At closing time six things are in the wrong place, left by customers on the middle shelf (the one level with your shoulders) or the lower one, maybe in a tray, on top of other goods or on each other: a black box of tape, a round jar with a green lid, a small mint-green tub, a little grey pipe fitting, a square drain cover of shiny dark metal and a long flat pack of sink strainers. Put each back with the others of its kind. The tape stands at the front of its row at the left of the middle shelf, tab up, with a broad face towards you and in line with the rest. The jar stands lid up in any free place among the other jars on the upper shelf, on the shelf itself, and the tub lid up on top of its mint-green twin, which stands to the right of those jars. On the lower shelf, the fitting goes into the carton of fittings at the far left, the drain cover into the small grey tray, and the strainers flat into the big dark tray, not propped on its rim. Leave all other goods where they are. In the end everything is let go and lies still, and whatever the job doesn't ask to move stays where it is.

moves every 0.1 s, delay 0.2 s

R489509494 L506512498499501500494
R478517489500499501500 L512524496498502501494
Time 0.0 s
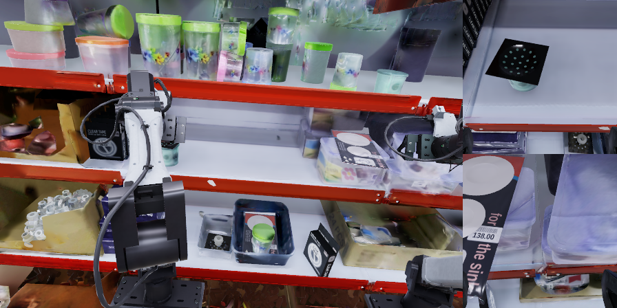C529 R628585419504553585600500496098 L450588426503554584600496499098

R479517488 L513524496
R481513489503502501500 L512524498500501502492
R480518490503503501500 L511528500499501502492
R476524488502504502500 L512536501497501501500
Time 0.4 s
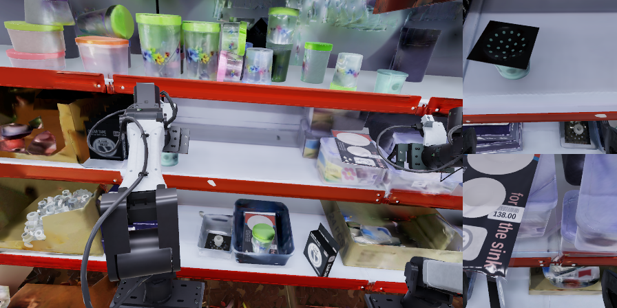C529 R620592416498553585600500502098 L455597425506557582600497495089

R488515492501506501500 L507523501
R492515495502507501500 L507523500499499501491
R490517497503506501500 L509525501500499501491
R482524494503504502500 L512534500498500501500
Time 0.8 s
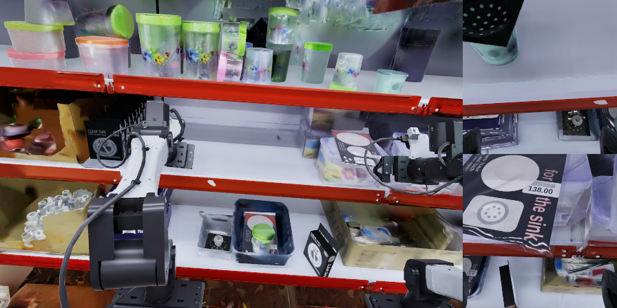C529 R611599413496552585600501504098 L459608424507560580600498492081

R491515497503506502500 L507524500
R492516500502507500500 L506524501497498501492
R489519503502507499500 L507526502497499501492
R483527503501505498500 L509536501494500501500
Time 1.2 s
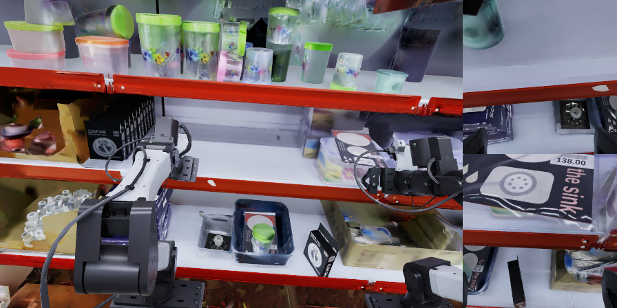C529 R603606411494551586600502506098 L462619424508563577600500490073

R489523504500506498500 L506529501495499501500
R488521504502507498500 L508529500496499501491
R484519504504506499500 L510532500497499502491
R480524502505506498500 L512538498496500502500
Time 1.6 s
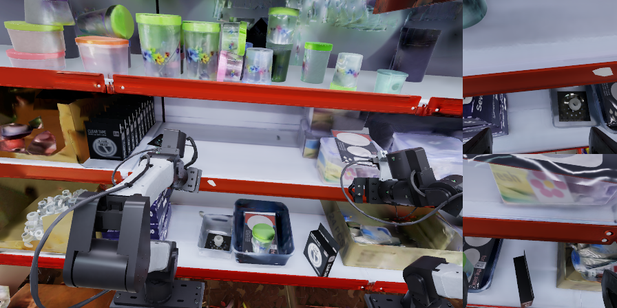C529 R596615412493552585600500508098 L465629423508567574599500488068

R488518502504506498500 L508531498496499502500
R488517502505507498500 L508530497497499501492
R484516503507506499500 L510531498498499501492
R479522502506505498500 L512537496497500502500
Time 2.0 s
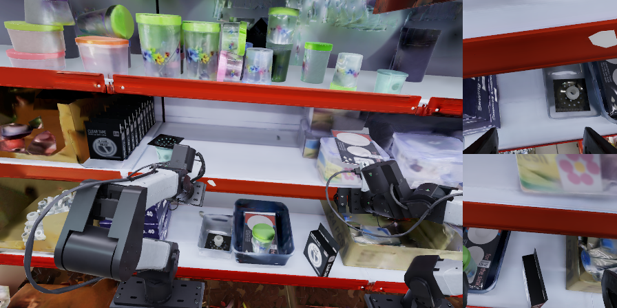C529 R587623412494550586600498508098 L470642422508571570599502486058

R488517501505506498500 L508528496497499502500
R487515500506506499500 L508528495497499502500
R481515500508506500500 L510531496498499501500
R477519500508505499500 L512534495498499501500
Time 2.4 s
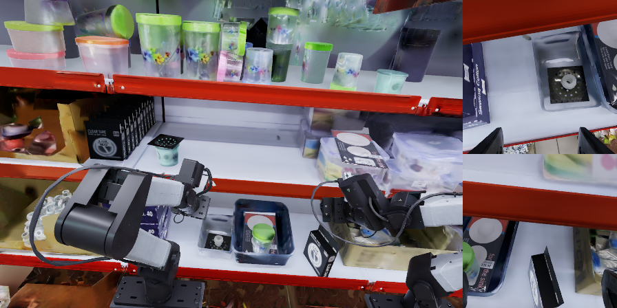C529 R579631413495547588600495508098 L474653420509574567598504483054

R476518500508506500500 L510538493495499502500
R473514502509506501500 L510537494495499502500
R469510503510505502500 L510537495495499502500
R468510503511505503500 L512532501496499501500
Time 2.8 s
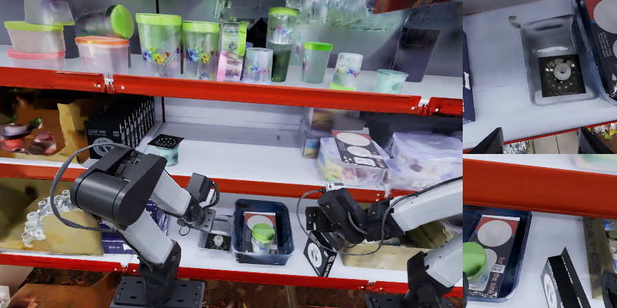C529 R568640412496543590599492508098 L479665419509576564598505480054

R467510502511505504500 L514526508497499499500
R470514501510505502500 L516521513
R470516501510505503500 L515516516
R469516501511504503500 L514512519501499498500
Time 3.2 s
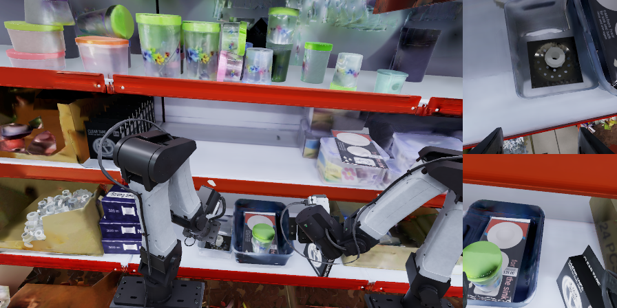C529 R557648412497536593599492507098 L482677418509580559598505478054

R469518501511504503500 L512512519500498498500
R480510501508504502500 L509506515
R480511501508504501500 L508505517501498497500
R475513502509504504500 L508506520502498497500
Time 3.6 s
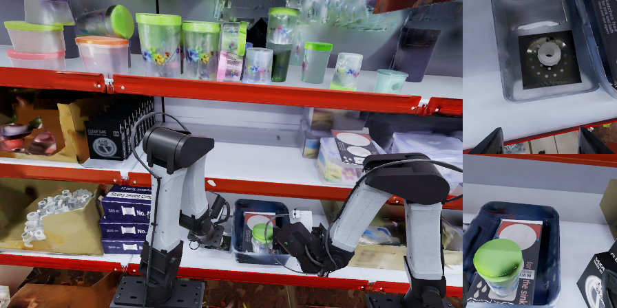C529 R548657412497529596599492506098 L485683420509582557598504479054

R469522501510503503500 L508510523501498497500
R481516500507503501500 L508507518501498497500
R484517506507504499500 L508507520501498496500
R482518512508505502500 L508509524501498496500
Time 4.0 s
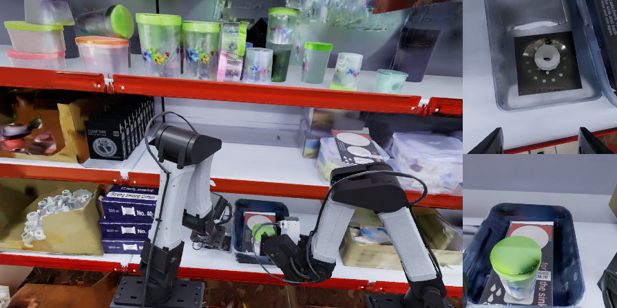C529 R541663413497523597600496504098 L486686423509582556598504479054

R481526515508505500500 L509513527500498496500
R491520511505504496500 L507508521501499496500
R498514516504504496500 L507508521501499496500
R499508521504503498500 L506510521501499496500
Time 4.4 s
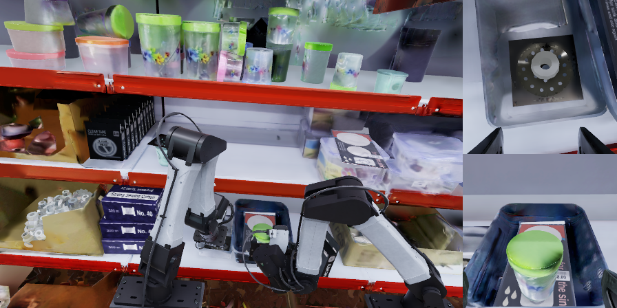C529 R534672415497517598600498503098 L488691428509583555598502480054

R500511523503503497500 L507511522501499497500
R501513519501502495500 L506510520501499497500
R497511515500500496500 L505507518502499497500
R496507511 L504504516502499497500
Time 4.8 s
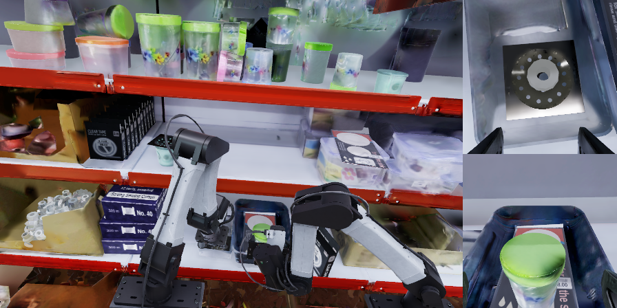C529 R534675421501514599600498500098 L490695431510583554598501481054

R496504507 L503504514
R496503505 L504504514
R496502504 L504506514
R497502504 L503506514
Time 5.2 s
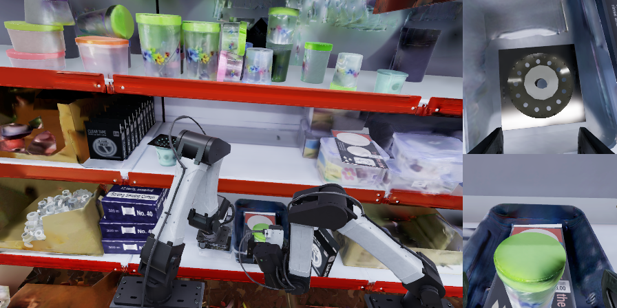C529 R534676423500514599600496500098 L490697433510583554598500481054

R497502504 L503506514502500498500
R498502503 L503504513
R499501502 L503501511
L502500510
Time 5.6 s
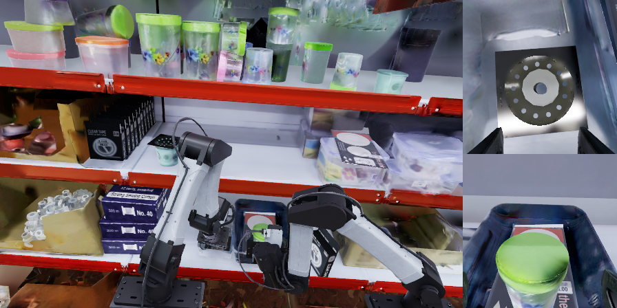C529 R534676424500514599600496500098 L491699435511583554598500481054

L502499510
L502499510
L502499510
L502499507
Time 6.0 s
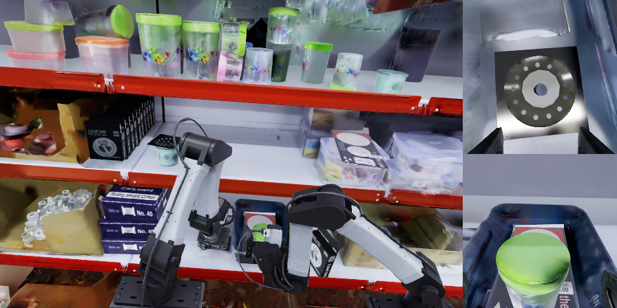C529 R533676424500514599600496500098 L491700435511583555598499482054

L501500503
hold
hold
hold
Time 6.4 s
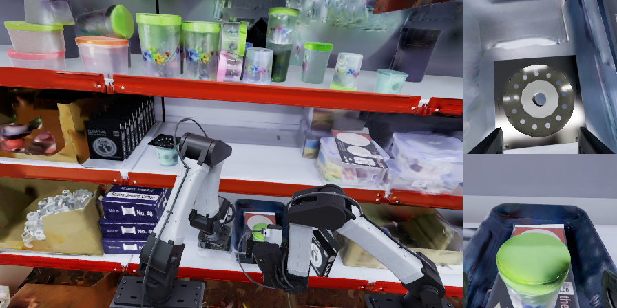C529 R533676424500514599600496500098 L491700437512582556598499482054

hold
R499506511 L501506508
R499513523500500501500 L502513514
R500519530 L503517516
R500521531 L503517514
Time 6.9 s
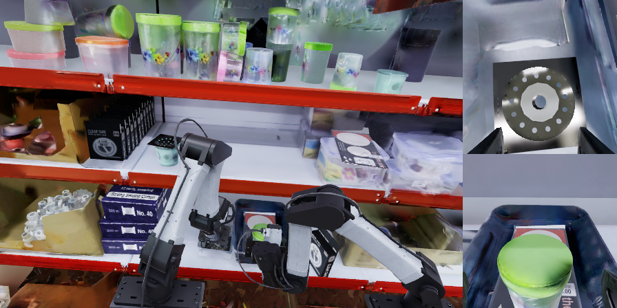C529 R533678427501513599600499499098 L492702440512582556598499482054

R497519527499498498500 L503516511
R496517525500497498500 L502515511
R496511515500497498500 L501510506
R497506506499497498500 L500505502
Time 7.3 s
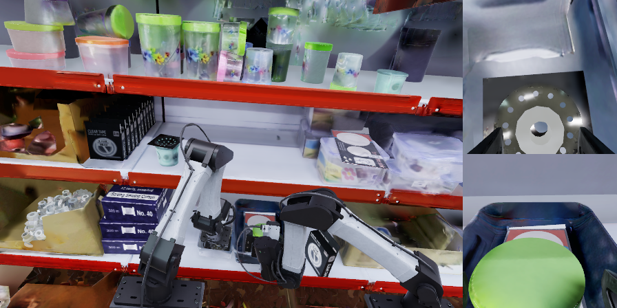C529 R535684437502513599600499498098 L493707444512582556598499482054

R496501500
R496499499
R497499499
R497499499
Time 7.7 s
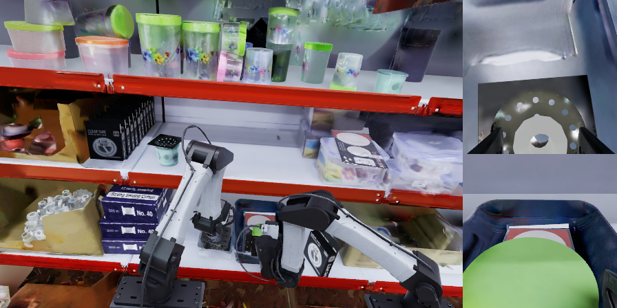C529 R534686440501513599600498499098 L493708445512582556598499482054

R498499500
R498499500500500499460 L500500500501500500460
R498499500500500499460 L500500500501500500460
R499499500500500500460 L500501499500500501465
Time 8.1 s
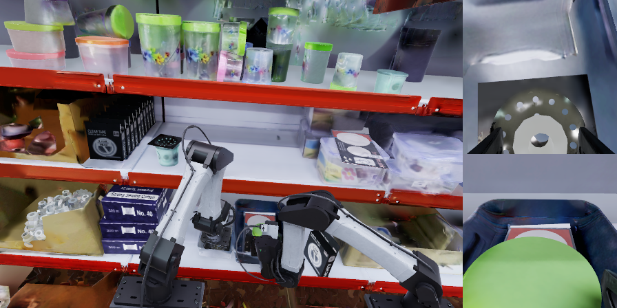C529 R534686440500514599600498500082 L493708445512582556598498482036

R499498500500500500460 L499501498499500501465
R499498500500500500460 L500500498500500500465
R498482495 L501488488500501500490
R498467491500498501490 L501476477500502500490
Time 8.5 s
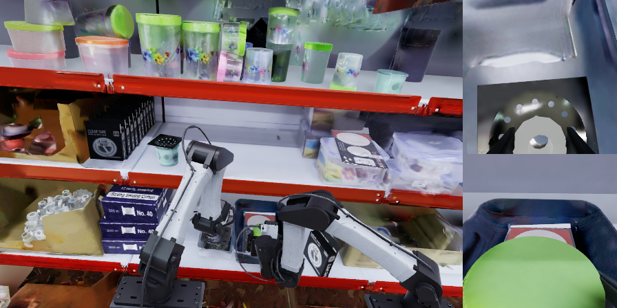C529 R534686440500514599600497500082 L493708445512582557598498481036

R500461492 L500474479
R496461495502499504490 L504475492
R497470496502500503490 L505482500
R499478496 L504487497
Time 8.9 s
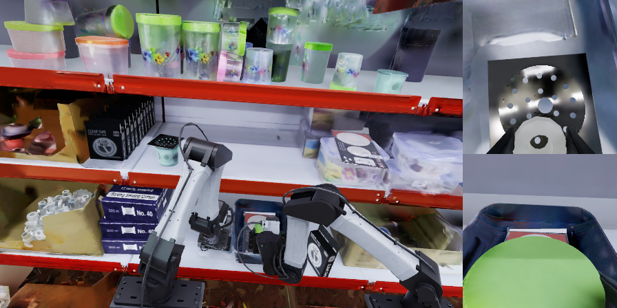C529 R535680438500515599600496501082 L491705439511583555598499481036

R500482496 L503488497
R500483497 L504487499
R499482498 L504488500
R499482498 L504489500
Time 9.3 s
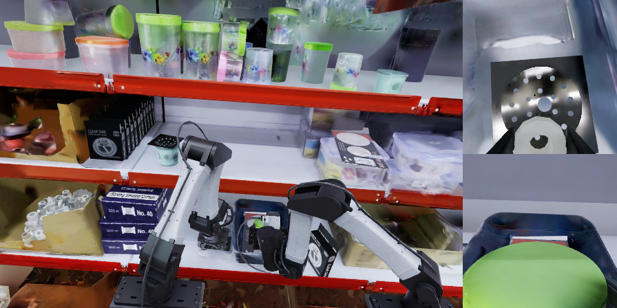C529 R534675438499514599600496501081 L491704439512583555598499481036

R498480499 L504490500
R498482499 L505490500
R499484498 L504489501
R500488498 L504491501
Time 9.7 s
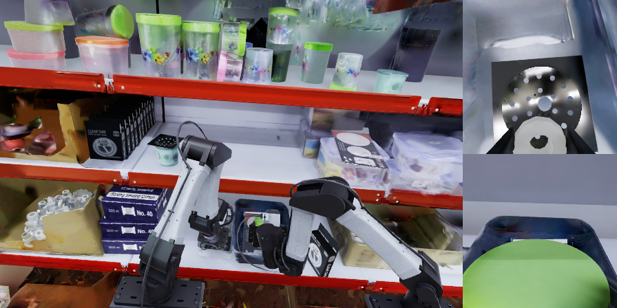C529 R534673438499515599600496501081 L491703439512583555598499481036

R500490498 L502495500
R500489498 L501498498
R500489498 L501498499
R500491498 L501498500
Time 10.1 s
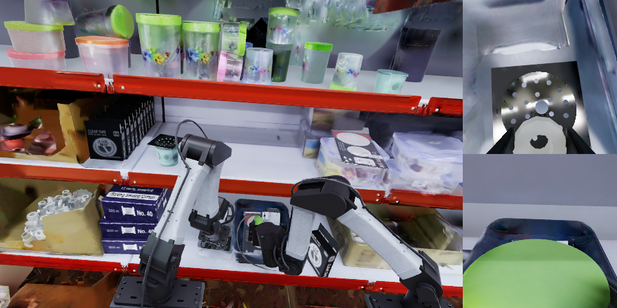C529 R534672438499514599600496501081 L492701439513582556598499480036

R500494498 L501498501
R502498499
R502499499
hold
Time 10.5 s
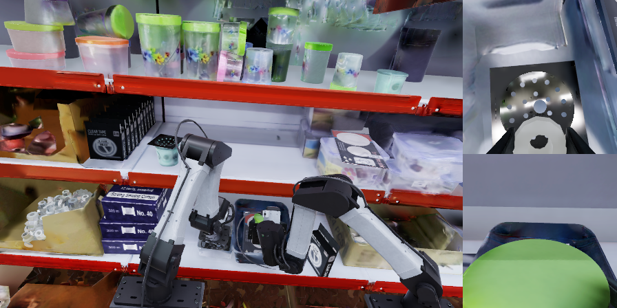C529 R533670438499514599600497502081 L492701439513582556598498480036

hold
hold
hold
hold
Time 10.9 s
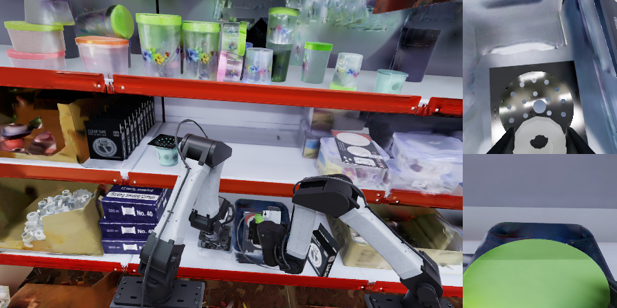C529 R534670438500513599600497501081 L492701439513582556598498480036

hold
R499491489 L490495496
R498482477499500499490 L481490491499500500490
R497483479 L484491493
R498478479 L486492495500503499490
R502479477501501500490 L488494492499505499490
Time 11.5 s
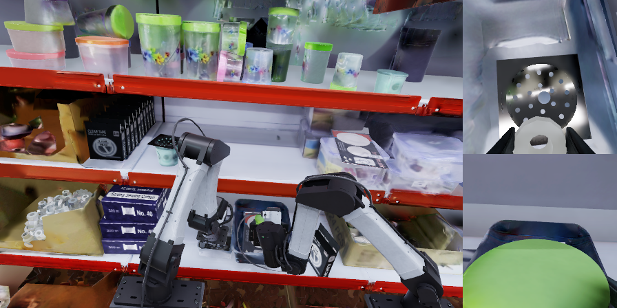C529 R532665432498514599600495503081 L488698437512582556598499482036

R503476471 L487493489499506499490
R501470471 L484489488500507499490
R501466474502501501490 L481487485500508499490
R503474484502502502490 L486490489501507499490
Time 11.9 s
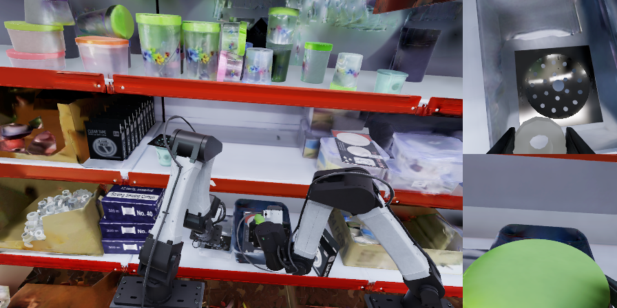C529 R531658424497514599600493504081 L484696433512583555598499480036

R504474488 L485490488501508498490
R505473489501501500490 L481489484501508498490
R503466489 L477487481501508498490
R499461492502501503490 L476486481502509498490
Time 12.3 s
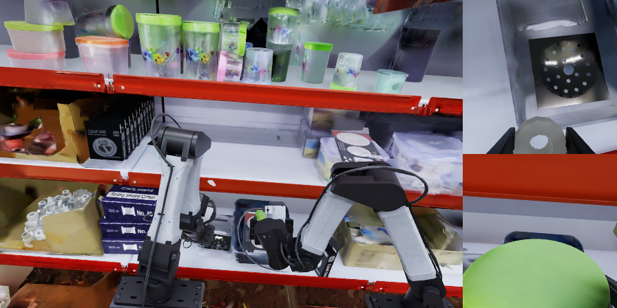C529 R531647417497513599600493504081 L476692428515583554597498477036

R498461495502501503490 L475487480502509498490
R496460497502501504490 L474488478502510499490
R494468499502501503490 L483490484502510499490
R493464500502501504490 L484490487504509499490
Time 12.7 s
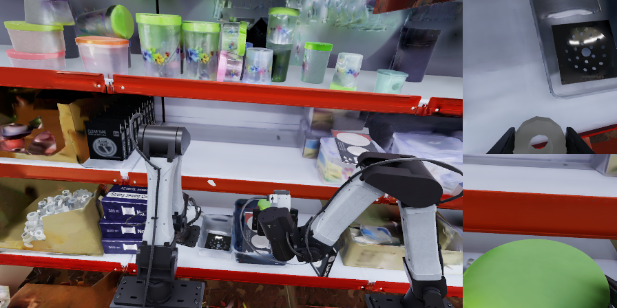C529 R531635415496512599600495505081 L466687422516582555597497476036

R494461500 L482491488505507499490
R495454500 L477491485505506499490
R495459501502500504490 L484493488504507498490
R497460503502500504490 L483491496506506499490
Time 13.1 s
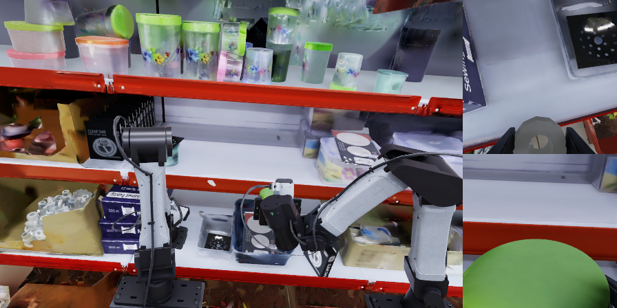C529 R531622414496511599600496504081 L456684417516581556597497476036

R499461505 L480489500508505500490
R500455506501501501490 L473487503509503501490
R499460507 L478488506509504501490
R498460506 L474490506509503501490
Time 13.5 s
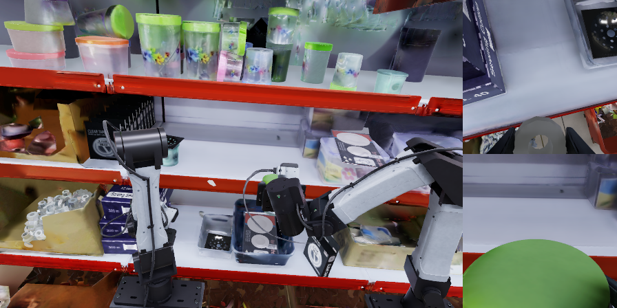C529 R532610414496509599600498505081 L448682414515580559597498477036

R499460506 L468493502508501500490
R500454506501500501490 L462496498508499500490
R500460506501500503490 L472498500507501499490
R500461507501499502490 L472498501507501499490
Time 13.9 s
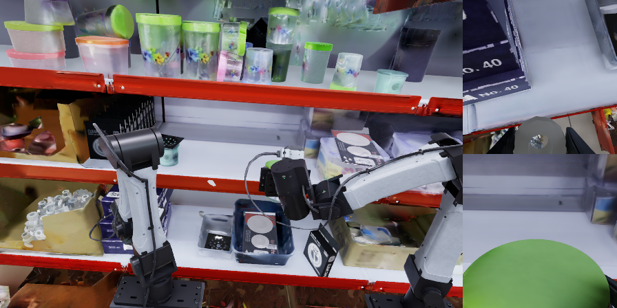C529 R532599414495509600600499505081 L438681413512577563598500482036

R500462507 L468497502508500499490
R500457507500498501490 L459496502509498500490
R498463506500498502490 L469496502508500500490
R498461506501497503490 L470497502508500500490
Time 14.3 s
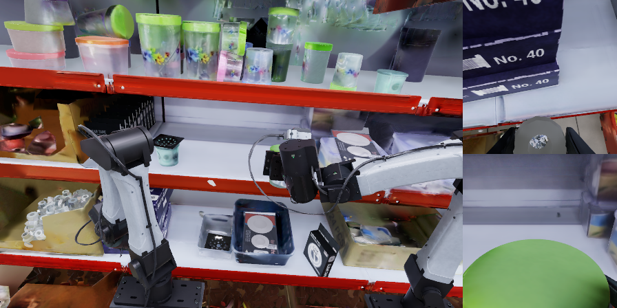C529 R534587414496507600600500504081 L427680412508574566599501488036

R498461506500497501490 L467498502509499500490
R499456506500497500490 L459499502509497499490
R498463506500497502490 L469499502508499499490
R499463506501497502490 L469499502509499499490
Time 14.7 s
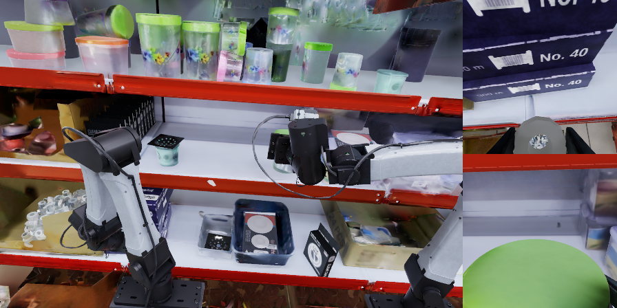C529 R535575414494507600600502505081 L415680412503571570600502494036

R499462506500496500490 L466500501509499499490
R500457506500496500490 L459500500510498499490
R499464506501496502490 L469499501509499499490
R496468507501496501490 L469500501509499499490
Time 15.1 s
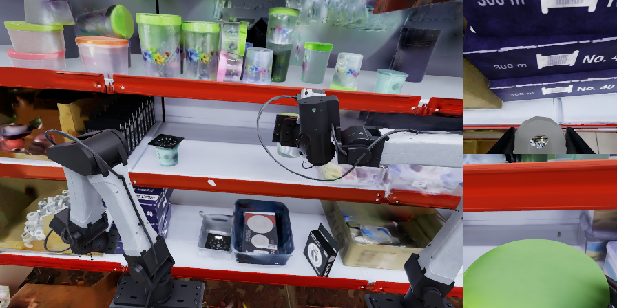C529 R537564414493506600600503507081 L403680412499567574600503499036

R492471509500496497490 L467501500509499498490
R488468511499495496490 L459501499510498499490
R486479510499496497490 L469500499508499499490
R486480511500496497490 L470501499509500499490
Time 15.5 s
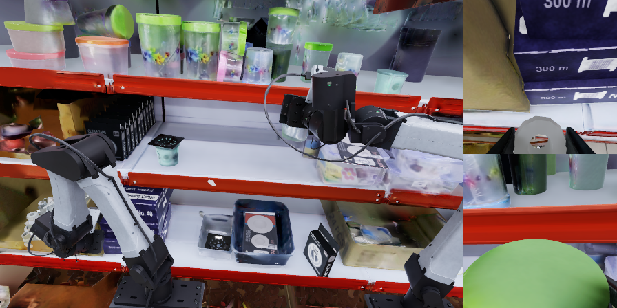C529 R539549415491505600600505509081 L389680413494562578600503505036

R488476512500495497490 L466502499509499499490
R492466513501495497490 L458503498510498499490
R492474511501495498490 L470502498509499498490
R491476513501495498490 L471503499509499498490
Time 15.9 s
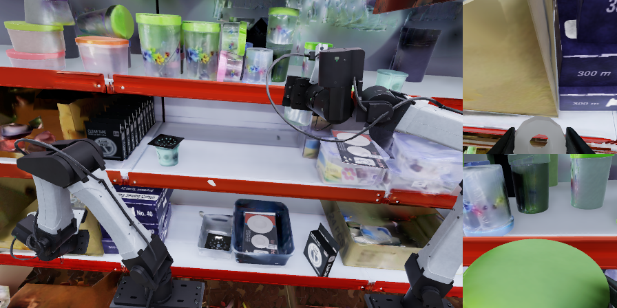C529 R539540417489504599599505511081 L377679413490558581600505509036

R490477517501495496490 L468504499510499497490
R490471520501495497490 L459504498510498497490
R489479516501495497490 L470504497509498497490
R488486515501495497490 L471504497509499497490
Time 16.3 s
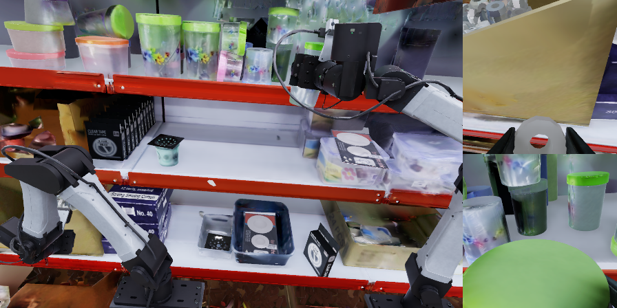C529 R542529420488502599599506512081 L365679414488553584599505512036

R487492517501495496490 L468505498510499496490
R487491520501495496490 L459505497511498497490
R486495517500496496490 L471505496509499497490
R486496517500496496490 L472505498509499496490
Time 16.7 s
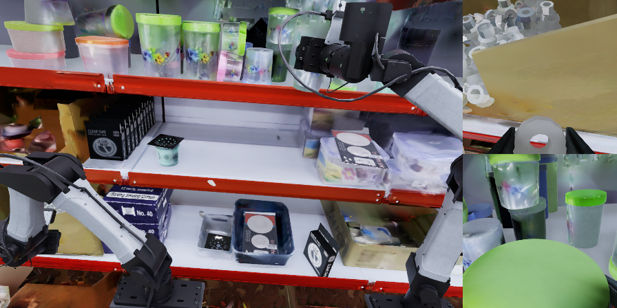C529 R543522423487500599599507513081 L353679414485548586599504515036

R486497519501496496490 L468506500509500496490
R488497523501496496490 L460507500510499497490
R487499519500496496490 L473508498509500497490
R487499524501496496490 L475508504509501496490
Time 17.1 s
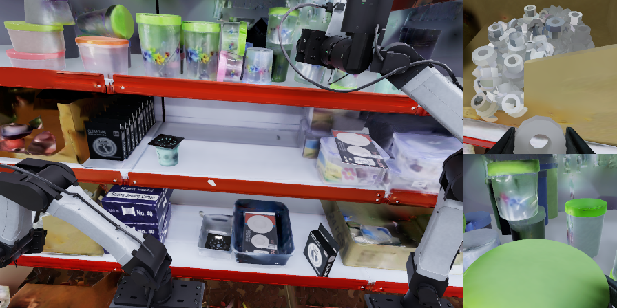C529 R544519426487499599599506513081 L343679416483544588598504517036

R488499530501496495490 L472507512509502496490
R489500537501496495490 L466508517510502497490
R487502528501496495490 L480509513508502496490
R486507533501495495490 L485512518508503495490
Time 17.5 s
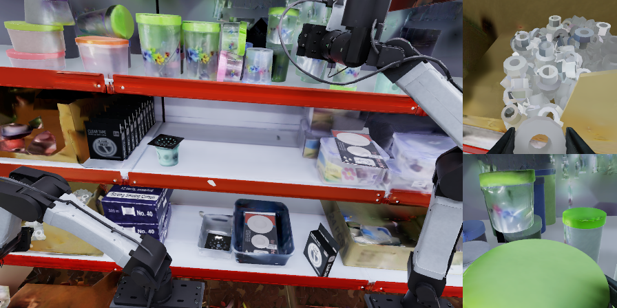C529 R546517432487497599599505513081 L331678418481538590598503520036

R487509540501495495490 L483511526508503496490
R490510550501496495490 L477511531509503497490
R486510538500495495490 L487512522507503496490
R483519534499495494490 L492515522506503495490
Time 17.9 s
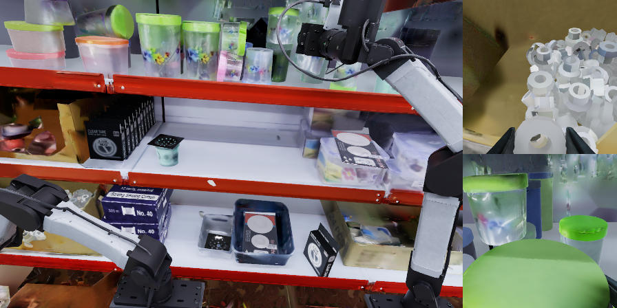C529 R548517444488496599599503512081 L321678426480532593598502520036

R483525534498495494490 L492515525505503496490
R486533539497496493490 L491516530505503496490
R489531531497496493490 L497520533504503496490
R490524520498495495490 L500523531503502496490
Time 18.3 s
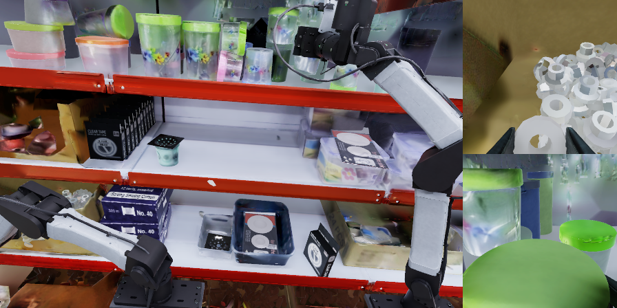C529 R548519451488496599599502512081 L316678433481528594598501520036

R491515511499495497490 L502523520502501496490
R496509505500495498490 L503523516501500496490
R499506502501496499490 L502521513501500497490
R500507502501497499490 L502521513
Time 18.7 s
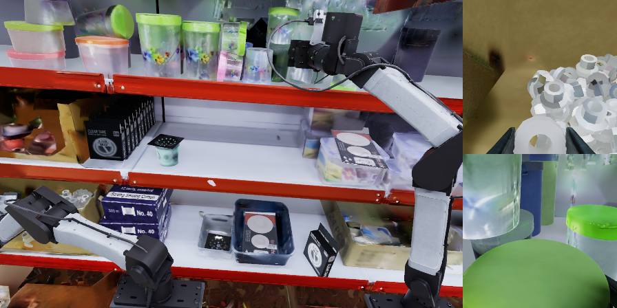C529 R546527456486499599599498514081 L316679443483526595598499518036

R499507504 L504521510
R497509506500498498490 L505520509
R496510506500498498490 L505519507
R497510506500498498490 L504518507
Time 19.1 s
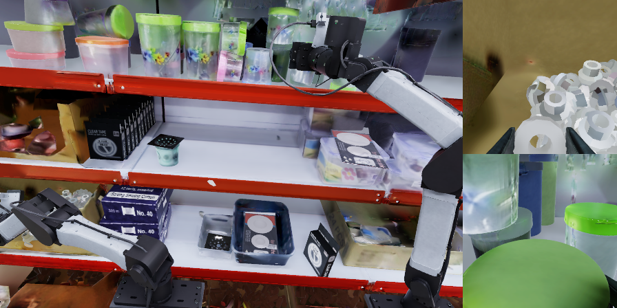C529 R546528455486498599599499514081 L315680448482525595598499518036

R498509505500498498490 L505517508
R498507505500498498490 L505516508
R498507505 L504516508
R498506505 L504516505
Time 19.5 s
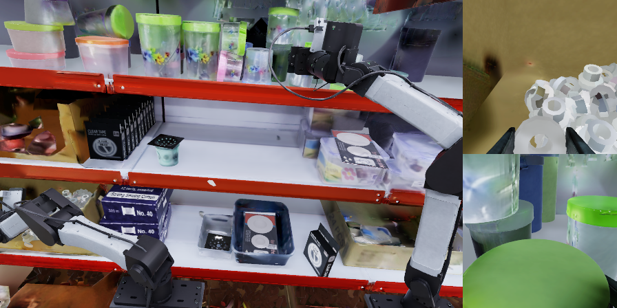C529 R546531456485498599599498514081 L316679451482525595598498519036

R498504505 L504518501
R498503505 L504519499
R498503505500497498490 L504519498
R498503505 L504519498
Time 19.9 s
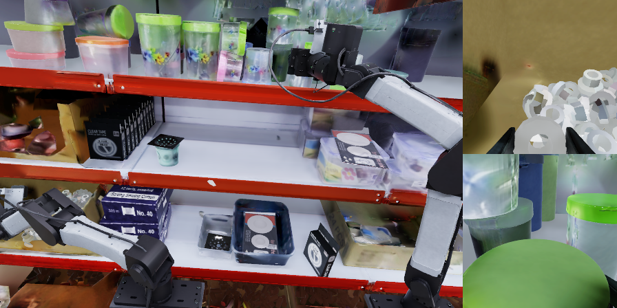C529 R546531455485498599599499515081 L315679452482525595598498519036

R498503505 L504519498
R497503504 L505517498
R497503503 L503509499
R497503502 L502502499
R498503502
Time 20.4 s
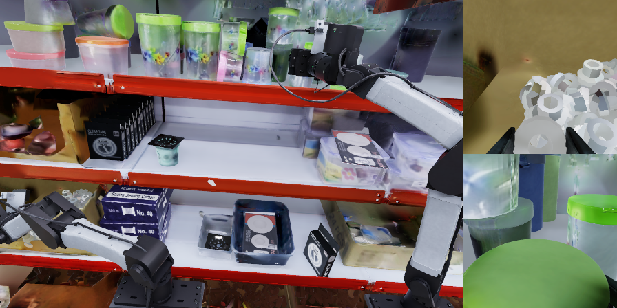C529 R546531456484498599599498516081 L316683452483526595598497519036

R498503502 L501502499
R499503502 L501501499
R499503502
R499503502
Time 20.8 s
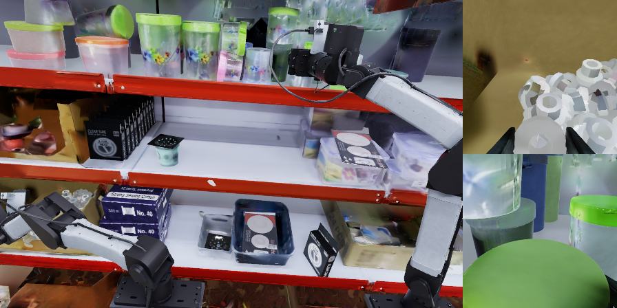C529 R546531456483497598598497517081 L317683452484526595598497518036

R499503501
R499503501
R499503501
R499503501
R499502501
R499502501
R499502501
R499502501
R499502501
R499502501499501500517 L500501500500500500514
R499502501499501500517 L500501500500500500514
R499502501499500500515 L501501500500500500512
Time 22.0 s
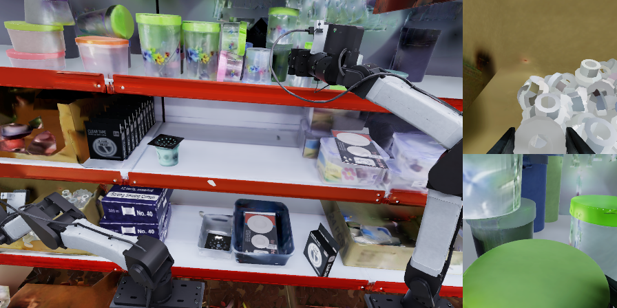C529 R546531456483497598598497517082 L317683452484526595598497518036

hold
R501496499 L499498500
R501495498
R500495488 L497491488500499500500
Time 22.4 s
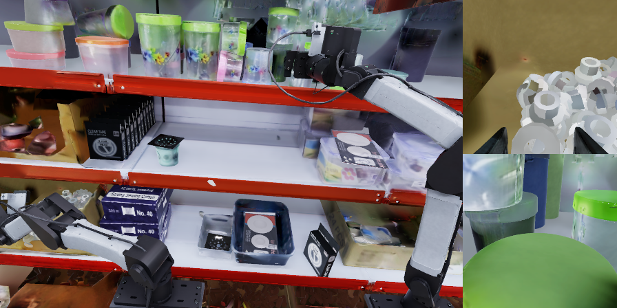C529 R545533457483499598598496517097 L317684452484526595598496518048

R498495477501499502500 L494484475500498500500
R500495478 L494480477
R505494473 L486460471501498506500
R511492470 L486454467502499507500
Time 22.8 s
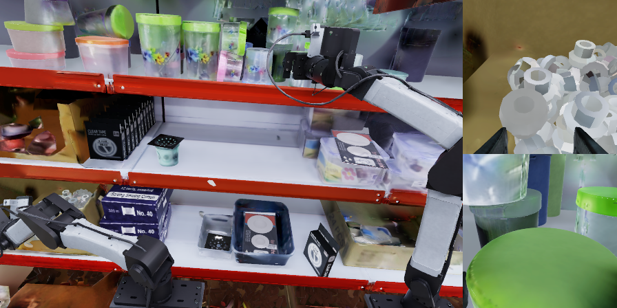C529 R544534455482500598598496518097 L320690449485529595598491518048

R512492467 L491447465503500505500
R513491467502501502500 L495442465504500502500
R513492471502501502500 L497442470504500500500
R515499470502502498491 L502437477505501497500
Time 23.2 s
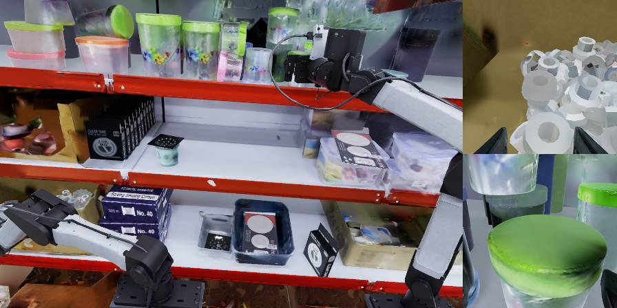C529 R544534446481500598598496519097 L319685437484529594597488520048

R518506468502503494491 L507435481506501493500
R520511465502504491495 L511434482507500490500
R525515467503506486490 L513436485507500489500
R528520469503507482491 L515439487507500487500
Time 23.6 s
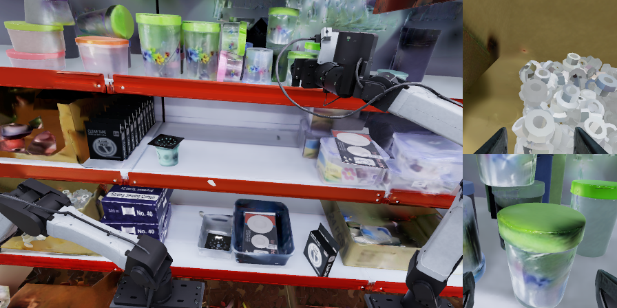C529 R546536438481500598598493519089 L321674431486527595596480520048

R524517478503507484500 L511450491505500491500
R524520481503507481491 L516454496505501490500
R525525481503507479491 L521456500504501490500
R521520484502506482500 L516462500504501492500
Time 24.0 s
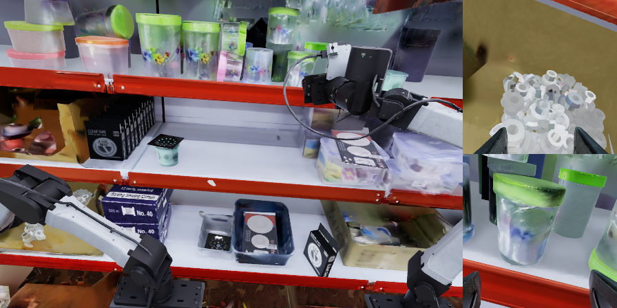C529 R553543428486500599596477514075 L327662428490524596592465519048

R520517485502506483492 L520457502504501492500
R520518486502505484492 L528456503504502490500
R520521486502505483500 L531454504504502489500
R521521486502505483491 L532452505505502489500
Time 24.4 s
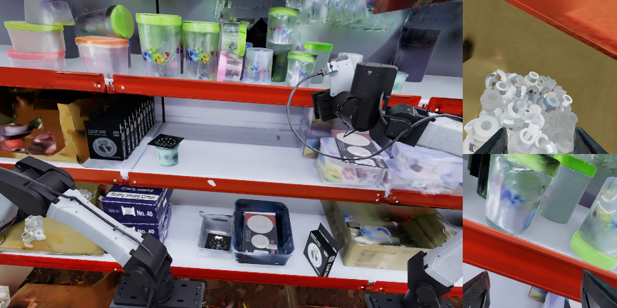C529 R557549425490501599592462510065 L334658427492524597587454518048

R520522486502505482491 L537454507505503488500
R520523486501505481500 L540457508505503486500
R520523487501505481492 L542459508504503486500
R520522487501505482492 L542460508504503486500
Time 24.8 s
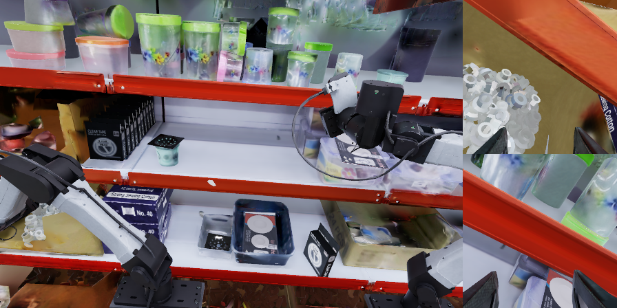C529 R562557421494501600585448506055 L345650427496522597579441516048

R520522487501505482500 L543460508504503486500
R516517490501504486500 L532467506503503490500
R516517491501504486500 L533469506503503489500
R516520490500504485500 L536469505502502488500
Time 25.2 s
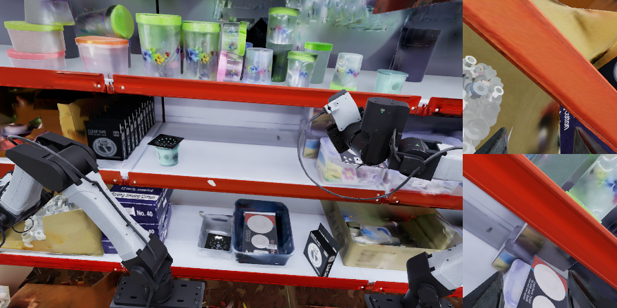C529 R567565417498502600574433502047 L360641429503520598568428513048

R518523488500504483500 L543467506502503486500
R514517491500504487500 L532469506503502491500
R515517491500504487500 L533470506503502491500
R516520490500504486500 L537473505502502487500
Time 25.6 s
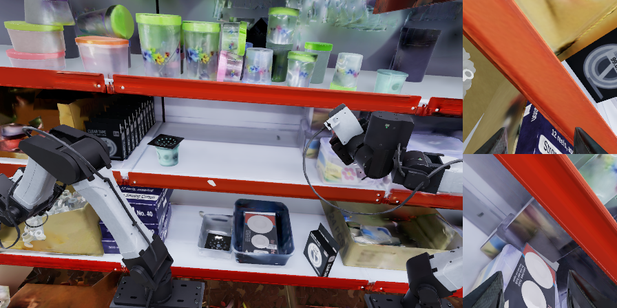C529 R571570415501502600566424501047 L369637429506519598559420511048

R518524489500504484500 L544472506501503485500
R515518491500503487500 L533472505501503490500
R515519491500503486500 L533473504502503490500
R515521491500503485500 L537475504501502488500
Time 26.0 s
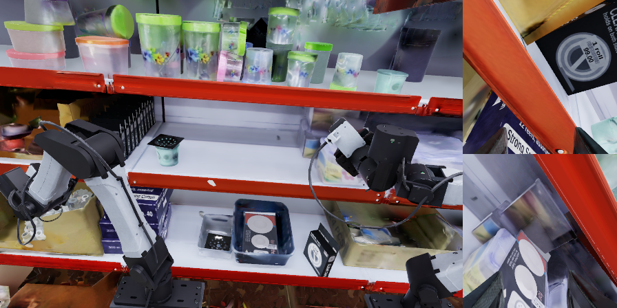C529 R575577412504502600554416499047 L382630431511517598547412510048

R517525490499504482500 L545475505501503486500
R513519492499503485500 L534476505501502490500
R514520492499504485500 L533477504501502489500
R515522492499504485500 L536479504500502487500
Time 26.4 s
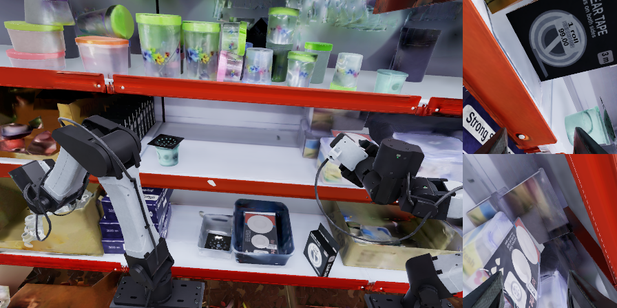C529 R579583410507501600544410498047 L392626432515515598537408509048

R516527492498504482500 L543477505500502486500
R513521494498503485500 L532479504500501490500
R513520494498503485500 L531481505499501489500
R515521493499503485500 L533483506498500488500
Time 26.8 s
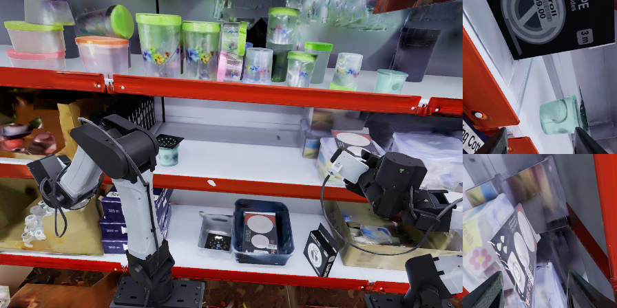C529 R583589408510502600531405498047 L404621433520513597526404507048

R517525493498504484500 L540482508499501486500
R514520495498503485500 L528484505499499490500
R515520499498504486500 L526487509498499488500
R518523502498505484500 L529487513498499488500
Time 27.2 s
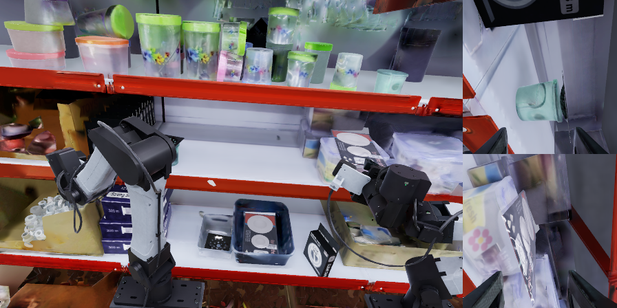C529 R587595406513501599519402499047 L416616434526511596516402507048

R520525504498506483500 L533486516499499488500
R516519504498504486500 L523487512499498491500
R510513508498502489500 L511492515498496493500
R506507512499500494500 L504495517499495495500
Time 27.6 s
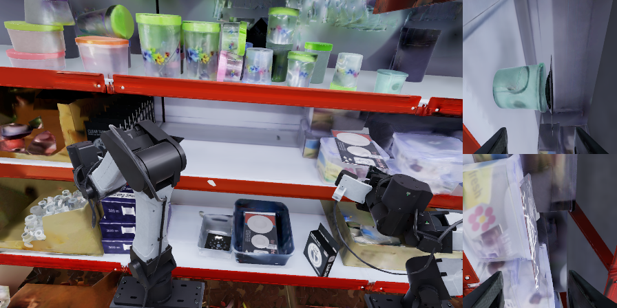C529 R593601407520501598505400500047 L428612439531509595504400509048

R502507513499498496500 L502495519500496498500
R498507512499496496500 L498497518500496498500
R497506511499495497500 L496495516500496499500
R497505509499496498500 L495491515501496500500
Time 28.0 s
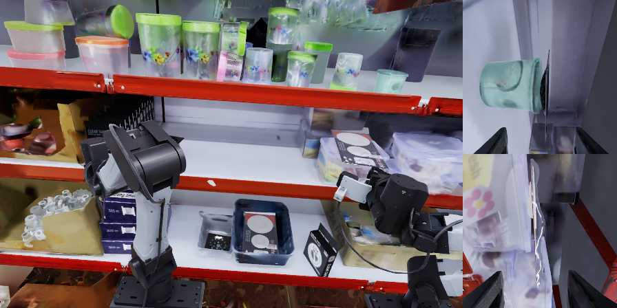C529 R597602410523501597501400501047 L431612443531510594500401510048

R497504508500496499500 L495487514502496502500
R497504507500496499500 L496488514502497502500
R497503507500497499500 L496488513502497502500
R498503506500497499500 L496488513502497502500
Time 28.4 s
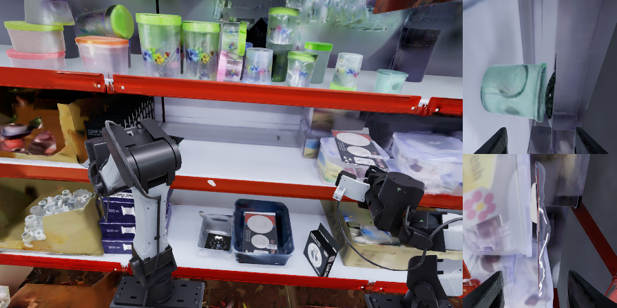C529 R597603413523502597499400502047 L432614447531511595498401512048

R498503504 L495487510503497502500
R498501502 L495487508503497502500
R498501501 L495488506502497502500
R498501501 L495488505502498502500
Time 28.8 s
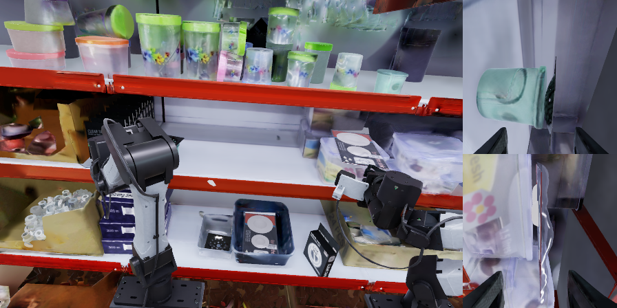C529 R597603414522502598499400502047 L432613449530511595497401512048

L496488505502498502500
L496489504502498502500
L497492503502498502500
R500502500 L498494502
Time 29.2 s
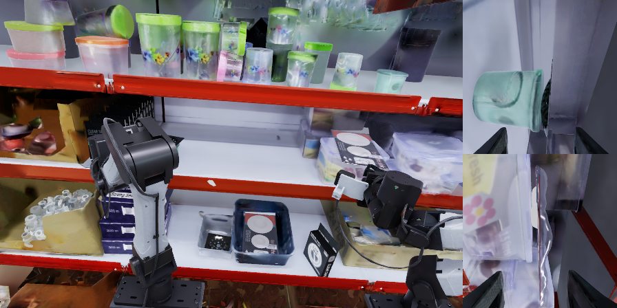C529 R596603414521501598499400502047 L431612450530510595498401511048

R500503500 L499495501
R501502499 L500495500
L500496500
L501497499
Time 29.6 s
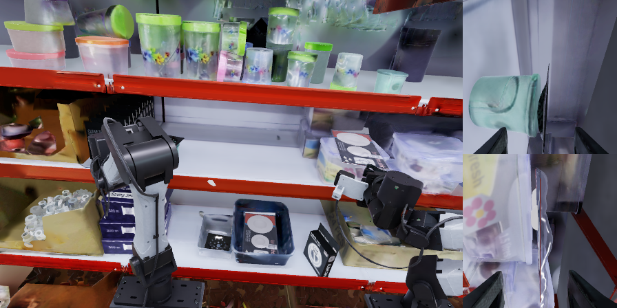C529 R596603415520501598499400502047 L431611451528510595499401511048

L501497499
L501497499
L501498499
hold
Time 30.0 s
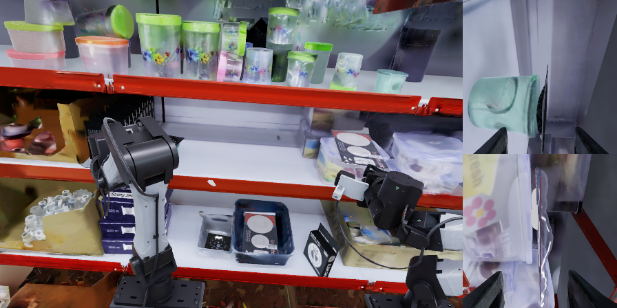C529 R596603414520501598499400501047 L431611451528510596499401511048

hold
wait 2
R502500510 L502501509
R504499519 L504502517
R503499526 L504504524
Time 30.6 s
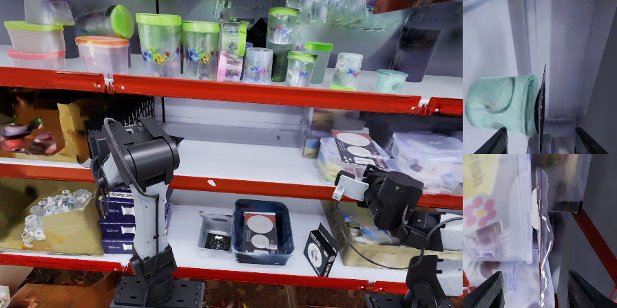C529 R597604415521501598498400502047 L431610451528509596500400509048

R498496529501497502500 L501509527498498498500
R496492528502495503500 L500512526497497498500
R495488527502495503500 L499510524498497498500
R493485519503495504500 L497509516498497498500
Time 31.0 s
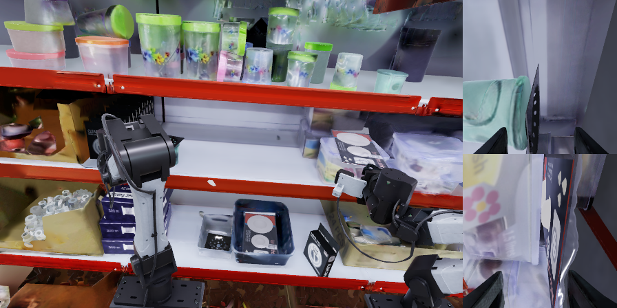C529 R601608423524504597495400506047 L435610458530508595501400508048

R492483511504495505472 L495509509498498498469
R493484506504496505472 L494509505498498498469
R494486505504498504487 L495509504498499498486
R496485504504499504500 L496509504498499498500
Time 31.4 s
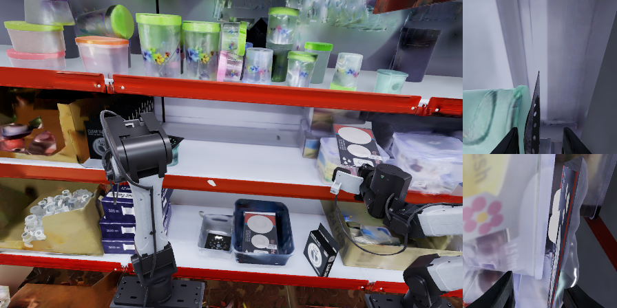C529 R600608427521505598494400506020 L435610461529508595501400508018

R496486504504499504500 L496509504498499499500
R497489503503499503500 L497507503
R498493502502500502480 L498503501499499500482
R499497501501500501480 L499501501499500500482
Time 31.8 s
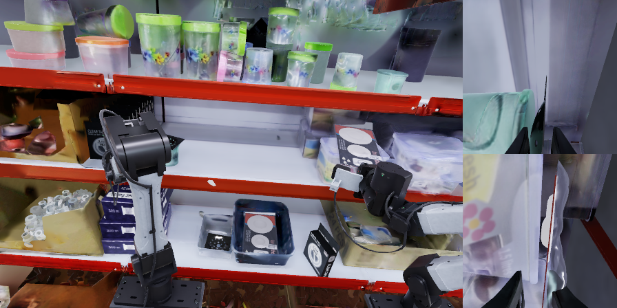C529 R599605428520503598497400504020 L434611462528509596500400509018

R500502500499500500491
R501501500499500500492
R501501500500500500492
R499489493502499501492 L501489498501500501497
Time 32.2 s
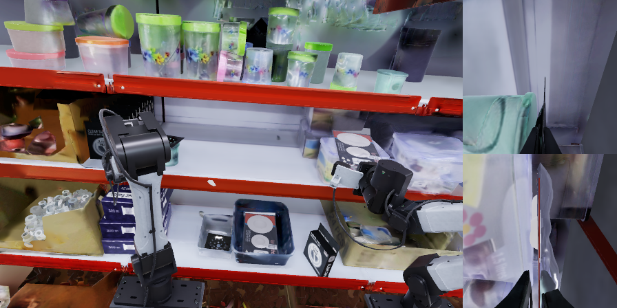C529 R599604428520502598499400502009 L434611462528509596499400510004

R498478487504498503492 L502476497503500502497
R498479488503500502492 L501476498502500502497
R497482492501501501492 L501477499502500502497
R500491496 L501483499
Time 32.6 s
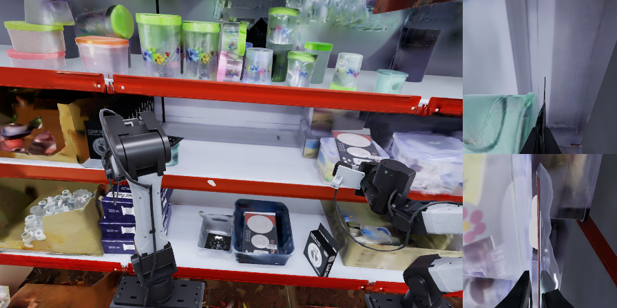C529 R598601426517501599499400501009 L434610462528511595498401512004

R502493497 L501487498
R503491497502503502492 L502488497503500502497
R502491497502502501492 L502488497503500502497
R502492497502502501492 L501490498
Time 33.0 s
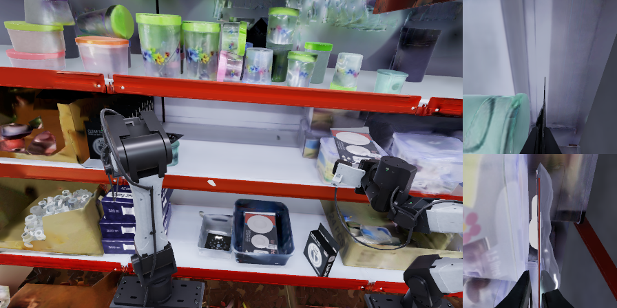C529 R598601425518503598497400504009 L434608463528511595498401512004

R502493498 L501494499
R502496499 L500498500
R501498499
hold
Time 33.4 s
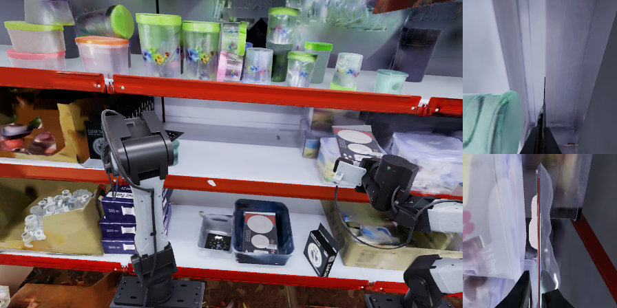C529 R598599425519502598498400503009 L434606462528510596499401510004

hold
hold
hold
R490507491500495498492 L503505489497499499497
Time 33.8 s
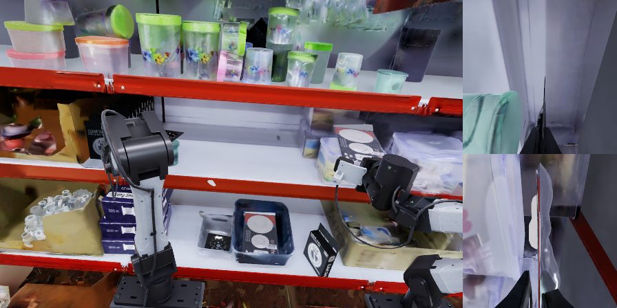C529 R598598425520502598498400502009 L434606462528510596499401510004

R480514481499490497492 L507511479493498498497
R483517482499491496492 L507513479493498498497
R482520480498491495492 L508516480494499498497
R478520477498489494492 L507519481493498497497
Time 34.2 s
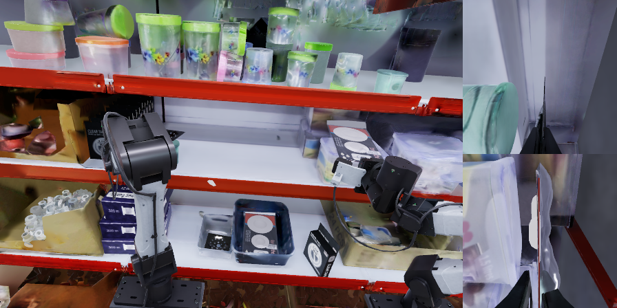C529 R592597420510499599499400500009 L436604459528511595500401512004

R474517474499487495492 L507519479492498497497
R475518473499487494492 L507516479493498498497
R475519472499487494492 L507515479493498498497
R477518474499488494492 L507517480493498497497
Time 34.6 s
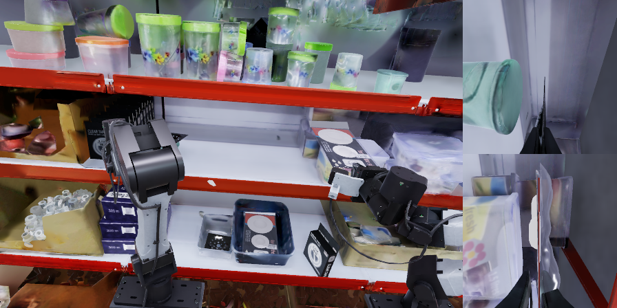C529 R583598412494498600498400498009 L439604453527515595499401515004

R478520473498488494492 L506517479493498497497
R478521471498488495492 L507518479492498497497
R479523472498488495492 L506518480492498498497
R481528474498489493492 L506518481493498498497
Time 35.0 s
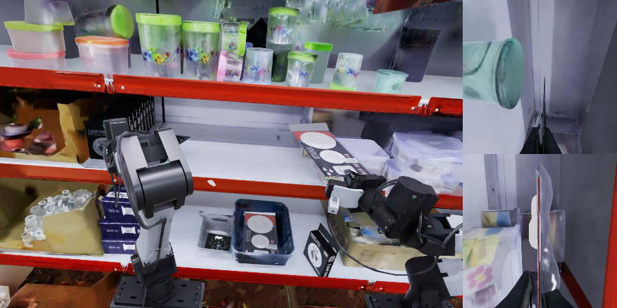C529 R573599401476497597498400497009 L443603447527519594498402520004

R481530474497489493492 L505519481493498498497
R479533472497489492492 L506520481492497497497
R485529481497492493492 L503520486493498497497
R487531480497492494492 L505520487494498498497
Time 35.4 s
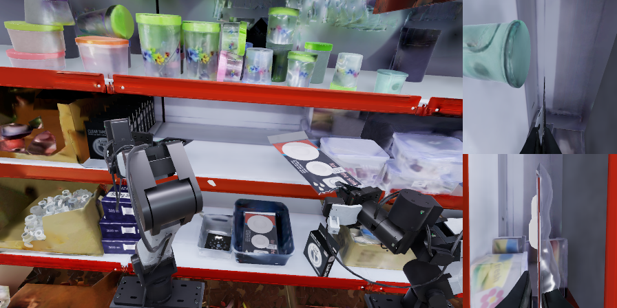C529 R564603391460500592494400498009 L446603442526522594499403523004

R486531476496491496492 L508522485492499497497
R483534470496488496492 L511523483492499497497
R484538471495488496492 L513521480492499497497
R486539472494489496492 L514524476490499497497
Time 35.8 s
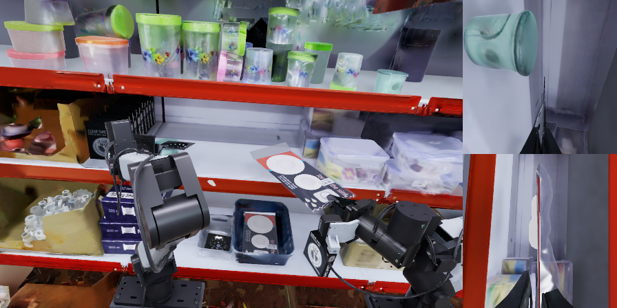C529 R557609382448505585491400500009 L448603437525525594499403526004

R487538474494490496492 L515525476490499497497
R489534480493492498492 L517528473489499498497
R491529485493494499492 L519533470486499497497
R491527487492495499492 L520536468485498497497
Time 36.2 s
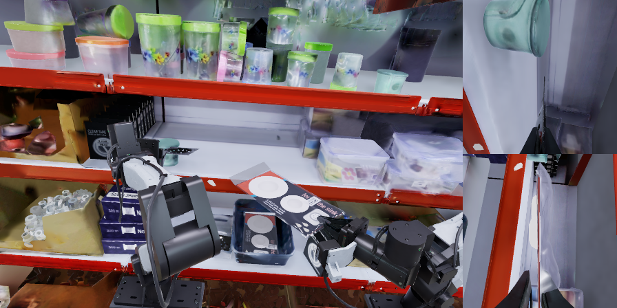C529 R551616373438510578487401503009 L452605430524530592498405531004

R488530490490496499492 L519538470485499499497
R485533493487497500492 L518541471484499499497
R487525495488498501492 L511536480487499499497
R487528501486500500492 L509541484486498499497
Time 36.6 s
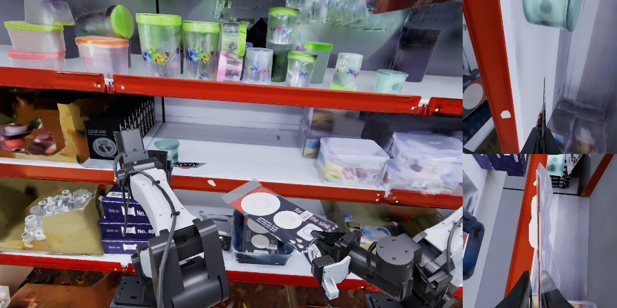C529 R547626369435519574481402508009 L460611417523542588497410544004

R488535507485503498492 L510546485484499499497
R490533507487503498492 L508544487485499499497
R493529509489504498492 L506548493484498499497
R494523512490505499492 L506554496483498499497
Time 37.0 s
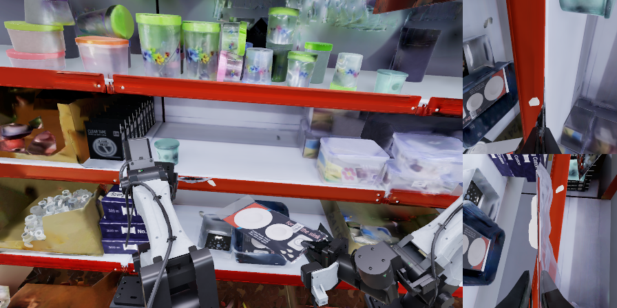C529 R544634370437527573479404518009 L463618412523549584500414551004

R495523515491507499492 L508562496480498498497
R496519511492505500492 L504554496482496497497
R496522519493508499492 L503553498483496498497
R495526527493512498492 L504553501485496500497
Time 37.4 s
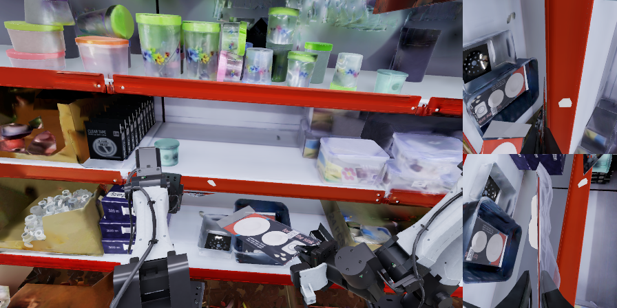C529 R542641374443536574477407527009 L467631412524560576503421561004

R496529531493514497492 L506555500484497500497
R497529533494514498492 L505555499484495500497
R497527535495515499492 L504551500486495501497
R499528537496515498492 L504550499487495501497
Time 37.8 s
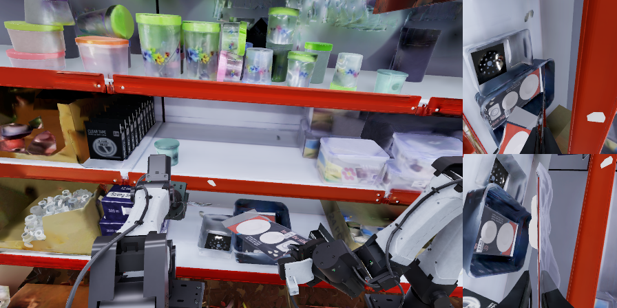C529 R540648383455541579479409535009 L470641415523565572506425566004

R500528538496515498492 L504550499488494501497
R501528539497515498492 L504548498489494502497
R501528539498515499492 L504548497489494502497
R503521526498511499492 L500540493489494501497
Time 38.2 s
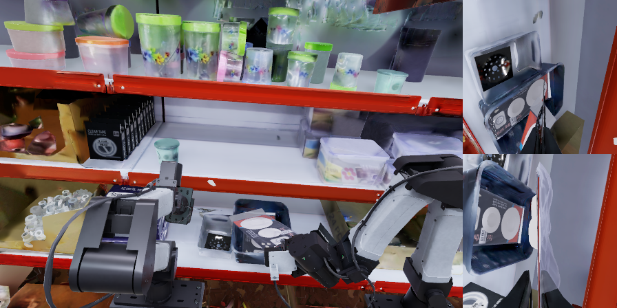C529 R539655394468543584483410540009 L472648419522567571507427568004

R504522526499511499492 L499540492489494502497
R504523530500512499492 L501540494491495502497
R506529538500514498492 L503543496491495502497
R509522527500511498492 L499540488489495502497
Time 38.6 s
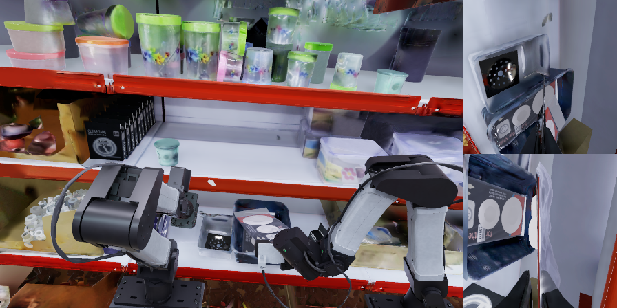C529 R536662405479544587488410543009 L475656424519569570507428569004

R508521527501511498492 L499539488490495502497
R507523530502512499492 L500538493493495503497
R508529537502514498492 L502543495492495503497
R512523526501511497492 L498539487490495503497
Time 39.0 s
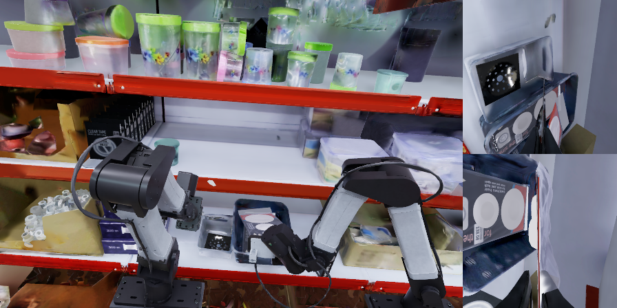C529 R535667413487544589491410543009 L477662427517570570507429570004

R511524524501510498492 L498534493492495503497
R509527526502510498492 L501529504497495502497
R509535531502512498492 L504532509497495502497
R511540527501511497492 L503534510497494502497
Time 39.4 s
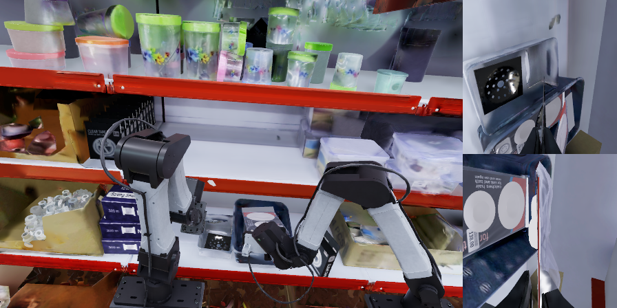C529 R534674423495543590495410543009 L479669430514570570507429570004

R510541521501509497492 L501536509497494502497
R507531514502506500492 L499539505496494502497
R505520510503505502492 L498540503496495502497
R507511506502504501492 L498538502497495502497
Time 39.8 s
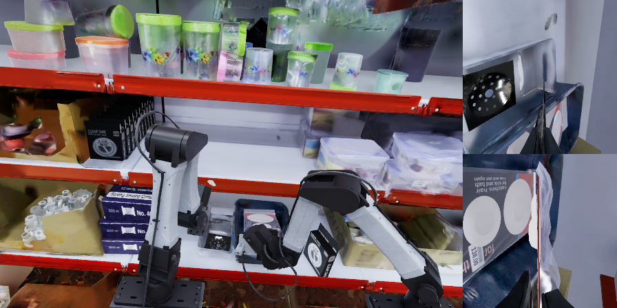C529 R533686432502542591498409542009 L483677438511568573506427568004

R511508504501504499492 L497537500496496502497
R514508502500504498492 L497537498496496502497
R514509502500504498492 L496535497496496502497
R514509502500504498492 L496529493495497502497
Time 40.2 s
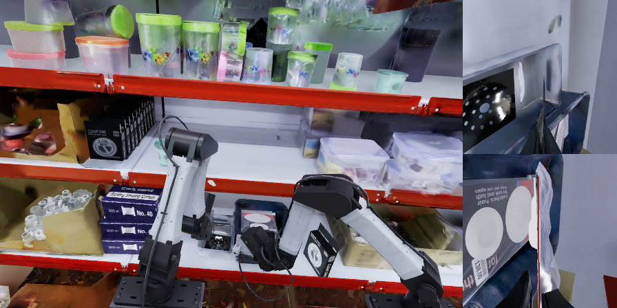C529 R531686433502540591500409540009 L484685443510565575505424565004

R514509502500503498492 L495528491495497502497
R513508502500503498492 L495526491496497501497
R510506501 L495528490495497501497
R507504499 L494526487494498501497
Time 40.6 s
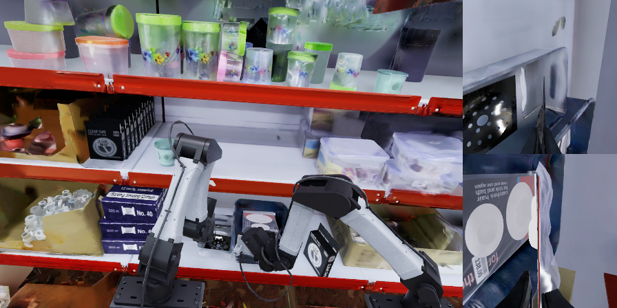C529 R533688433504540592501408540009 L485690446509564576505423564004

R505504498 L495522487495498501497
R504503498 L496519489496498501497
R504503498 L496519491496498501497
R502503498 L496519492497498500497
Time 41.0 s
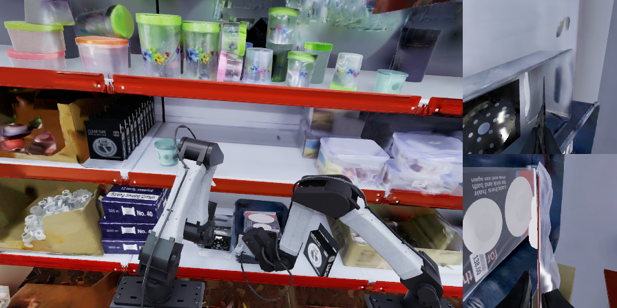C529 R534688434505539592501408539009 L485693447508564577504423563004

R501503498 L496518492497498500497
R501502499 L495519488496498501497
R501502499 L494517486495498501497
R500502499 L494516485494498501497
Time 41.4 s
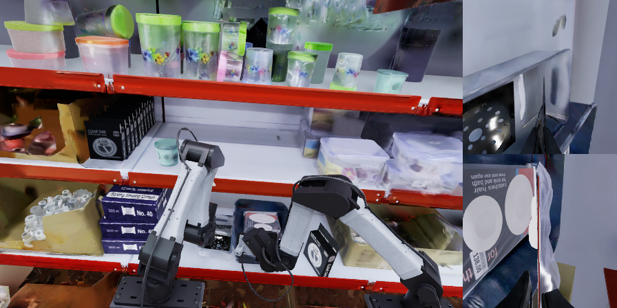C529 R534688433505539592501408539009 L486694449509561579504421561004

R500502499 L494516485494498501497
R499502499 L494515485494498501497
R499502499 L494515485494498501497
R499502499 L495513487495498501497
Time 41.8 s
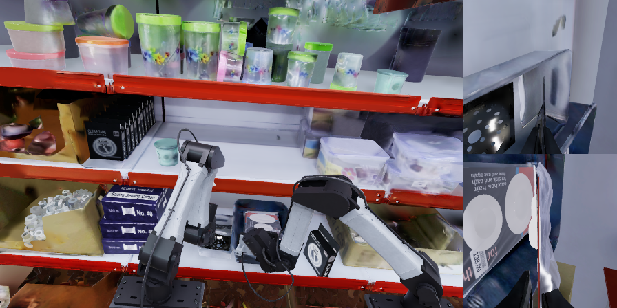C529 R534688433506539592501408539009 L485695449509561579504421561004

R499502499 L496510489496499501497
L497506491497499501497
L499503494
L500501497
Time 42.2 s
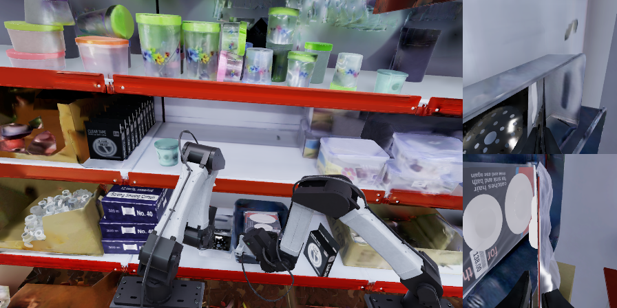C529 R534688433506539592501408539009 L484698446507564577503423564004

hold
hold
hold
hold
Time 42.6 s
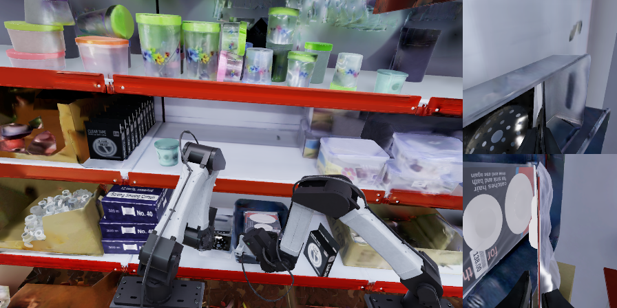C529 R535688433506539592501408539009 L484698445507564576503424564004

R500501500499499500514 L500500500500500500514
R500501500499499500506 L500500501500500500509
L500500501500500500505
R499495502
R498493503503502502500
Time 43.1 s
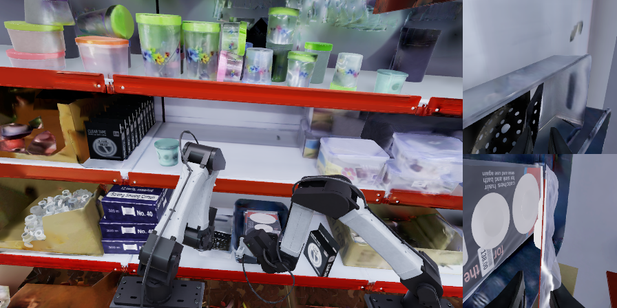C529 R535690432505542591498409542015 L484698445506565576503424565013

R498493503503502502500
R498493503503502502500
R496498499502501501500 L500503498
R494503494502500501500 L500506495
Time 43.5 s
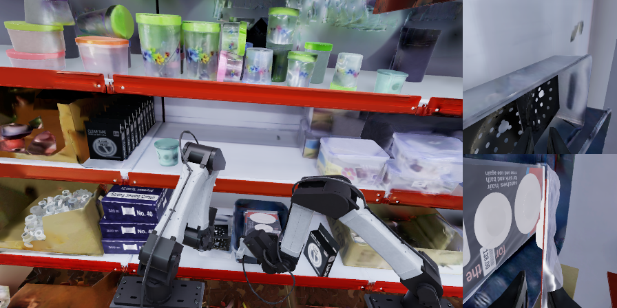C529 R535690432504542591498409542015 L484699445506565576503424565013

R495508495 L500510493500500500507
R497512496 L500512492499500500507
R497508497 L499508495
R497504497 L500503498
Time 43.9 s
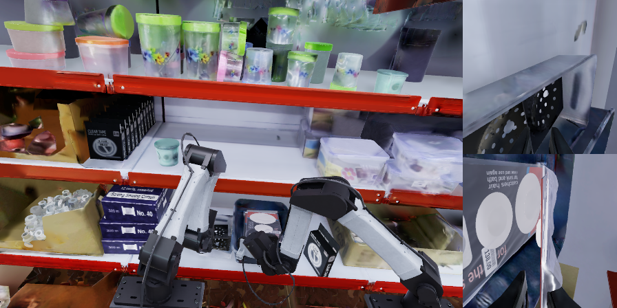C529 R535692432505541591499409541015 L484701443507565576503424565019

R496494487 L499489491
R496486476 L498478481
R496483470 L498472476502501500500
R494478472501499504500 L501466483504502499500
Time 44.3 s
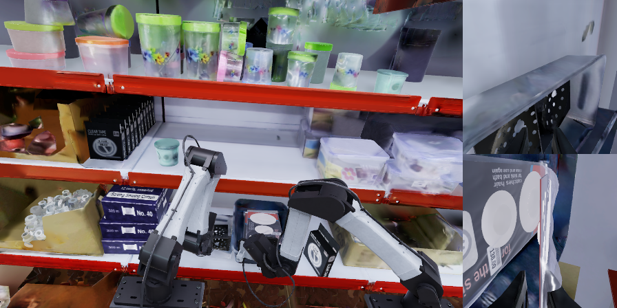C529 R536693430506541591498409541015 L483702440506567574504425566019

R494477475501500507504 L501468487504507501500
R497477476501502508500 L500468488503512502500
R507474476497504513511 L504471491503519504505
R516470477495506519509 L507473494503525505505
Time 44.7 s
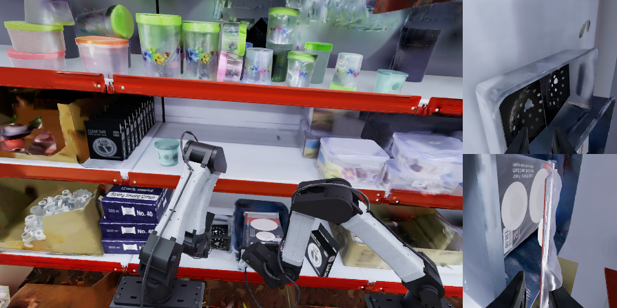C529 R536691420506544590493410544019 L482693431509567574508426567019

R524471484491510524513 L510478495503528506505
R527476489488511527509 L513479495505530506500
R527483491486511528512 L515480495506531505500
R528487492485511526508 L514480495507532505500
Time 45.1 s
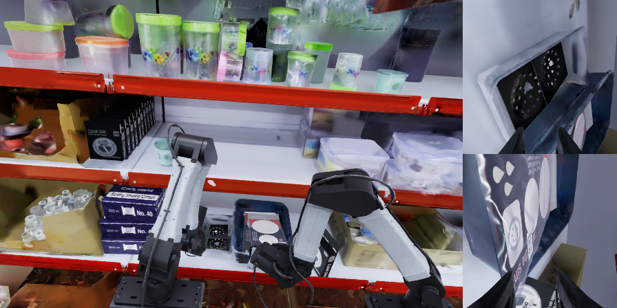C529 R545683413506551586508414550036 L482687427521568571526427563026

R527490491484511525512 L514479495509532504505
R526491490484511524509 L515478495512532503505
R526491490484511524512 L516479493513532503505
R526492490484511524508 L516479491513532503500
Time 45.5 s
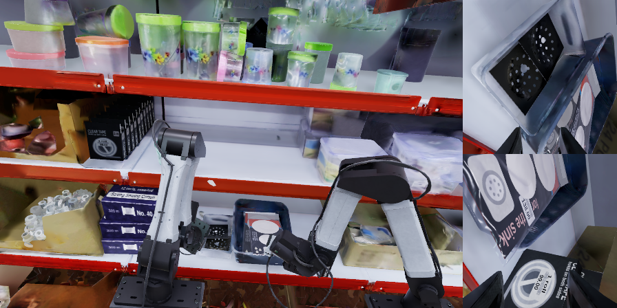C529 R557679411504563578533426559052 L484683425536566566544426551030

R525493490484511523508 L516477490515532502500
R525495489484511523500 L516474491517531501500
R524496488485511523500 L516474489518530500505
R524496488485511522500 L516472488519530499505
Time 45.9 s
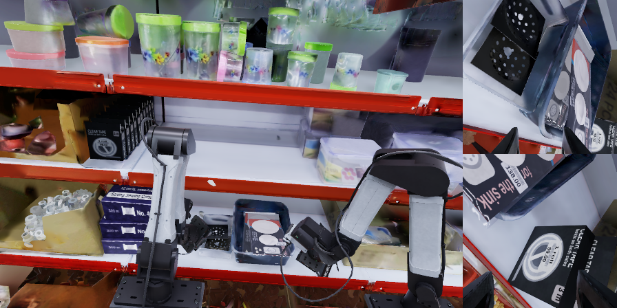C529 R568676409499573568555444561063 L487679421552562559556423531032

R523497487485512522500 L515471487521529499500
R521497488486512522500 L516469487523528498500
R520498488487512522500 L516468487524527498500
R520499488487512522500 L516469486524526498500
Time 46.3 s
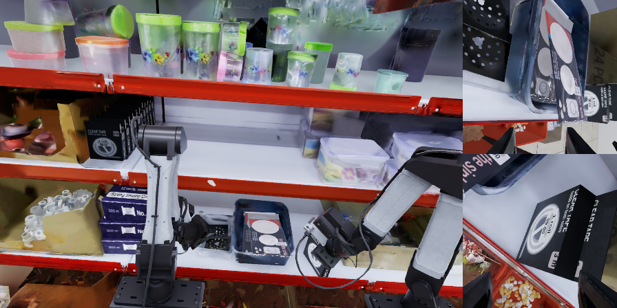C529 R579674407494580559574464557063 L490674418566553553560420505037

R519500488488512522500 L515466489526525498500
R517501489488512522500 L515465491527524497500
R514503491489511521500 L515462494528523497500
R512504493490511521500 L515462497528523497500
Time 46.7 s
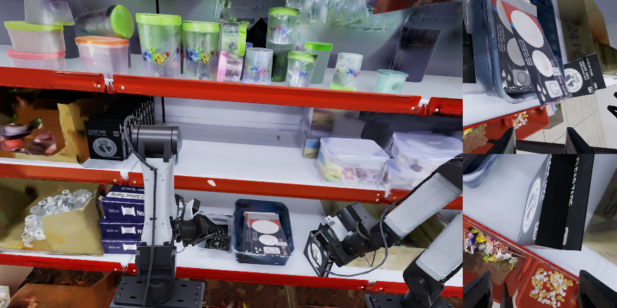C529 R590674405489584553588484544063 L494667414578543546557421477037

R504506503492509519500 L515460498529522497500
R497508513493507517500 L515458498531522497500
R488513518495502512500 L516458494531521497500
R481512523498499509500 L515458492531521497500
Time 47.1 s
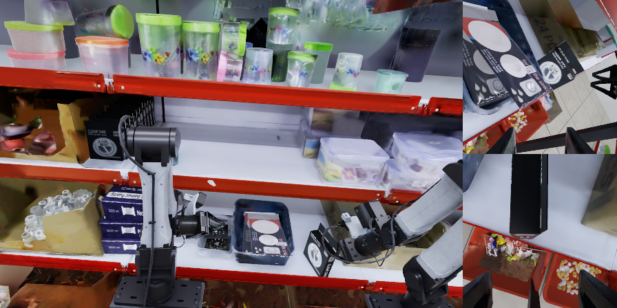C529 R596676406484586549595500531063 L497660413586533539549426454037

R482506518500498507500 L516459489531521497500
R488501509499498505500 L516458488532521497500
R491496505500499504500 L516459487532520497500
R491495506501499504500 L516460486531519497500
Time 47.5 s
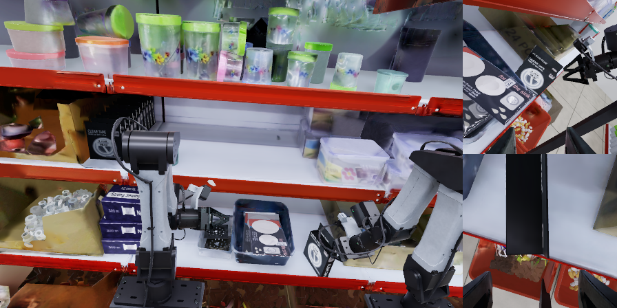C529 R594681410480587546595507530063 L501649410593521530537442427037

R492495505501499504500 L516462485530518497500
R492495505501499504500 L516463484530517497500
R493496505501499503500 L519464485529516498500
R495497503 L520467485527515499500
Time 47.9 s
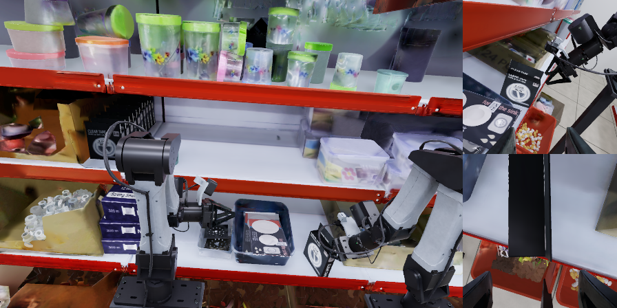C529 R593680411478586546595508530063 L506639407597513520523465409037

R497498501 L515475489520511499500
R498499500 L515483496515508499500
L516489501510506499500
L517494504505504500500
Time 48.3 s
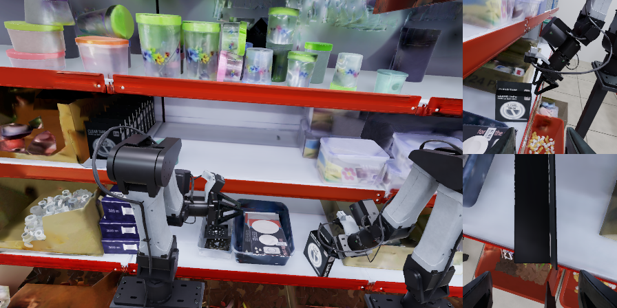C529 R592680412476585546595510530063 L512633403599509510512484402037

L514497507
L512496508
L510496508
L509496507502500500500
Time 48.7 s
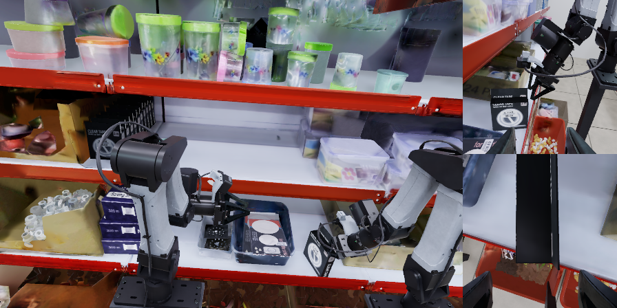C529 R592680412476585546595510530063 L517633403599509507508487401037

L509495507
L509494507503501500500
L507495507
L505494506
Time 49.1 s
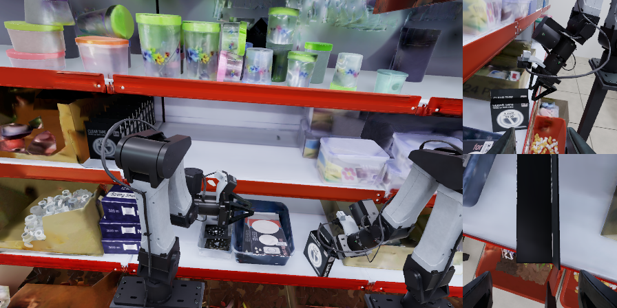C529 R592680412476585546595510531063 L519634404599510507508487401037

L503495504
L502494503
L502494503
L502494503
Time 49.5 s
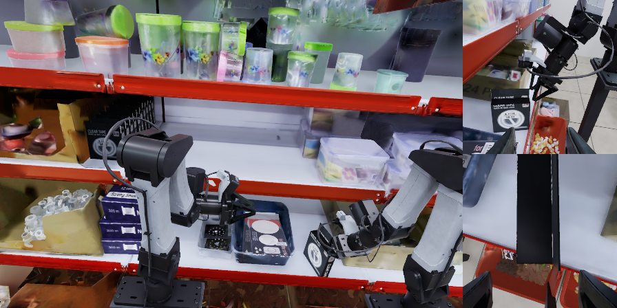C529 R592680412476585546595510531063 L520634404599511507509487401037

L501495502
L501497501
L501498500
hold
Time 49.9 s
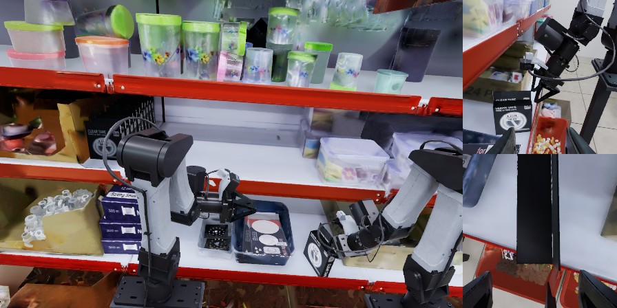C529 R592680412476585546595510531063 L520633405599510507508488401037

hold
L500499498
hold
hold
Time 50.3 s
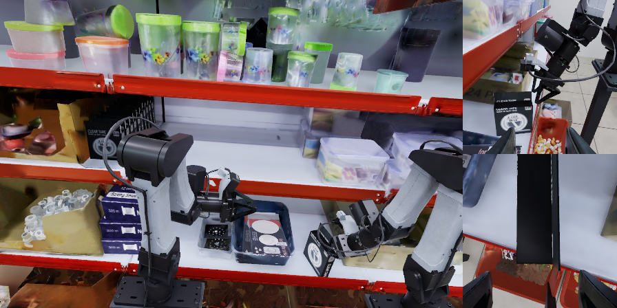C529 R592680412476585546595510531063 L520632406599510507508489401037

hold
hold
hold
R498509505
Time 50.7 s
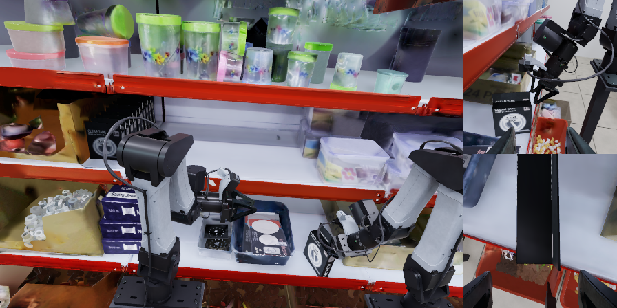C529 R592680412476585546595510531063 L520632405599510506507489401037

R495518511500499500500
R494528512
R495532509496499499500
R495531509497499499500
R495531509
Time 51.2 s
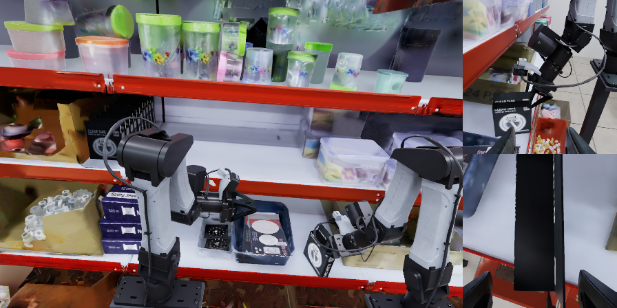C529 R589685417475584548594510531063 L520632405599510506507489401037

R497522503497500499485
R500514498497500499485
R501507496498500500492
R501506496
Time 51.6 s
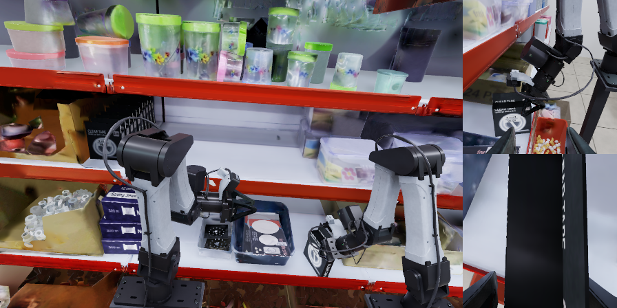C529 R588691420475584547594510532049 L520632405599510506507489401037

R502507496
R502507496
R502505497498501500460
R501502498499501500460
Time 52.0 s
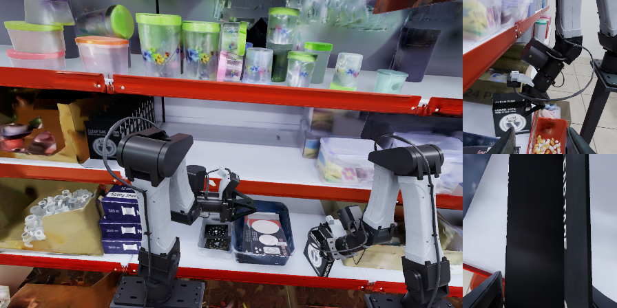C529 R588692420475585547594510532049 L520632405599509506507489401037

R503502499499501499470
R504503499499501498472
R504502499499501498472
R503502499499501498472
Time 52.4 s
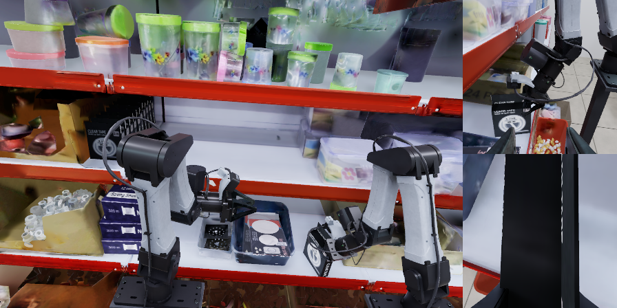C529 R587692420473585546594512533028 L520632405599509506507489401037

R502486501501501499490
R501471502503501500490
R502467500503501499490
R500470498502500500490
R499481497
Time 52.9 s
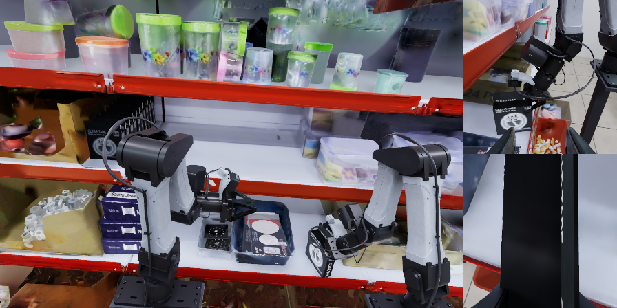C529 R588688419476586545594510531028 L520632405599509506507489401037

R497488499
R496491500503499502490
R496493499502499502490
R496492499502499502490
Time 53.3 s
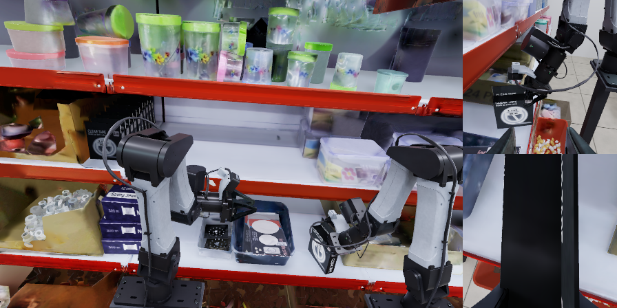C529 R589685419477587544595509531028 L520632405599509506507489401037

R496492499502499503490
R496494500502499502490
R497497499
R498498500
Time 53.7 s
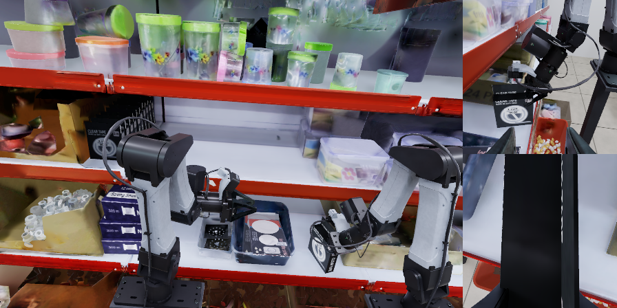C529 R589683419477586546595509531028 L520632405599509506507489401037

R498498501
R498499501
hold
hold
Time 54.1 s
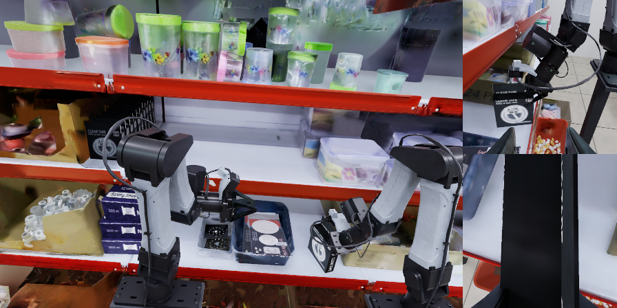C529 R589683418477586546595509531028 L520632405599509506507489401037

hold
hold
R498495495499496499490
R498491491499492498490
R497486490500488497490
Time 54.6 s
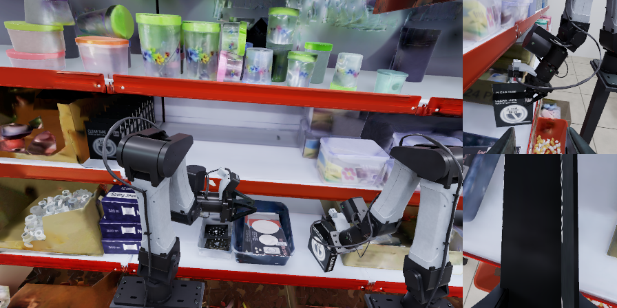C529 R588683418476586546594509531028 L520632405599509506507489401037

R495484491502485497490
R493481494503484496490
R491478498504483496490
R490476501504483497490
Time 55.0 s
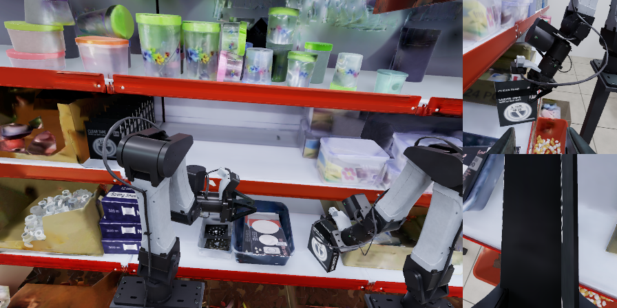C529 R588678415474586543591508540028 L520632405599509506507489401037

R489473505505483498490
R488471506506483498490
R487471505506483498490
R485470502504481498490
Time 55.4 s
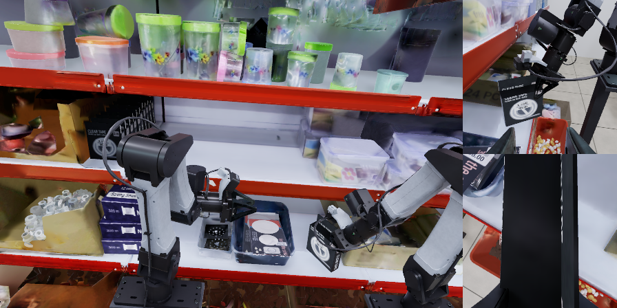C529 R586672411471588538584504555028 L520632405599509506507489401037

R484469501504479499490
R478465502504476500490
R474463501504474501490
R470470500501472502490
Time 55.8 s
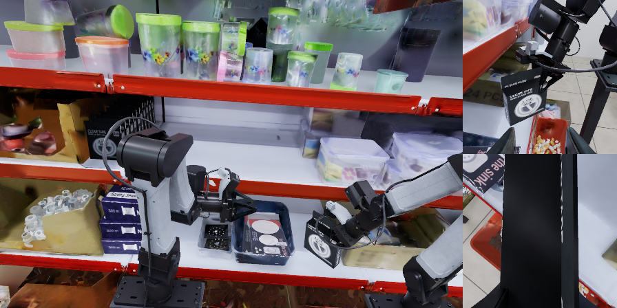C529 R583666408467589533574503567028 L520632405599509506507489401037

R469476499498472502490
R466479498497472503490
R465480498497473503490
R463479499498473505490
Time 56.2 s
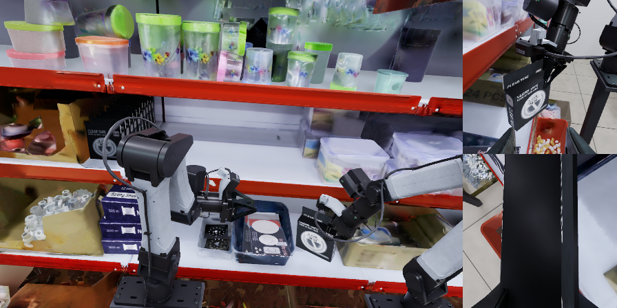C529 R574657406460590518552506585028 L520632405599509506507489401037

R462478499498473506490
R461479498497473506490
R461481497496474506490
R471486500498481506490
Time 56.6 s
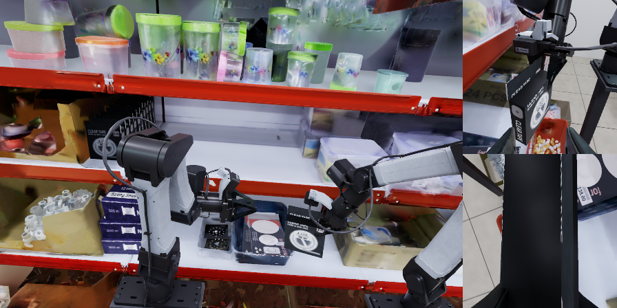C529 R564651404455589503529511595028 L520632405599509506507489401037

R474488500498483506490
R476488498497484505490
R475488498497484505490
R479490500498486505490
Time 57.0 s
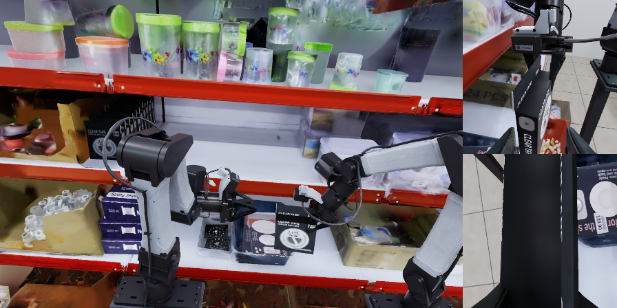C529 R557648403453588492511515598028 L520632405599509506507489401037

R483491498499488505490
R485492497498490504490
R486492495498490504490
R487492497498491504490
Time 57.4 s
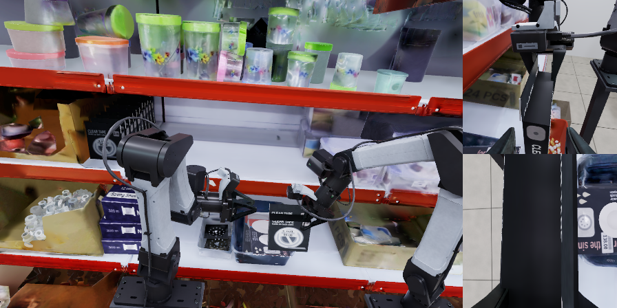C529 R553646401452587486500516599028 L520632405599509506507489401037

R488492496498491504490
R487492497498491504490
R488494497498493504490
R490495499498495504490
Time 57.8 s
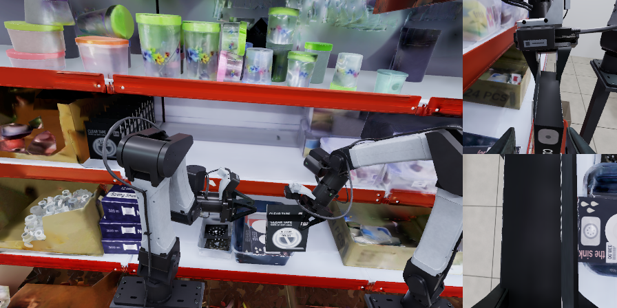C529 R551644400452586482492517598028 L520632405599509506507489401037

R493496500498496503490
R494497501498497502490
R494497501498497502490
R494497501498498502490
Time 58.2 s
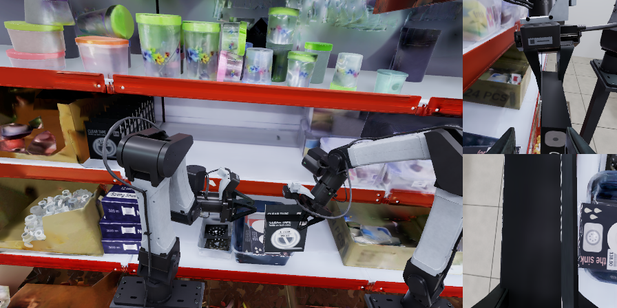C529 R550644399451585480489517598028 L520632405599509506507489401037

R495498501498498502490
R497498500
hold
hold
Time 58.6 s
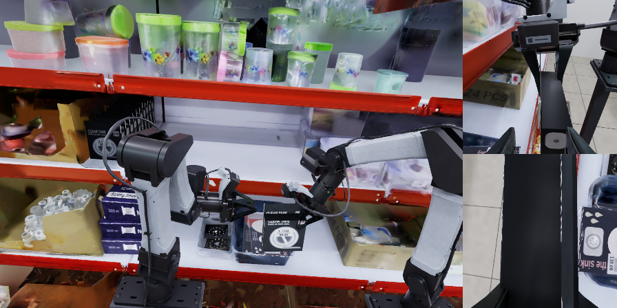C529 R548643400450584478487518597028 L520632405599509506507489401037

hold
hold
hold
L506504497498499500500
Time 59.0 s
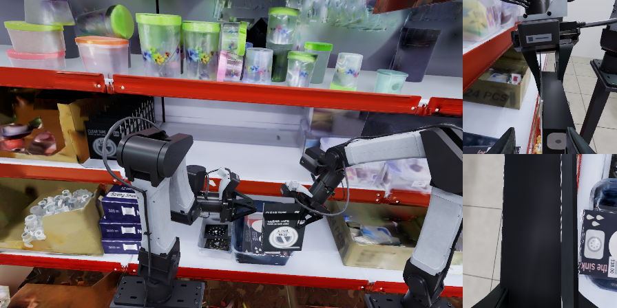C529 R548643399450584477487519597028 L520632405599509506507489401037

L512508494497499500500
L520508497496498500500
L521509503495497501500
L520505509496496500500
L515502511498496500500
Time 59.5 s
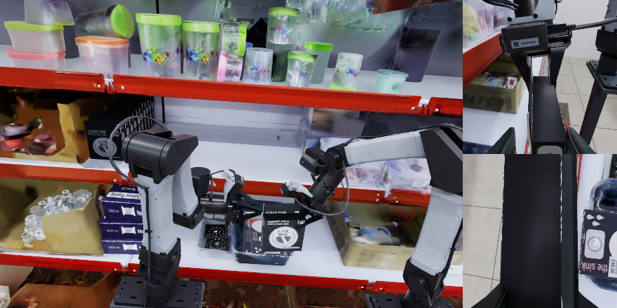C529 R548643399450584477487519597028 L525632403600508504505490401037

L514500512499496500500
L513499511500497500500
L513500510
L512500509
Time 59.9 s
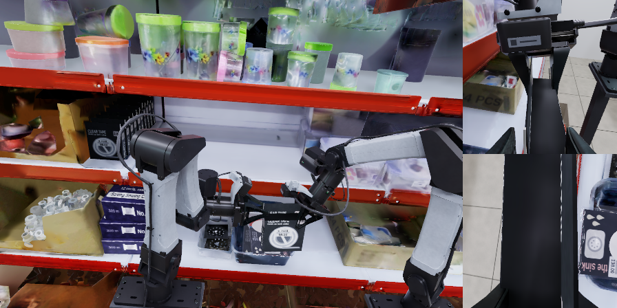C529 R548643399450584477487519597028 L530633403599509506507488401037

L512500508
L512500508
L511500508
L508499508500498499482
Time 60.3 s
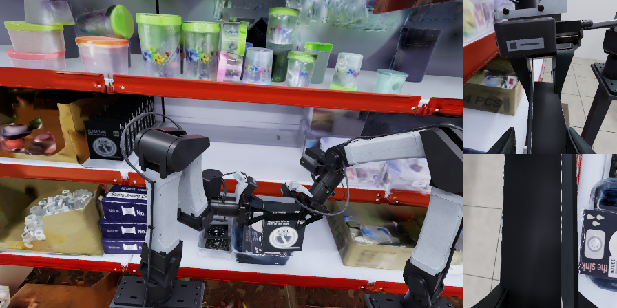C529 R548643399450584477487519597028 L533634404599510506507488401037

L505499507500498499482
L504499506500499499491
L504499506
L504500505
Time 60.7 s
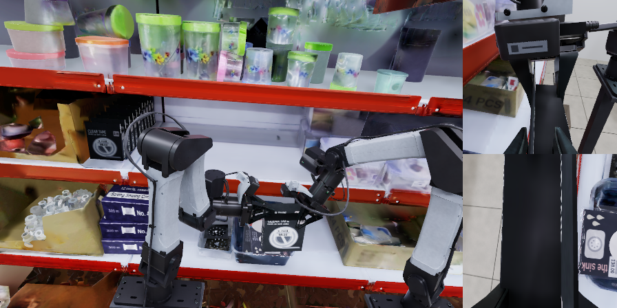C529 R548643399450584477487519597028 L534634404599509507508488401020

L503499504
L502500502500499500480
L501500501500499500480
hold
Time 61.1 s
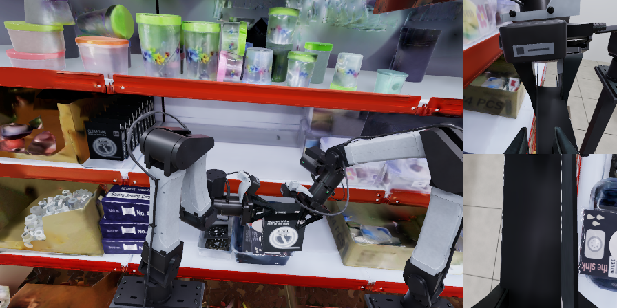C529 R548643399450584477487519597028 L535634405599509507508488401012

hold
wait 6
R500500501501500500527
R500500501501500500527
R500500500501500500522
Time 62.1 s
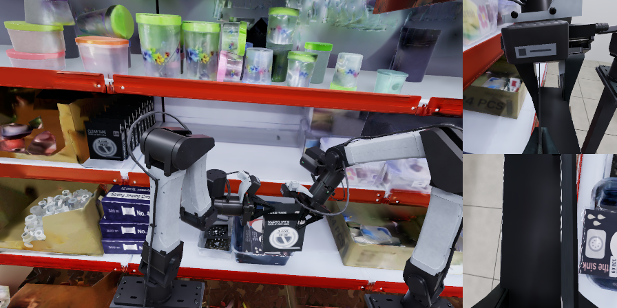C529 R548643399450584477487519597032 L535634406599509508509488401002

hold
hold
hold
hold
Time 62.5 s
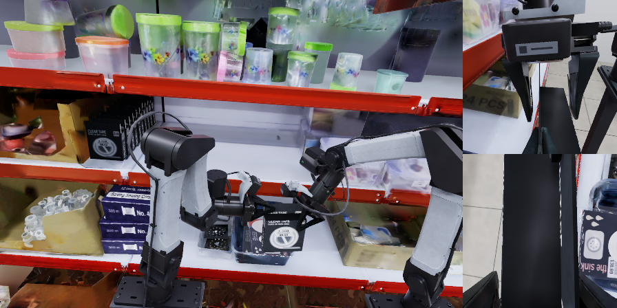C529 R548643400450584477487518597054 L535634406599509509510487401002

R507488503502501501500
R513475507503502502500
R511474507504502502500
R510471510505501503500
R512473507503499502500
R517470508503499501500
R517465509504498502500
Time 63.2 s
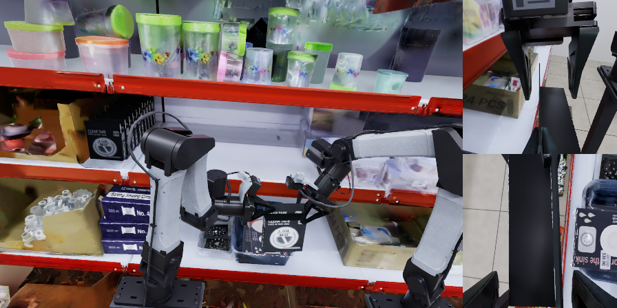C529 R552635401449584479490518598054 L535634406599509508510487401002

R519460510505498502500
R522459509506498502500
R516469507506498502500
R513491495510499498496 L489489500501495499499
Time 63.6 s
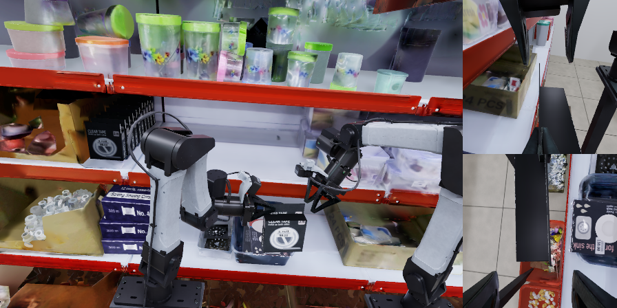C529 R558626403450584479491518598054 L535634405599509508509487401002

R513511481512501493500 L478479500500490499499
R514516480508502492500 L479480501501490499499
R512521480508504490495 L478474507502486498499
R509527485511507489495 L476476511498483498499
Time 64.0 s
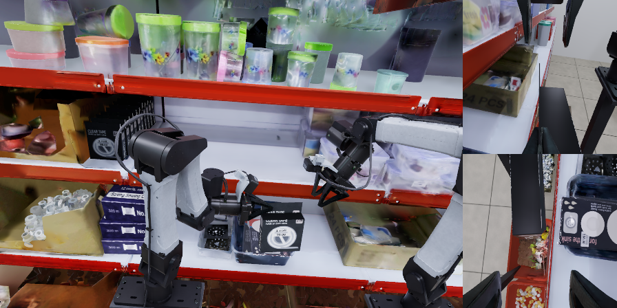C529 R562623400451587490490506599051 L531628404599508512512489401002

R509527483509507489500 L477476511499483497499
R511527484510508489495 L475472513500481496499
R510531486513509490500 L471475513497479496499
R511529487511508490500 L473476512499481496499
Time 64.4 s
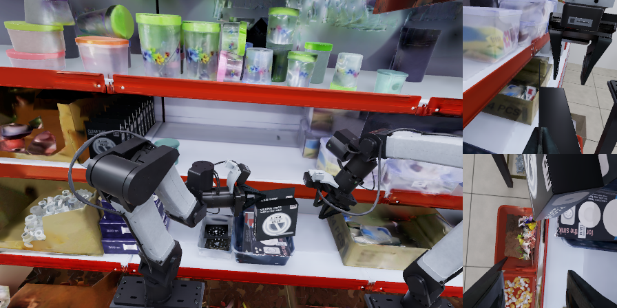C529 R561629397457590503494493600044 L525621406597506524525488404002

R512528489511509490500 L474471512501481495499
R510529492512509491500 L474472513500481495499
R509531490513508490500 L472463513503480493499
R510537490515509489491 L469460514503477492499
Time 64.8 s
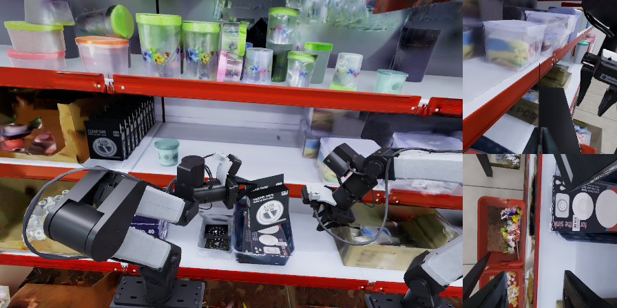C529 R560638392462591517496480598042 L517613407592503540540487409002

R509541490518509488491 L465460513501475492499
R513534494515509488500 L470464513502479493499
R513534497517510488500 L467462512504477492499
R509537499521509489500 L463463511503475492499
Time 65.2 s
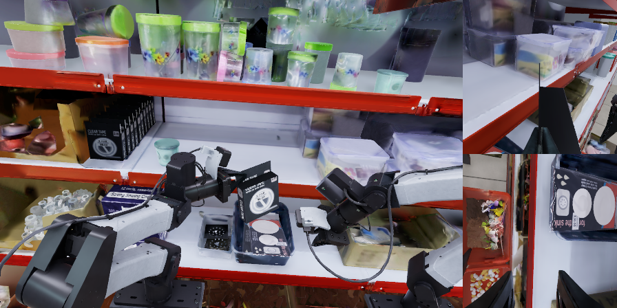C529 R559649387469590531496466594033 L509604409582497556556486418002

R508542498524508488494 L457465511503472492499
R510539502526509488494 L453462511504470493499
R508533508528510490500 L452467512504469494499
R507529512530509492500 L451470511504469495499
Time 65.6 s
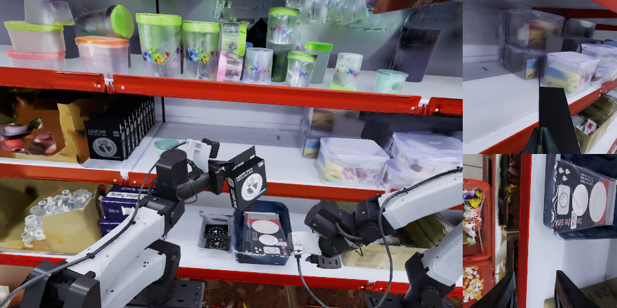C529 R555659384475585547494451587029 L500599411570494571569484430002

R498524515531509495500 L450474511503468497499
R491519517531508497500 L449476510503468498499
R489517519531508497500 L449477508504468499499
R486514520532507498500 L448479507504468500499
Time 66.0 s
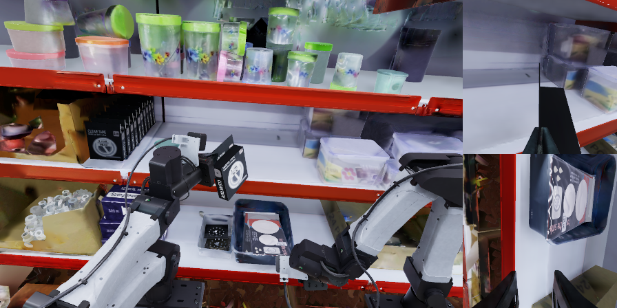C529 R551673386482569570494428570028 L487594415546494589587482454002

R490517521532507497500 L448485508501468502499
R493519521532508496500 L449491510498468503499
R496519526529509494500 L451490508498469503499
R498518529526509493500 L453490507499470503499
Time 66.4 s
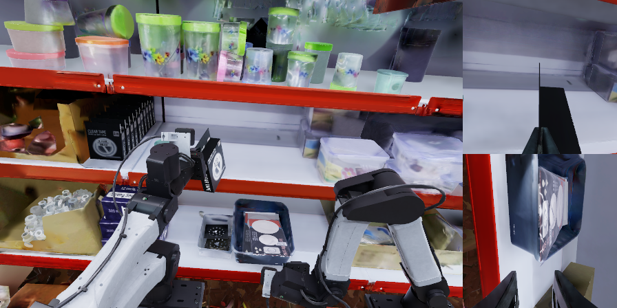C529 R542683392485548587500412548028 L473593418520495598596483479002

R503512526521509491500 L460488503500475502499
R507511531514508488500 L460487501501475502499
R505511535509506490500 L459484500501475502499
R505510530505504490500 L464485499501478502499
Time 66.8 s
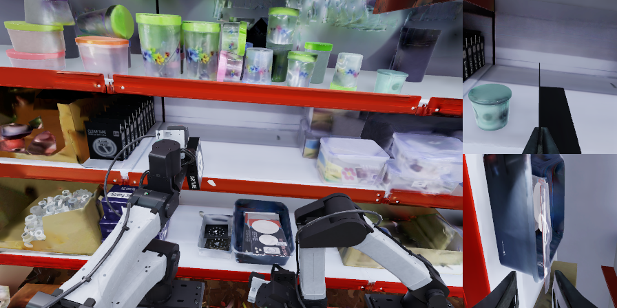C529 R538690400490530595504405531028 L463594421498499600599485502002

R511509517503502486500 L461485499501476502499
R510506506501500488500 L459484499501474502499
R507504502501500492500 L454485500501471502499
R507504501501501494500 L453486500501470501499
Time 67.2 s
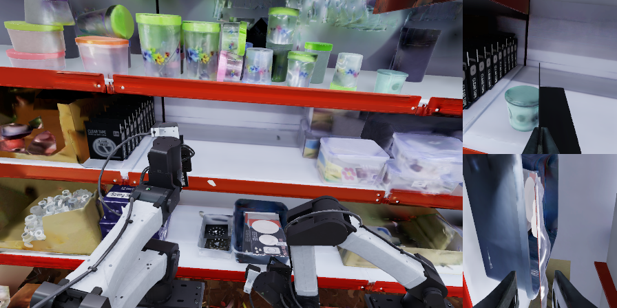C529 R538691407494527596502404527028 L455594422481500598597488519002

R507504501501501496500 L452487501501469501499
R507504501501501496500 L453487502501469500499
R507504501501501496500 L453487502501469500499
R506502501 L454487502502469499499
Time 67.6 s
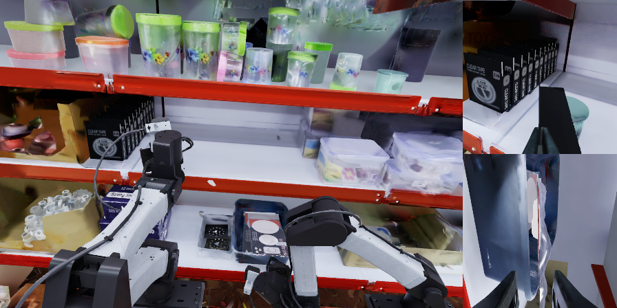C529 R538692407494527596498404527028 L441593425453501588587489547002

R505500501 L454486502504469499499
R504498502 L455486501506469498499
R503498501 L456488502505469498499
R503499501 L457491503505470498499
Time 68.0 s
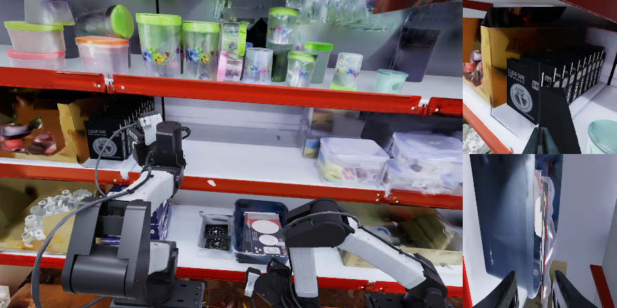C529 R538692407495527596496404527028 L428592429430500571571488569002

R503500500 L458493504506470497499
R502500500 L459494503507470497499
L462496503506472498499
L466498502505474498499
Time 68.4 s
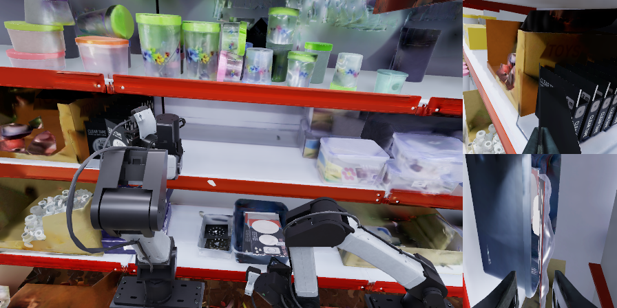C529 R539692408495527596496404527028 L415593434413500550550486586002

L470499502504477498499
L474498501504480498499
L477497501504482499499
L479497501503483499499
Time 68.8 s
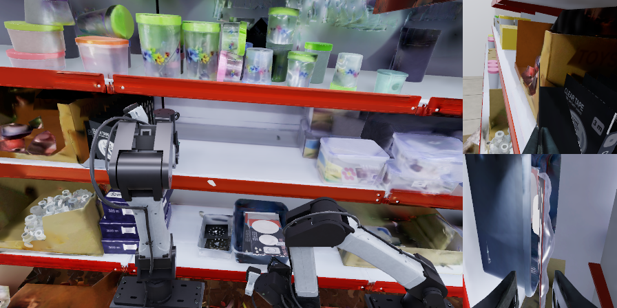C529 R539692408496527596496404527028 L406595438405501531531485594002

L480498503502484499499
L481499503500485498499
L481500504499486498499
L481500505499486498499
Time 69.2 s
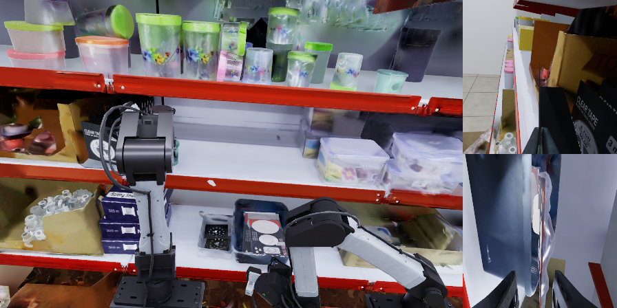C529 R539692408496527596496404527028 L401596441402502519519486597002

L482501507499488498499
L483502509500489498499
L486503510502492498499
L489502509504494498499
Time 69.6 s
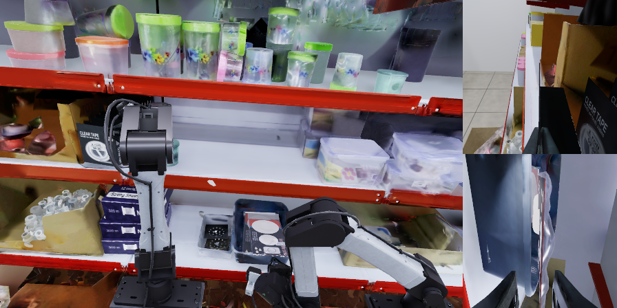C529 R539692408496527596496404527028 L397598445401505511510492599002

L491501507504495498499
L492499505505495499499
L493499504505495500499
L493500504504496500499
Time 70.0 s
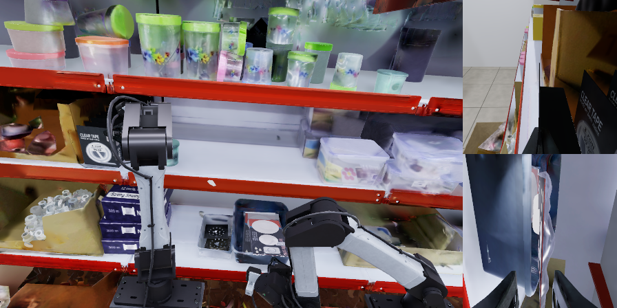C529 R539692408496527596496404527028 L395600448401508509508493599002

L493501504503496500499
L493500505502496499499
L494500505502496499499
L494497502503497500499
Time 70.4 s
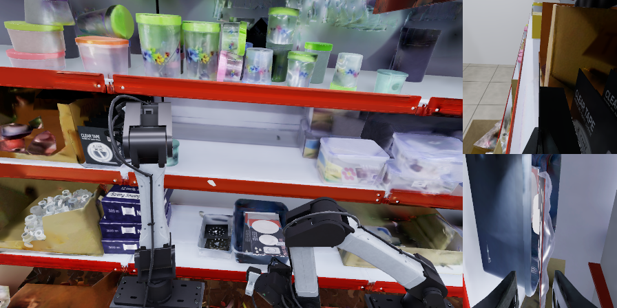C529 R539692408496527596496404527028 L395602451401509509508491599002

L495496500504497501499
L495496499503497501499
L495497498502496501499
L495498498501496501499
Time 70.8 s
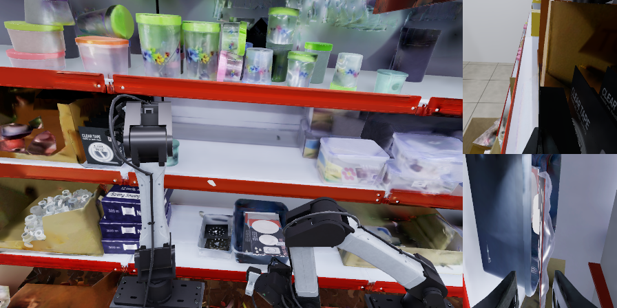C529 R539692408496527596496404527028 L395602452401510509508491599002

L495498498501496501499
L496497497501497501499
L497496497502497501499
L498496497
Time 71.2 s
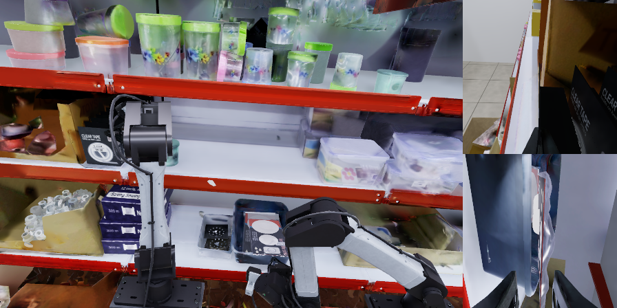C529 R539692408496527596496404527028 L394603452401510508507490599002

L499498498
hold
hold
hold
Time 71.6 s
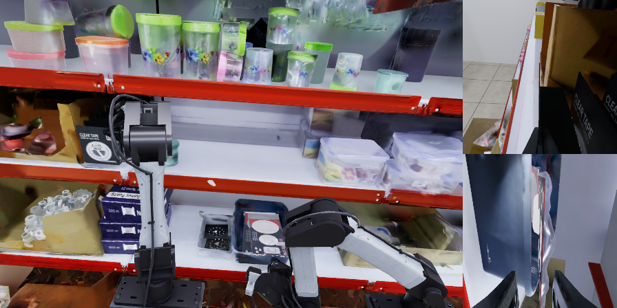C529 R539692408496527596496404527028 L393601451401509506505489599002

hold
R499501506 L502503504
R499502513 L504507508499501500499
R499505518 L504506507
R496507520 L504504505
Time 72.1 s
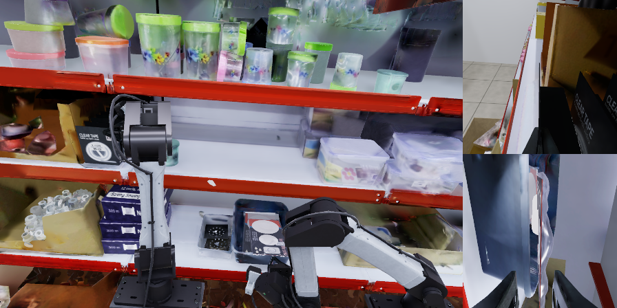C529 R540692409496525597498403525028 L393602452401509505504489599002

R492507518499498498500 L504500503
R489505517499497499500 L504500503
R489504510498496499492 L504500503
R490503505498496499492 L504500503
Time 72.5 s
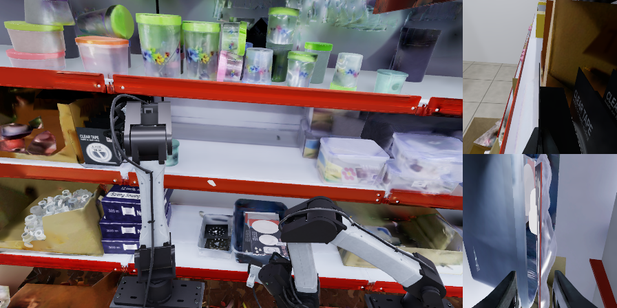C529 R541693415499525597498403525028 L393603452401509505504489599002

R489501501499497500500 L503500502
R490501500499497501500 L502500502
R490500500499498502500 L502500502
R491501500499498502500 L502500502
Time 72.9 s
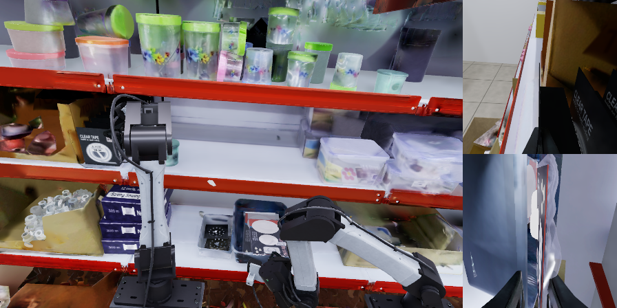C529 R541694417498526597496403526020 L393603452401509505504489599002

R492500500499498502480 L502500502500500500535
R495500500499498501480 L502500501500500500535
R497500499500499501491 L501501500499500500520
R498500499500499500492 L500504500
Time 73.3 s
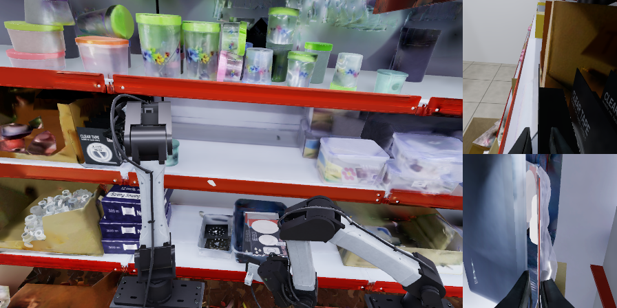C529 R540694417497526596496404526009 L393602453401509505504488599025

R498500500500500500492 L500504499
L500504500
R496490503500501502492 L512496497501500500500
R494481505500502504492 L523487494503500501500
R492479507499502503492 L531485493505500501500
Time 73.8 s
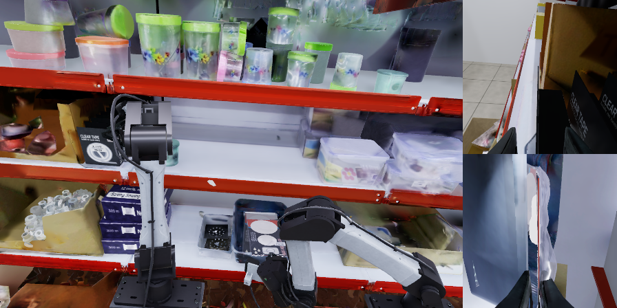C529 R539694417496527596497404527009 L394602453401509505504489599035

R492478508499502504492 L532482491507499501500
R492482514499503505492 L532489484505502499512
R491484518500503505492 L533495481505505498512
R491486517501503505492 L526495482506504498505
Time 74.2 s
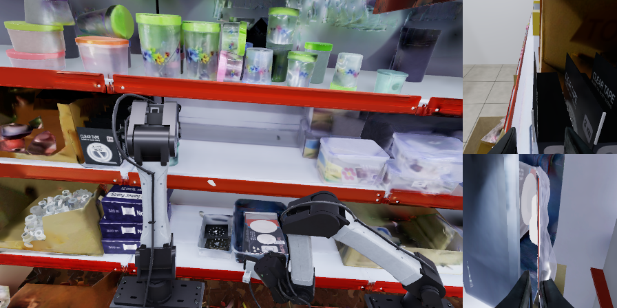C529 R538692419498530595494405530009 L405604452401510508508498600041

R491491519500502503492 L524500479503508497513
R492496521 L525505478501513495513
R491496524500502501492 L527507478497518493518
R491497524 L526506483495520492512
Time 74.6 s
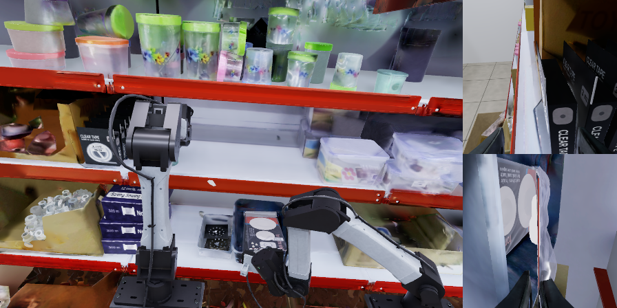C529 R536692423499530595497405530009 L414604448402513515515498599056

R495499516 L523508487493522492517
R499500508 L522511489491523492512
R502502503 L521510492490524492515
R502502502 L521508495490525493510
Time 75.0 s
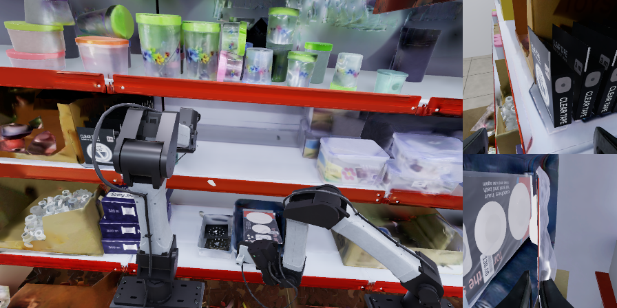C529 R533691430499531595499405531009 L422606441409521535536501593081

R502501502500501499514 L518508495490525493511
R502500502500501499513 L516509495490525493507
R502499502500501499507 L517509497491525493500
R502499502 L519509499491526493500
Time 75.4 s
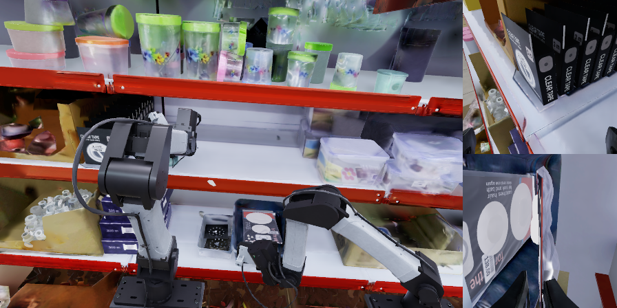C529 R533691430499531595498405531017 L427606440419529550554504584096

R501492502493501501508 L519509500491526493500
R500485503485501502508 L519508500492527493500
R492476507481500509513 L520499503495527494500
R486477510480500515509 L521491505497527494500
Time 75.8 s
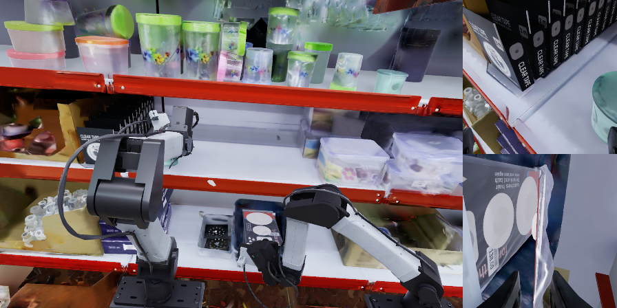C529 R536693430504539592489409540028 L434606440438540567575506566097

R487492505478500513500 L522492507498528494500
R489506500477500511500 L522490509499528494500
R488505498483500510500 L522496516497528493500
R487498498490500510500 L522503523495529492500
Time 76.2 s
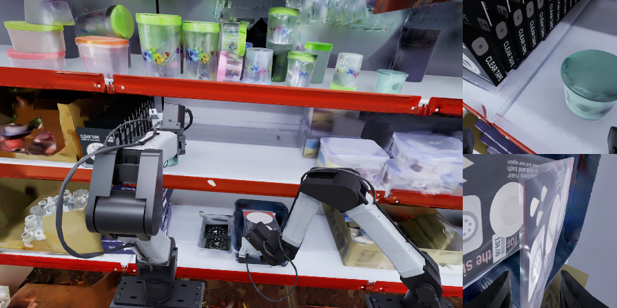C529 R537693431506561579492421561037 L439607441458548577589504546097

R485490501496500510500 L517508533496524494500
R487488501499500508500 L513512538498518495500
R488487501499500507500 L509506532501513497500
R489481490500499507500 L504497518502508498500
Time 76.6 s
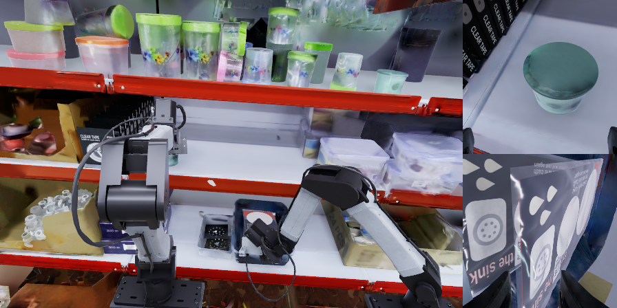C529 R537696430504567574495426567037 L443612450478555580597501526097

R490474480500498507500 L501490507503504499500
R494475476500498505500 L500487504504502499500
R496482472500498503500 L499489502504502499500
R498485475 L499490502503502499500
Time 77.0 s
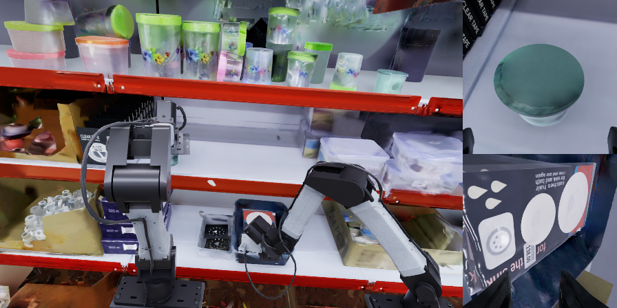C529 R535690427500568574498426567037 L445614454483557581598500521097

R500484479501501502500 L499490502503501499500
R498481484502501503500 L499491501503501500500
R498481488503502503500 L499493500
R500484490503502502500 L499496500
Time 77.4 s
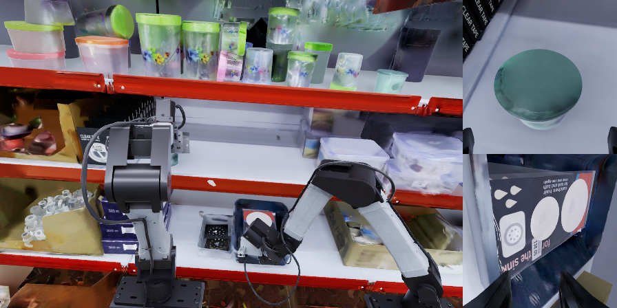C529 R533687421498569573497427569037 L445612454484555582598499520097

R502488492503502502500 L500496499
R504490492502502501500 L500496499
R505491490 L500496499
R505491489502501499500 L500497499
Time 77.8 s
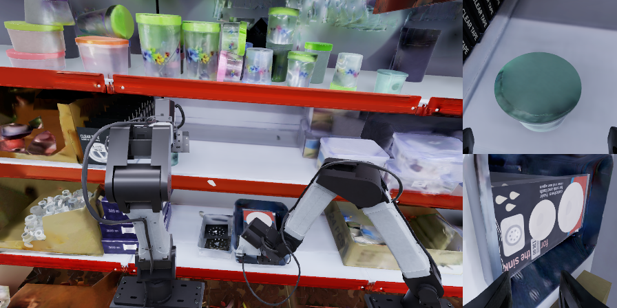C529 R532685419498569573499427569037 L445612455485555582598499519097

R505490488
R505491491502501499500
R505491494503502500500
R504492496503502500500
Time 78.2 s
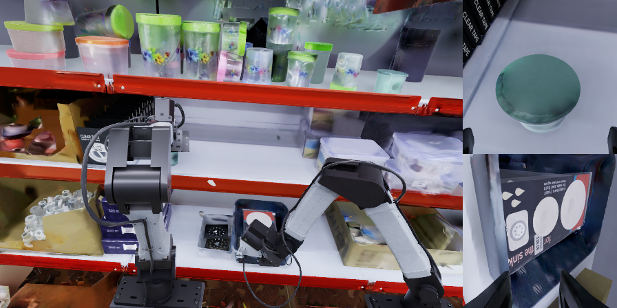C529 R532685417499569572498428569037 L445611454485554583598499519097

R502491497503501500500
R502492497
R501491497503500501500
R502493497
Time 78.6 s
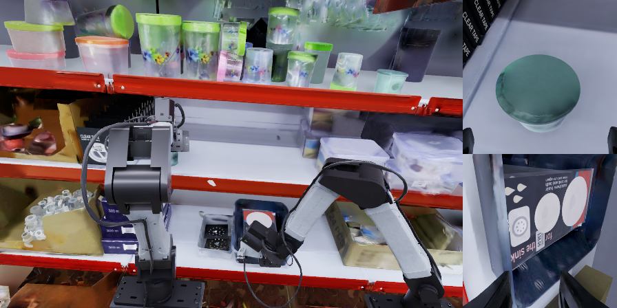C529 R533684416500569572498428569037 L445611454485554583598499519097

R502496499
hold
hold
hold
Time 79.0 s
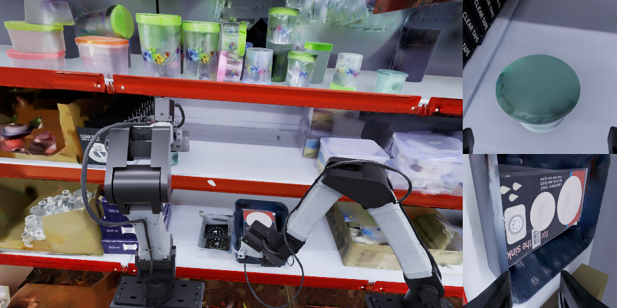C529 R533683415500568573498427568037 L445611454485554583598499519097

hold
L497508512
L494515523
L492524531
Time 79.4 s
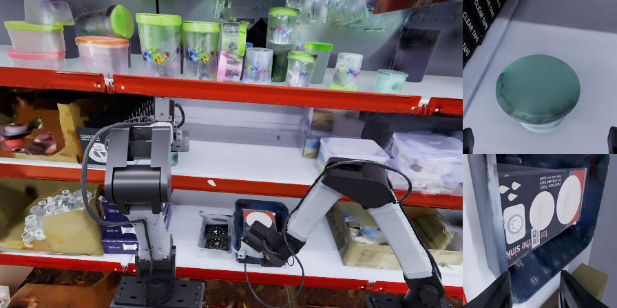C529 R534682415500568574499426568037 L445610455484553584598498519097

L491532531495500499500
L492528529496500499500
L493523526
L495518518
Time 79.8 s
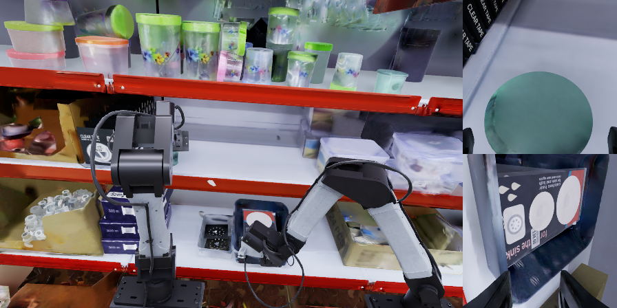C529 R533682415500568574499426567037 L442616465484553583598499520097

L497514510
L499510505
L499507503
L499508503
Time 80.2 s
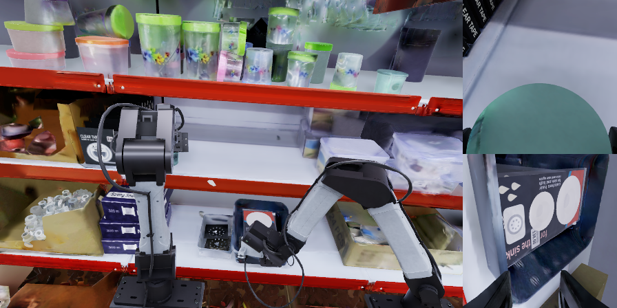C529 R533682415500568574499426567037 L442619469484553583598498520097

L499509503498500499460
L499509503498500499460
L499508502498500499460
L500508500498500499460
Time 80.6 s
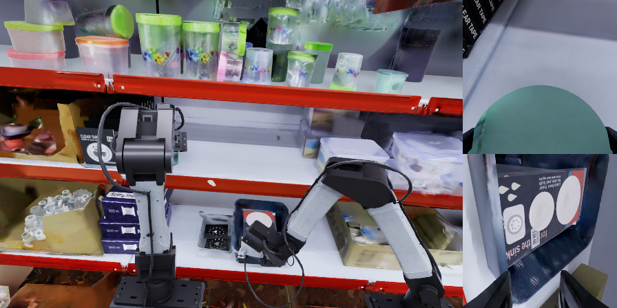C529 R533682415500567574499426567037 L442619470484553583598498520087

L500508499498500500460
L500508499498500500460
L502504494502501500490
L504500490505503501490
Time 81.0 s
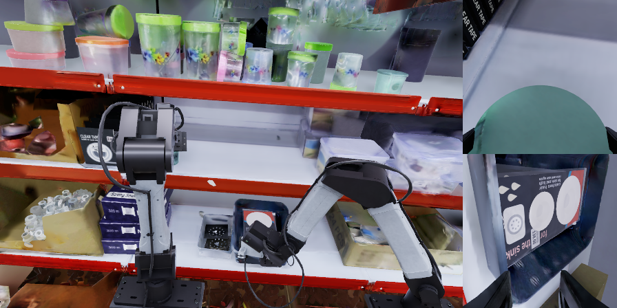C529 R533682415500567574499426567037 L441619471484553583598498520087

L504492493508504502490
L504483497510504503490
L504485498508503502490
L504487496505502502490
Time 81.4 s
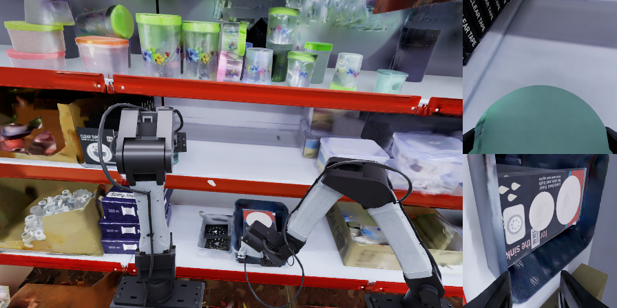C529 R533682415500567574499426567037 L442618471485547587598498518087

L503492494
L502492494
L502492494
L502492494
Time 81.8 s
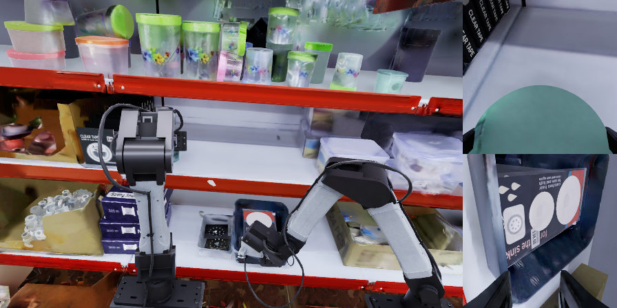C529 R533682415500567574499426567037 L442617472487544589599498516087

L502491495
L501492497
L501496498
hold
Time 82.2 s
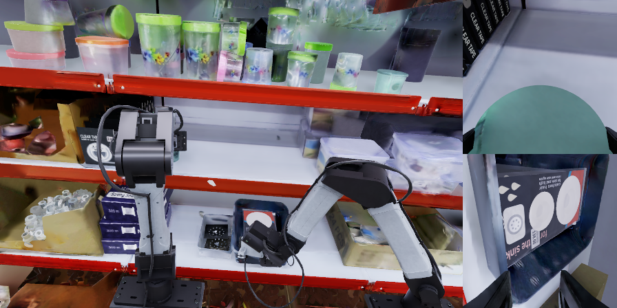C529 R533682415500567574499426567037 L442615471486542590599498516087

hold
hold
hold
hold
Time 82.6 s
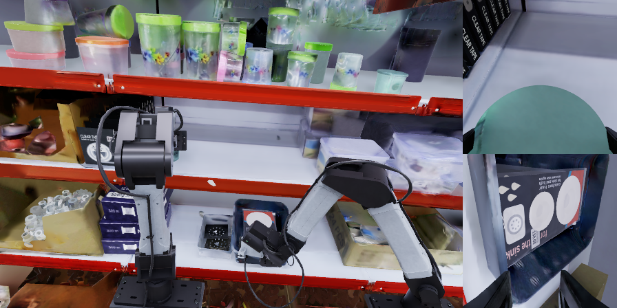C529 R533682415500567574499426567037 L442615470486542590599498516087

R503493502500501505505 L512498496501504500490
R505486504500502510505 L524497492502507500490
R506477502500501516511 L529495488502508500490
R505473501500501521509 L531494488503509501490
R506473498499500522512 L532494485503509501490
R506475496497499522508 L534494482502510501490
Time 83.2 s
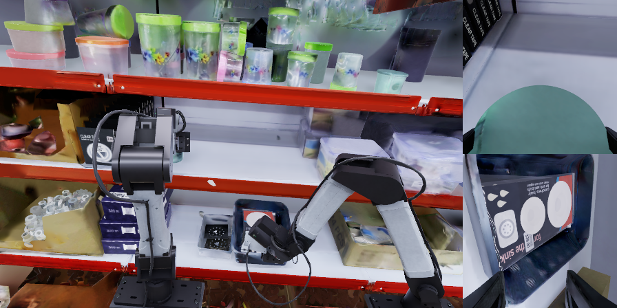C529 R534674416488564576512425565050 L448613467492540591600498510087

R505480496496499520512 L537492479502511501490
R504483496496498518509 L537491477502512502490
R503487496496498516500 L535494477502511502490
R504485496496498517508 L535494476501511502490
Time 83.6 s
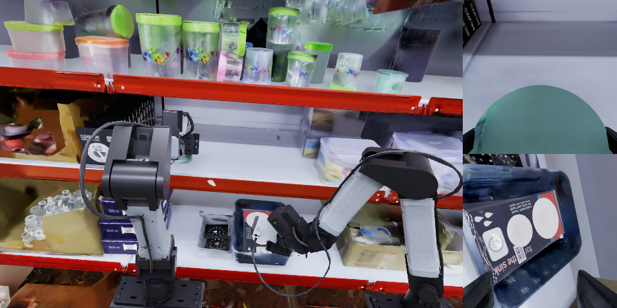C529 R535664415472558576528429565066 L459609460501535594600499499087

R503482496495497519508 L535495475500511502490
R502486497495497515500 L527496480499509501490
R502485496495496517508 L522496483499508501490
R502482494495495520508 L520499483498507501490
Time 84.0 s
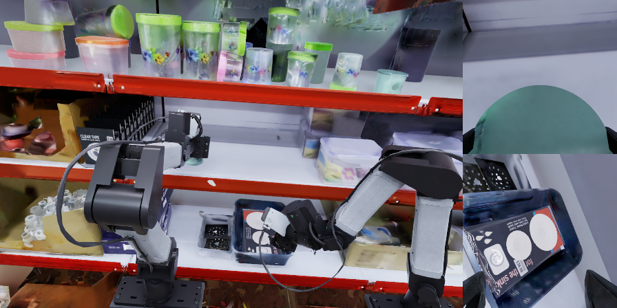C529 R536657414461553575538435566073 L468606452511533594599501488087

R504478493494494522512 L525498479498509502490
R503477493494493523509 L527496476499510502490
R501481493494493520512 L529489476500510502490
R500487492493493516508 L529485476500511502490
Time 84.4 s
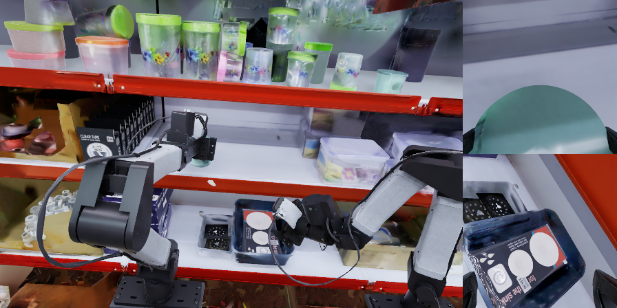C529 R538646413445541573551447568089 L476603444519533592598502479087

R500489492493493514500 L529479478501510502490
R499491494495494512500 L522476485502508501490
R500490494495493512500 L525471486502509501490
R501489494495493513500 L528473484500510501490
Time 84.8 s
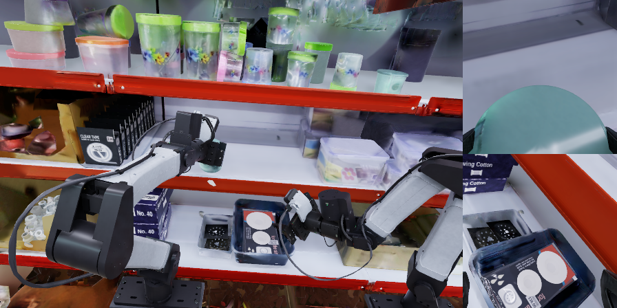C529 R539639412435532569555458572097 L485600435531535589594504466087

R502486493495492515500 L533474482499512501490
R500484492494491516500 L536476485497512502490
R501484491494490515500 L539479488494513503490
R500485491494490514500 L537482492494511503490
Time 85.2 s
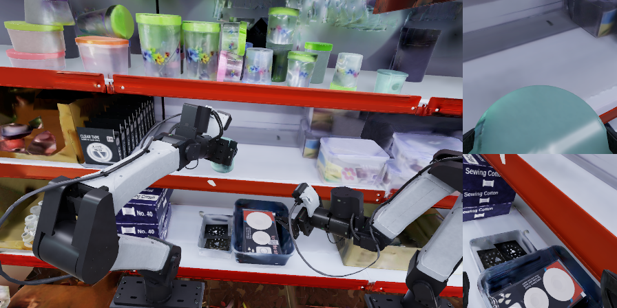C529 R540633411428523566557465574097 L494596428541538583589504454087

R500484491494489514500 L536483493494511502490
R500485490494489513500 L536481490494511502490
R501484490494488514500 L537478489494511501490
R501480489495486515500 L538473484495512500490
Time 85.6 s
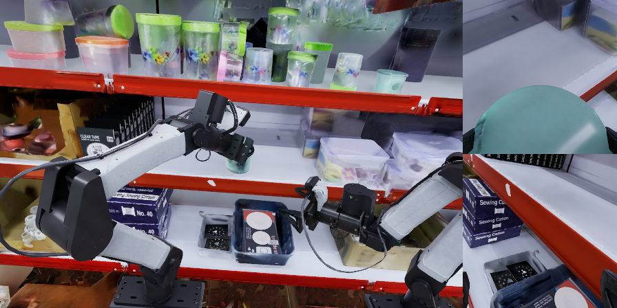C529 R542625409421511560556476579097 L506593423551547572580503440087

R502478488494485516500 L537476481493512499490
R500484489494486512500 L528482485494508499490
R497480491495486512500 L517487493496504498490
R495473493497485513500 L509492499498501498490
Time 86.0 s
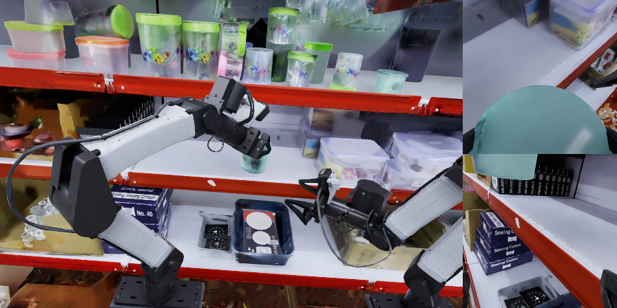C529 R544614407414494550550486585097 L518587416560554559570501428087

R495472496498486512500 L506494501
R489471500496484512500 L505494501
R486472503496483511500 L505494501
R486480504495485508500 L506494501
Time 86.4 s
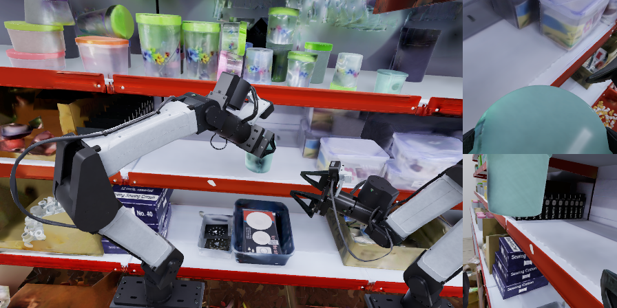C529 R544606405410482541543490590097 L519587415561554558569500428087

R483490503494488504500 L505496500
R481494503495491502500 L503498500
R481494504496494501500
R482496504497496501500
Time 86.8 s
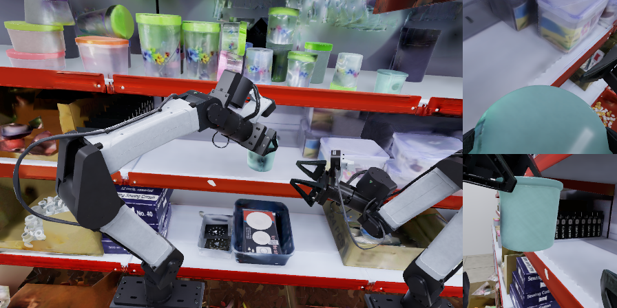C529 R541598406408474530532494595097 L520585415561554558569499428087

R484497504497496500500
R485499505497497500500
R485499505497498500500
R484500505497498500500
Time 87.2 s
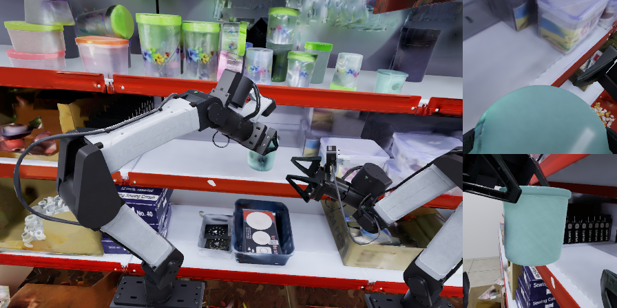C529 R538595406408472526529495596097 L520585415561554558569498428087

R486500507497498500500
R489501508497499500500
R491503508496500500500
R492503507496500499500
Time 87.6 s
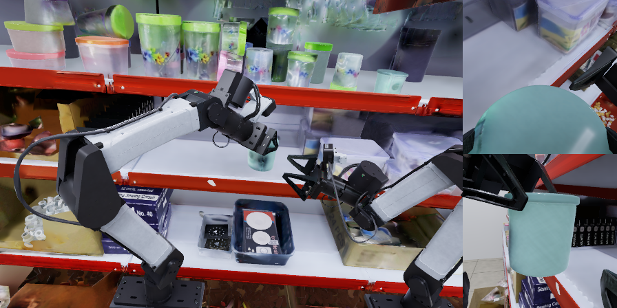C529 R535594405407472524527494596097 L520585415561554558569498428087

R492503507497500499500
R493502507
R494500507
R495502506
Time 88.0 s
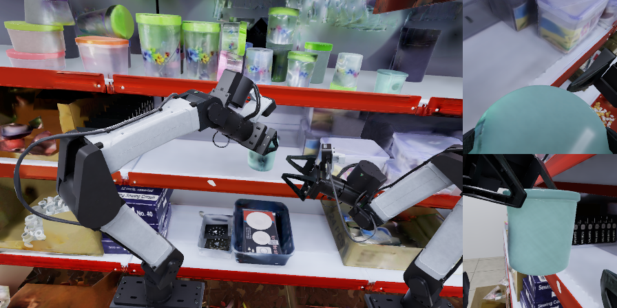C529 R535594406407472524526495596097 L520585415561554558569498428087

R497503504
R498502502
hold
hold
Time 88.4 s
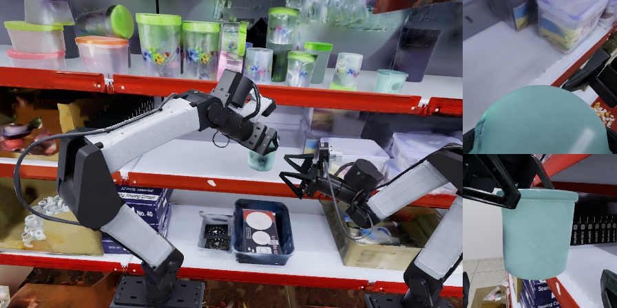C529 R533595407407473524526497596097 L520585415561554558569498428087

hold
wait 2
R488496503
R477492505
R480492505
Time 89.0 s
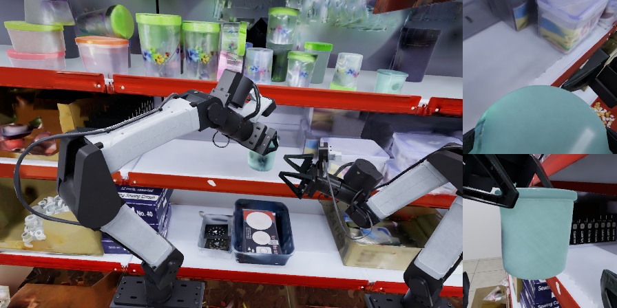C529 R532595407407474524526498597097 L520585415561554558569498428087

R482492505
R483494506
R482494506
R488495506
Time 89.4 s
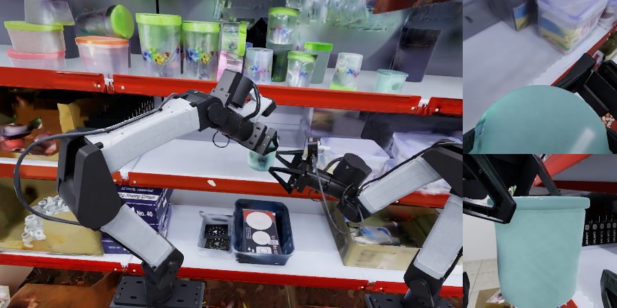C529 R524592409407474524525499597097 L520585415561554558569498428087

R490496505
R491497504
R491498503
R492498503
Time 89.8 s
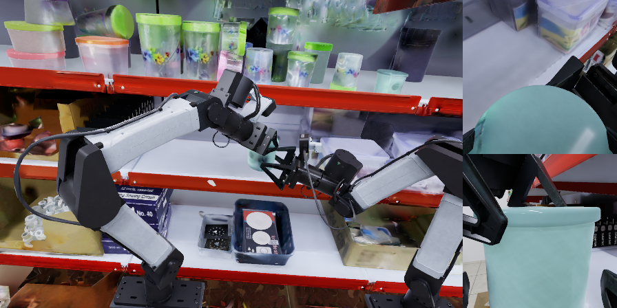C529 R520591410407473524525499597097 L520585415561554558569498428087

R493498503
R493497503
R494498502
R496499501501501500491
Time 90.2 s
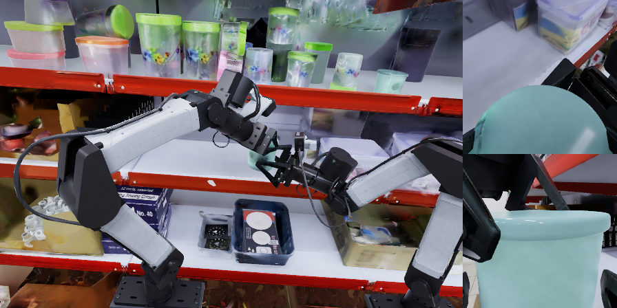C529 R518590411407473524526499597097 L520585415561554558569498428087

R498500501501501500491
R500500501501501500495
hold
hold
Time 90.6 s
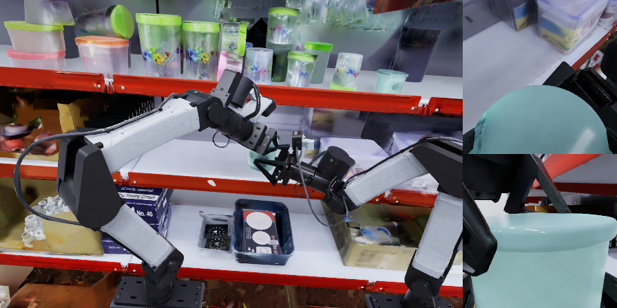C529 R517590412407473525526499597088 L520585415561554558569498428087

hold
R500500500501500500460
R500500500501500500460
R500500499501499500460
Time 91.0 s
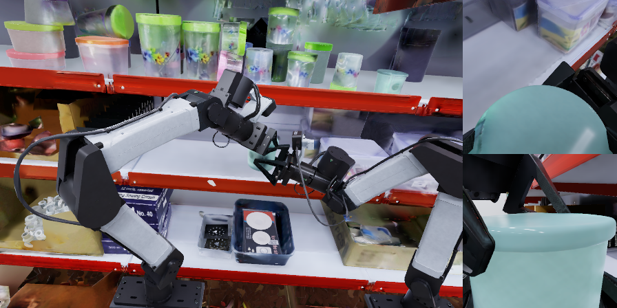C529 R517590412407473526527499596075 L521585415561554557569498428086

R499500498501499500460
R499500498501499500460
hold
hold
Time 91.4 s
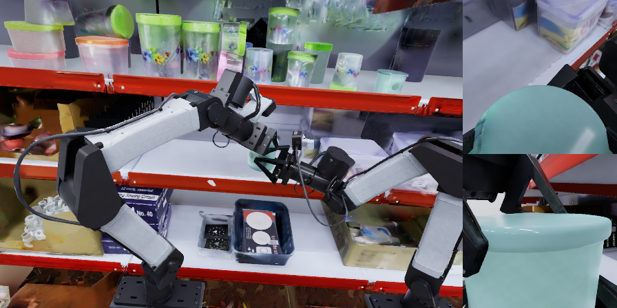C529 R517590412407473526527499596074 L521585415561554557569498428086

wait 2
L500500500500500500514
L500500500500500500512
L500499500500500500510
hold
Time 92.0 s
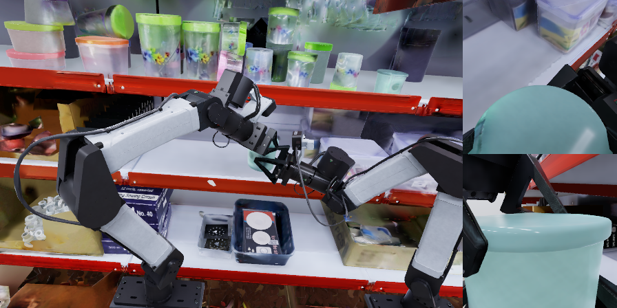C529 R517590412407473526527498596074 L521585415561554557569498428092

hold
hold
L490491493501499499500
L481482486502498498500
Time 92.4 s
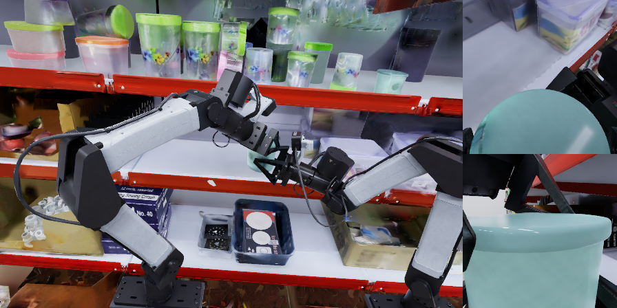C529 R516590412407473525527498596074 L521585415562554558569498428097

L476476483504498497500
L474471479504499496500
L472474477502499498500
L480484485
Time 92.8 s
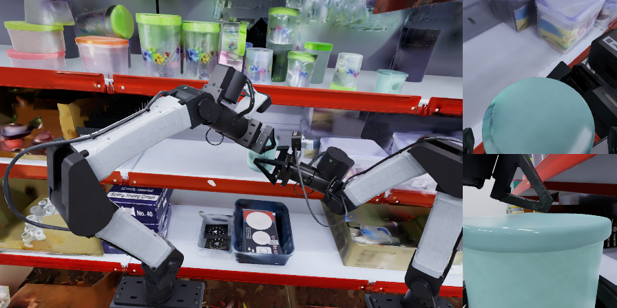C529 R516590412407473525527498596074 L515579409562552559569498428097

R513490500 L484487487501500500500
R525481499501502500490 L484492487498500502500
R530477497 L484493487
R536474497501502502490 L487490489500500501500
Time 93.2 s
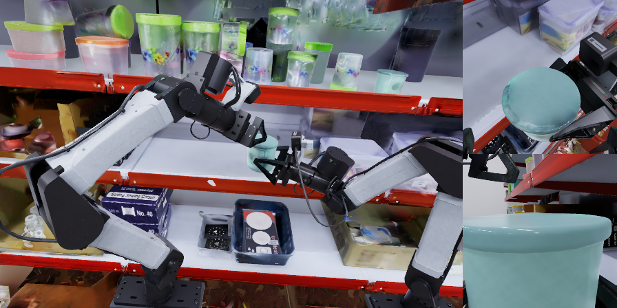C529 R518588412407474525527498596074 L508575404561553559570498429097

R535480498499502500490 L489492489499501501500
R534483498 L490493490
R532477497500501500490 L493495493
R529474497501501501490 L496497496
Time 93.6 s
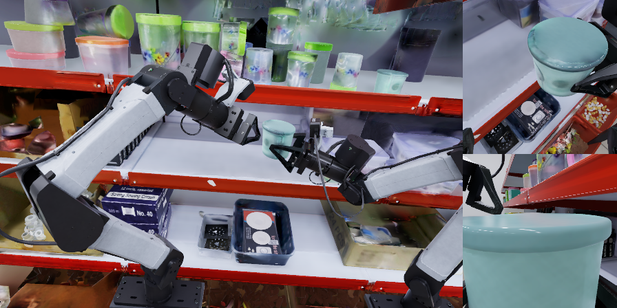C529 R528576411408471527530496595074 L504571400561554558570498429097

R527473498 L497501499
R522476498501500501490 L497502499
R525470497502501502490 L498502499
R528469497 L498502499
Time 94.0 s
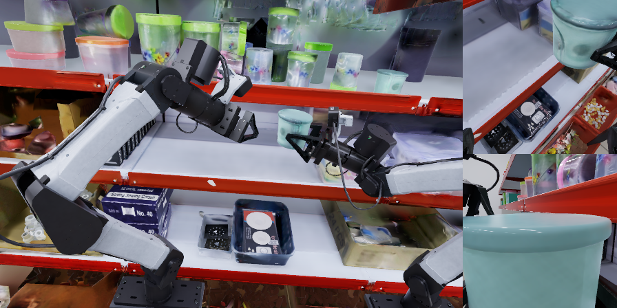C529 R537568410409470528531495595074 L503570399562553558570498428097

R532465497502502502490 L498501499
R526469496502501502490 L498501500
R526472496501502501490
R528474498
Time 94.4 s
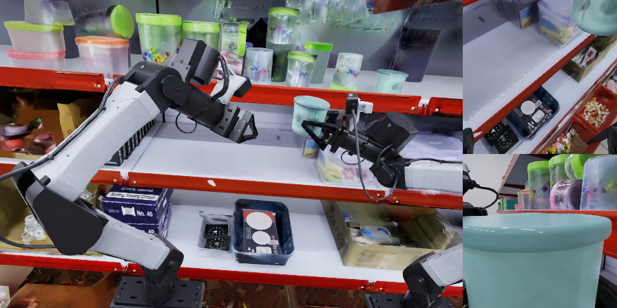C529 R544559409410468529533493594074 L503570399561553558570498428097

R532469499500503501490
R533465497501503501490
R533467497500504500490
R531469498500504500490
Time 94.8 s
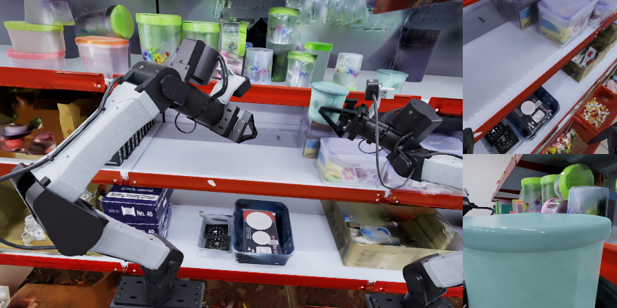C529 R555548409411468533537493593074 L503570399562553558569498428097

R531473506498504500490
R531476514496504499490
R527483518494504498490
R526484519494504498490
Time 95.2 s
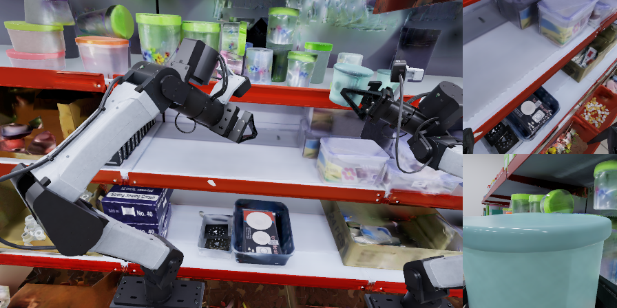C529 R566537410414467538543491590074 L503570399562553558569498428097

R528482518494505498490
R530479518495506499490
R531479518497506499490
R531482521496505499490
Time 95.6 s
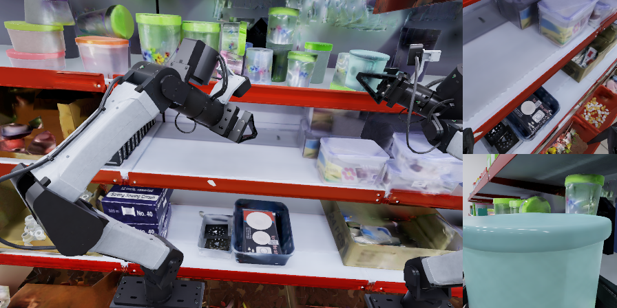C529 R575529416416470545549493587074 L503570399562553558569498428097

R532483524495505499490
R531485525495505500490
R531486526495505500490
R531487527495505500490
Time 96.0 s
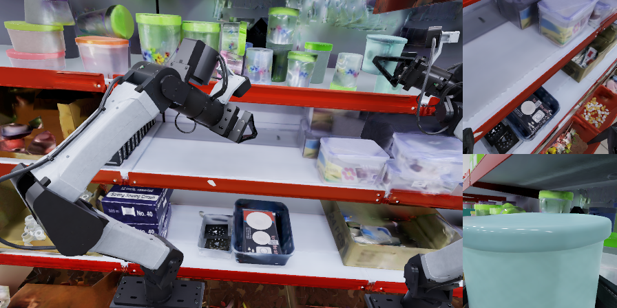C529 R584522422419471551555492583074 L503570399562553558569498428097

R532489530496505500490
R532492532496505501490
R531494533495505502490
R530497534496505502490
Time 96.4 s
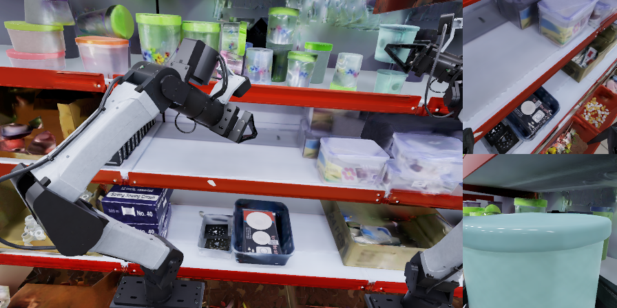C529 R595516431422473556560492580074 L503570399562553558569498428097

R530500536497505502490
R529503535497505503490
R523513530496504503490
R517518522495503503490
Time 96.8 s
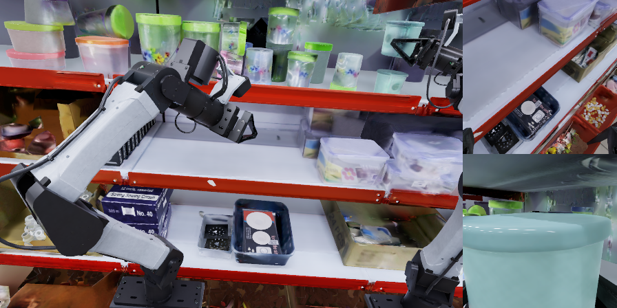C529 R604515442424473560563494577074 L503570399562553558569498428097

R513519516496502503490
R512521515495502503490
R513526518493502504490
R513526518493502504490
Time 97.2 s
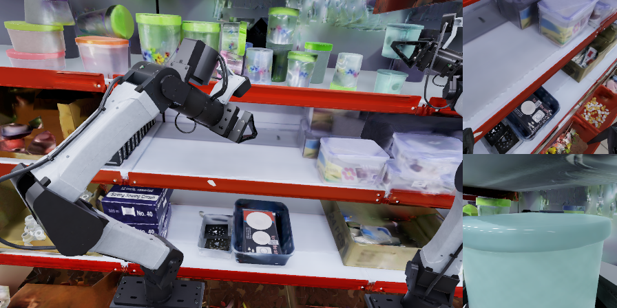C529 R605517445424473560563493577074 L503570399561553558569498428097

R513524517493502504490
R512521515493502503490
R511519511495502503490
R509519507497503502490
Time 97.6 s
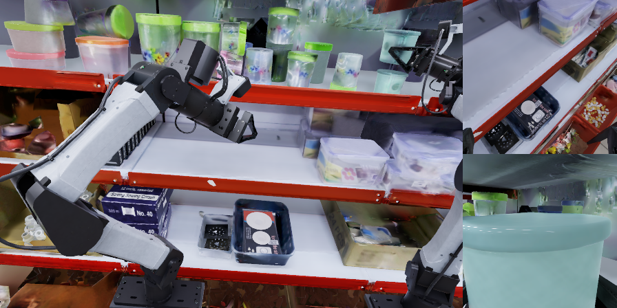C529 R606520447425473560563495577074 L503570399561553558569498428097

R509520506498503502490
R508516504498503502490
R507509502498503502490
R507506501498503502490
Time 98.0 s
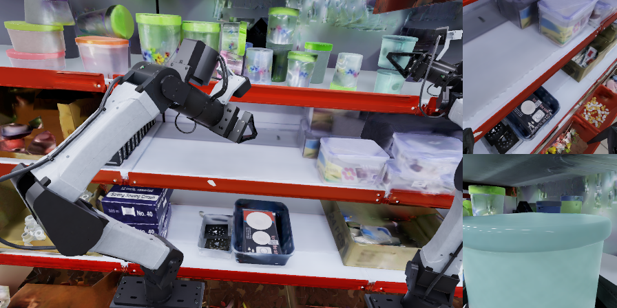C529 R607524448425473560563495577074 L503570399561553558569498428097

R507505501498503501490
R507505501498503501490
R507504501498503502490
R506504500
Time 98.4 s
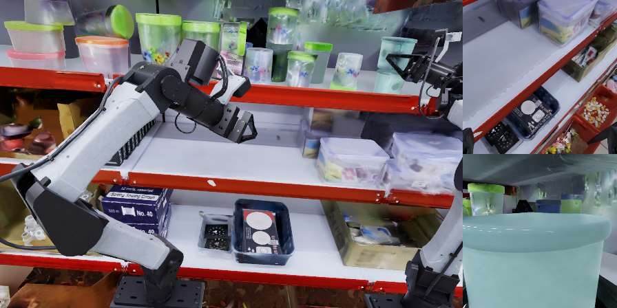C529 R607525449425473560563496577074 L503570399561553558569498428097

R504502501
R503500502
R502499502
R502499501
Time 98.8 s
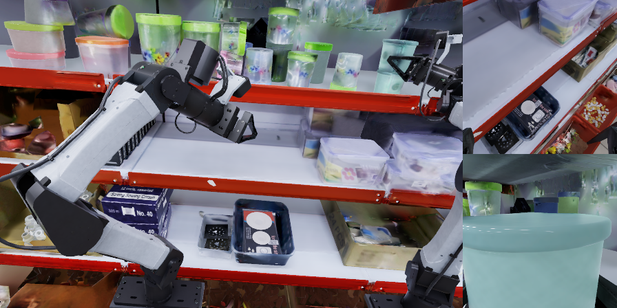C529 R608526448426474561564497577074 L503570399561553558569498428097

hold
hold
hold
hold
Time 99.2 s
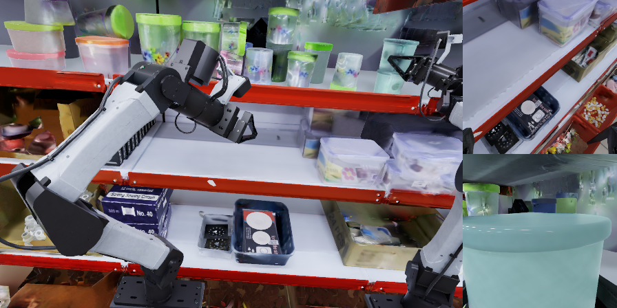C529 R608526449427473562565498576074 L503570399561553558569498428097

R500501500500499500525
R500501500500499500525
R500501500500499500520
hold
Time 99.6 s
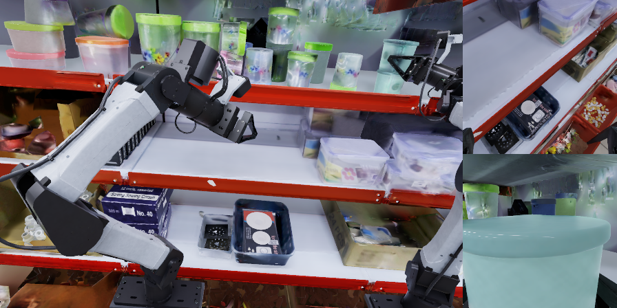C529 R609525449427473562565497576097 L503570399561553558569498428097

hold
R499502501
R509506493
R516508487
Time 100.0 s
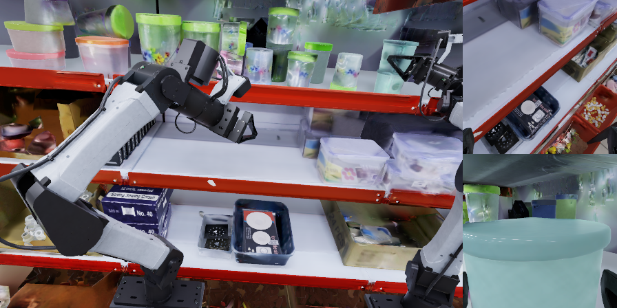C529 R609525448427472562565497576097 L503570399561553558569498428097

R515509487497499500500
R510508486496497500500
R507506484497497499500
R508506486496497500500
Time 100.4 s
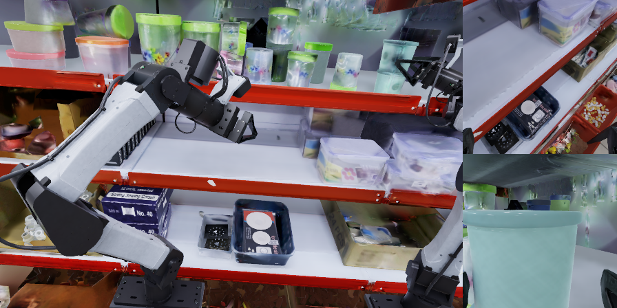C529 R615527445428471563567495574097 L503570399561553558569498428097

R506506488496497500500
R503505492496497500500
R502505494496497500500
R502504493497498500500
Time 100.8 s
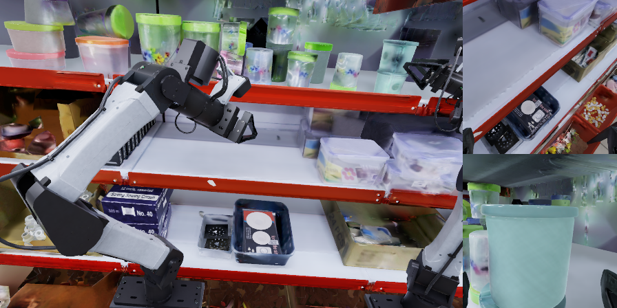C529 R618528441428471563566495575097 L503570399561553558569498428097

R504505494497498500500
R505506495497498500500
R504505495497498500500
R503507500495498501500
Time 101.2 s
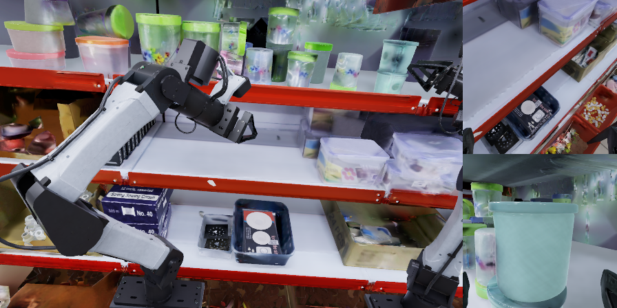C529 R619528439427471562566494575097 L503570399561553558569498428097

R502507502495498501500
R501506503497499500500
R501506503
R501506503
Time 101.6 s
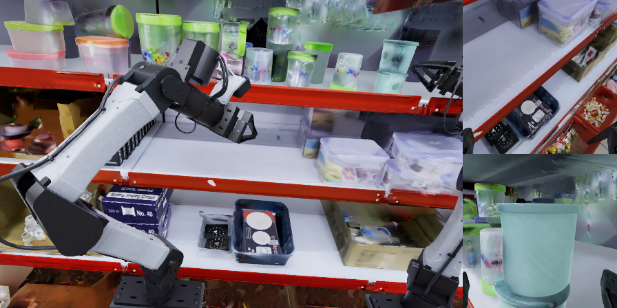C529 R620528438427472562565496575097 L503570399561553558569498428097

R501505503
R501504503
R501503503
R501502503
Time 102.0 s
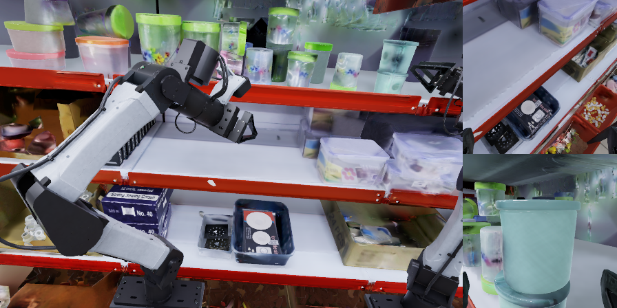C529 R620529438426472562565496576097 L503570399561553558569498428097

R501502502
R501501502
hold
hold
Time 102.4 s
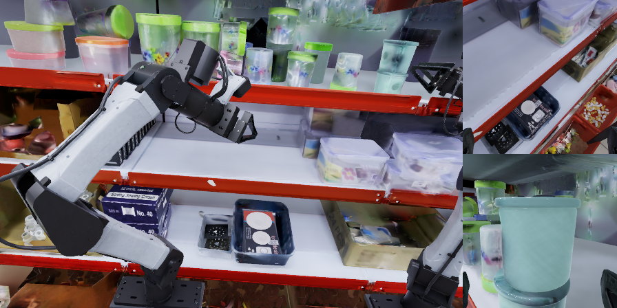C529 R620530438426473562565496576097 L503570399561553558569498428097

hold
hold
hold
hold
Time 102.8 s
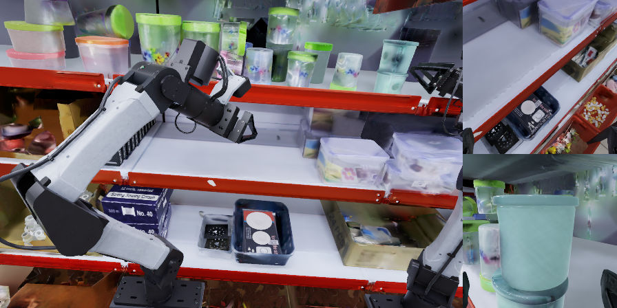C529 R620530438426473562565496576097 L503570399561553558569498428097

hold
hold
hold
hold
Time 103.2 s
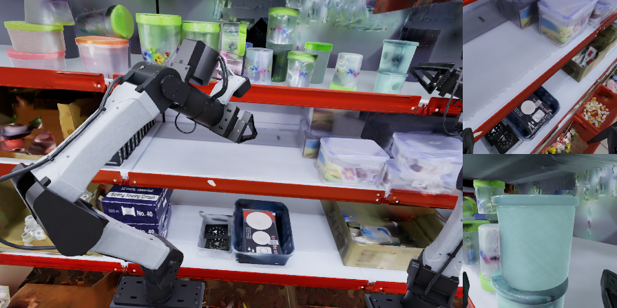C529 R620530438426473562565496576097 L503570399561553558569498428097

hold
hold
hold
hold
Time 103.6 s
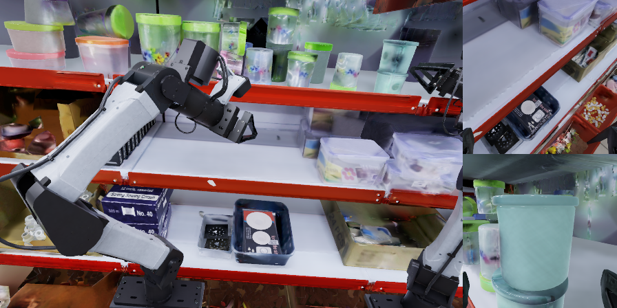C529 R620530438426473562565496576097 L503570399561553558569498428097

hold
hold
hold
hold
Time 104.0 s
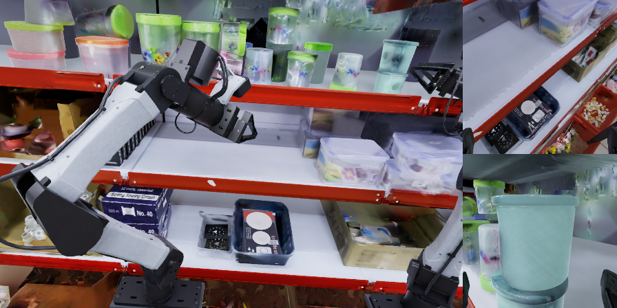C529 R620530438426473562565496576097 L503570399561553558569498428097

done
